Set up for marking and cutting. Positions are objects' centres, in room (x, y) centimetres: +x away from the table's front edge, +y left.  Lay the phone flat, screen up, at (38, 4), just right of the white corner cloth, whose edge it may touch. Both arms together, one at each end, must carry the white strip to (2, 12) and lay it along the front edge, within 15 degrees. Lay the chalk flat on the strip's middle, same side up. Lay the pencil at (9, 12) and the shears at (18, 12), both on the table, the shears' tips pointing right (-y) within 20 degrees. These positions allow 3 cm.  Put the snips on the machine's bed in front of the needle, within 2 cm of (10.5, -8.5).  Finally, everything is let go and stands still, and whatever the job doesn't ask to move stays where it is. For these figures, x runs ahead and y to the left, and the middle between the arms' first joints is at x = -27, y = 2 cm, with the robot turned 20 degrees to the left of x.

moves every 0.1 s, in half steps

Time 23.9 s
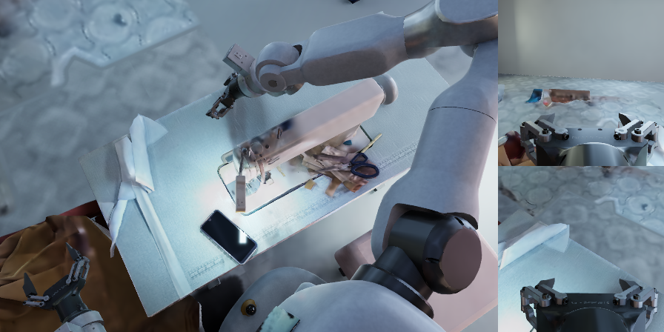C569 R478716380448582526543499590102e590604347 L385709274436524573575499566102e497707155

R492506479499500498493
R485512456500502494493
R475518437500500492495
R471520429500498492500
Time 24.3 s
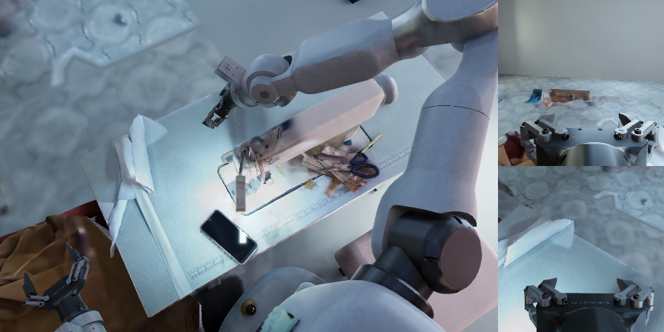C569 R475718372452584527545497589096e584603349 L385709274436524573575499566102e497707155

R471522431500500492500
R471522429498500492500
R473524429498498492500
R475524430499500490500
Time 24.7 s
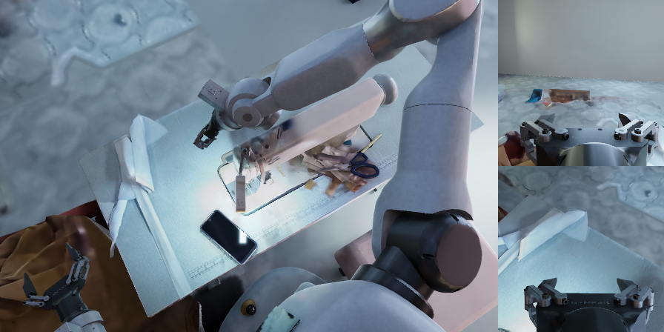C569 R470723359458587527546495589096e572602351 L385709274436524573575499566102e497707155

R479524429499500490500
R477524430500500492500
R483526430498500492500
R485524427498500492500
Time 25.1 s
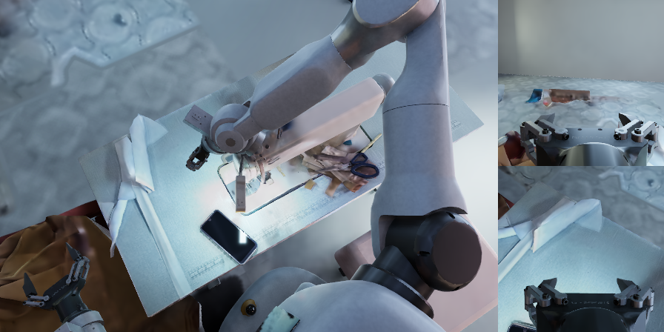C569 R467728346464589527547493588096e559602352 L385709274436524573575499566102e497707155

R487524429500502492500
R488524426500502492500
R492526425498502494500
R495526426498502494500
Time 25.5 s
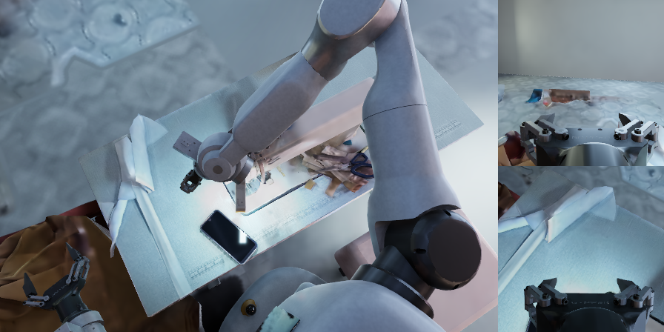C569 R465732333469591528550491586096e546605351 L385709274436524573575499566102e497707155

R499526427498502492500
R499524427498502492500
R506526427496504493500
R509526426496504493500
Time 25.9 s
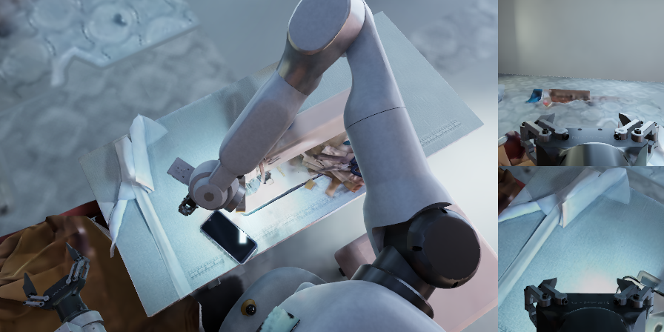C569 R466737320475593527552490585096e535609349 L385709274436524573575499566102e497707155

R512526430498504494500
R514524429496504495500
R525526430496504493500
R527526436496504493500e473546493
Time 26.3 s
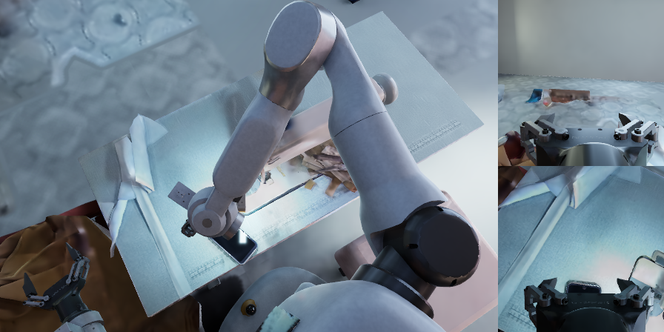C569 R469742307480594526555489583096e526615347 L385709274436524573575499566102e497707155

R536528437494506493500e485548498
R541528442492508494500
R552528451492506494500
R557526460490506495500
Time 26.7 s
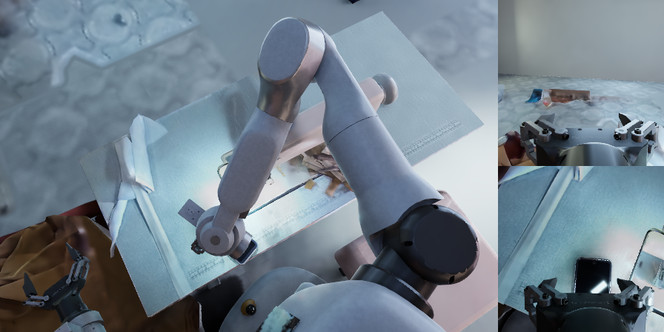C569 R478748297485596522559491580096e525623346 L385709274436524573575499566102e497707155

R539516478494504495500
R533518486494504495500
R536520487495504497500
R540522488493504496500
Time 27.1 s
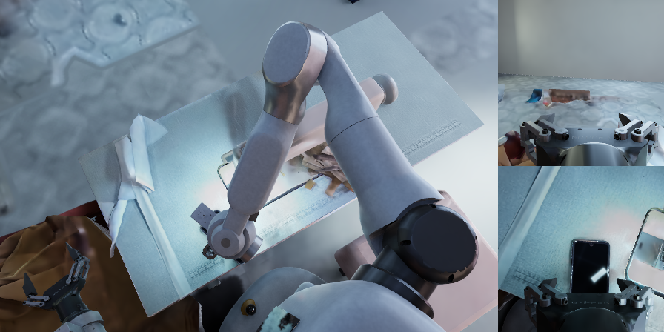C569 R485751294488597519561492579096e527626347 L385709274436524573575499566102e497707155

R527514492495502497500
R514514498
R512518497498502499500
R510520497
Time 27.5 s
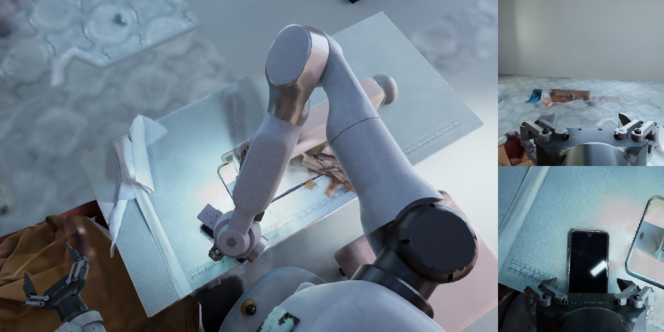C569 R488754293490598517562493578096e528628348 L385709274436524573575499566102e497707155

R506518500e488500495
R506516500e486496494
R505514503
R503514503500502500500
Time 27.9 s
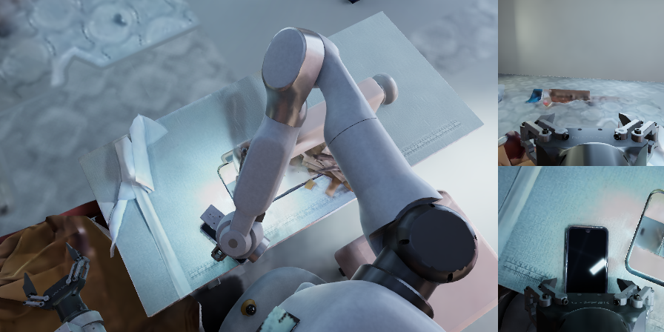C569 R490757293490598517562493578096e527628347 L385709274436524573575499566102e497707155

R504514501
R502508499
hold
hold
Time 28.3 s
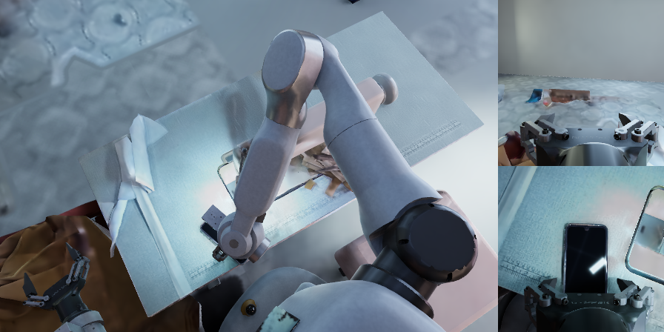C569 R490759293490598517563493578096e527630347 L385709274436524573575499566102e497707155

hold
R496506501
R496512501
R499512502
R501512502
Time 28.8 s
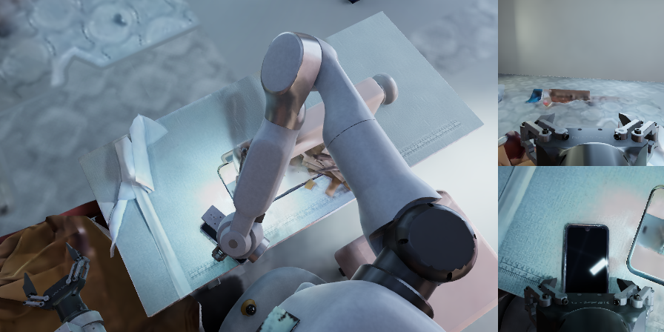C569 R490761293490598516563493577096e526630347 L385709274436524573575499566102e497707155

R499514502e488496495
R499514502e486494494
R497512505
R497512505
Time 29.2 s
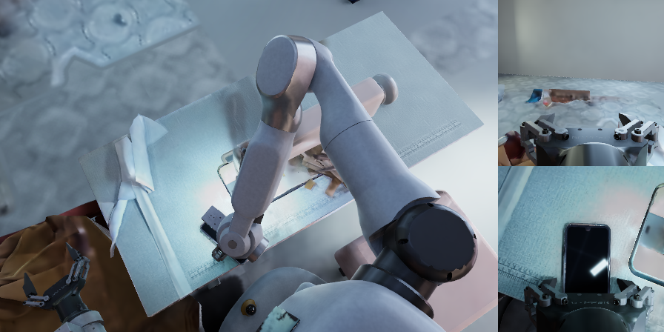C569 R489763293490598516563493578096e524631346 L385709274436524573575499566102e497707155

R499512502
R499514502
R499514502
R501510502e488494495
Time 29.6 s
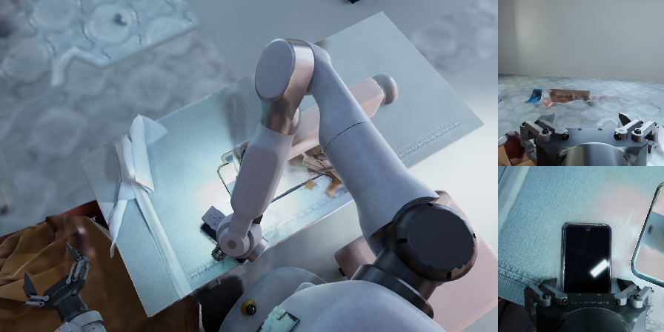C569 R489765294490598516563494577096e523632346 L385709274436524573575499566102e497707155

R501510502e488492493
R500500500
R500500500
hold
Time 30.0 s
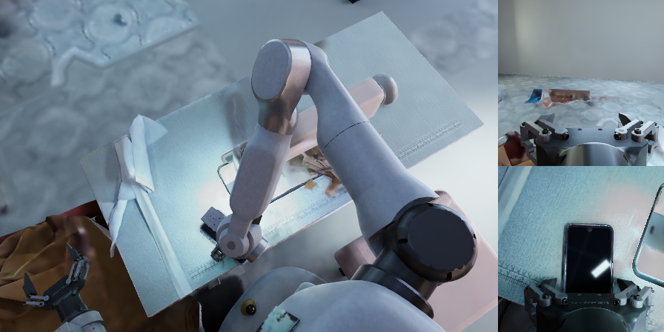C569 R489765293490598516563494578096e522631345 L385709274436524573575499566102e497707155

hold
R502494501
R502488501
R500490500500500500469
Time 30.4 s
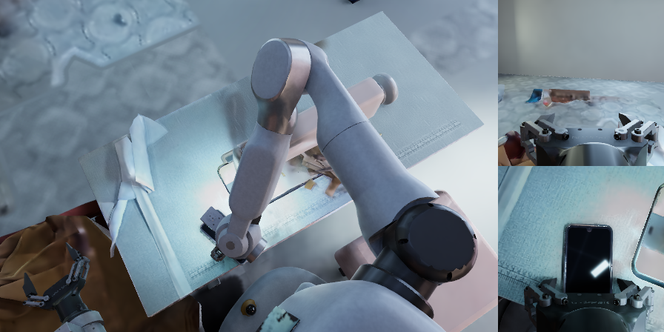C569 R489765293490598517563493578093e522631345 L385709274436524573575499566102e497707155

R500494500499500502469
R502498499500500500477
R502498501500500500487
R500498500500500500487
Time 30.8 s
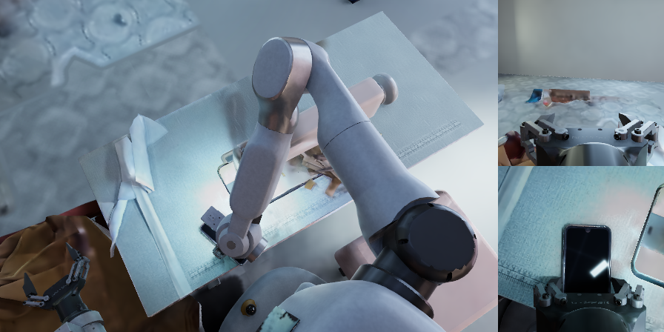C569 R489764293490598516563493578079e522630345 L385709274436524573575499566102e497707155

R500498500500500500487
R501486498
R503474495
R504458493
R505448490
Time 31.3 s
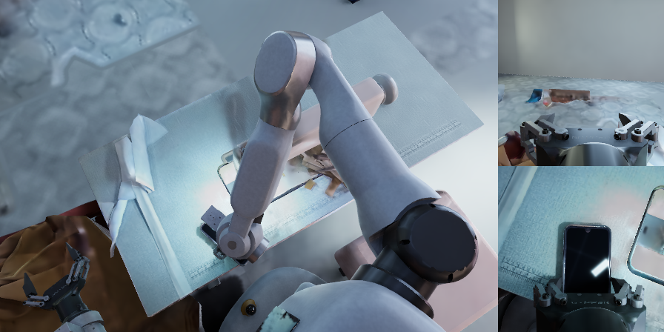C569 R490759292490598516563493578079e523627346 L385709274436524573575499566102e497707155

R502464491
R499486496
hold
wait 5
R488490503501488498490
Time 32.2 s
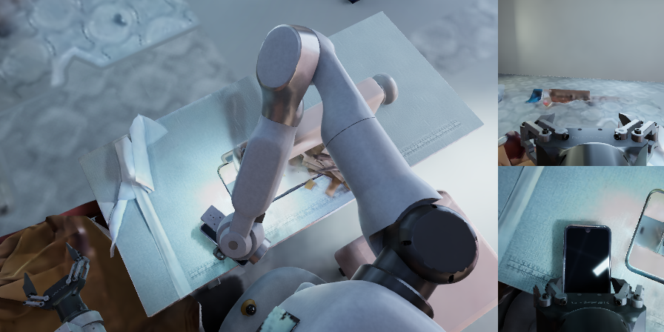C569 R490755292490598516561493579079e523624346 L385709274436524573575499566102e497707155

R476480505501476496490
R462482511503466495490
R454490514505462494490
R455496516505462494490e483488491
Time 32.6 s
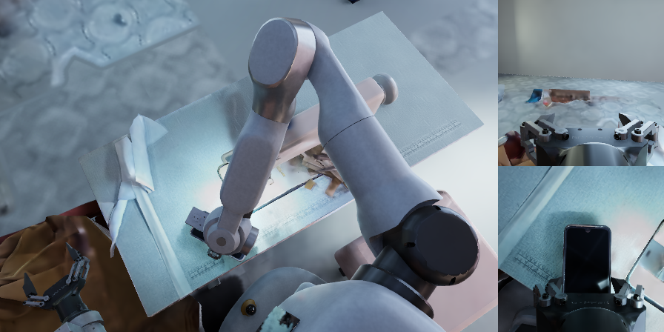C569 R484752293491598515540489591079e520618344 L385709274436524573575499566102e497707155

R455498518505462494490e489494493
R456500521502464493490
R457500523500462494490
R458500533501462496490
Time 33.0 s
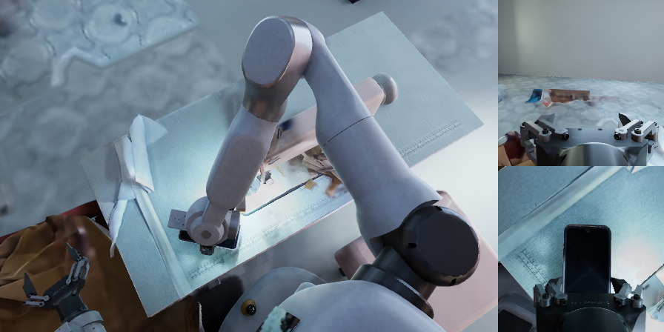C569 R476752297492599513513488598079e518615342 L385709274436524573575499566102e497707155

R462500541503464495490
R464500548501464496490
R465500550499462496490
R470500561499464496490
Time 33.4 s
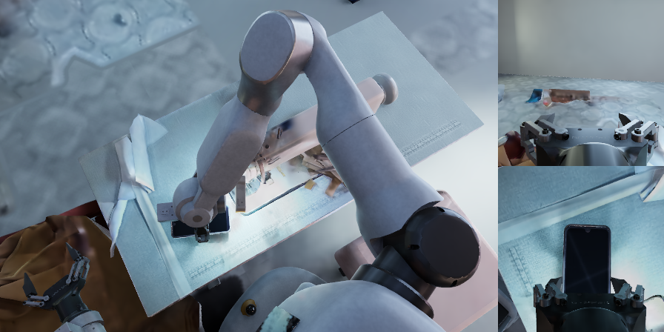C569 R469752305491599510484489598079e518610341 L385709274436524573575499566102e497707155

R472500567499464496490
R474500574499464496490e483454478
R475500576497466497490e472448471
R472496581499464498490
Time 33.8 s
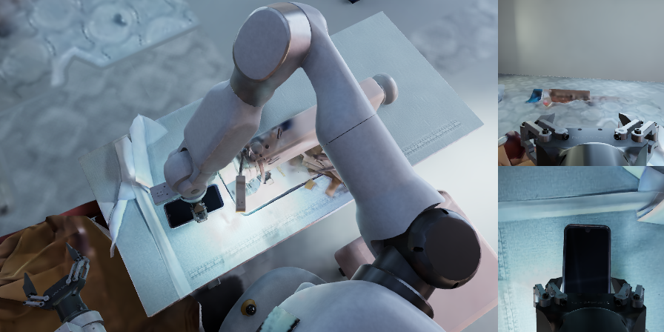C569 R464752317491600504458493590079e516604339 L385709274436524573575499566102e497707155

R474498581500466500490
R473500577498468501490
R472500575498468501490e484494488
R471498578498468501490e488502493
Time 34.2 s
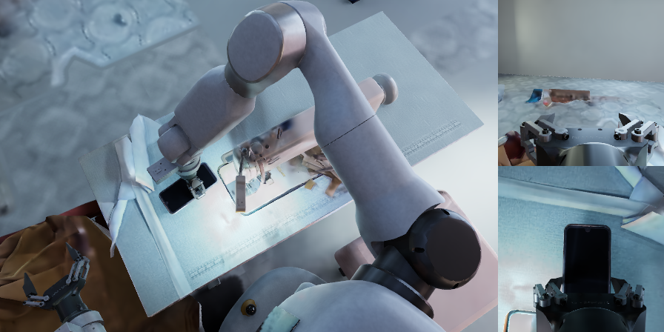C569 R459752331490600498436495577079e515603337 L385709274436524573575499566102e497707155

R473498577498468501490
R471500578497470503490
R473500577499470502490
R471500578499470502490e502538512
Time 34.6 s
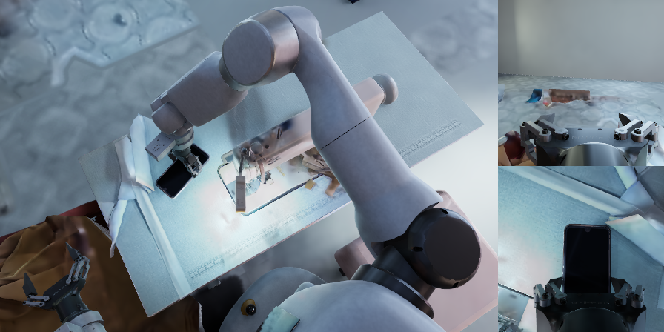C569 R453752344490599493420496560079e513606337 L385709274436524573575499566102e497707155

R470502574497470503490e504548513
R469508572495474506490
R470512576497474505490
R481508549501484502490
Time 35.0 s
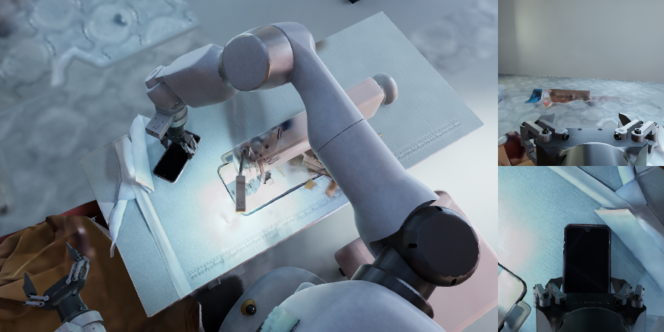C569 R448753357489599487410495543079e513616339 L385709274436524573575499566102e497707155

R483516541501488502490
R482524530499484502490e494558500
R484528538499486502490e496564499
R488514522499494502490
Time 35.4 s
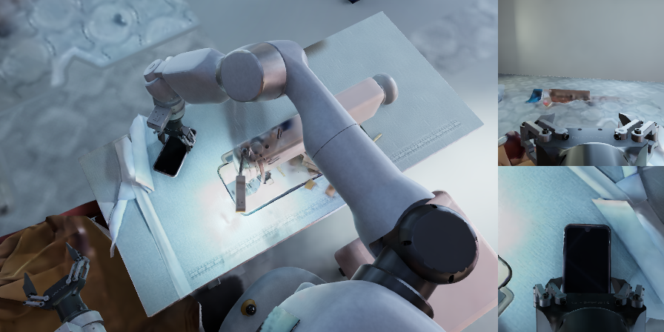C569 R445757362489598485406494534079e511625339 L385709274436524573575499566102e497707155

R493516519502498499490
R493520506500496500490
R495522504
R497518505
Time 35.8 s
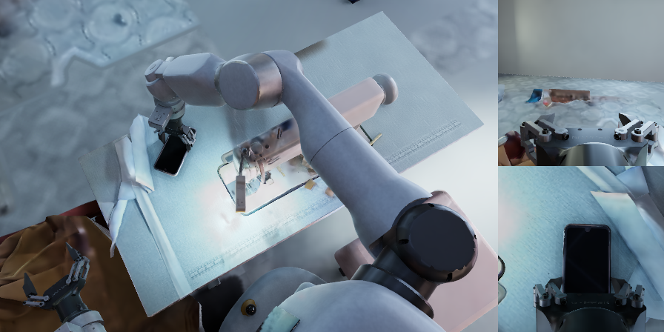C569 R444761364489598484406494533079e510630338 L385709274436524573575499566102e497707155

R495514506500498500490
R497514503
R495514504502496499490
R495512504
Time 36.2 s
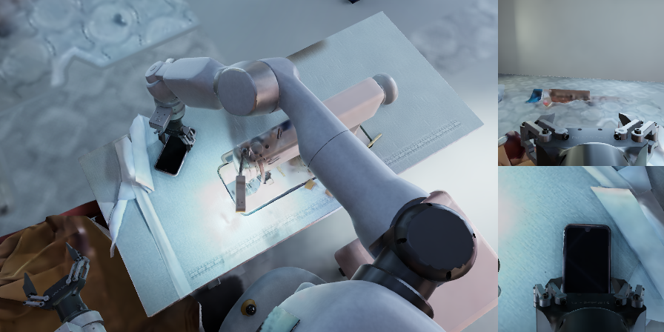C569 R444763364489598484405494531079e510633337 L385709274436524573575499566102e497707155

R496508501500498500517
R501504502500500500517
R501500502500500500514
R500502500500500500505
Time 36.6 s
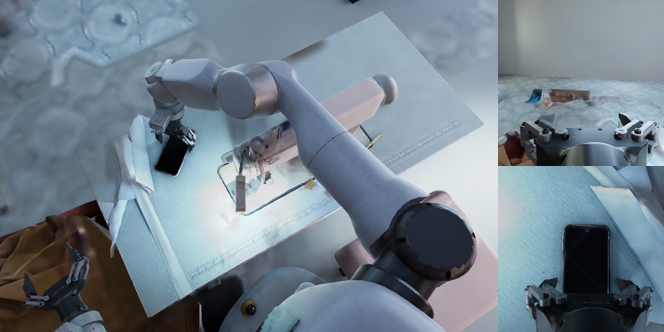C569 R443764364488598484405494530094e509634336 L385709274436524573575499566102e497707155

R501502502
R501500502
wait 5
R502484501 L519512494493500496460
R505468503 L539524491487502491460
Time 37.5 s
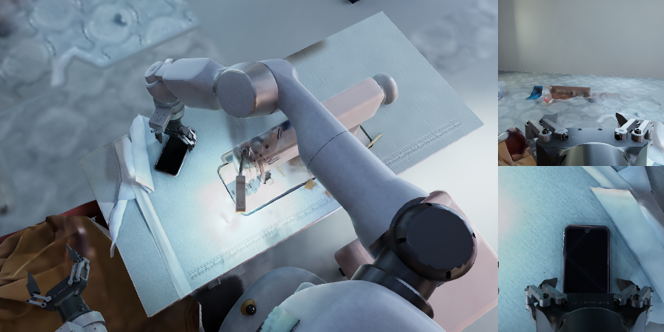C569 R443762364488598484405494530095e510633337 L388711274437528572575499566084e497707154

R502454499504496499463 L555528490482502489465e489484455
R500452494506492500463 L557528487480502489484e479482452
R493456477507486502471 L562528490480506489495
R493462469507484502490 L562530490481504487500
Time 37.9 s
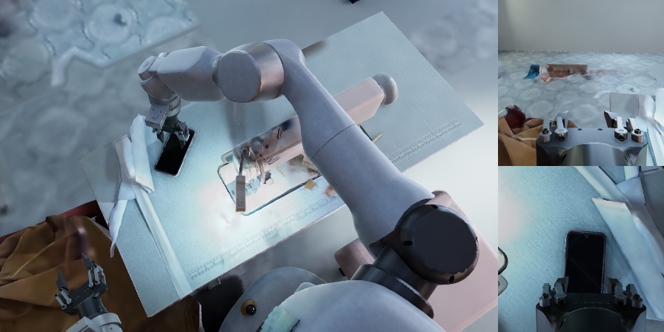C569 R443753363488599487403492524059e510622338 L399718271441544568576501565058e492703146

R489476457509482502500 L559528489481504487500
R485484450511478501500 L562530490480506489500
R483494444511478501500e496476493 L559530489478506490500
R482496447511478501500e499486498 L562530492480506487500e379444471
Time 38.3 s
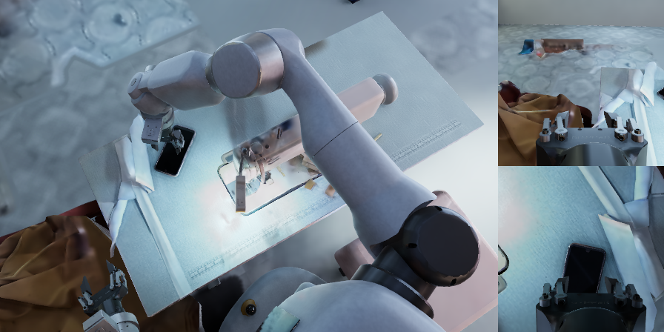C569 R440751355489599494401490509058e508614336 L411725268448559562578502563058e470693133

R480498441507480502500 L557528489480506489500
R480498446509480502500 L560530491482506489500
R480498446511478501500 L560530491482506489500e424468512
R482500447510478499500e489496491 L557530489480506489500e425470520
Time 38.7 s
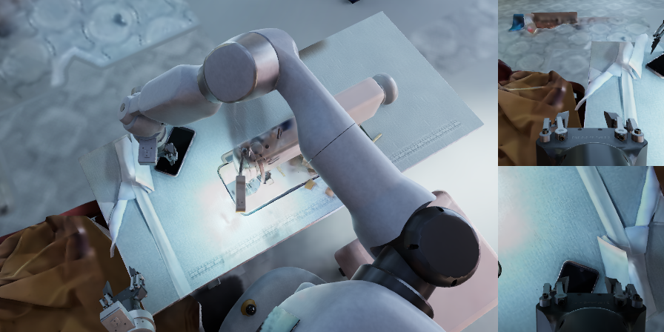C569 R436750345489599500401489494058e506612333 L423732265456571554580504560058e453686134

R483500451510478499500e495504497 L555528490482506489500
R482500445508480500500 L557530489481506487500
R483502444508480500500 L559532487481504487500e453488531
R479500444510478499500e486506488 L555530488482506489500
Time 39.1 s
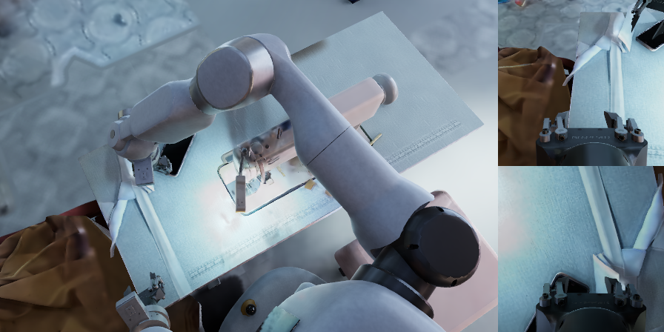C569 R432750336489599506403491479058e503612331 L434738262465582545582504557058e443683140

R480498447510478499500e489512493 L557530487484506488500
R482500441508480498500 L557530487484506488500
R483504444510478497500 L556534485481506487500e471498536
R482504445510478497500e481518485 L554534486481506487500e472500540
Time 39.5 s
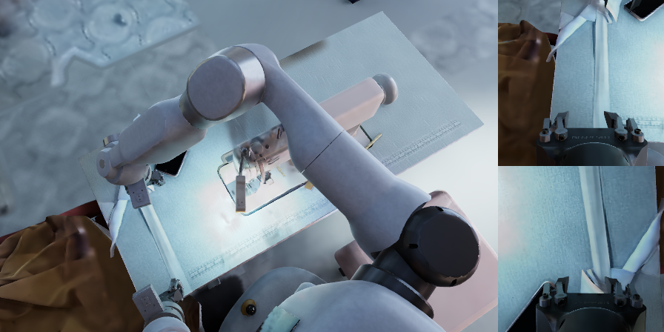C569 R429750326489599512407494464058e500613327 L447745259475590536585503553058e439684146

R488502468506488498500e502526506 L529520493489502493500
R490508467504490499500 L525520495492502494500
R491510476506488498500 L527526494491502492500e476492524
R488510468506488498500e493528496 L532528495491504492500e467484529
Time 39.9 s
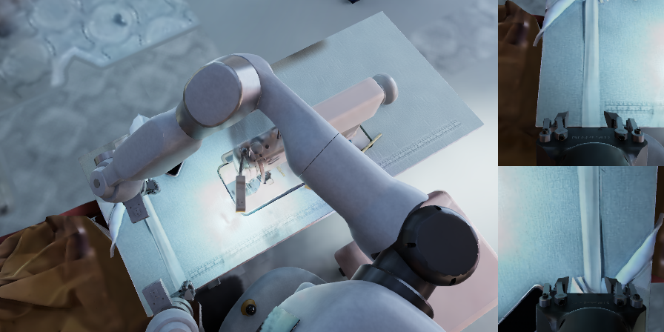C569 R426751321489598515410497456058e498617326 L453749258481593530586501551058e436684151

R495506483504492499500e505532509 L512516497493502498500
R496510487 L510516497
R496512495502498499500 L507518502498500499500e475484516
R494514493 L508522500e468476518
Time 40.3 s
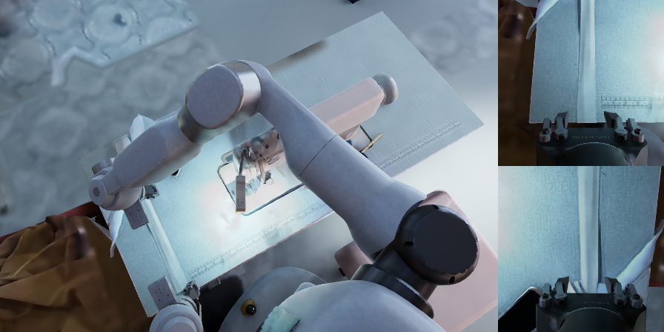C569 R425753318489598516411498454058e498622327 L455753258483594528586501551058e432682154

R494512493502496499500e504530505 L500516500498502499500
R497512497e509534510 L504516499
R498512492500498500500 L502514501498500499500
R496510495 L506516500497500497500e471478523
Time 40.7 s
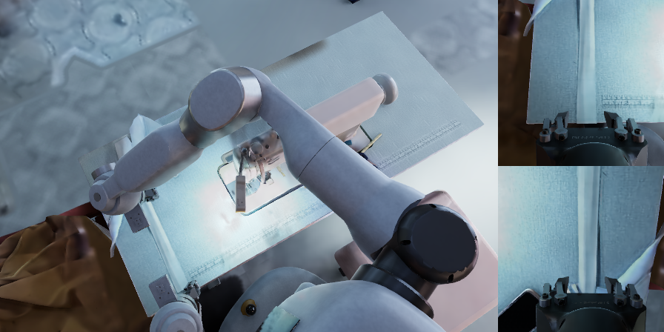C569 R425755318489598517412499452058e499626328 L456755258484595527586500550058e430680156

R497508497 L506514498e462468526
R498504499e503516503 L496506499
R498502499e506512505
hold
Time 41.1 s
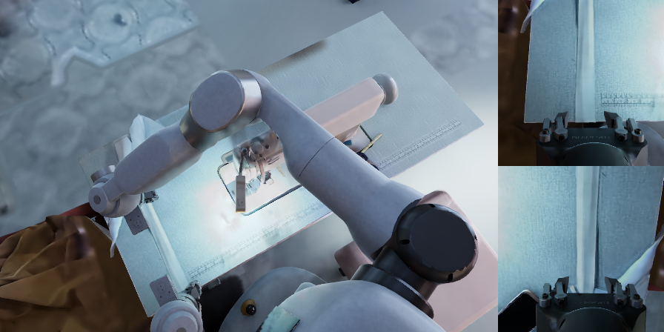C569 R424756317489598517413499451058e499628328 L456757258484595526586500550058e425677159

hold
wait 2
R497512505 L497514503
R496526507 L496526507
R497534505 L492534507e485490521
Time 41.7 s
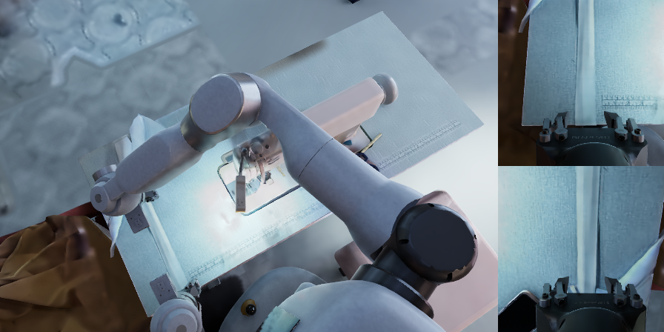C569 R424759319489598518412499452058e498630327 L456760259485595526586500550058e425677160

R496536501 L495534506e480484525
R496526501 L489524505
R498518501 L495518504
R498508499500498500461 L497508503498502501461
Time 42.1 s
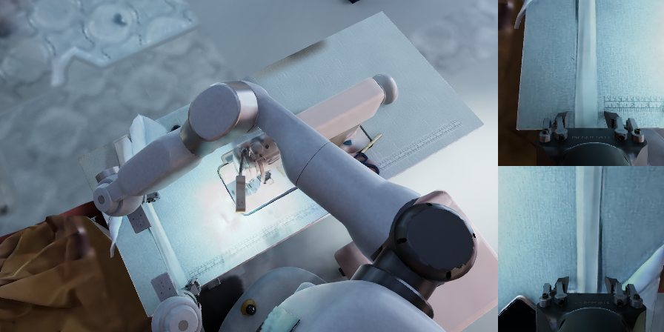C569 R424763319489598518412499452054e498634326 L455764260485595526586500550054e423675162

R499504496499498498461e502512501 L498502501498502501461e492492509
R498502494500498500471e502510501 L499502498500500500471e492492507
R500504494498500501487 L501504496500500500483
R503502495498500501488 L501504496500500500483
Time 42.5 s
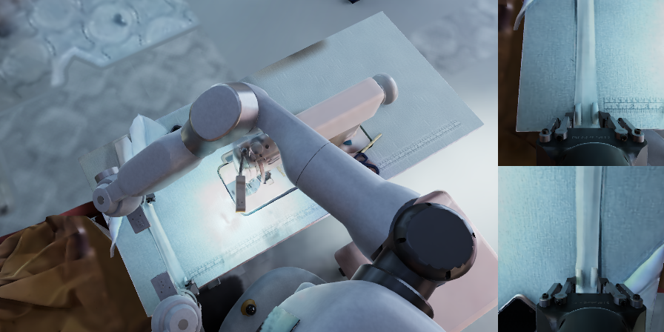C569 R423763319489598518413499451033e498634326 L455764260485595526587500550037e422674163

R503502495498498499488 L501504496498500501483
R505490490 L502490493
R506478486 L505478488
R509456483 L508456485
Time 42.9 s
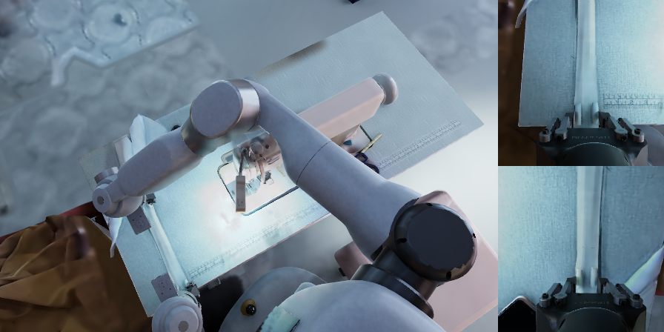C569 R424761317490598517413499451033e498633327 L456762258485596524587501550037e421673163

R509442481 L509442483e479466494
R505460488 L508460491e483472499
R501486496 L504486499
hold
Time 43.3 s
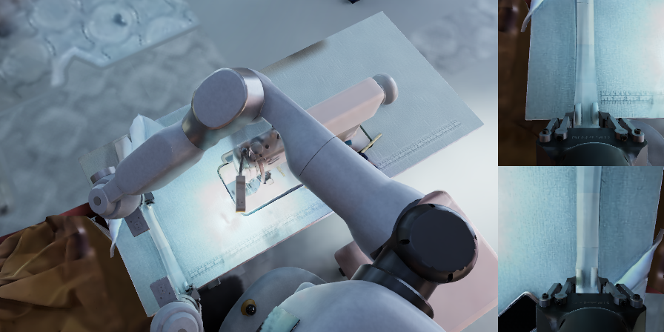C569 R425755315489598517413499450033e500628329 L457755257485596525587501550037e419670162

hold
hold
R524496503502514499490 L492496486500514500490
R545492503502528499490 L486492475500528500490
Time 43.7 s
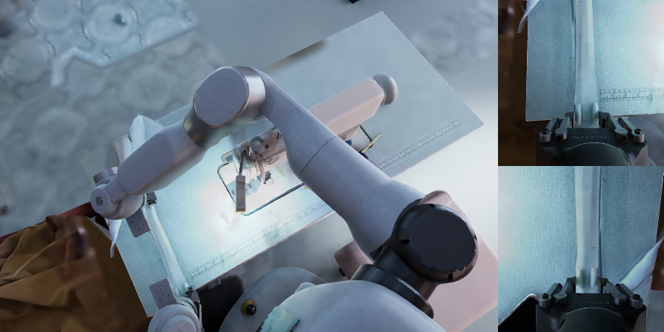C569 R428755316491598518410500457033e501628330 L456755255487596526590500544037e418667160

R560490499500536500490 L476492469501536502490
R565490500498538501490 L481492477500538500490e476428468
R568494498498536501490 L477494480500538500490e475426478
R569494500500538500490 L473492487501538502490
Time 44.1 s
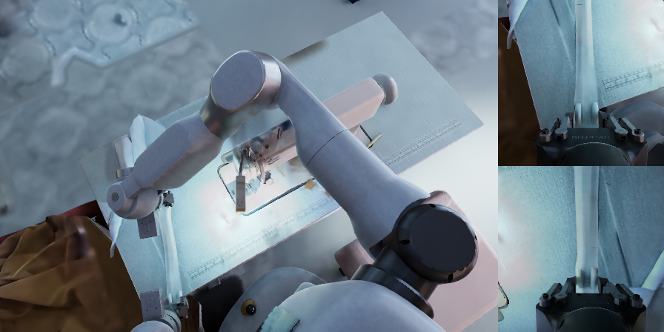C569 R442754317496598520401499484033e507627336 L452754251495595530598500517037e414653154

R570494496500538500490 L475498487498538501490
R570496496498538501490 L474500495498538501490e465408529
R571500493498536501490e532490522 L468500499499538502490
R571500492498538501490e499444498 L470502503499538502490
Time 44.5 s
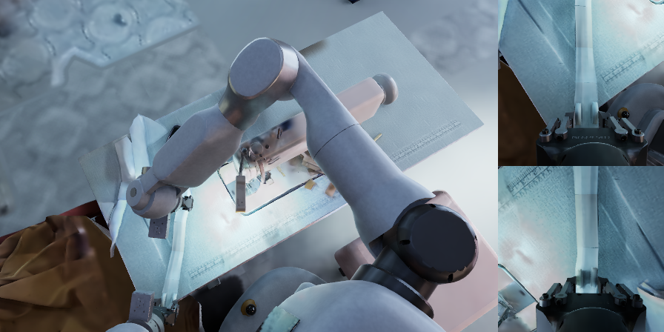C569 R456754316502598519401499513033e513625339 L448753251503595530599500489037e409638158

R569498492502536499490 L474502504499538502490
R565494500506534498490 L473502508499538502490
R568494497506536498490 L473502508498538501490e485448542
R569496492506536498490 L472502510500538500490e486442550
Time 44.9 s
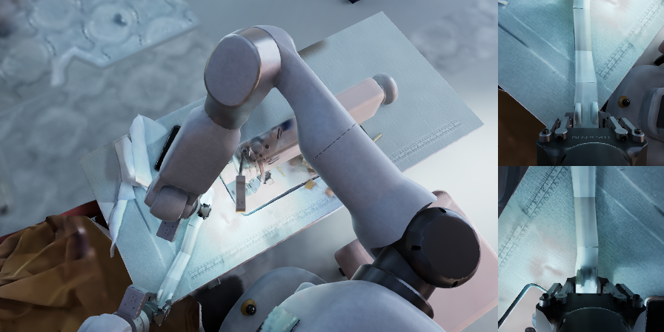C569 R470753313508598517409500541033e505607331 L444753254512595528592500461037e406629165

R564498477504534499490e473454460 L471502509501538502490
R560498470502534499490 L475504505499538502490
R558498462502534499490 L477504507498536501490
R553500455502534499490e489488483 L476502505498534501490e496460549
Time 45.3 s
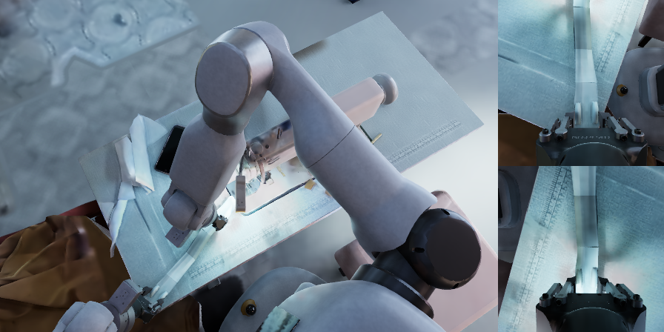C569 R482753306513598516424499565033e502602326 L441754255519595524578500437037e404622173

R549504448502530499490 L478506502501534502490e498464549
R545506447500530500490 L480508504501534502490
R529504464498518501490 L487508500498518501490
R521512471498514501490e489510493 L488512503499516502490
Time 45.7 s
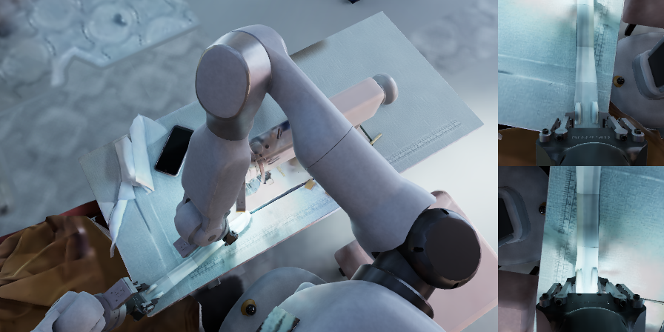C569 R490754298515598513437499578033e501603326 L438755257523595520564501423037e404617181

R518518468500518500490e485516490 L494518502500520500490
R524520468502516499490 L495520504500518500490
R513512480500508500490 L493514498498508501490
R506514486498504501490 L498516499498506501490
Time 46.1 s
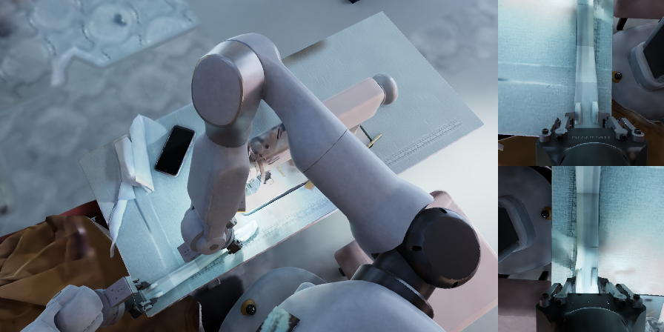C569 R494758293517598512445499583033e499607325 L438758257524595518556501417037e404618186

R501520489 L499520498
R502522491500504500490 L501522498500504500490
R499518496 L500518500
R497516497e503524510 L501516502
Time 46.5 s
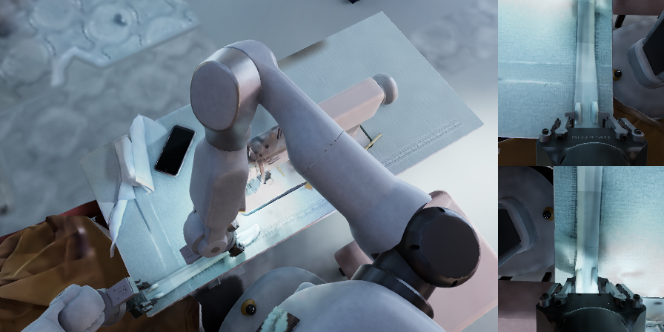C569 R495761292518598512446500584033e499610326 L437762257524595517555501416037e404620188

R494514495501502502490e506524513 L502514501500504500490
R496514493 L502514501
R494514493 L502514501
R493508496499502502522 L502508501500502500517
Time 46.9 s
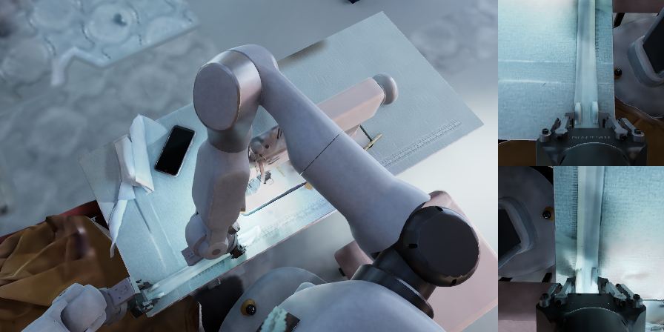C569 R496763291518598512447500585034e499614327 L437764257525596516553501415038e404621189

R493504498499502502522 L502504501500502500517
R493504498499502502517 L504504499500502500514e498510494
R500500500500500500506 L500500500500500500505
hold
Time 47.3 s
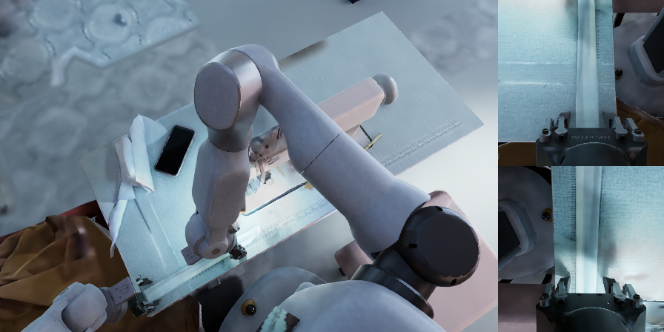C569 R495764291518598511448500585053e499613327 L437764258525595517552501415053e404622188

hold
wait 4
R499476496 L493480496
R498450494 L487460491
R511438495501502504488 L476446488
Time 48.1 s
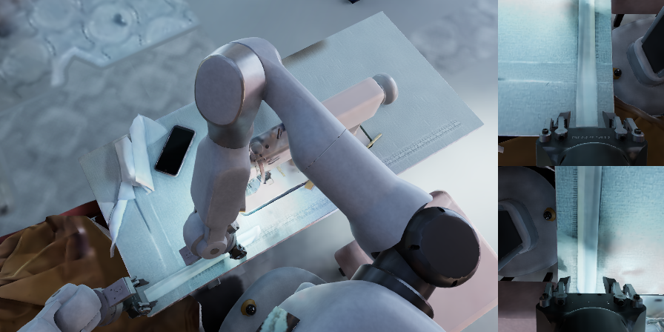C569 R496757291518598512448499586052e501609327 L435759257525595517553501415053e404619185

R529440498502504506488 L474446483
R553456497501506504491 L470448478
R565472500501508504500 L468450476
R575484505501508504500 L465454473e508480443
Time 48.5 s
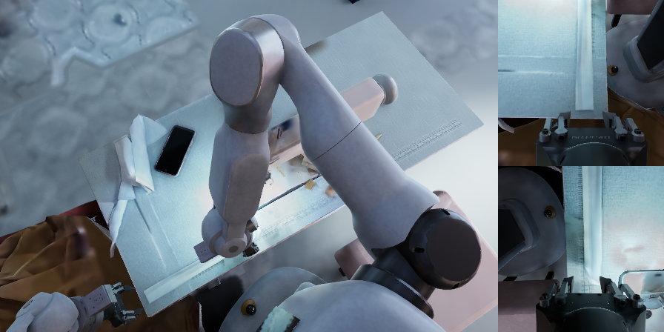C569 R505750291514598513452496588042e507601331 L429749252525596516553501415053e405612176

R576486511501506504500 L463454473e510484441
R576488517501506504500 L461456474
R573488522501508504500e555496538 L459458475
R571490529501508504500e561492538 L463470473
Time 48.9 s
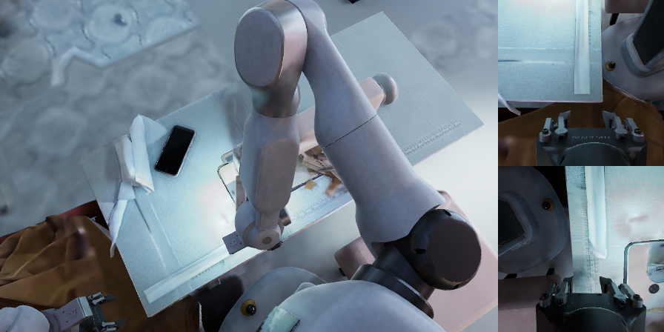C569 R519748295511598513456493590042e516599337 L422740246525595516553501415053e407609166

R568490532499508504500 L468476476
R565490537499508502500 L481486487
R564490539497510503500 L491496497
R561492542497510503500
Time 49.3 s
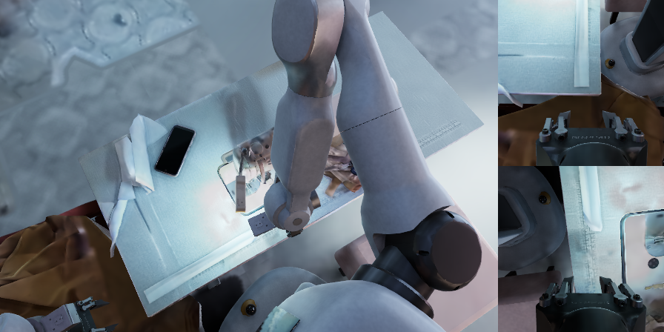C569 R531746303509599512461493592042e529595342 L418738244525595517553501415053e408608162

R561492542499510502500e557464508
R557492546499510504500e555462502
R558490547497508503500
R559490549497508503500
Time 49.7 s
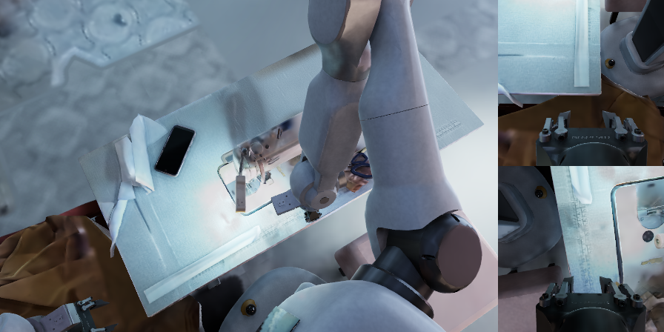C569 R542744312507599509465494594042e542588344 L418738244525595517553501415053e408608162

R555492551499510502500
R553492553499510502500
R550492556499508504500
R551492560499508504500
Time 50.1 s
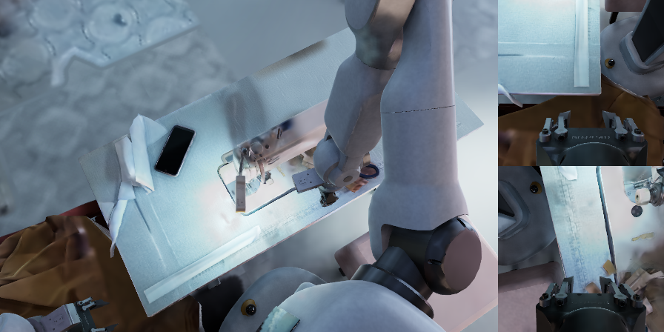C569 R553743321504600507470495595042e552581342 L418738244525595517553501415053e408608162

R553494557499510502500
R551494560499510502500
R551494560499508502500
R552492562499508502500
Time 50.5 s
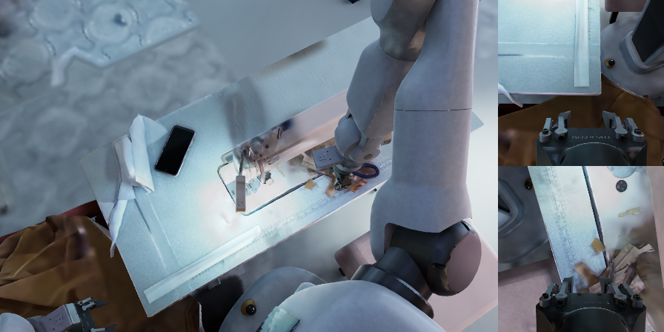C569 R563741332503600504475497597042e558577340 L418738244525595517553501415053e408608162

R551492560499508504500
R530496539
R529498533500504500500
R526498532497502503500
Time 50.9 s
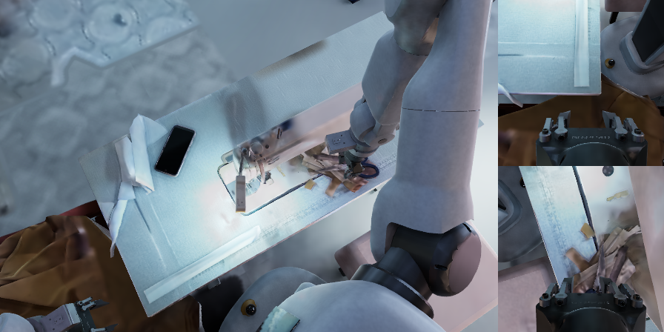C569 R569740339501600503478498598042e561575339 L418738244525595517553501415053e408608162

R531496541499504502500e523498499
R520498525
R512500519
R513502517499502502500
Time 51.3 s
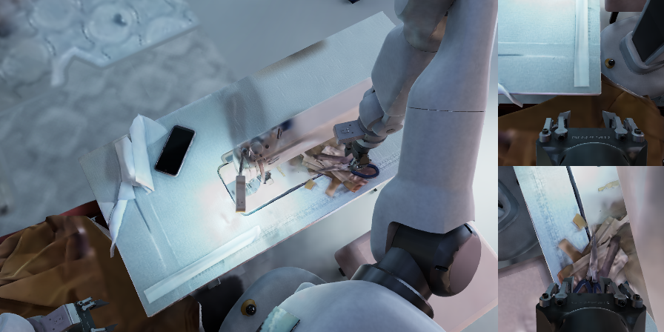C569 R574740344500600502480498598042e564575339 L418738244525595517553501415053e408608162

R516504518
R513502517
R510502514
R510502512500502500500
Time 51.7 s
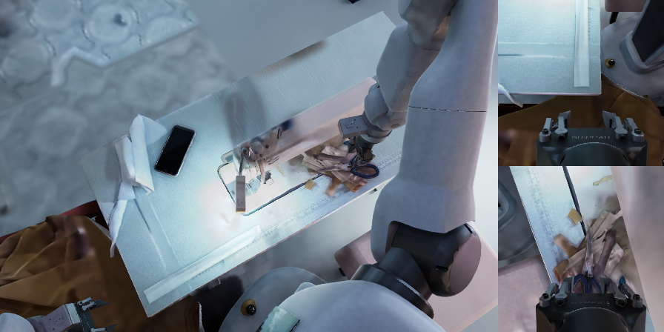C569 R576740347500600502481498598042e565576339 L418738244525595517553501415053e408608162

R510502512
R510502512498502501500
R507502508
R504502505
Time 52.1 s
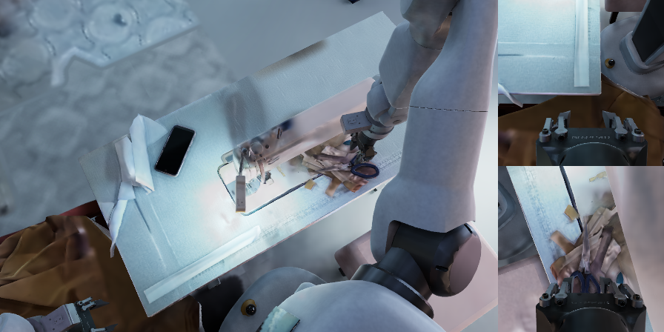C569 R577740348500600501482499598042e566576340 L418738244525595517553501415053e408608162

hold
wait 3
R499514498
R500528500
R498542501501502502500
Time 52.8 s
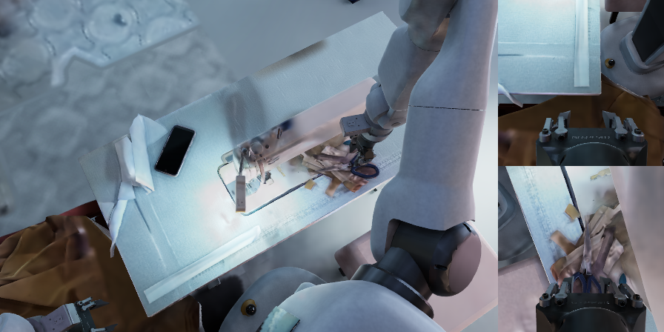C569 R578744348499600501482499598042e567580342 L418738244525595517553501415053e408608162

R499548502
R500552500
R499550502
R499542502502502499500
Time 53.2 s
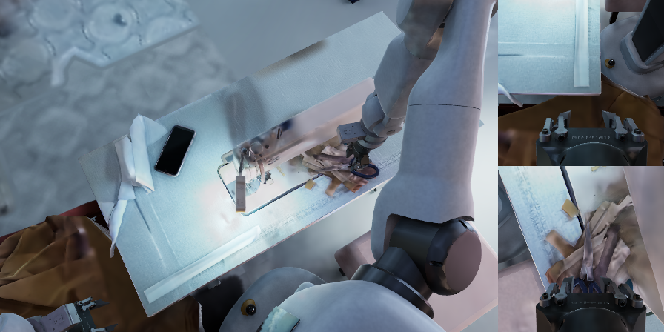C569 R578754348499600501483499599042e571589346 L418738244525595517553501415053e408608162

R499536502
R497526503
R499518502
R497508505500500500467
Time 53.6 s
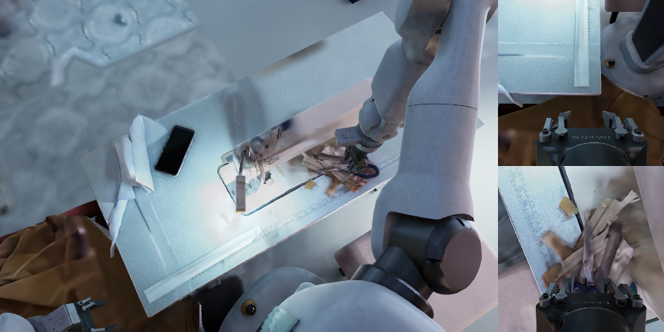C569 R578759348499600501484498599038e572593348 L418738244525595517553501415053e408608162

R499502502500500500467
R499500498500500500476
R500500494498500501485
R500500494498500501485
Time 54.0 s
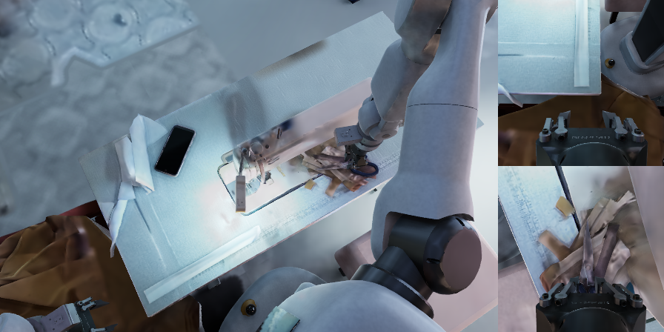C569 R577759349499600502484498599024e572593348 L418738244525595517553501415053e408608162

R500502494500500500485
R501490496
R501476496
R498458501
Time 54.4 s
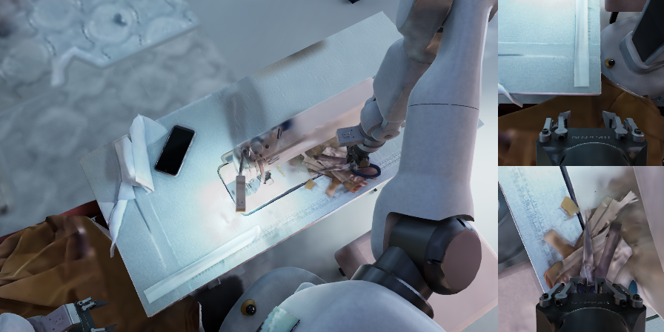C569 R578756347499600501484499599024e572591347 L418738244525595517553501415053e408608162

R496446507
R496464507
R497486505
R497498503
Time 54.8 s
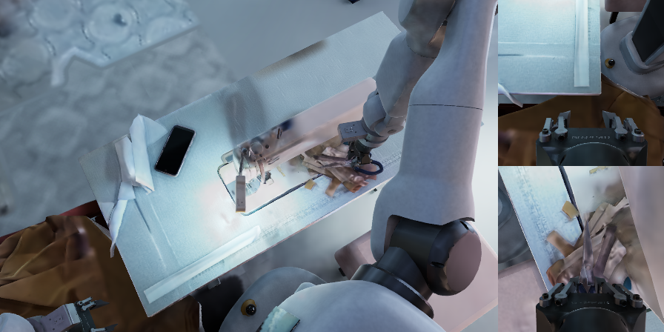C569 R578751348499600501484499599024e570586345 L418738244525595517553501415053e408608162

R499498504
R498498507
R498498507
R498498507
R499498504
hold
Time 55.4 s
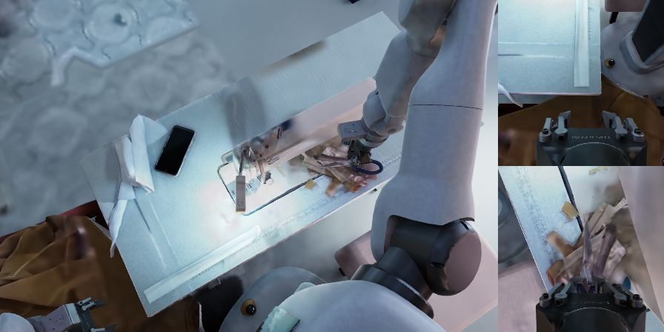C569 R578750348499600501484498599024e570585345 L418738244525595517553501415053e408608162

hold
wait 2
R485490490500488500490
R470480476502476499490
R455484459502466501490
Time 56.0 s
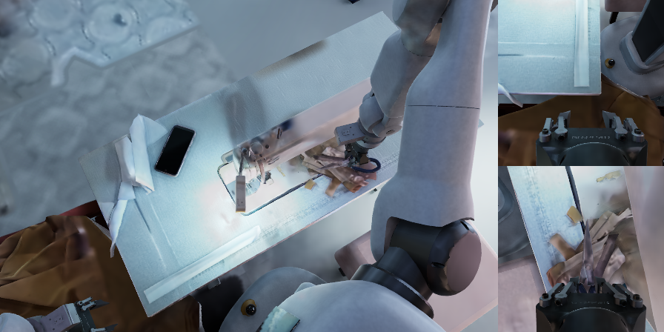C569 R574748346499600503472496596024e566583344 L418738244525595517553501415053e408608162

R450492450502462501490
R449500446502462499490
R449502446502462499490
R449502446502462499490
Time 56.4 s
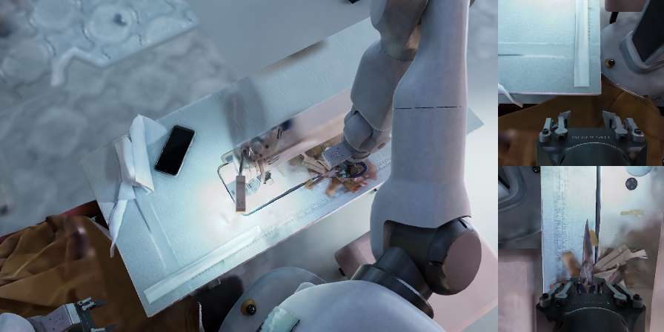C569 R563748338497600506447493585024e557583344 L418738244525595517553501415053e408608162

R451502446503460497490
R451502446503460497490
R451502446501460498490
R451502448501460498490
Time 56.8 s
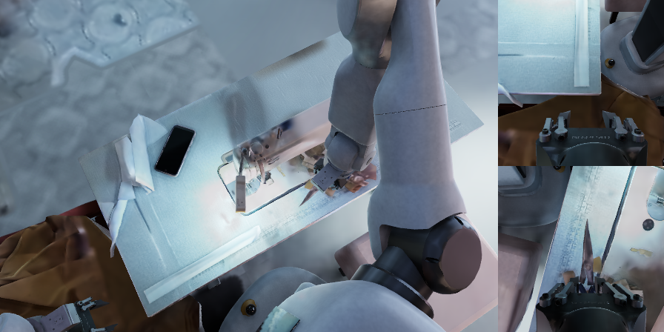C569 R553748330497600509426492566024e546585343 L418738244525595517553501415053e408608162

R449502448502460499490
R451502446501460498490
R451502448503462497490
R449500448503460497490
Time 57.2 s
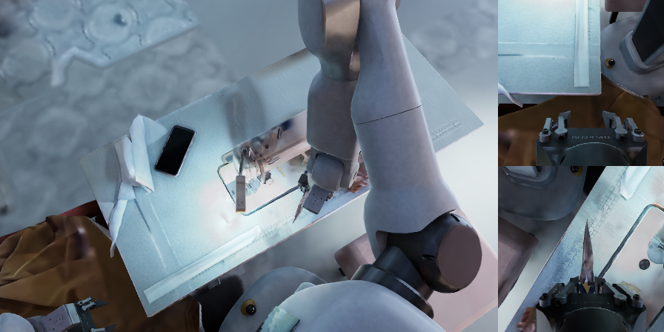C569 R543748322496599512410492543024e533588341 L418738244525595517553501415053e408608162

R451502448503460497490
R452502450503460495490
R452502450503460495490
R452502452503460495490
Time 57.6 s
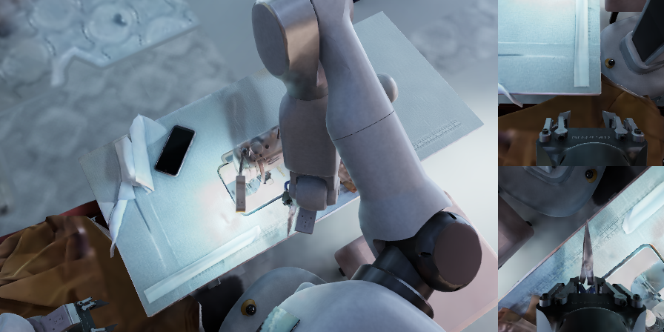C569 R532748314496599514402493517024e519591335 L418738244525595517553501415053e408608162

R454502451503460495490
R453502454503460495490
R453502455502460493490e452508464
R453502460502460493490e464506469
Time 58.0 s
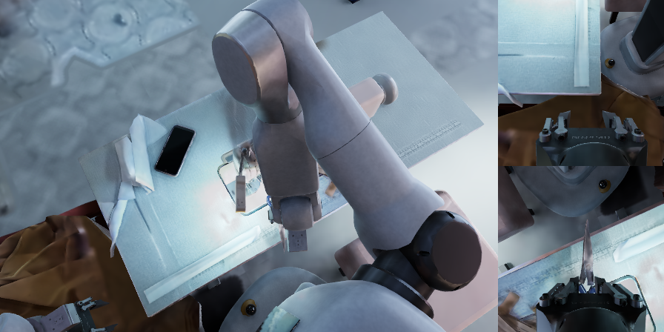C569 R523748305496599515401498488024e507593327 L418738244525595517553501415053e408608162

R447502462503460495490
R445502464503460495490
R447502468503460495490e480506483
R446502474503462495490e500512506
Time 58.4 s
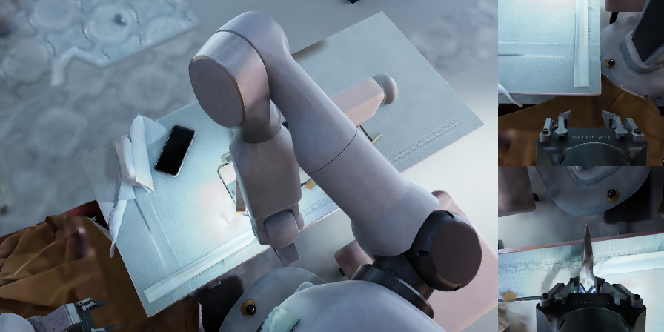C569 R513749299496599516409503460024e500593320 L418738244525595517553501415053e408608162

R446504472501464496490
R446504472501464496490
R446502474501462496490e500516508
R446502479500462494490e504516513
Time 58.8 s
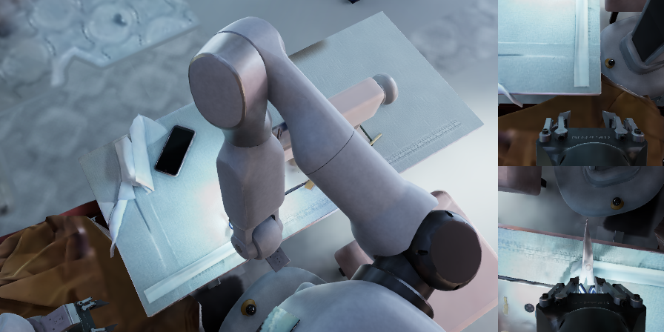C569 R503749294496599516424507436024e499595321 L418738244525595517553501415053e408608162

R447504482500464494490
R443504490499464496490
R444502494498464494490e502508508
R444502500498464494490e508508512
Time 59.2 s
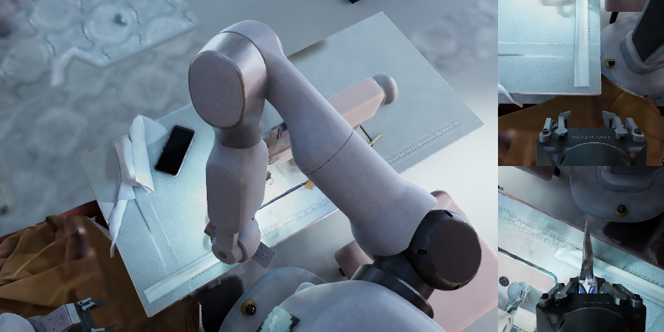C569 R492750291497599514445510417024e499596321 L418738244525595517553501415053e408608162

R442502501499464496490
R444502508499464496490
R441500513498462494490e508506512
R439500518496464495490e515510523
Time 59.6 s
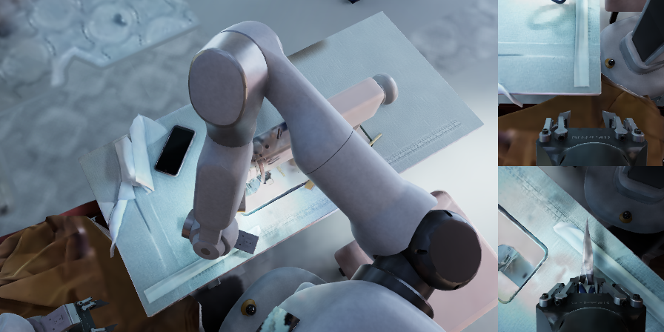C569 R482750293498599511471510405024e499596321 L418738244525595517553501415053e408608162

R439500518495466497490
R439502520495466497490
R440500524497464497490e513516521
R439500526497464497490e520526534
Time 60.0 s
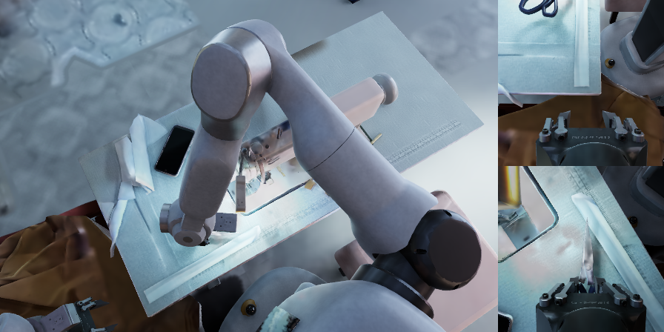C569 R471751296499600508499508400024e501598324 L418738244525595517553501415053e408608162

R440502524493466498490
R438500525493464498490
R440500530495466497490e514528525
R441504532496466499490e514536527
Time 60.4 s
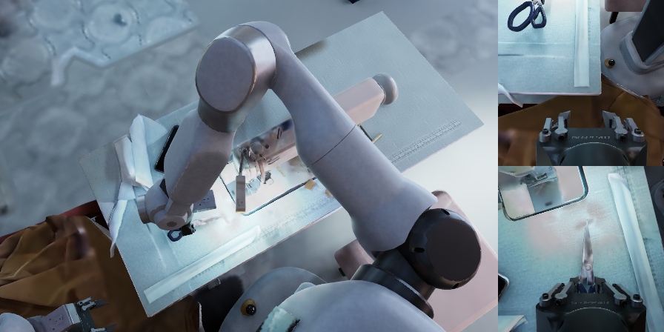C569 R460751301501600504526504404024e502602327 L418738244525595517553501415053e408608162

R441510526492466500490
R449520526494470500490
R459528523498478499490
R472530517498482499490
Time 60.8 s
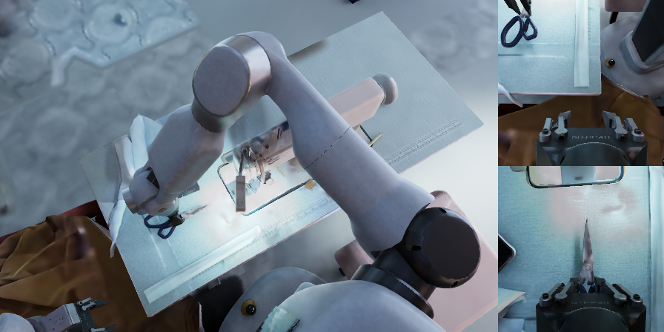C569 R451755305501600500546499411024e501608328 L418738244525595517553501415053e408608162

R482518510498490501490
R490518507e502524508
R494522500500498500490e502528508
R498522499
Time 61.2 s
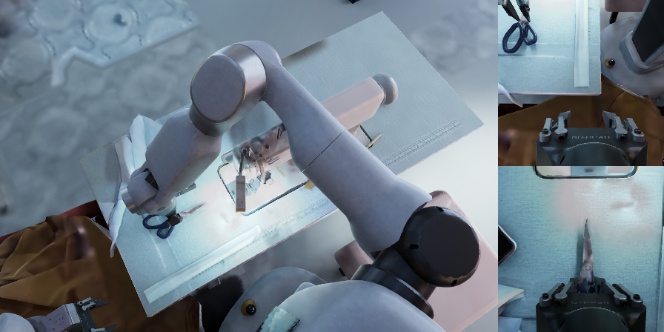C569 R449759306501600500549499413024e500612328 L418738244525595517553501415053e408608162

R496516501498498501490
R496514501
R496516501
R496516499
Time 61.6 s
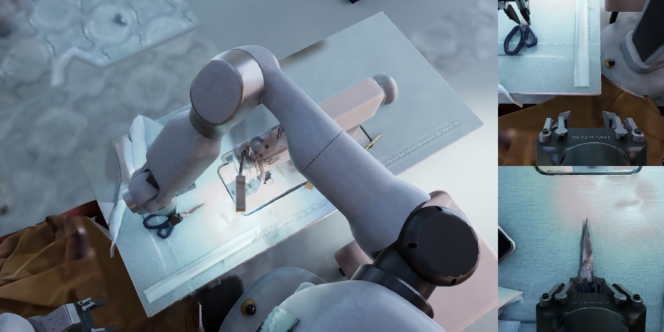C569 R449762307501600499550499413024e500615328 L418738244525595517553501415053e408608162

R496514499500498500490
R496508499500498500517
R498504499498498501517e504510507
R499502498498500501514e507508508
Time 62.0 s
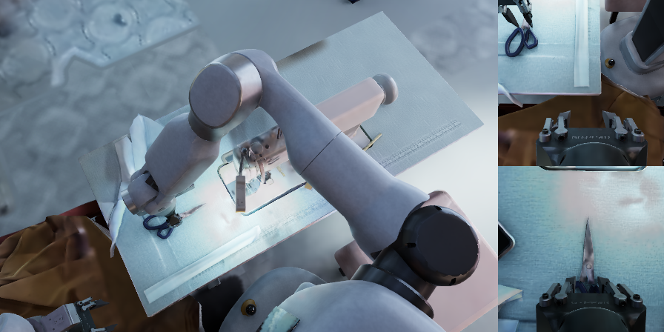C569 R448763307501600499551499414037e499616328 L418738244525595517553501415053e408608162

R504502499498502501505
hold
hold
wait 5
R503476497
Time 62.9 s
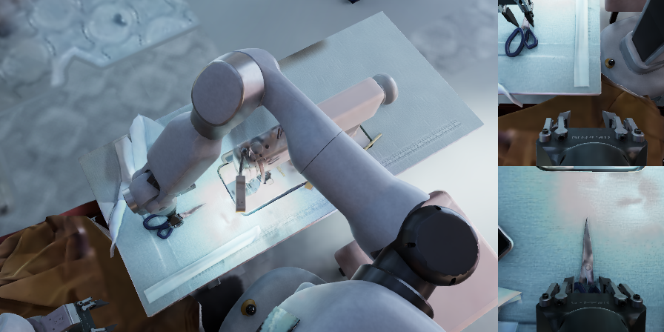C569 R449763307501600499550498414040e500616329 L418738244525595517553501415053e408608162

R507450496502498499500
R519440488504498501478
R535446479504498501478
R557464466506496500483
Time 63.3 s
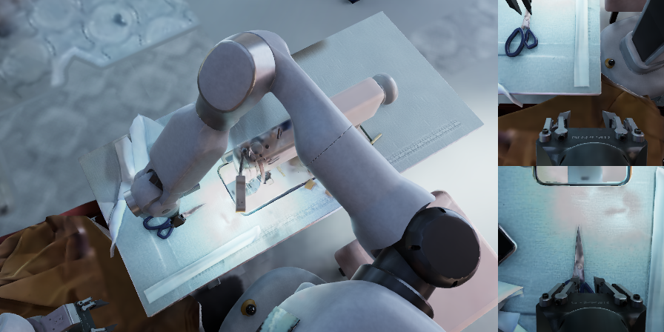C569 R453753304500600502551502414021e503608330 L418738244525595517553501415053e408608162

R561476465508496500495
R569490459506496500500
R566494462506496500500
R571498464506496500500e501488498
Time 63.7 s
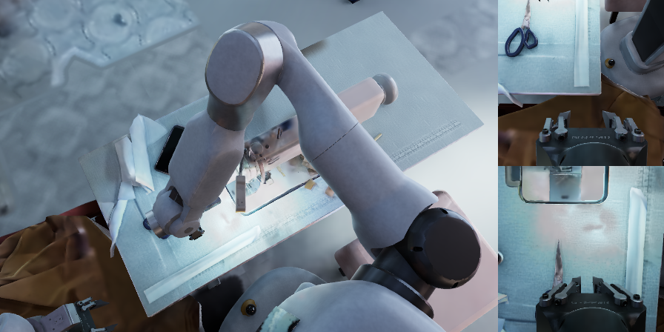C569 R465751297498600508552507415018e505604331 L418738244525595517553501415053e408608162

R570498469506496500500
R576500473506496498500
R574500476506496500500
R576500482506496500500
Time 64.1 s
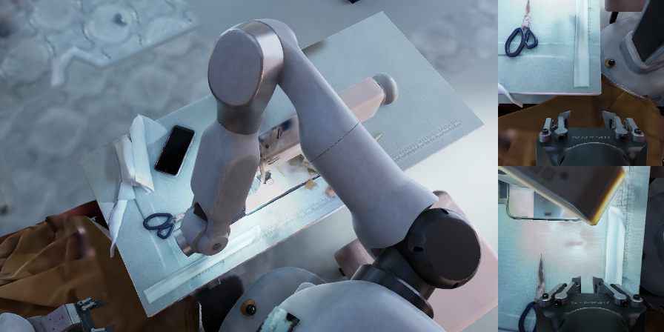C569 R479751293497599513554513417018e506604331 L418738244525595517553501415053e408608162

R580500482504494499500e519520523
R581500491504496499500e528526531
R581502491502498499500
R579502499502496499500
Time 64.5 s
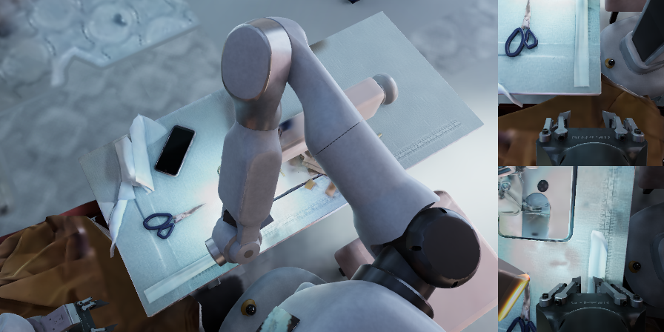C569 R493751291495599516556516419018e510607335 L418738244525595517553501415053e408608162

R579502508
R577500515502496499500e541514532
R577500519e546514534
R580502522500498500500
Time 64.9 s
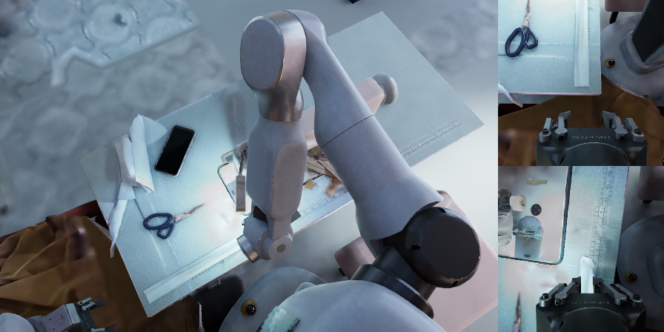C569 R507751295494598517558517420018e517609341 L418738244525595517553501415053e408608162

R573500528
R574500532499498498500
R569498536
R572500537500498500500
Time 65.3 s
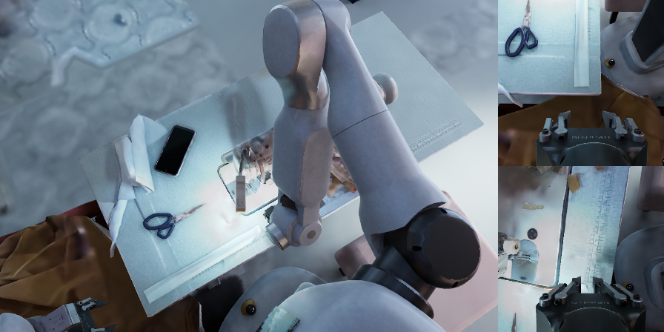C569 R520751301492598516560518422018e526607345 L418738244525595517553501415053e408608162

R570500538
R574500538499500498500
R568498540499498498500
R567498543e526472503
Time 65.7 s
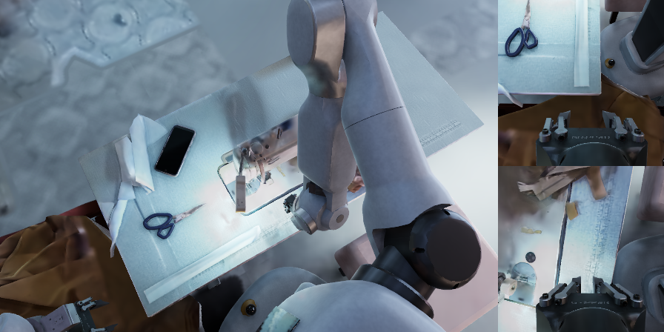C569 R532751308491598515561518423018e534603347 L418738244525595517553501415053e408608162

R568498545500500500500
R566500545500498500500
R569500548
R563500552500498500500
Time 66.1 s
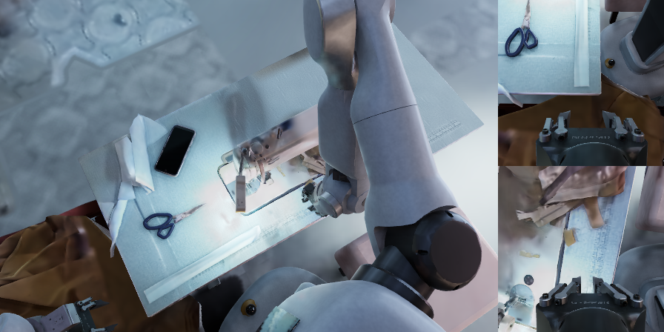C569 R544751316489598514563518424018e539599348 L418738244525595517553501415053e408608162

R563500552
R567500555500500500500
R564500554500498500500e506488498
R565498556e504492499
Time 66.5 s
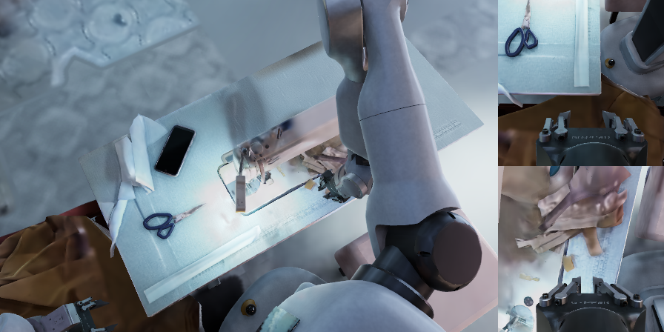C569 R556751324488598512563517424018e543596348 L418738244525595517553501415053e408608162

R562498555501496498500
R560498555
R563500556500498500500
R563500556
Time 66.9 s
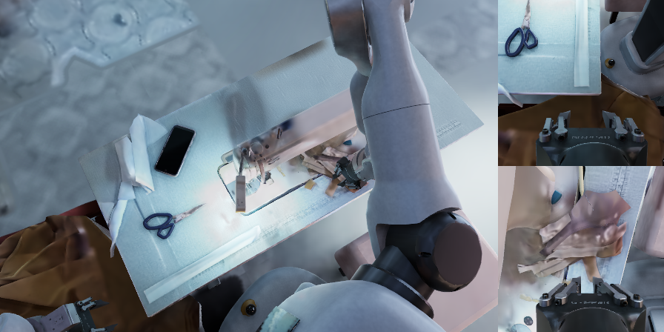C569 R567750333487599511565517426018e545596348 L418738244525595517553501415053e408608162

R563498558500498500500
R559498558
R559498560502496499500
R559498560
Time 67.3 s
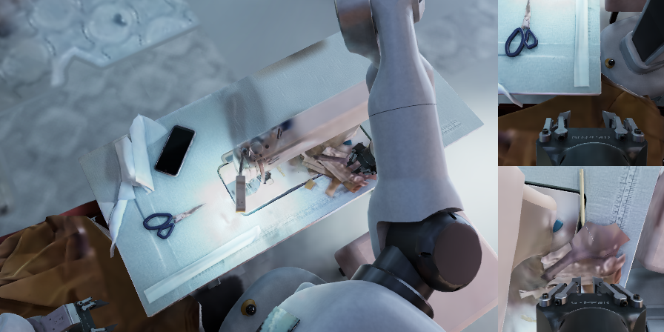C569 R578750343485598509566517427018e550597349 L418738244525595517553501415053e408608162

R559498560500498500500
R559498560
R559498560500496500500
R559500558
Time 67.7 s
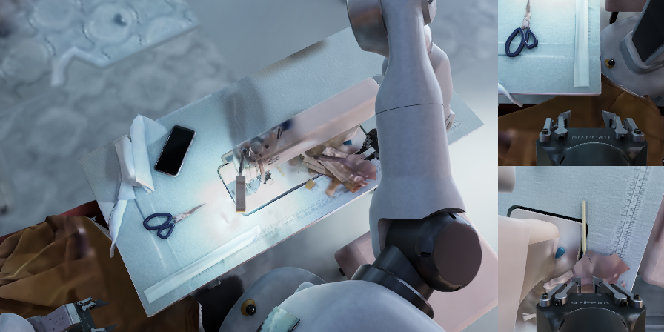C569 R588750353484598508567517428018e555599350 L418738244525595517553501415053e408608162

R558500560500496500500
R537500539
R534502536
R532504532e540500501
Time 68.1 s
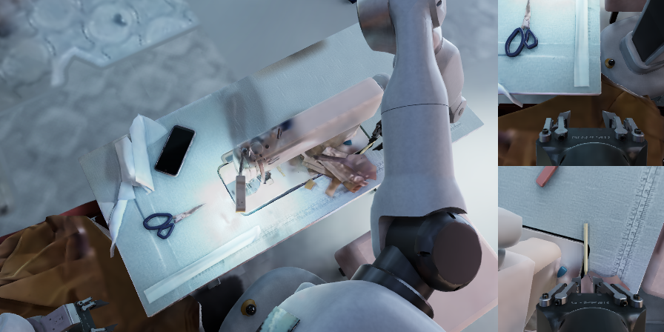C569 R595750360483598507568517429018e560601351 L418738244525595517553501415053e408608162

R536504535499498498500e546498499
R519502528
R511508524
R511514517
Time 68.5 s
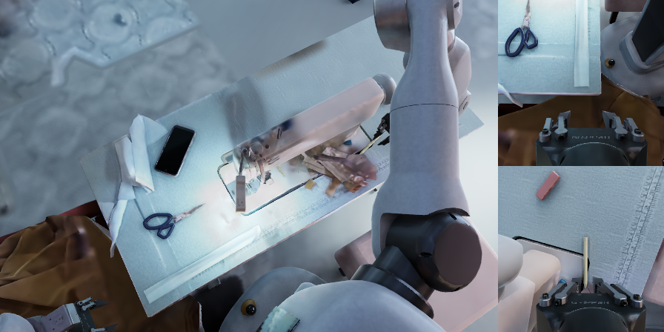C569 R599752365483598507568516429018e566601351 L418738244525595517553501415053e408608162

R511514516498498501500
R508512514e529502498
R508510514e529500498
R505508515
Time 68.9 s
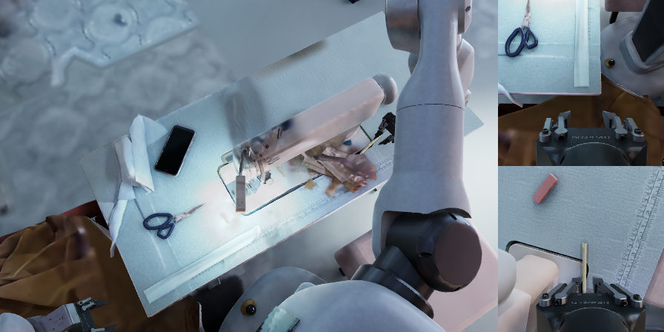C569 R600754366483598505569516429018e570603351 L418738244525595517553501415053e408608162

R506508515
R508508512
R506506507
R503502503
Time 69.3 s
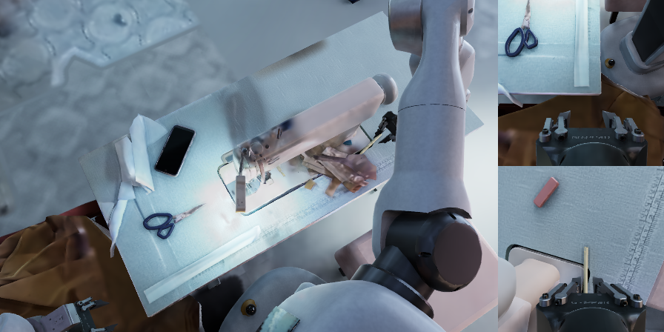C569 R601755368483598506569516429018e572604352 L418738244525595517553501415053e408608162

hold
R503500503
R503500503
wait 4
R499512502
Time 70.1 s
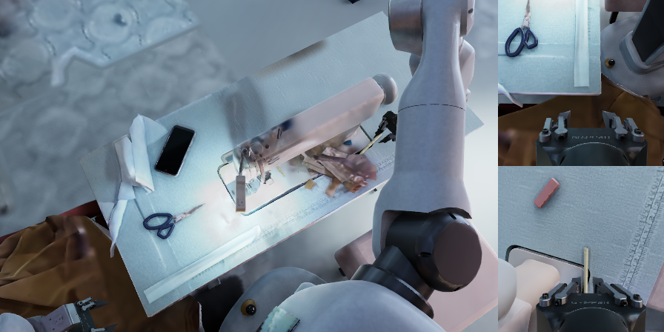C569 R601756368483598506569516429018e572605352 L418738244525595517553501415053e408608162

R497526505
R495532506
R495532506
R497524503
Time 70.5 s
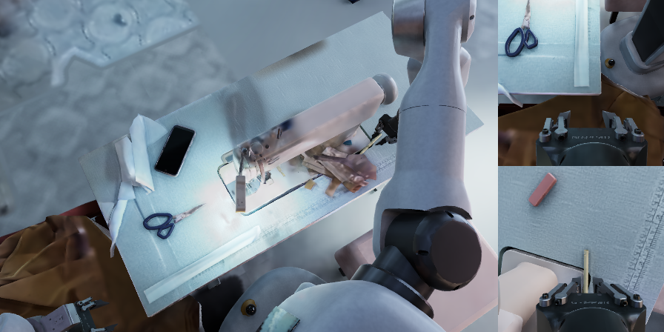C569 R601762369483598506569516429018e574608352 L418738244525595517553501415053e408608162

R499516502
R499508502500500500481e514502498
R499504502500500500481e512498498
R499500504502500501489
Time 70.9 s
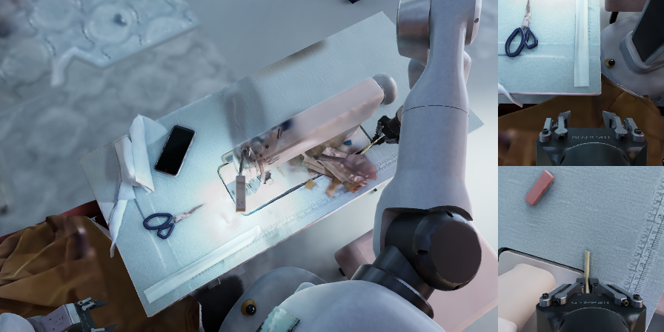C569 R601763369483598505569516429006e576609352 L418738244525595517553501415053e408608162

R499498504502500501494
R499498502500500500494
R498500501500500500494
R504488501
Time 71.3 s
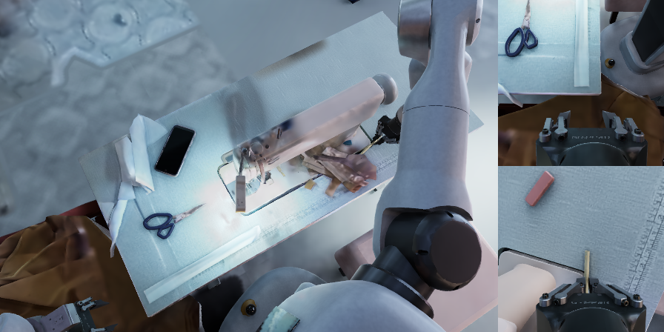C569 R601763369483598506569516429006e576608352 L418738244525595517553501415053e408608162

R511476501
R520458498
R524448497
R516466497
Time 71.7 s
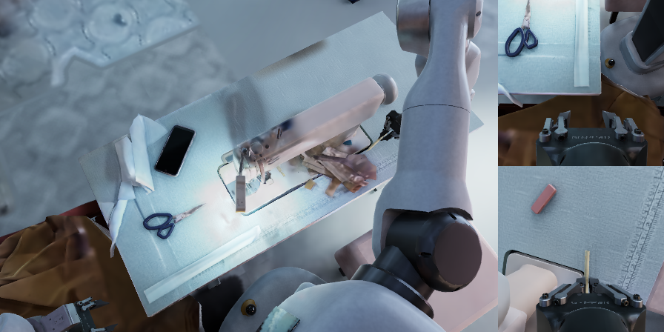C569 R605755369483598506569516429006e575605351 L418738244525595517553501415053e408608162

R506488498
hold
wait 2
R485488486
R471476471500504500494
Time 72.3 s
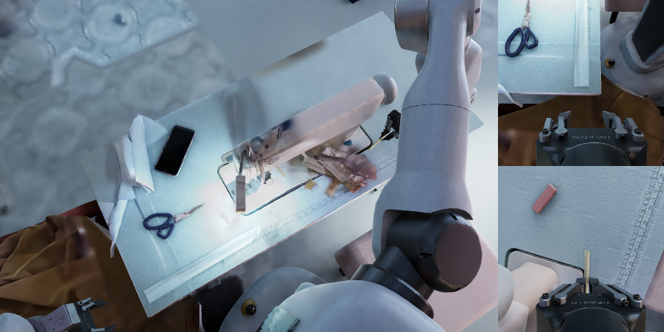C569 R603753367483598506568516429006e573602351 L418738244525595517553501415053e408608162

R456478459
R450484452500506500494
R445490448501506502494
R445492448499506502494
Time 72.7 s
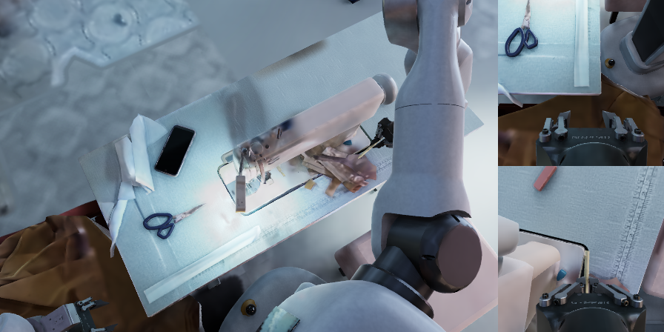C569 R594750359483598508566517427006e566597350 L418738244525595517553501415053e408608162

R443496448
R441496451500504500494
R441496449500506500494
R440496447e485480492
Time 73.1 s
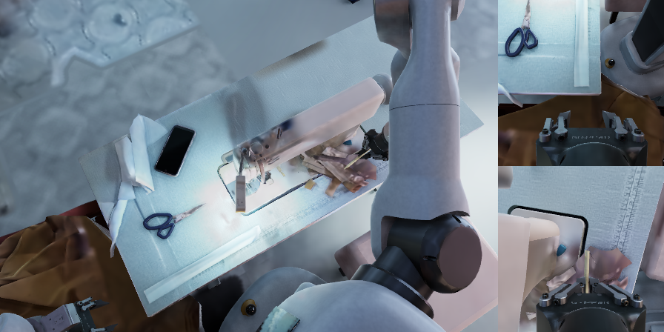C569 R583749350483598509563517424006e561593349 L418738244525595517553501415053e408608162

R441496449500504500494
R441498449500506500494
R440498447499506502494
R440500447
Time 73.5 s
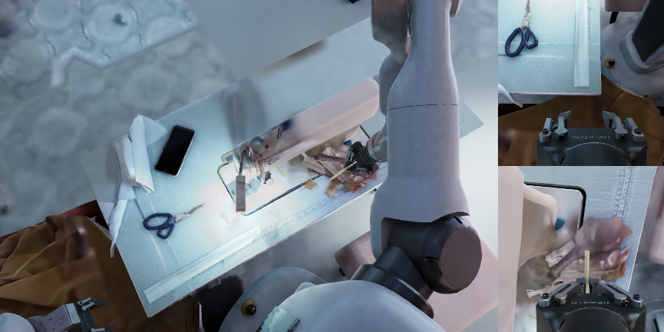C569 R572749341484598510560518422006e559591348 L418738244525595517553501415053e408608162

R441500449500504500494
R439500449
R440500447499504502494
R441500449499504502494
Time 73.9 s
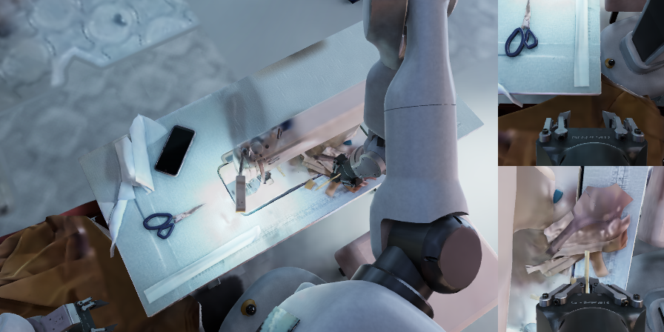C569 R561749332484598511558519421006e557591347 L418738244525595517553501415053e408608162

R443502448500504500494e480512504
R441502449500504500494e478516504
R440502447498504501494
R440502447
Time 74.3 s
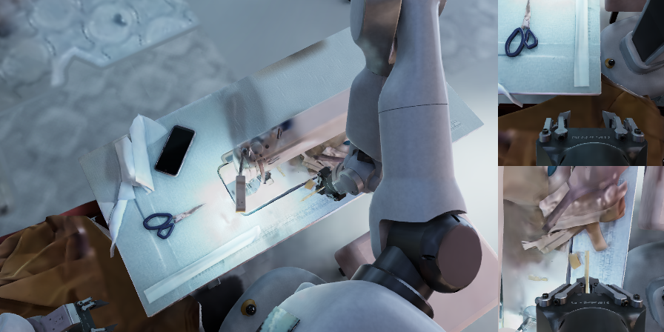C569 R549749324485598513555519419006e554594348 L418738244525595517553501415053e408608162

R439502449499504502494
R441502449
R439502449498504501494
R439502449500504500494
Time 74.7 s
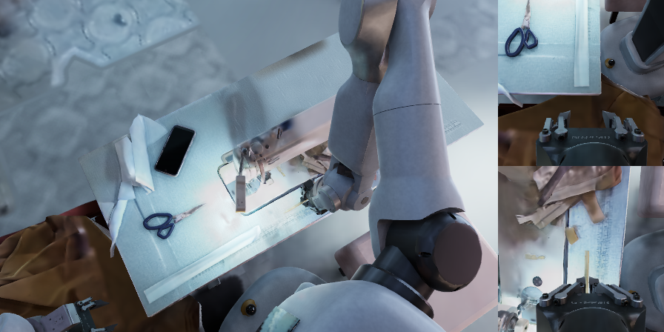C569 R538750315485598514552520417006e552599350 L418738244525595517553501415053e408608162

R437500450501504502494e464538506
R439502449e457538504
R438502452498502501494
R438502454
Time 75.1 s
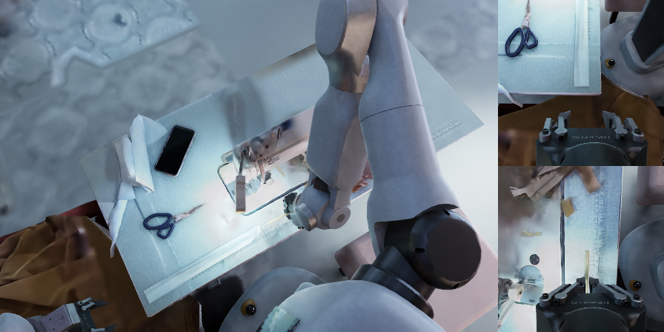C569 R527750306486598515549520415006e545607351 L418738244525595517553501415053e408608162

R434502455499502502494
R434504459501504502494
R433504464
R431502464499502502494
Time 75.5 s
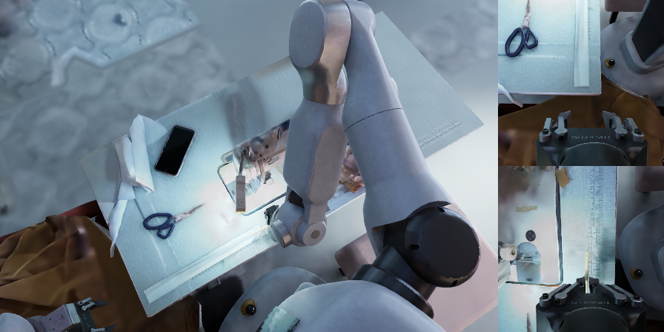C569 R514750299486598515546520414006e535613349 L418738244525595517553501415053e408608162

R430502469499504502494e440514480
R429502471500504500494e437510477
R426502474501504502494
R424500475
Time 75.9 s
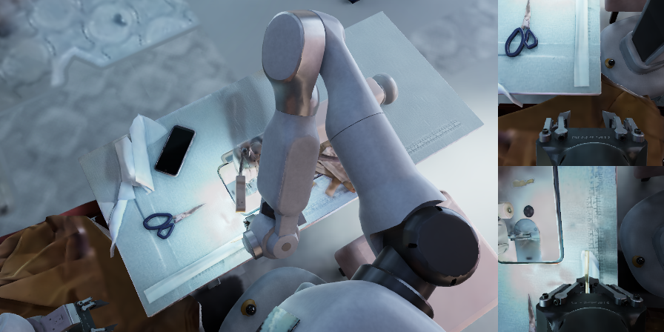C569 R501750293486598515543520412006e524616346 L418738244525595517553501415053e408608162

R427500480498504501494
R426500482
R423502487499504502494
R425502487499504502494
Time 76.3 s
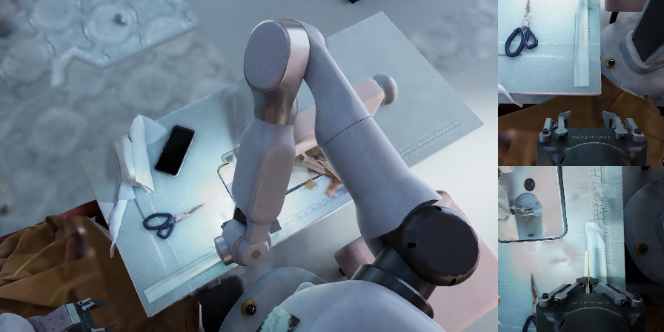C569 R487750290486598515541519411006e517616342 L418738244525595517553501415053e408608162

R424502491498504501494
R425502493496504501494
R423506500496506501494
R427510501498506501494
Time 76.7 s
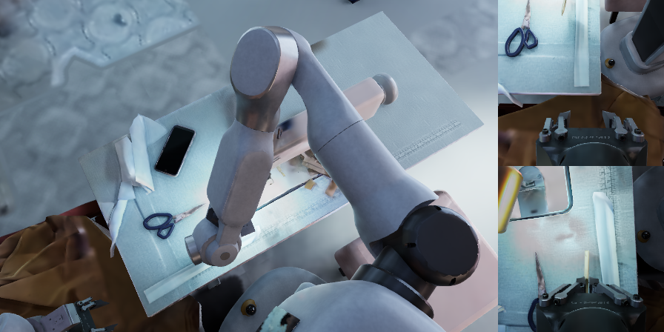C569 R473751289487598513538518409006e512617339 L418738244525595517553501415053e408608162

R452506502
R465518500
R471528500498502499494
R467530501
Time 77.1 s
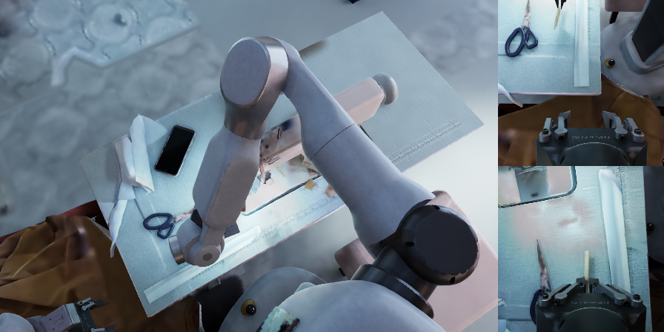C569 R465755289487598513537517409006e509620337 L418738244525595517553501415053e408608162

R480518502
R489518499e487504491
R494520500e489506491
R494522502
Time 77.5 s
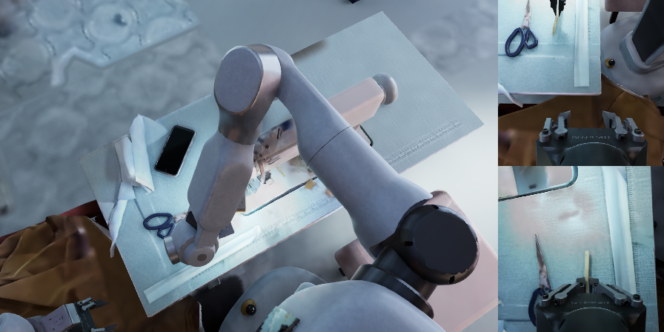C569 R463758290486598513537517409006e507622335 L418738244525595517553501415053e408608162

R496520501
R496518499
R496516501
R496516501
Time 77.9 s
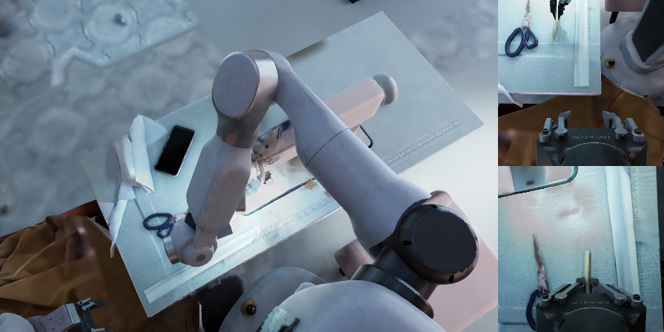C569 R462761290487598513537517409006e506624334 L418738244525595517553501415053e408608162

R498516499
R499510498498502501521
R499506498498500501521
R500502500498500501517
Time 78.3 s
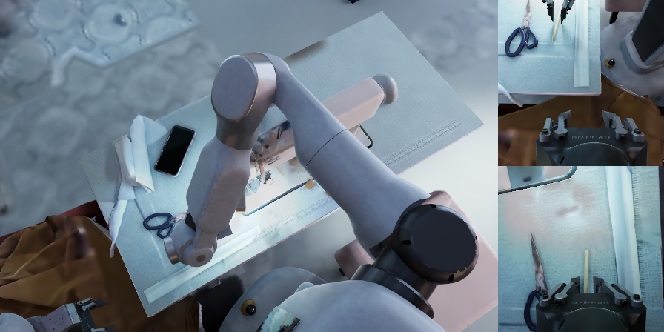C569 R461763290486598512537517408023e505625334 L418738244525595517553501415053e408608162

R502502501499502498505
hold
hold
hold
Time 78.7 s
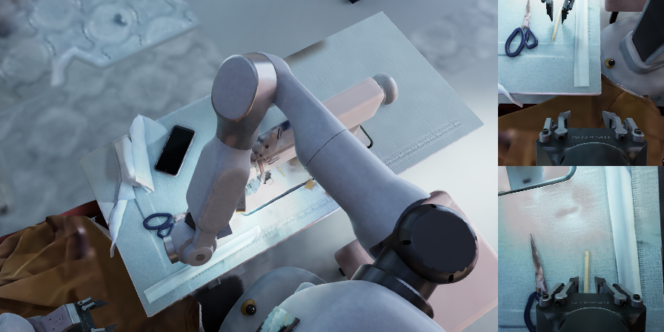C569 R462763290487598512536516408025e506625334 L418738244525595517553501415053e408608162

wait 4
R507476496
R513452494501502502500
R528442496501506504512
R543446498501512504512
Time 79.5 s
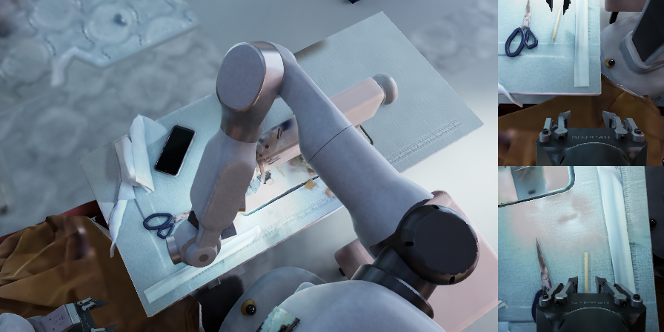C569 R466755290486598514532518407031e508621336 L418738244525595517553501415053e408608162

R560464499501516504509
R567478501503518503500
R577494506503520503500
R578500508501522504500
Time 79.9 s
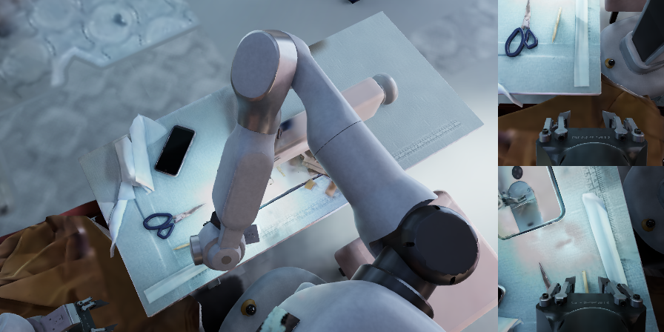C569 R477751291484597518518521404036e514620340 L418738244525595517553501415053e408608162

R581504511501522504500
R577502515501522504500
R578502516501522504500
R575502520501522504500
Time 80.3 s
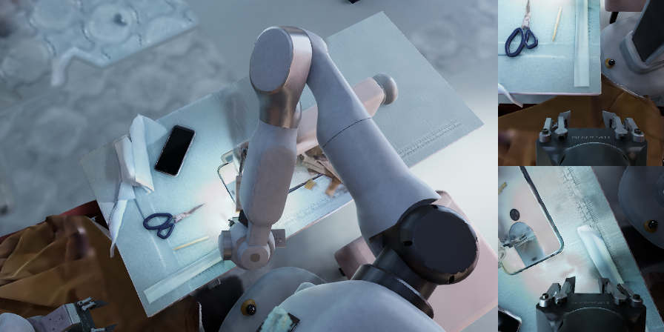C569 R491751295484596523501523403036e521623345 L418738244525595517553501415053e408608162

R575502521499522504500e527492513
R573500526499522504500e526484511
R570498531501520504500
R570500533501520504500
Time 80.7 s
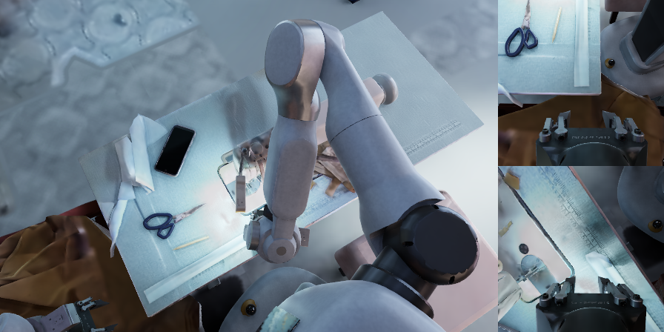C569 R504751301483595525486523404036e528622348 L418738244525595517553501415053e408608162

R569500536499520504500
R569500536497520505500e551480516
R566498539497522505500e550474514
R563498542499520504500
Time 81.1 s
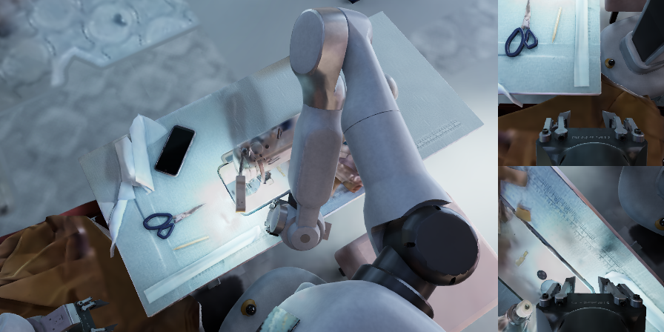C569 R516751309483595527471522407036e539619351 L418738244525595517553501415053e408608162

R563498542499520504500
R563498542499520504500
R561498542497522505500
R561498542497522505500
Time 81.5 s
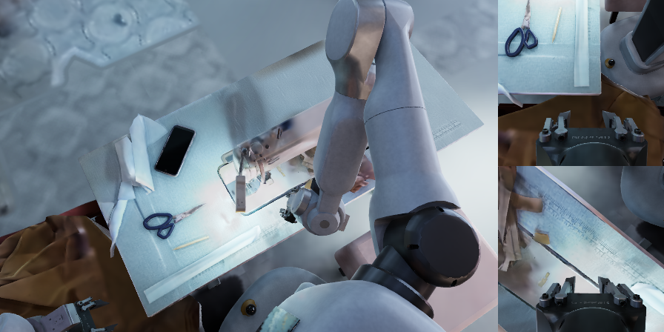C569 R528751317483594528458519411036e554614354 L418738244525595517553501415053e408608162

R559498545498520507500e577468500
R557498546498520507500e575468494
R559498549499522504500
R555498551500522506500
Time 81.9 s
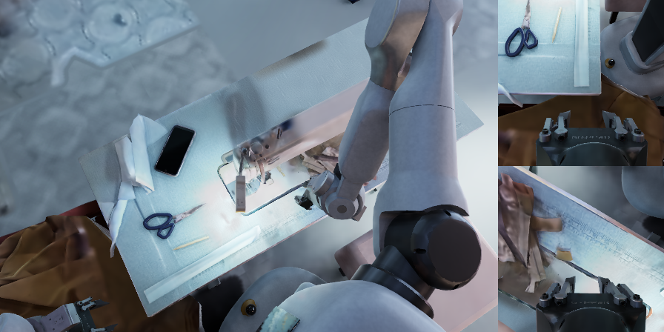C569 R539751326483594529446516418036e569608353 L418738244525595517553501415053e408608162

R555498551500520506500
R557498550500520506500
R555496552500520506500e567466478
R555498552500520506500e560468476
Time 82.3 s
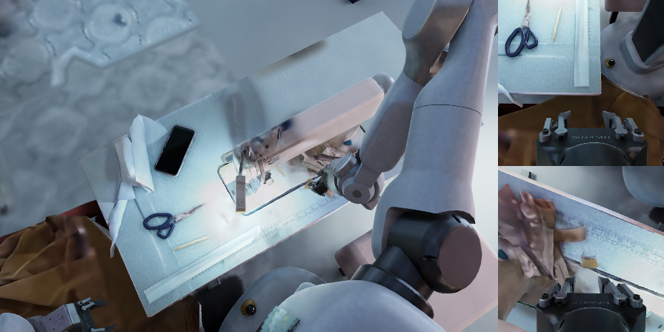C569 R550751335483594530435512425036e581601349 L418738244525595517553501415053e408608162

R555498552500522506500
R553498553500520506500
R553496553500520506500
R555496552500520506500e534474480
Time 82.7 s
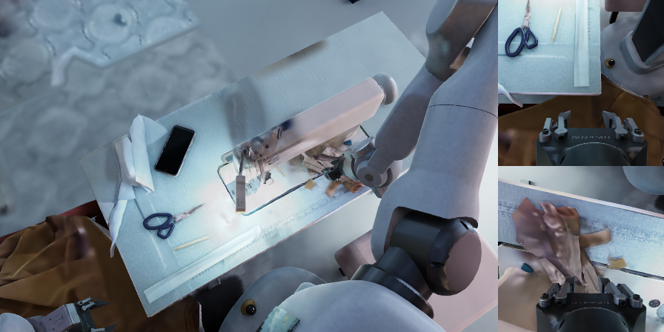C569 R560750345483593531424508435036e587596346 L418738244525595517553501415053e408608162

R555498552500518506500e535478479
R555500552500520506500
R555498552499520504500
R551498552500518506500
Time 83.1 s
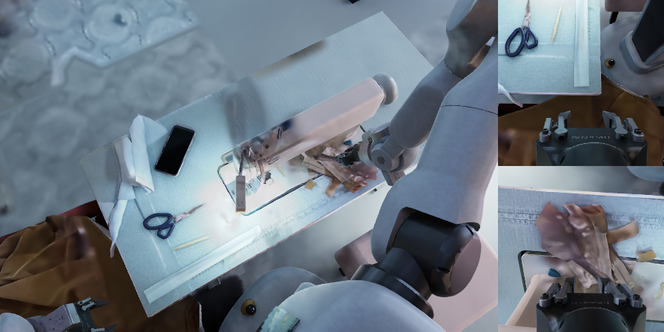C569 R571750355483593532416504446036e592592342 L418738244525595517553501415053e408608162

R533498534501510504500
R530502531501510502500
R525506528497512505500e528502488
R531506533499510504500e531504486
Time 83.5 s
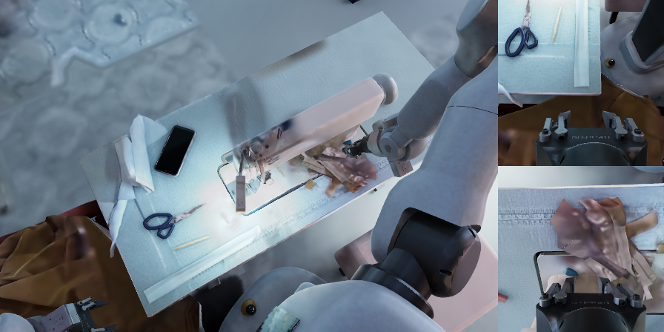C569 R577751361484593533412501453036e595592341 L418738244525595517553501415053e408608162

R517502522501506504500
R511508516501504502500
R505514511499504502500
R506516513
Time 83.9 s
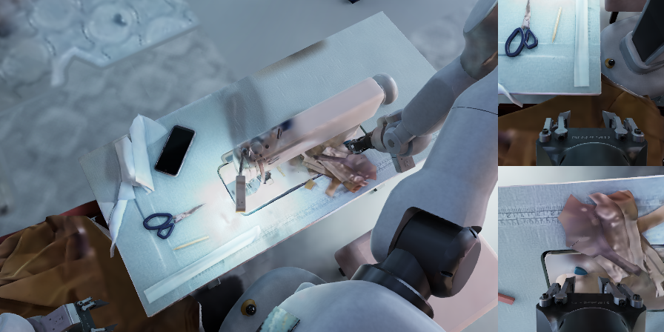C569 R580752365484593533411500455036e598593340 L418738244525595517553501415053e408608162

R503514512501504502500
R502512508
R502512508
R505512509498502501500
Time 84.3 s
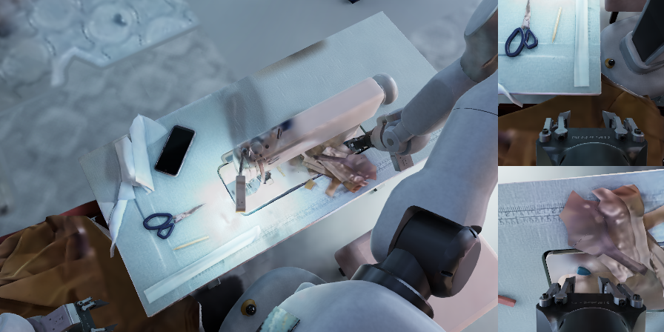C569 R581755367484593534410500457036e600595340 L418738244525595517553501415053e408608162

R504510507
R501506504
hold
R497502497
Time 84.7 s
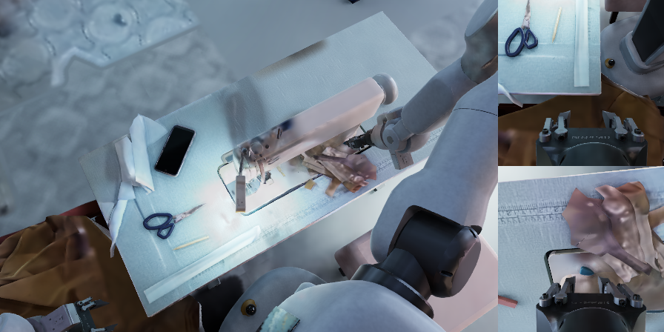C569 R581755368484593534410500457036e600596340 L418738244525595517553501415053e408608162

R497502497
R499502496
R499502496
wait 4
R497512505500504500500
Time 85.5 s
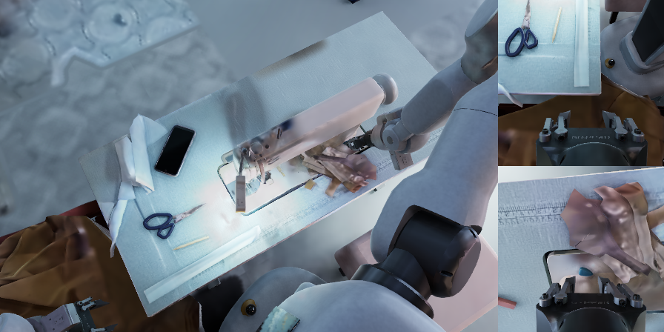C569 R581756367484593533409499458036e601597340 L418738244525595517553501415053e408608162

R496526507500506500500
R495530512
R496530514500504500500
R498522513
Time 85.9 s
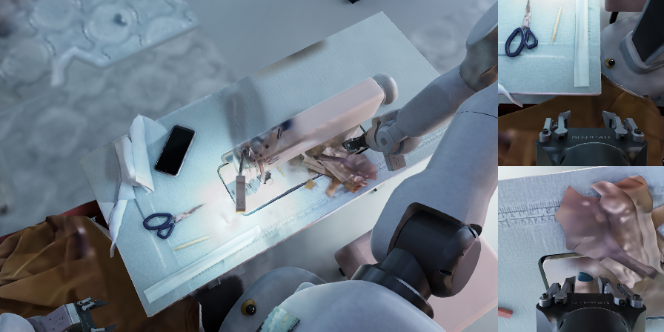C569 R580762369485593533408499461036e605603340 L418738244525595517553501415053e408608162

R497516511
R500508506502500499478
R501502504502500499478
R501500502500500500484
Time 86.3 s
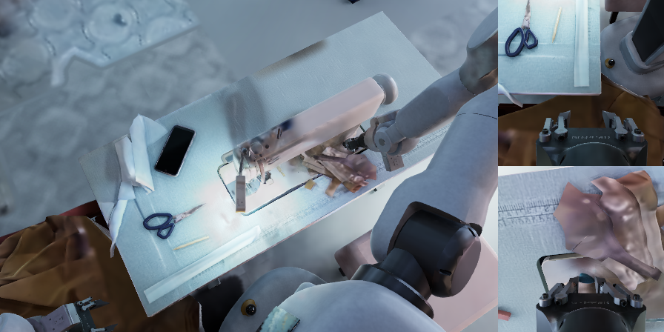C569 R580763370485593534408499461025e606605340 L418738244525595517553501415053e408608162

R501500502500500500490
R499500502500500500490
R499500502500500500491
R503488497
R505476490
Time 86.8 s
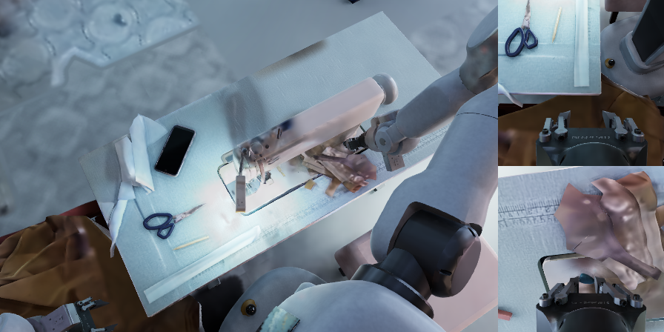C569 R580762369485593534408499461024e605603340 L418738244525595517553501415053e408608162

R508458483
R508446477
R506464484
R502488493
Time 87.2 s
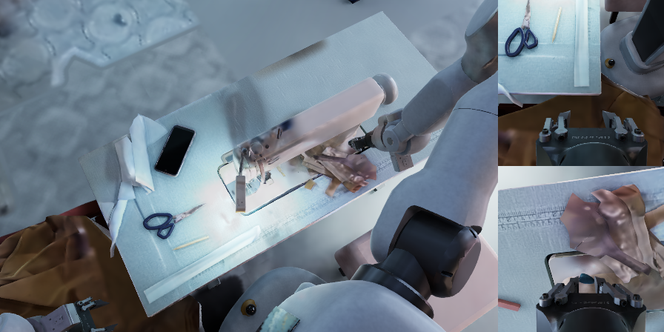C569 R582755366485593534408500461024e600596340 L418738244525595517553501415053e408608162

hold
hold
hold
R487488483
R476478468
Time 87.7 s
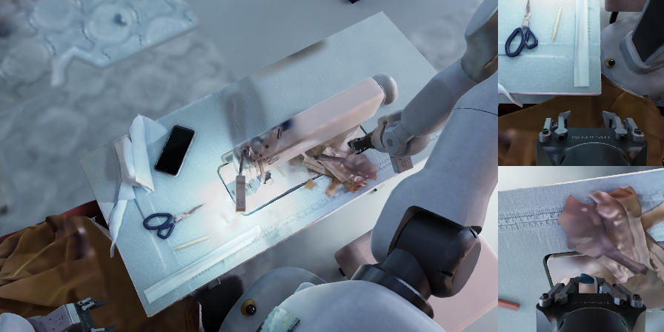C569 R580754364485593534408499461024e600595340 L418738244525595517553501415053e408608162

R462478451
R455484447
R446488443501498502490
R446490443
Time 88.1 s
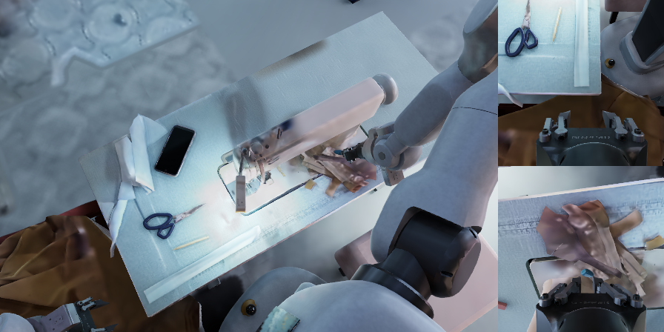C569 R572750355485592535408500460016e599593340 L418738244525595517553501415053e408608162

R449494440
R447496441e524524497
R500500500500500500500
R500500500
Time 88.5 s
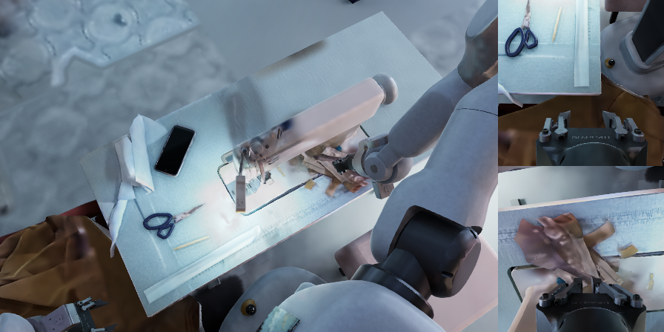C569 R567750349484592535408499460014e601596340 L418738244525595517553501415053e408608162

R508498506
R488500489
hold
hold
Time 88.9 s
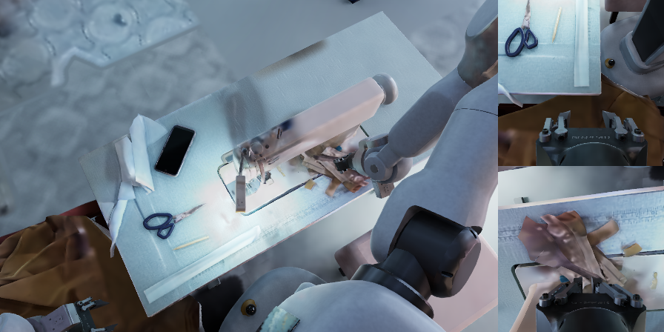C569 R566750349485592535408500460014e601596340 L418738244525595517553501415053e408608162

hold
hold
R507504510499500498485
R514506525498500499485
R519512542496500499492
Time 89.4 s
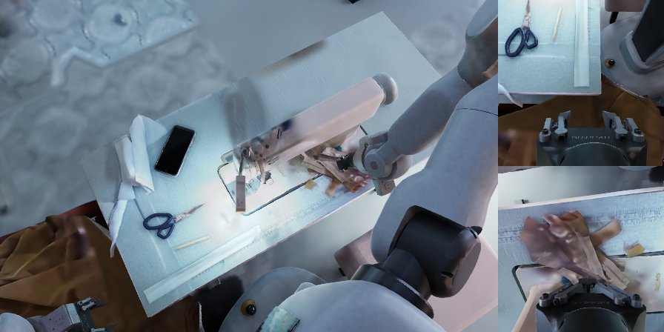C569 R568751351485593533408499460000e601596340 L418738244525595517553501415053e408608162

R525514555
R516508541
R514510531499502498500
R510516528
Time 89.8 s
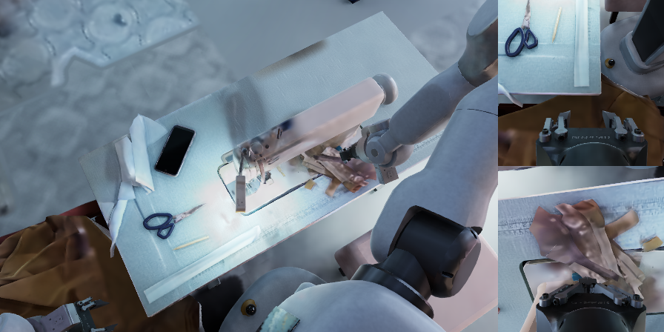C569 R571754357486594532408500461000e601596340 L418738244525595517553501415053e408608162

R510516535498502501500
R507510523
R505510517
R502512514
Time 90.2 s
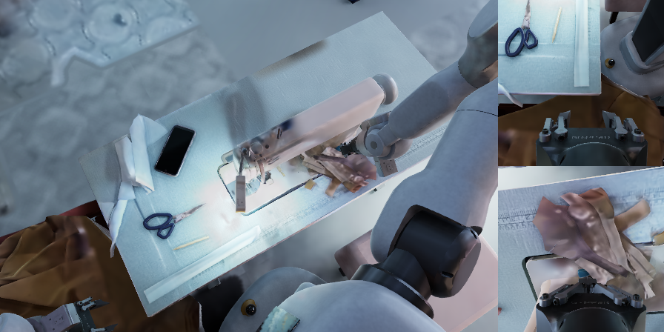C569 R572756362487594531408500461000e603598340 L418738244525595517553501415053e408608162

R503514512
R502512512
R501508510
R500510508
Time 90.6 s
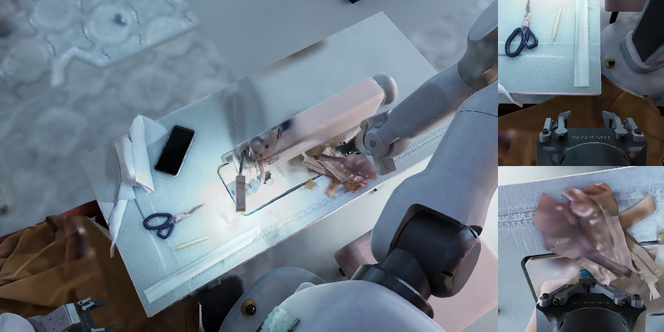C569 R572758363486594531408499461000e604600340 L418738244525595517553501415053e408608162

R500512508
R502510506
R502504506
R503502503
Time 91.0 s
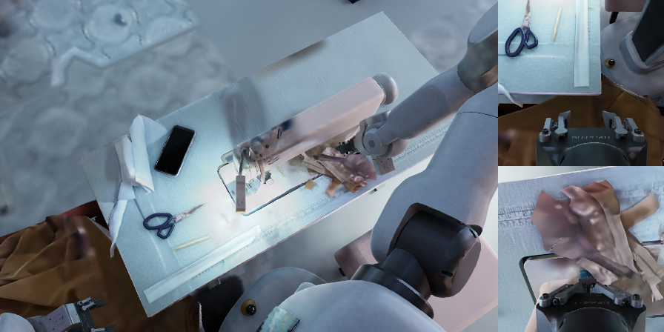C569 R572760364486594531408499461000e605602340 L418738244525595517553501415053e408608162

hold
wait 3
R501502502
R499508504
R497510505
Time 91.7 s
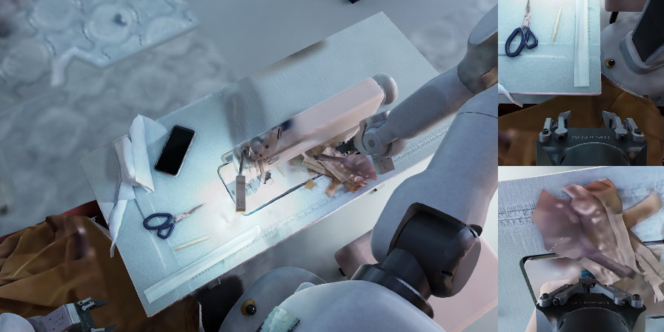C569 R572761365486594531408499461000e606603340 L418738244525595517553501415053e408608162

R499510504
R499508504
R499506502
R503502497
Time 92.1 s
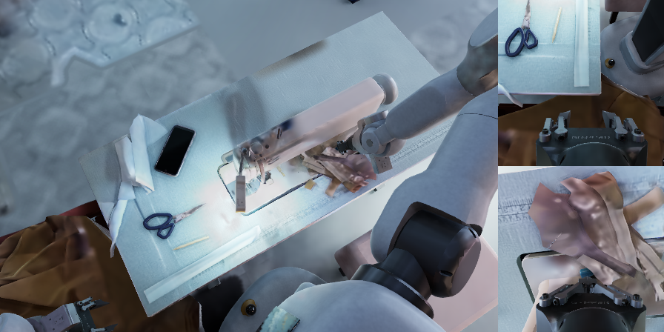C569 R571761366486594532408499461000e607605339 L418738244525595517553501415053e408608162

R504500493
R507500494
R510502497
R510502499
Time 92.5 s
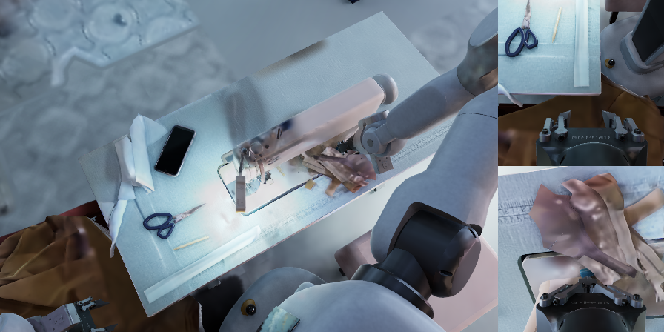C569 R572761366486594532408499461000e607604340 L418738244525595517553501415053e408608162

R510500499
R510500499
R508502500
R506502498
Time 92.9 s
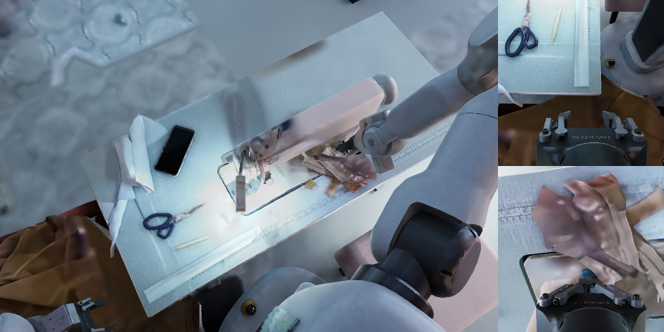C569 R573761366486594531408499461000e606604340 L418738244525595517553501415053e408608162

R506502498
R500500500
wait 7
R504500499
R506500498
R508500498
R508500498
R506500498
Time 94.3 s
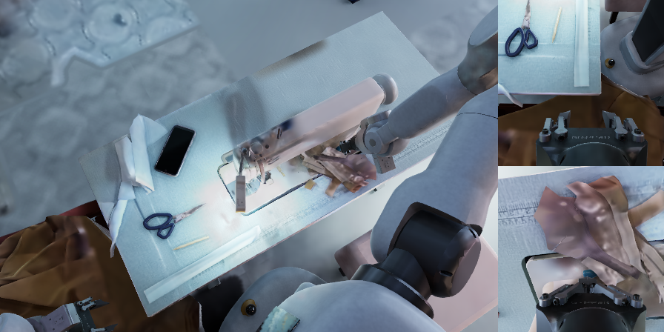C569 R574761366486594531408499461000e606604340 L418738244525595517553501415053e408608162

R504500499
hold
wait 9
R501490496501506502500
R502480491499512504500
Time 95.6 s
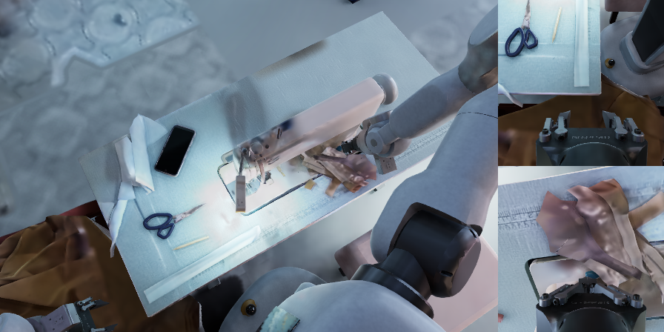C569 R575760365487594531406499465000e606603339 L418738244525595517553501415053e408608162

R497478490498520509526
R494480493500526513526
R494486493500530513522
R494490495498532513507
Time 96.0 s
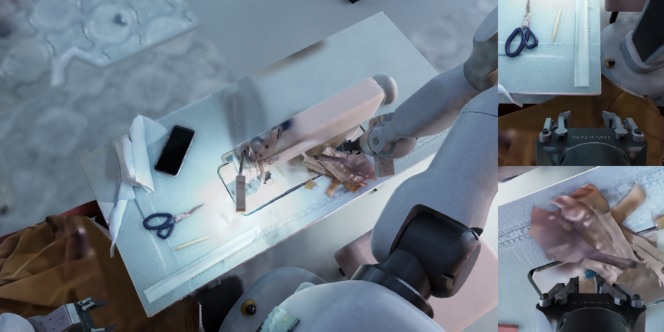C569 R575757363486593533402491484025e606600338 L418738244525595517553501415053e408608162

R491494497498532515500
R492496494498534515500
R491500492498534515500
R490500495498532515500
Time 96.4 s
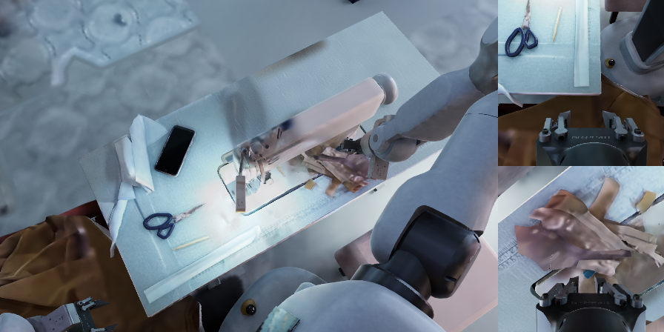C569 R575757362485593535402481509025e609600337 L418738244525595517553501415053e408608162

R491502497498528513500
R492504500499524511500
R492508502500516508500
R493510504500510506500
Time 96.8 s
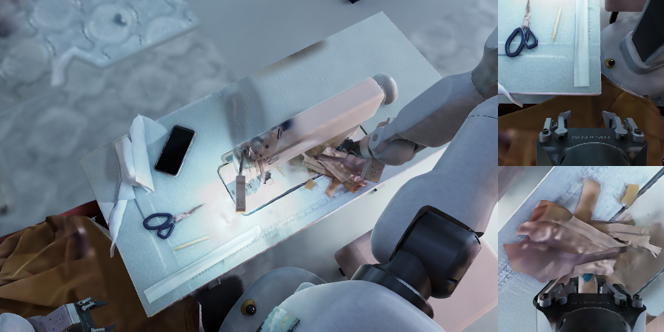C569 R574758362484592536406475524025e611602336 L418738244525595517553501415053e408608162

R495506506501506504500
R495502506
R497500503
R497500503
R497500505
R497500505
R499498502
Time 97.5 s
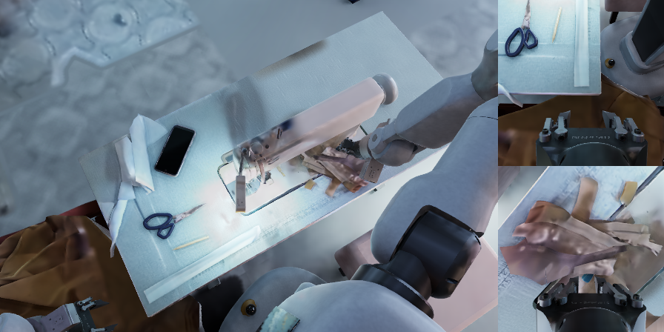C569 R574759362484592536407474526025e612604336 L418738244525595517553501415053e408608162

hold
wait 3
R497506503
R498510507
R500512506
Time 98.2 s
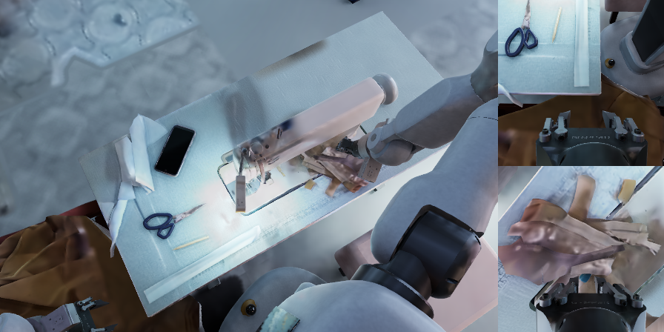C569 R573759363483591537407473525025e612605336 L418738244525595517553501415053e408608162

R501512504
R501514504
R501512504
R503510503
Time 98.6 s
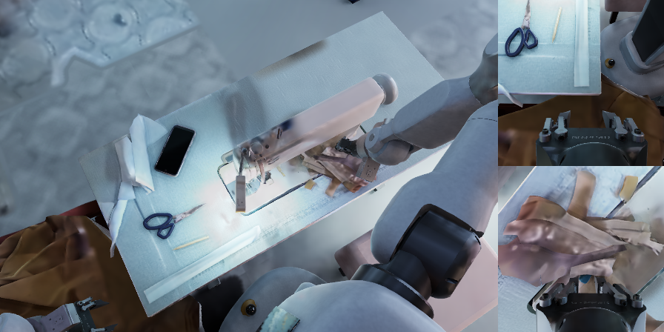C569 R573761364483591537407473525025e613607336 L418738244525595517553501415053e408608162

R502510501
R504506499
R504504499
R504502499
R504502499
R504502499
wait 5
R501504502
R501508502
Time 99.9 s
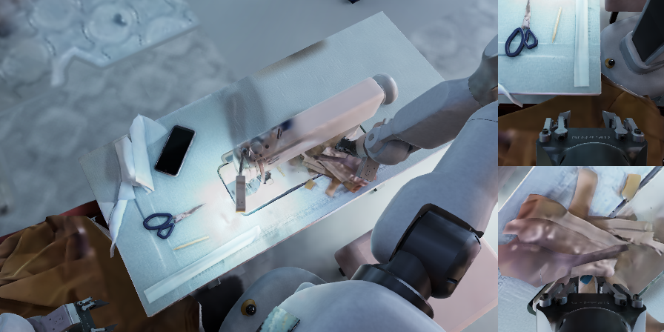C569 R573762365484591537407473525025e614608336 L418738244525595517553501415053e408608162

R500506500
R503500495
R503496491
R505494490498500501482
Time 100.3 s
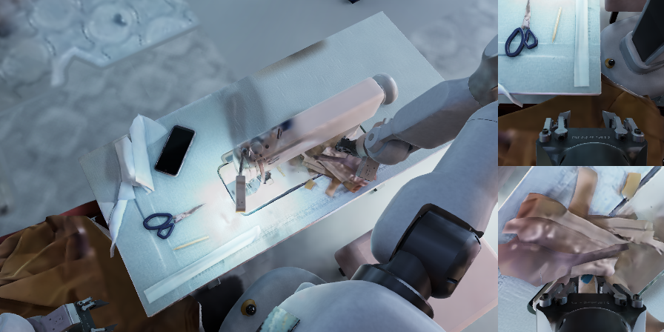C569 R573762365484592537407473526023e614608336 L418738244525595517553501415053e408608162

R501498496498500501482
R500500500500500500487
R500500500500500500493
R500500500500500500493
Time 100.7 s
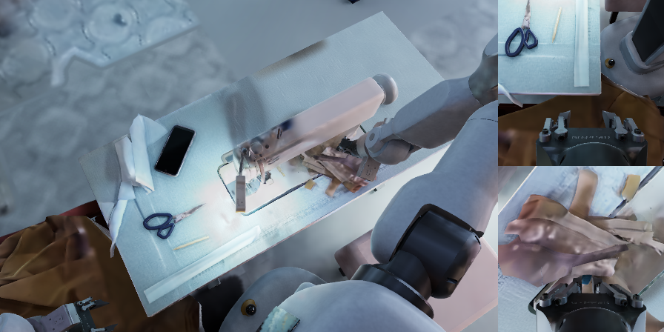C569 R573762364484592536407473526016e613608336 L418738244525595517553501415053e408608162

R500500500500500500493
hold
hold
R500502500
hold
R500500500
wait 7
R507500504
R517498508500498500490
R526498511500492500490
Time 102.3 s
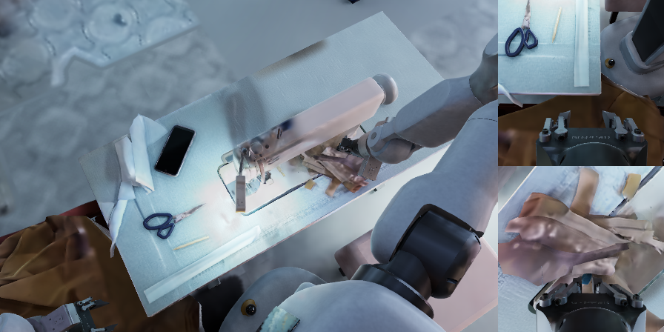C569 R574762365482592536407472524016e613607336 L418738244525595517553501415053e408608162

R535498513501488498490
R537498512501482498490
R534498511501478498490
R536498510501476498490
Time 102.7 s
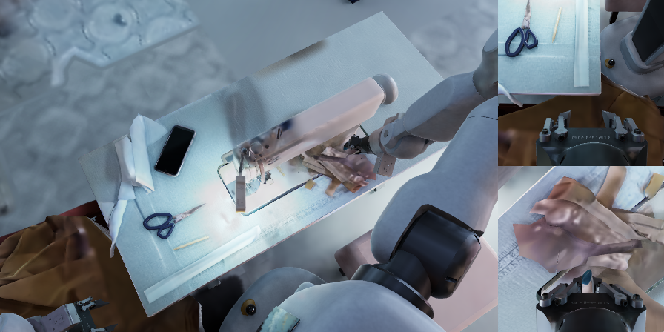C569 R580762366478592533405473511015e611604336 L418738244525595517553501415053e408608162

R531498507500478500490
R523498508499486498490
R521498506501488498490
R516498506502486499490
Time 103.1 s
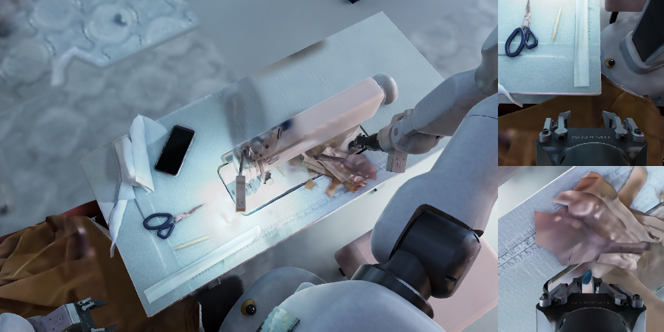C569 R583762367474592531404473501015e610603337 L418738244525595517553501415053e408608162

R516498506500488500490
R516498506499488498490
R518498505501486498490
R516498504502488499490
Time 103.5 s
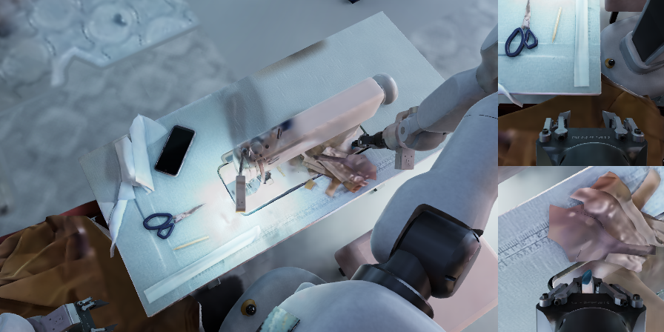C569 R586762368472592528404473492015e609603337 L418738244525595517553501415053e408608162

R514498504500490500490
R507498504
R505498503
hold
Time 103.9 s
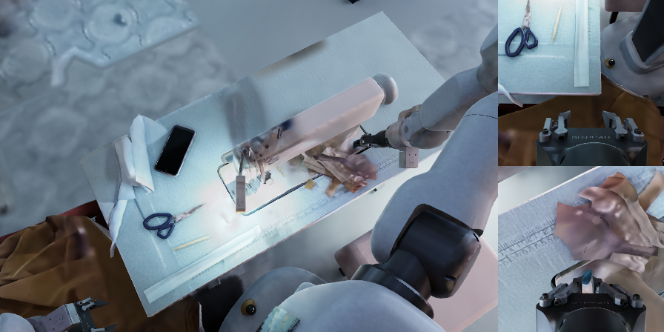C569 R587762368471592527404473489015e609603337 L418738244525595517553501415053e408608162

hold
R502498501502500499518
R501498502502500499518
R499500498500500500515
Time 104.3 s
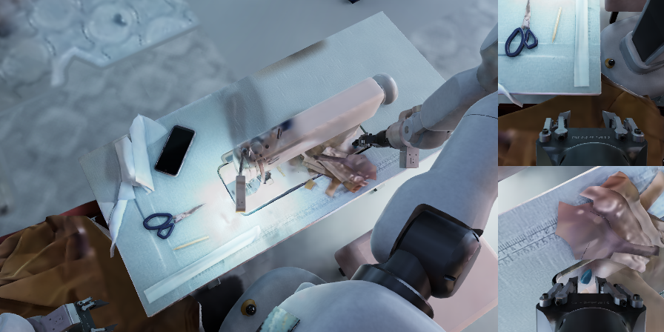C569 R587762368471592528404473489029e609603337 L418738244525595517553501415053e408608162

R499500498500500500505
hold
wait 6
R501500502499506496500
R501500502498512492500
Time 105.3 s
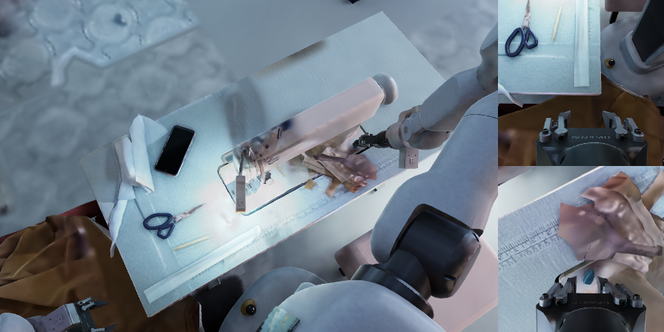C569 R588762368474592528403475492032e609603337 L418738244525595517553501415053e408608162

R492498502500518492500
R490498501502520491500
R487498500502522491500
R488498502502526491500
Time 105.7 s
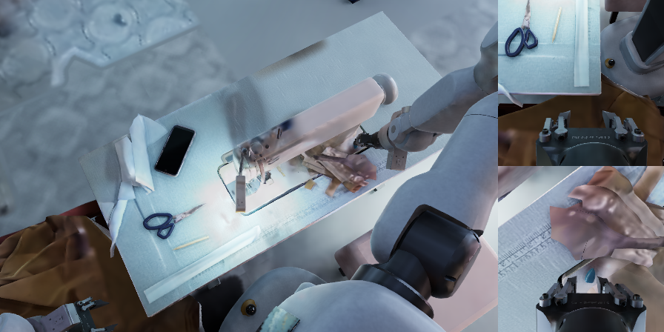C569 R589762369487594532402484508032e609602337 L418738244525595517553501415053e408608162

R488500502502524493500
R487502498503520495500
R489502499501516496500
R489502499501514496500
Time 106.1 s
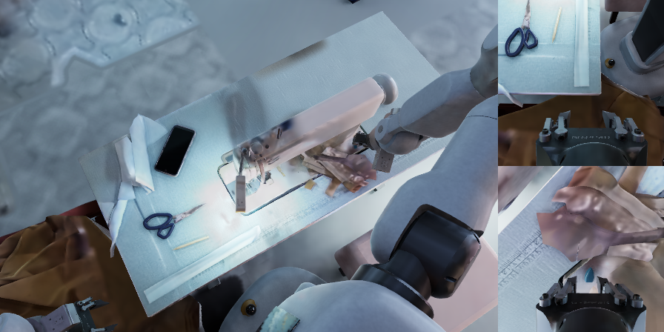C569 R589762369497594535403489521032e611604337 L418738244525595517553501415053e408608162

R490504503501508498500
R489510499
R494508502501502502475
R499504502501502502475
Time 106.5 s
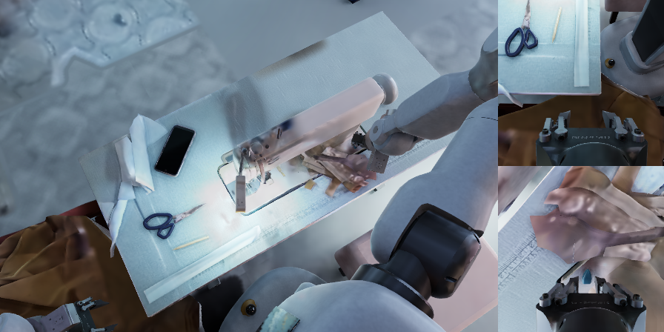C569 R587763369498594535403489523020e612606336 L418738244525595517553501415053e408608162

R499500502500500500483
R499500502500500500493
R499500502500500500493
R498500501501500502493
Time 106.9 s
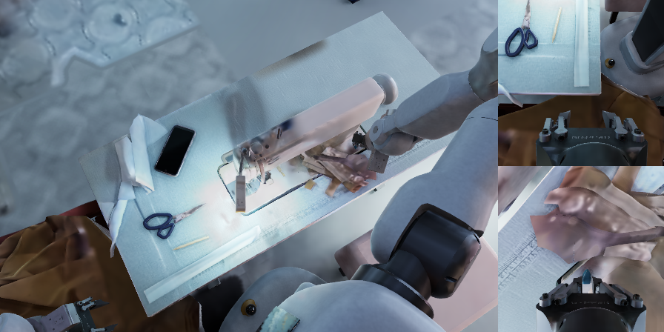C569 R587763369498594535403489523015e612605336 L418738244525595517553501415053e408608162

R499488498
R502478493
R501458489
R501448483
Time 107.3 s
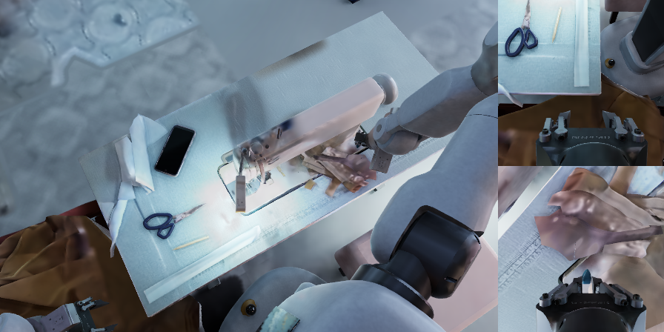C569 R588757368498594535404489524015e609601336 L418738244525595517553501415053e408608162

R501464489
R498488494
hold
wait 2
R485488486500498500490
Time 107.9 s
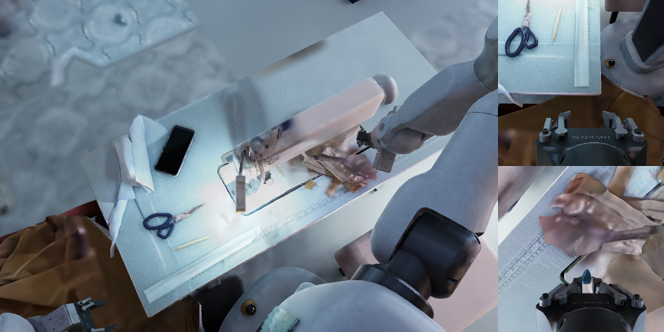C569 R588754366498593535403489523015e607596336 L418738244525595517553501415053e408608162

R474474470500496500490
R460474456500492500490
R452482452500490500490
R445488448498490501490
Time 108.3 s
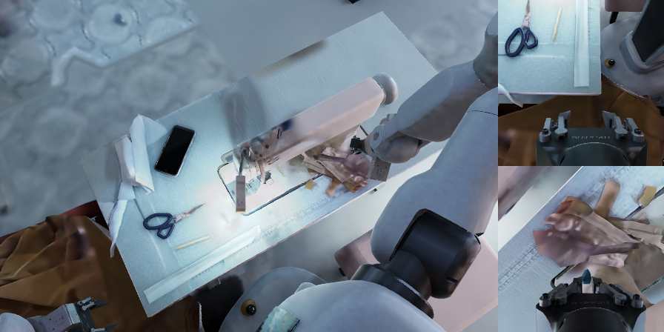C569 R580750359496593536402489518015e606593336 L418738244525595517553501415053e408608162

R445490449498490501490
R443492450498490501490
R445494448498490501490
R442496446498490501490
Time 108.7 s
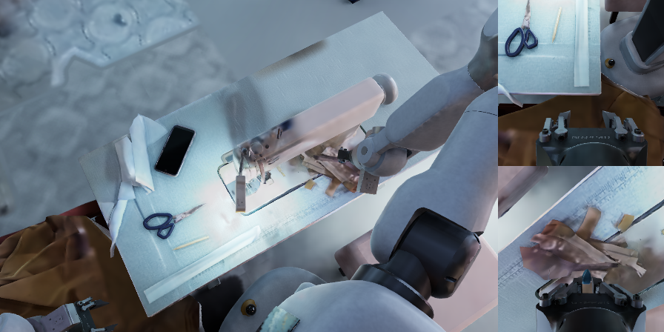C569 R569748350494593536401490511015e606596337 L418738244525595517553501415053e408608162

R442498446498490501490
R440500445499490502490
R442502446499492502490
R444502446499492502490
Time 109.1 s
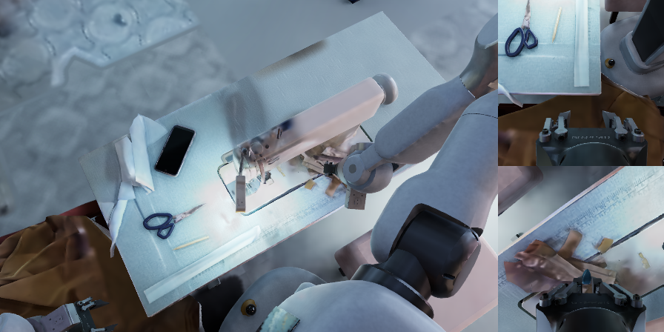C569 R558748341492593535401489504015e609604338 L418738244525595517553501415053e408608162

R441502449499490502490
R440502447498490501490
R440502447497492503490e560604470
R440504447497492503490
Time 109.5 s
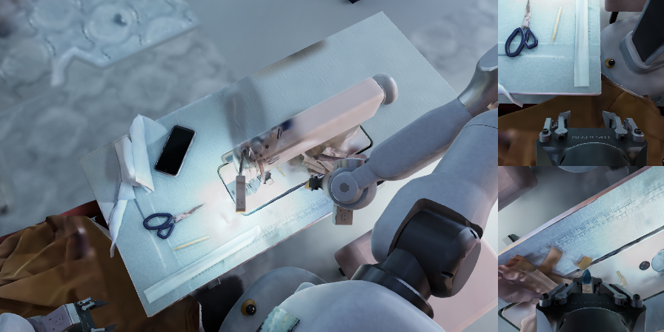C569 R548748331489593535401490497015e617622334 L418738244525595517553501415053e408608162

R438504452499492502490
R434502455499492504490
R432502455497490505490
R435502457499490502490e509630439
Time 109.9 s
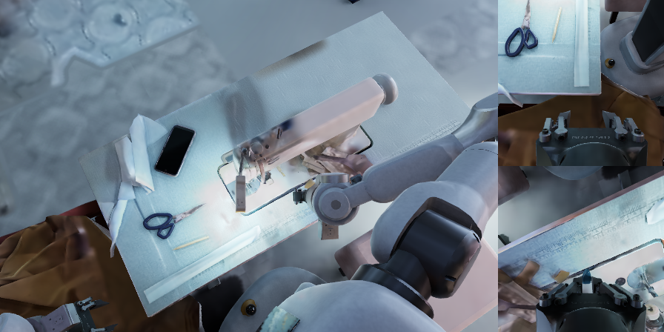C569 R536748323486593534401489489015e624647324 L418738244525595517553501415053e408608162

R434502459499490502490e494626445
R430504462497490503490
R429504473498488501490
R427506486500488500490
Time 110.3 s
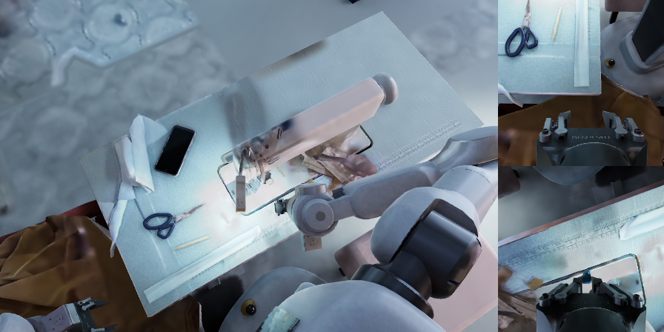C569 R523749317483593532403489481015e620668316 L418738244525595517553501415053e408608162

R425504493500486500490
R428508505500486500490e443552511
R428512511500488500490e442540517
R458508513500492500490
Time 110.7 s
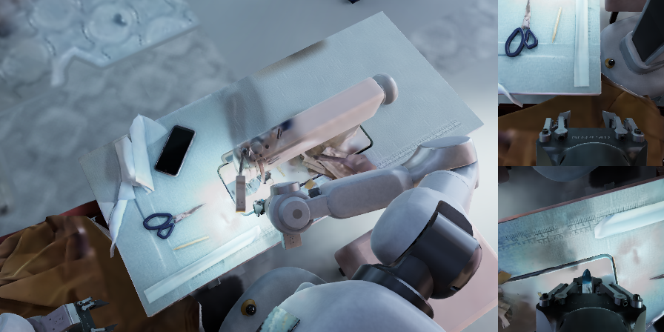C569 R509750317480593530405489472015e610679316 L418738244525595517553501415053e408608162

R469520509
R474532510500496500490
R471534509500494500490
R485520506e483502513
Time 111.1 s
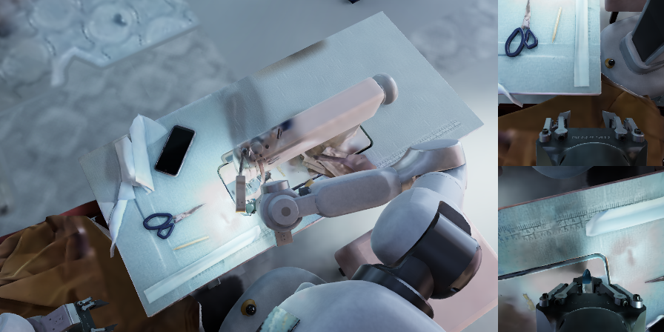C569 R504755319479593529406488469015e606682317 L418738244525595517553501415053e408608162

R493518504e488496514
R496522507
R498524507
R497520505
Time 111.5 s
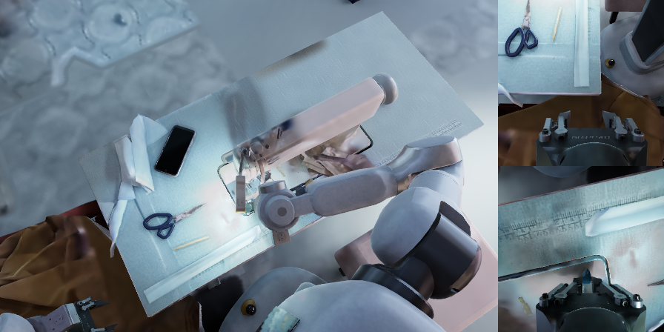C569 R503759320479593529406489469015e605682318 L418738244525595517553501415053e408608162

R496516501
R496516501
R496516501e491496511
R497516503e489496514
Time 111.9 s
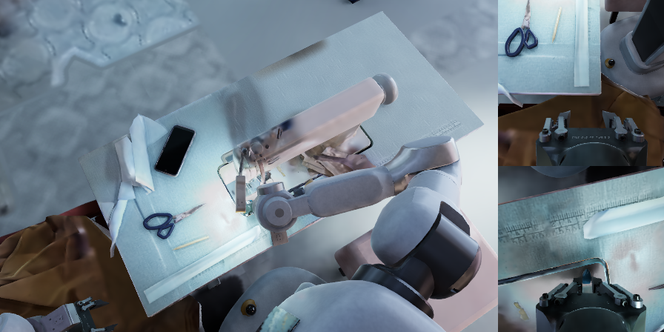C569 R502762320479593529406488469015e604682318 L418738244525595517553501415053e408608162

R499508504501498498519
R501504504499498498519
R501502502500500500515
R501502502500500500505
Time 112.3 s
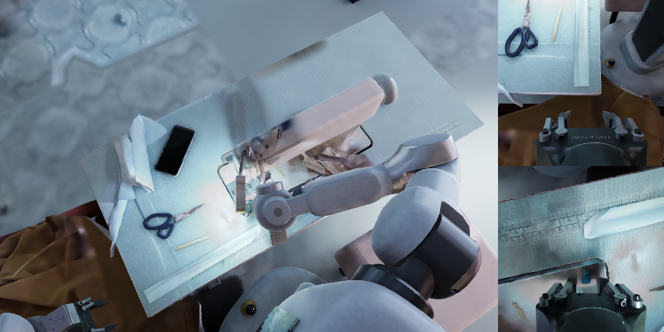C569 R502762320479593529406489468031e603682319 L418738244525595517553501415053e408608162

hold
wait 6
R509478495
R517456489
R534446488502496499500
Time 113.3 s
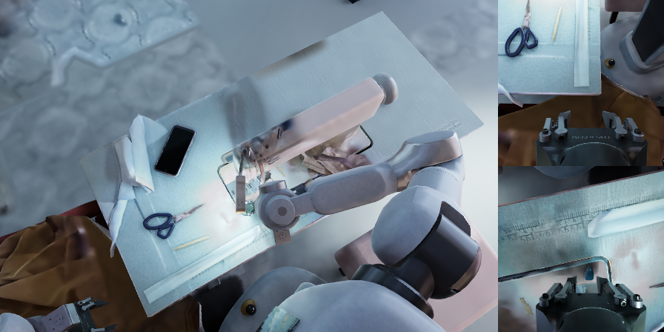C569 R505758319479594529406489467032e606678321 L418738244525595517553501415053e408608162

R545450489501492498500
R560466497501488496500
R563476502501488498500e547406532
R571488508503488495500e545396532
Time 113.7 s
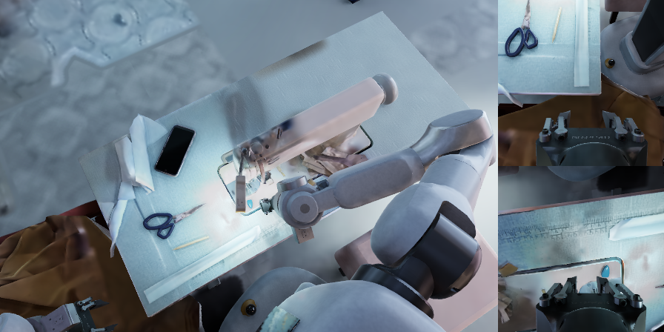C569 R516752319479594528408491461032e614664325 L418738244525595517553501415053e408608162

R574496509502486493500
R572500512500486494500
R573500514501486496500
R572500518501486496500
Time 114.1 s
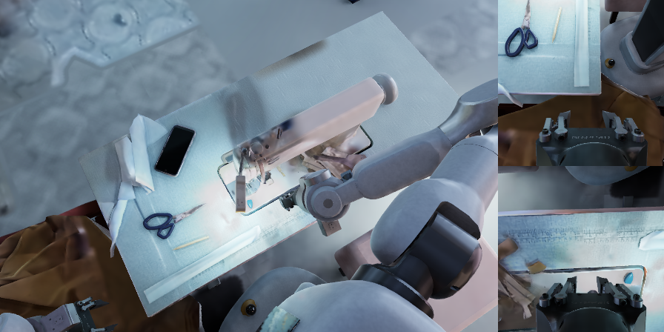C569 R529752322479594526413494451032e620642330 L418738244525595517553501415053e408608162

R575500520502486493500
R572500525502486493500
R569500523500484494500
R572500531502486491500
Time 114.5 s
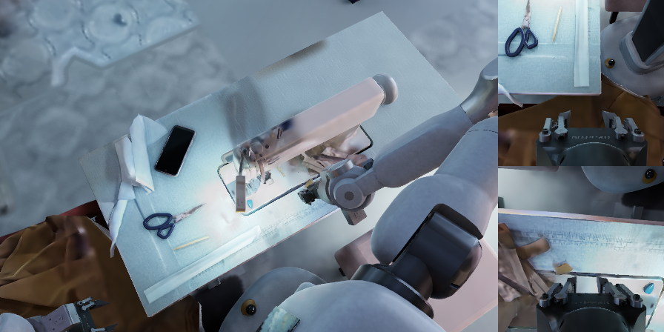C569 R542751326479595524418497442032e619621333 L418738244525595517553501415053e408608162

R573502535502486491500
R569502536502486493500
R570502538502486493500
R569502536502486493500
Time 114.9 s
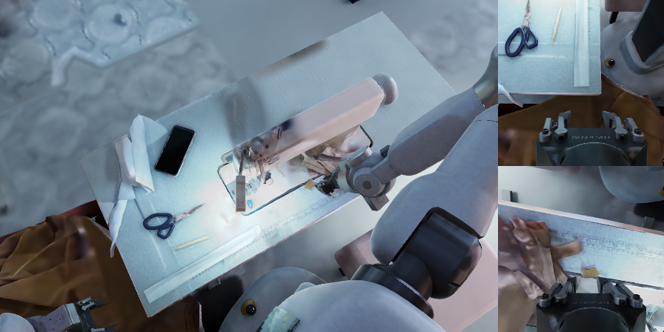C569 R555752333480595523425500434032e615605334 L418738244525595517553501415053e408608162

R570500540502486493500e462438507
R568500540502486493500e461444509
R567500543502484493500
R566502541500484494500
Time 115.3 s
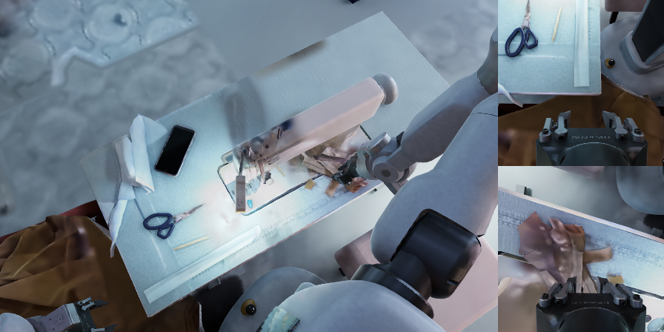C569 R567752340481596521433503426032e609595335 L418738244525595517553501415053e408608162

R569500542500486494500
R565500543502486493500
R565500543502486493500
R563500544500486494500
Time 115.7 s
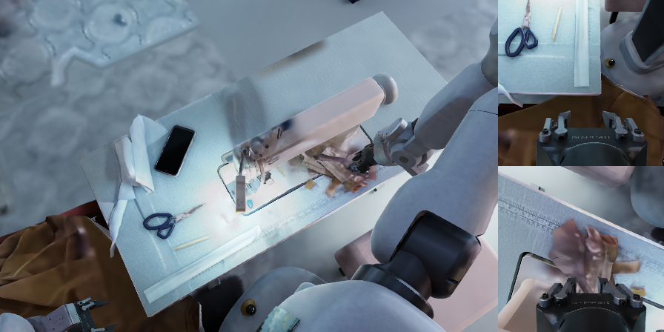C569 R579752348482597519441505419032e605590335 L418738244525595517553501415053e408608162

R564500548500486494500e474488510
R562498548503484495500e474492512
R564500546502484493500
R564500546500486494500
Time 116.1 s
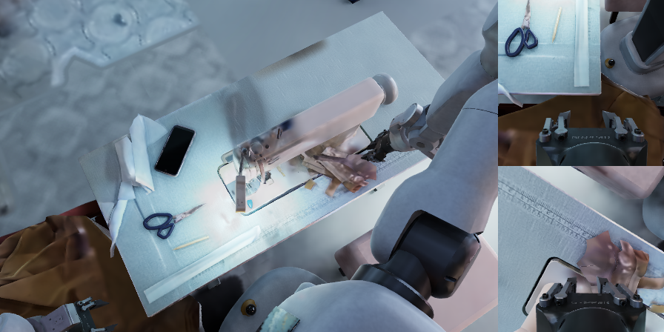C569 R590752356483597517451506413032e601589337 L418738244525595517553501415053e408608162

R560498549500486494500
R560498553500484494500
R557498552500484494500
R556498554500484494500
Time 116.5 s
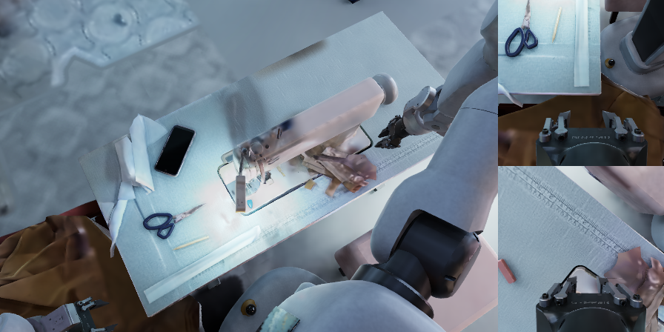C569 R601751366485598514462507408032e600590337 L418738244525595517553501415053e408608162

R553500551500484494500e491516513
R549500559500484494500e489518514
R546500557498484494500
R542498563500482494500
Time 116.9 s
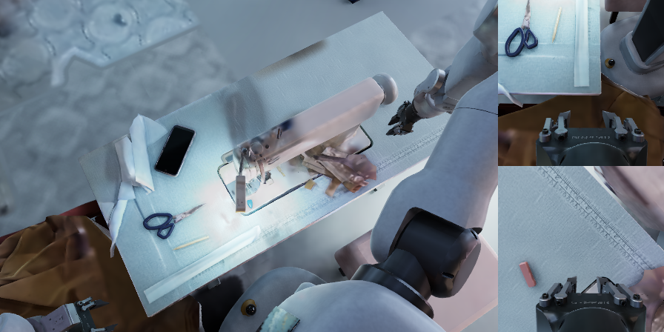C569 R610751376488599511473508404032e600593339 L418738244525595517553501415053e408608162

R540498563500482494500
R528498567498482494500
R523498570498482492500
R512496576499484490500
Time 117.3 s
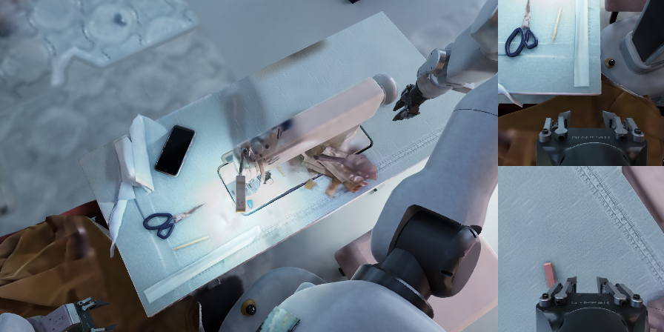C569 R616750389492599508487506401032e601598341 L418738244525595517553501415053e408608162

R503496574499484490500e493528512
R497498547501490496500e491518511
R497502538499492496500
R494506535496490495500
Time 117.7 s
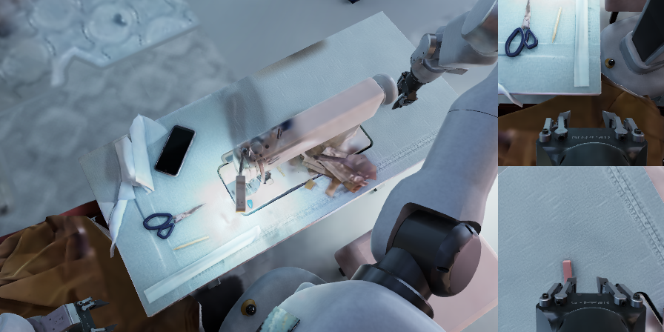C569 R615750398496600505495505400032e600602342 L418738244525595517553501415053e408608162

R488502545500490494500
R495502526501494496500
R498512515
R501520510498498499500
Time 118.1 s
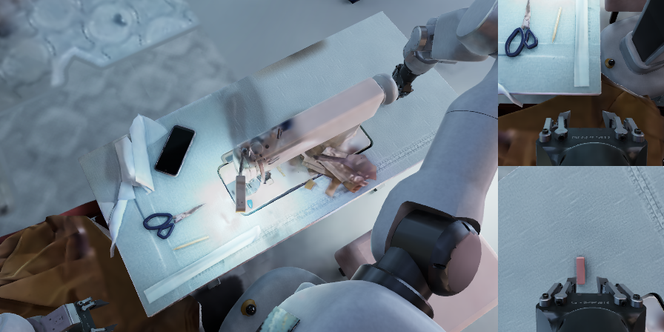C569 R614751404499600505500505400032e601606343 L418738244525595517553501415053e408608162

R498518509
R499514511499498498500
R500514508
R500514506
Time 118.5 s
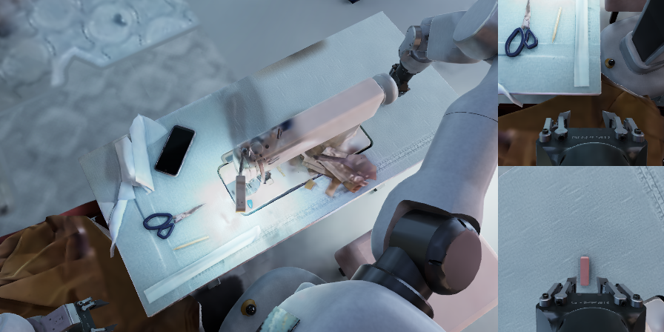C569 R613753406500600505501505400032e602610344 L418738244525595517553501415053e408608162

R502514506499498498500
R503512503e492514507
R502508501
hold
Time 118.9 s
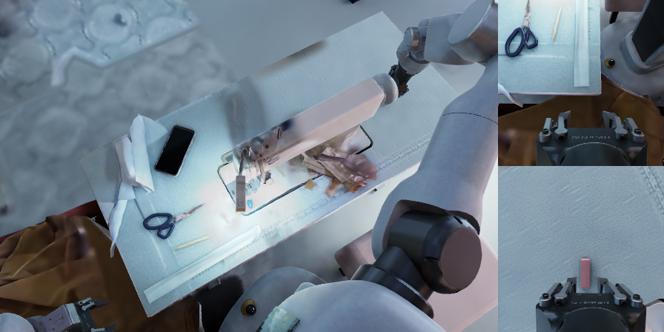C569 R613755407501600504502504400032e601612344 L418738244525595517553501415053e408608162

hold
hold
hold
R499514502
R499528502
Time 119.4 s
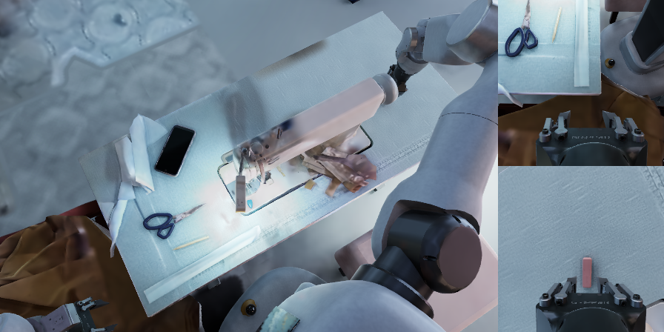C569 R612756408500600504503504400032e601613345 L418738244525595517553501415053e408608162

R502536499
R508536498
R506526498
R504520499
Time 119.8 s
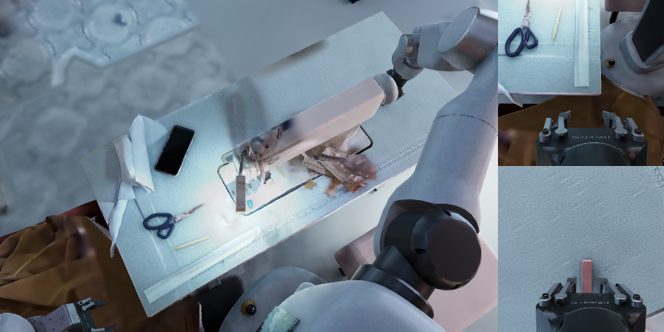C569 R613762407500600504502504400032e600618346 L418738244525595517553501415053e408608162

R504510499500500500474
R502504499500500500475
R501500502500500500482
R500500500500500500491
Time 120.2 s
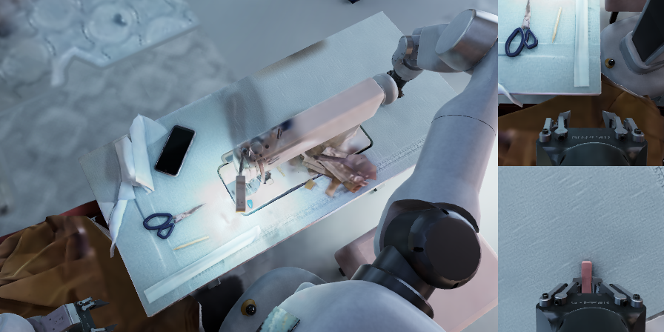C569 R613763408500600504502504400016e600619346 L418738244525595517553501415053e408608162

R500500500500500500491
R500500500500500500491
R501488498
R501476498
R499462496
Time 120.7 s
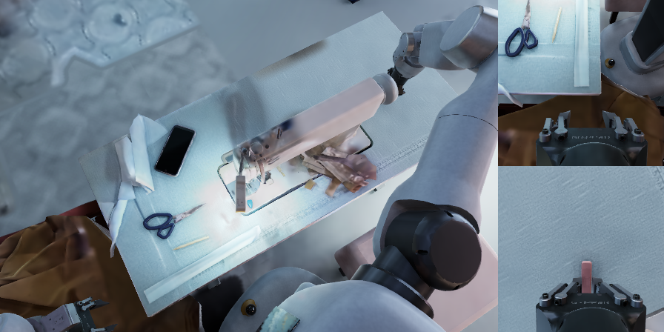C569 R613760408501600505503505400016e601617345 L418738244525595517553501415053e408608162

R500452494
R499468496
R499490496e490488503
R499500496e489498505
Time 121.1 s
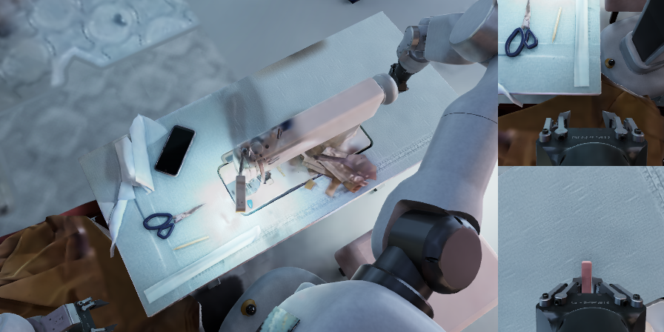C569 R613755408500600505502505400016e601612344 L418738244525595517553501415053e408608162

hold
hold
hold
R504490478499500502490
R506480458501498504490
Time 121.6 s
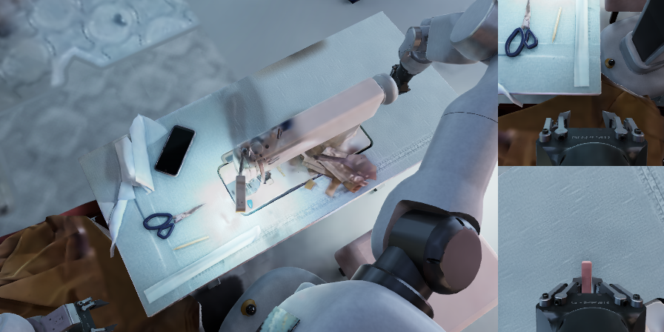C569 R614753405500600505503505400016e601609344 L418738244525595517553501415053e408608162

R510482441502498506490
R510490428502496508490
R512496421502496506490
R511498419500496506490
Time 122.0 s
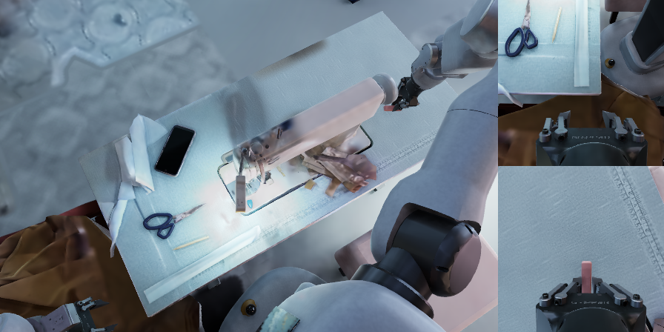C569 R616751392495600507505508400016e599600342 L418738244525595517553501415053e408608162

R502496422500496506490
R500498423501496504490e477472501
R485498423501496504490
R481498422501496504490
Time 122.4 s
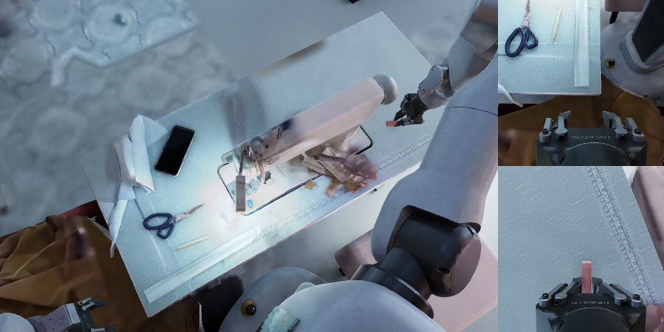C569 R615751378491599509508510401016e595595342 L418738244525595517553501415053e408608162

R471498425501496504490
R466498429501496504490
R458498435501496502490
R456498436501496502490
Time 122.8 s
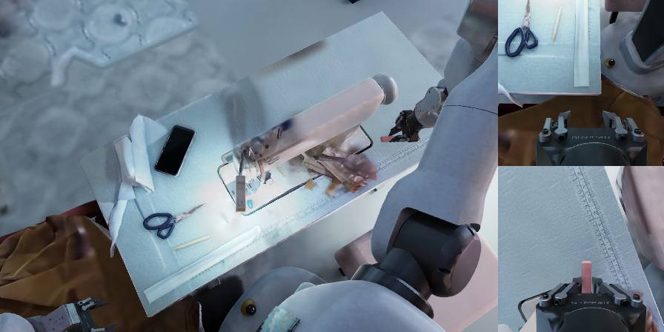C569 R608750365489599511511512401016e592591342 L418738244525595517553501415053e408608162

R449496442501494502490e494480493
R449498440e494482493
R444498446501496502490
R442498446
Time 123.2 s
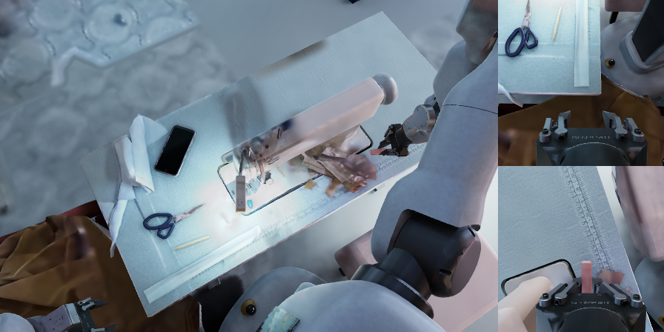C569 R599750355489599511514512402016e590588341 L418738244525595517553501415053e408608162

R441498449501496502490
R440498451502494501490
R440498451
R438498452500496500490e481498506
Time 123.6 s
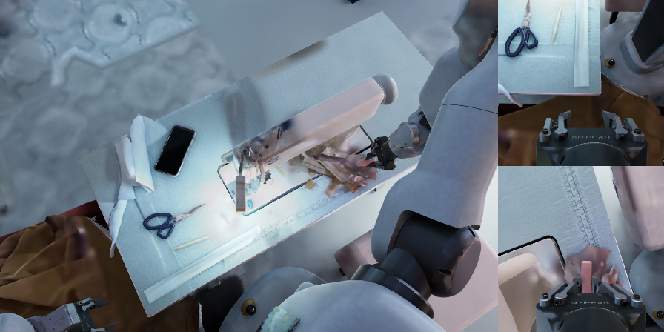C569 R588750345488599512518514403016e589587341 L418738244525595517553501415053e408608162

R436498454500494500490e479500508
R438500452500494500490
R438500452500496500490
R436500452500496500490
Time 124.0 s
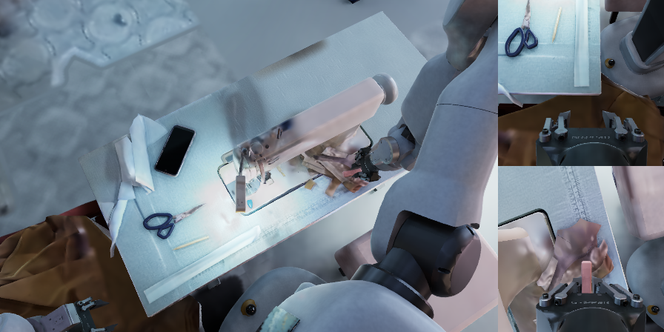C569 R576750337489599513521515403016e587587342 L418738244525595517553501415053e408608162

R433502451501496502490
R431502452501496502490
R434500453498496501490e497522511
R432500453498494501490e495524512
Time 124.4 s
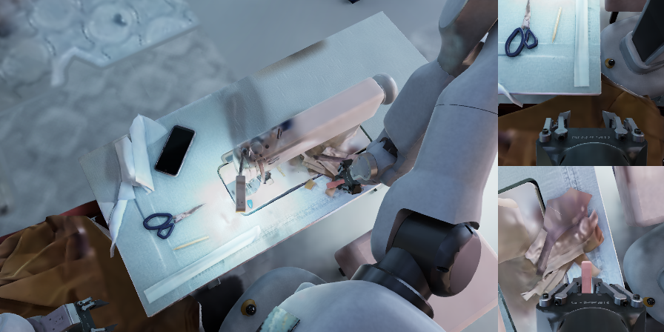C569 R564750329489599513525516404016e588591343 L418738244525595517553501415053e408608162

R434500455500494500490
R434500455500496500490
R434500453498496501490
R430500454499496502490
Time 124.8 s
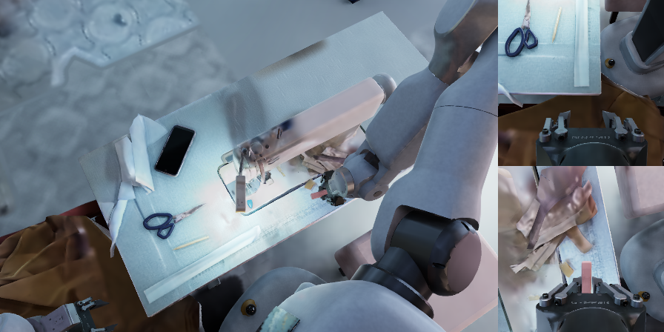C569 R552750321490599513528516405016e590599346 L418738244525595517553501415053e408608162

R433500457501496502490
R435500457500496500490e480558523
R434502455498496501490e436546531
R432502455498492499490
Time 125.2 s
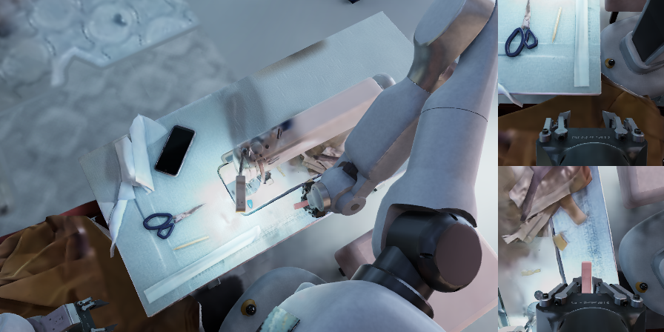C569 R539750314490599513530516406016e586610350 L418738244525595517553501415053e408608162

R436502454498492499490
R433500457500492500490e378522526
R437500456499494498490e361512518
R433500457499492498490
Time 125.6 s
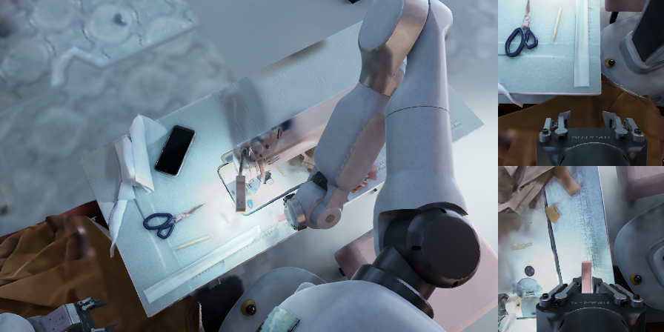C569 R527750305491599512534515407016e564615354 L418738244525595517553501415053e408608162

R432502462500492500490
R433502464500492500490e387508492
R435502463499494498490e383498485
R432500466500492500490
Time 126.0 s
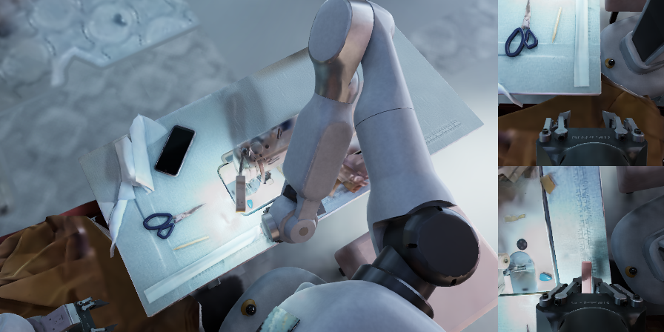C569 R515750297492599511538513408016e543617352 L418738244525595517553501415053e408608162

R430500467500494500490
R433500466499494498490e407490469
R429500465498494499490e404482464
R428498469498494501490
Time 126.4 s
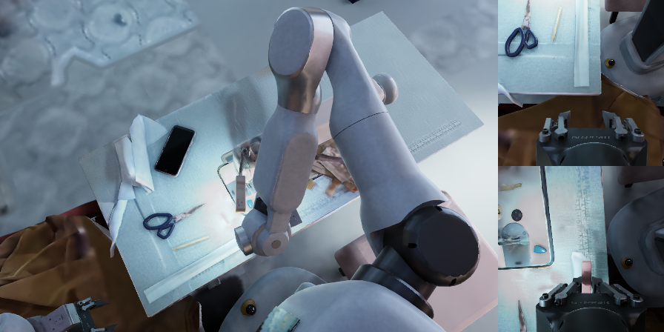C569 R502750290494599510541511410016e527616347 L418738244525595517553501415053e408608162

R427498472500494500490
R430498469498494499490e433488464
R429500465497494497490e436486461
R427498472498494499490
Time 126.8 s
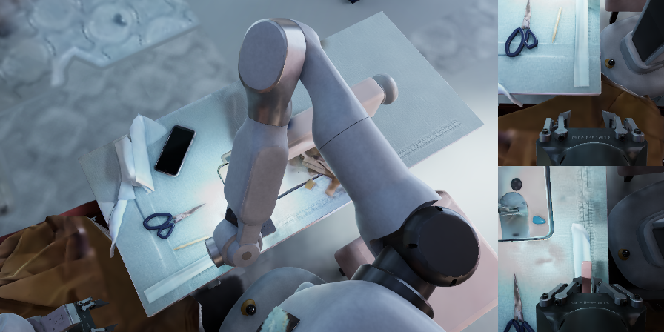C569 R490750283495600508546509411016e515614340 L418738244525595517553501415053e408608162

R426498470498494499490
R431504471497496497490
R428510469495496497490
R456508484
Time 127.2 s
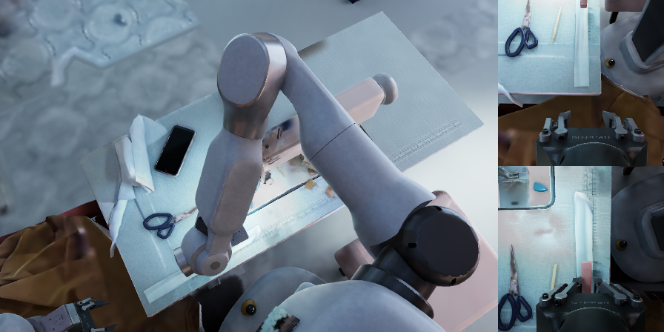C569 R477751278497600505549506413016e507616335 L418738244525595517553501415053e408608162

R465516487e473506479
R468524484498498499490e469510474
R464526486
R478516496
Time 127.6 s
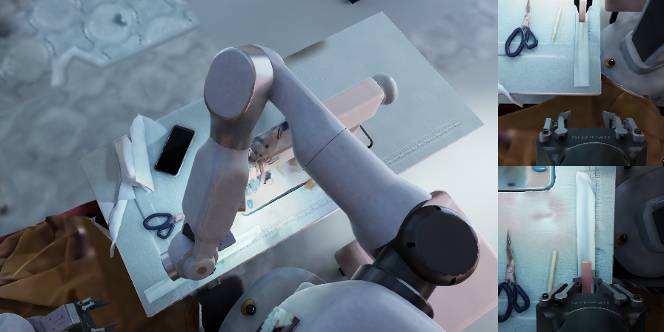C569 R471755275497600504549505413016e502618331 L418738244525595517553501415053e408608162

R491518497499498498490
R494520495
R495522497
R496518499
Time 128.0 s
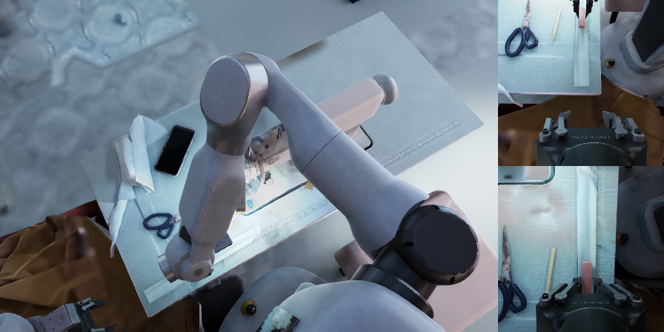C569 R470758275498600503550504414016e501620330 L418738244525595517553501415053e408608162

R496516499
R495516497
R497516497
R497516497
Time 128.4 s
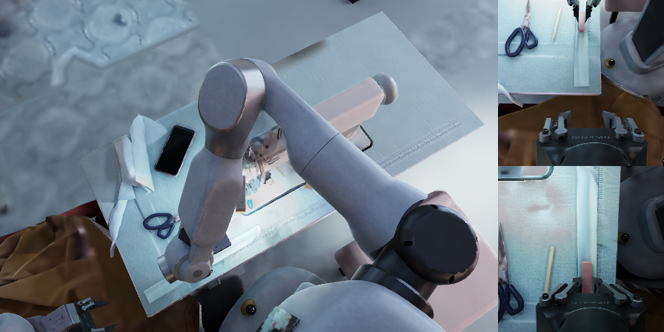C569 R469761274498600503551504414016e500623329 L418738244525595517553501415053e408608162

R498510499500500500518
R498504499500500500518
R499502498500500500515
R499502498500500500515
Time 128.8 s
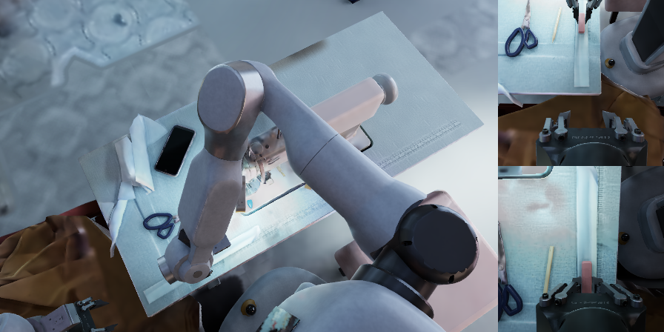C569 R469762274498600504551504414017e500623329 L418738244525595517553501415053e408608162

R499502498500500500515
R500502500500500500515
R500500500500500500513
hold
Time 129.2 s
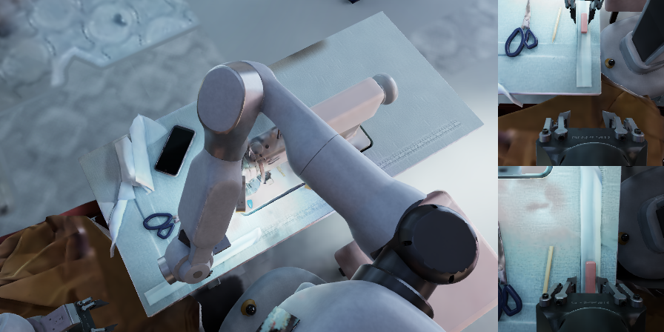C569 R469762274498600504551504414032e500623329 L418738244525595517553501415053e408608162

hold
hold
hold
hold
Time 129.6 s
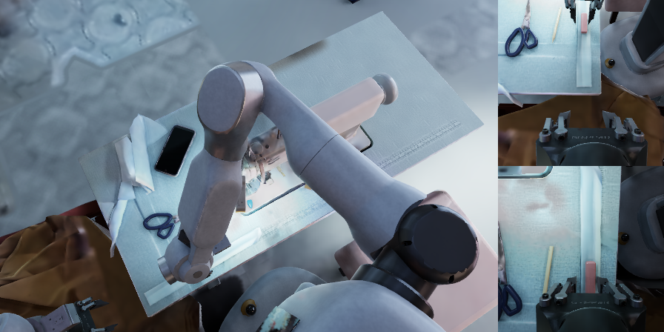C569 R469762274498600504551504414032e500623329 L418738244525595517553501415053e408608162

R499476498
R501454498
R505436494
R511432495
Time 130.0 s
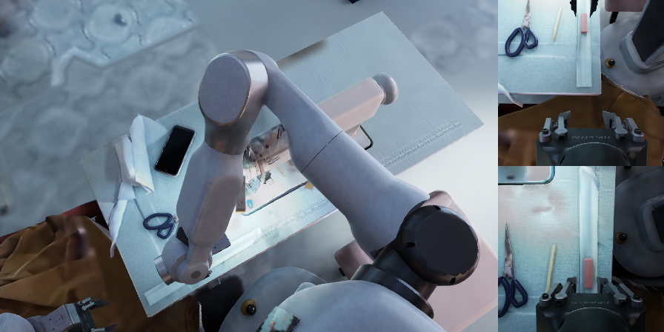C569 R469753273498600504550504414032e501617329 L418738244525595517553501415053e408608162

R514438490
R514446490
R511468495
R504488501
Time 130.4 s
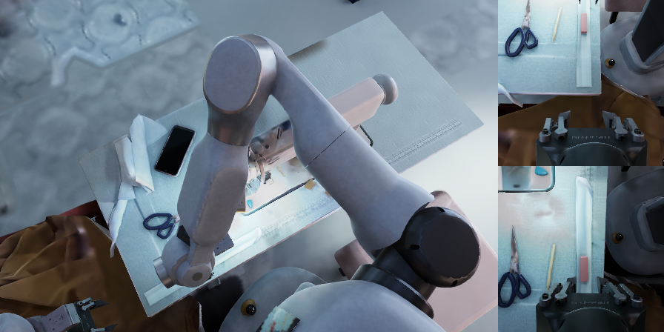C569 R471744272498600503551504414032e503610330 L418738244525595517553501415053e408608162

hold
hold
hold
hold
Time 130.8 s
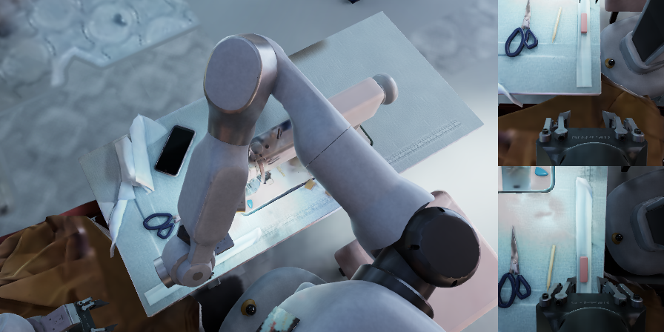C569 R471744272498600503551504414032e503610330 L418738244525595517553501415053e408608162

hold
hold
hold
hold
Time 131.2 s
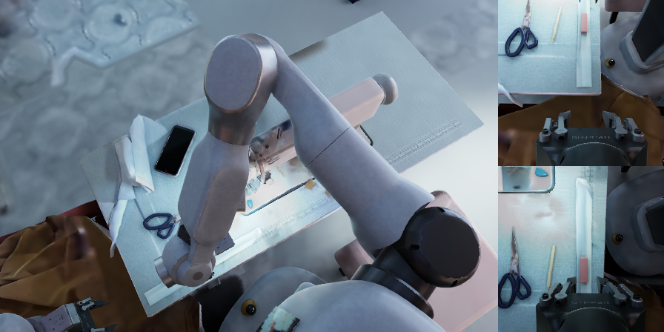C569 R472744272498600503551504414032e503610330 L418738244525595517553501415053e408608162

hold
hold
hold
hold
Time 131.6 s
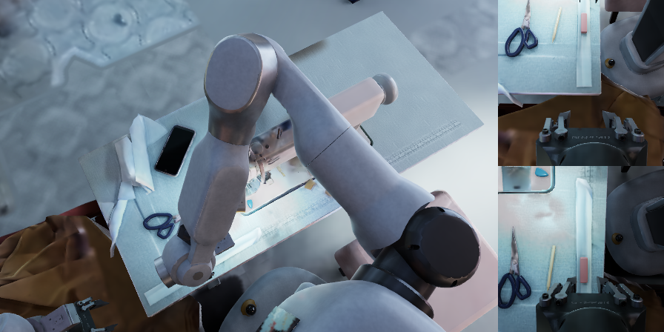C569 R472744272498600503551504414032e503610330 L418738244525595517553501415053e408608162

hold
hold
hold
hold
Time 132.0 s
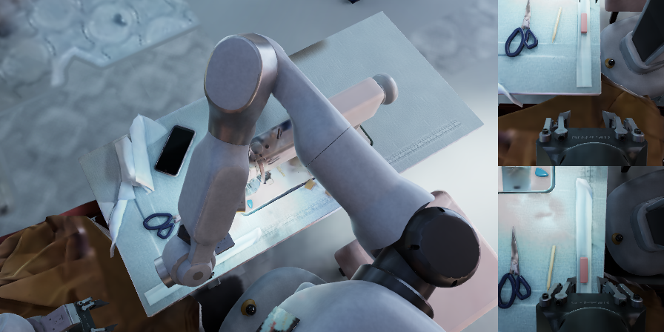C569 R472744272498600503551504414032e503610330 L418738244525595517553501415053e408608162

done
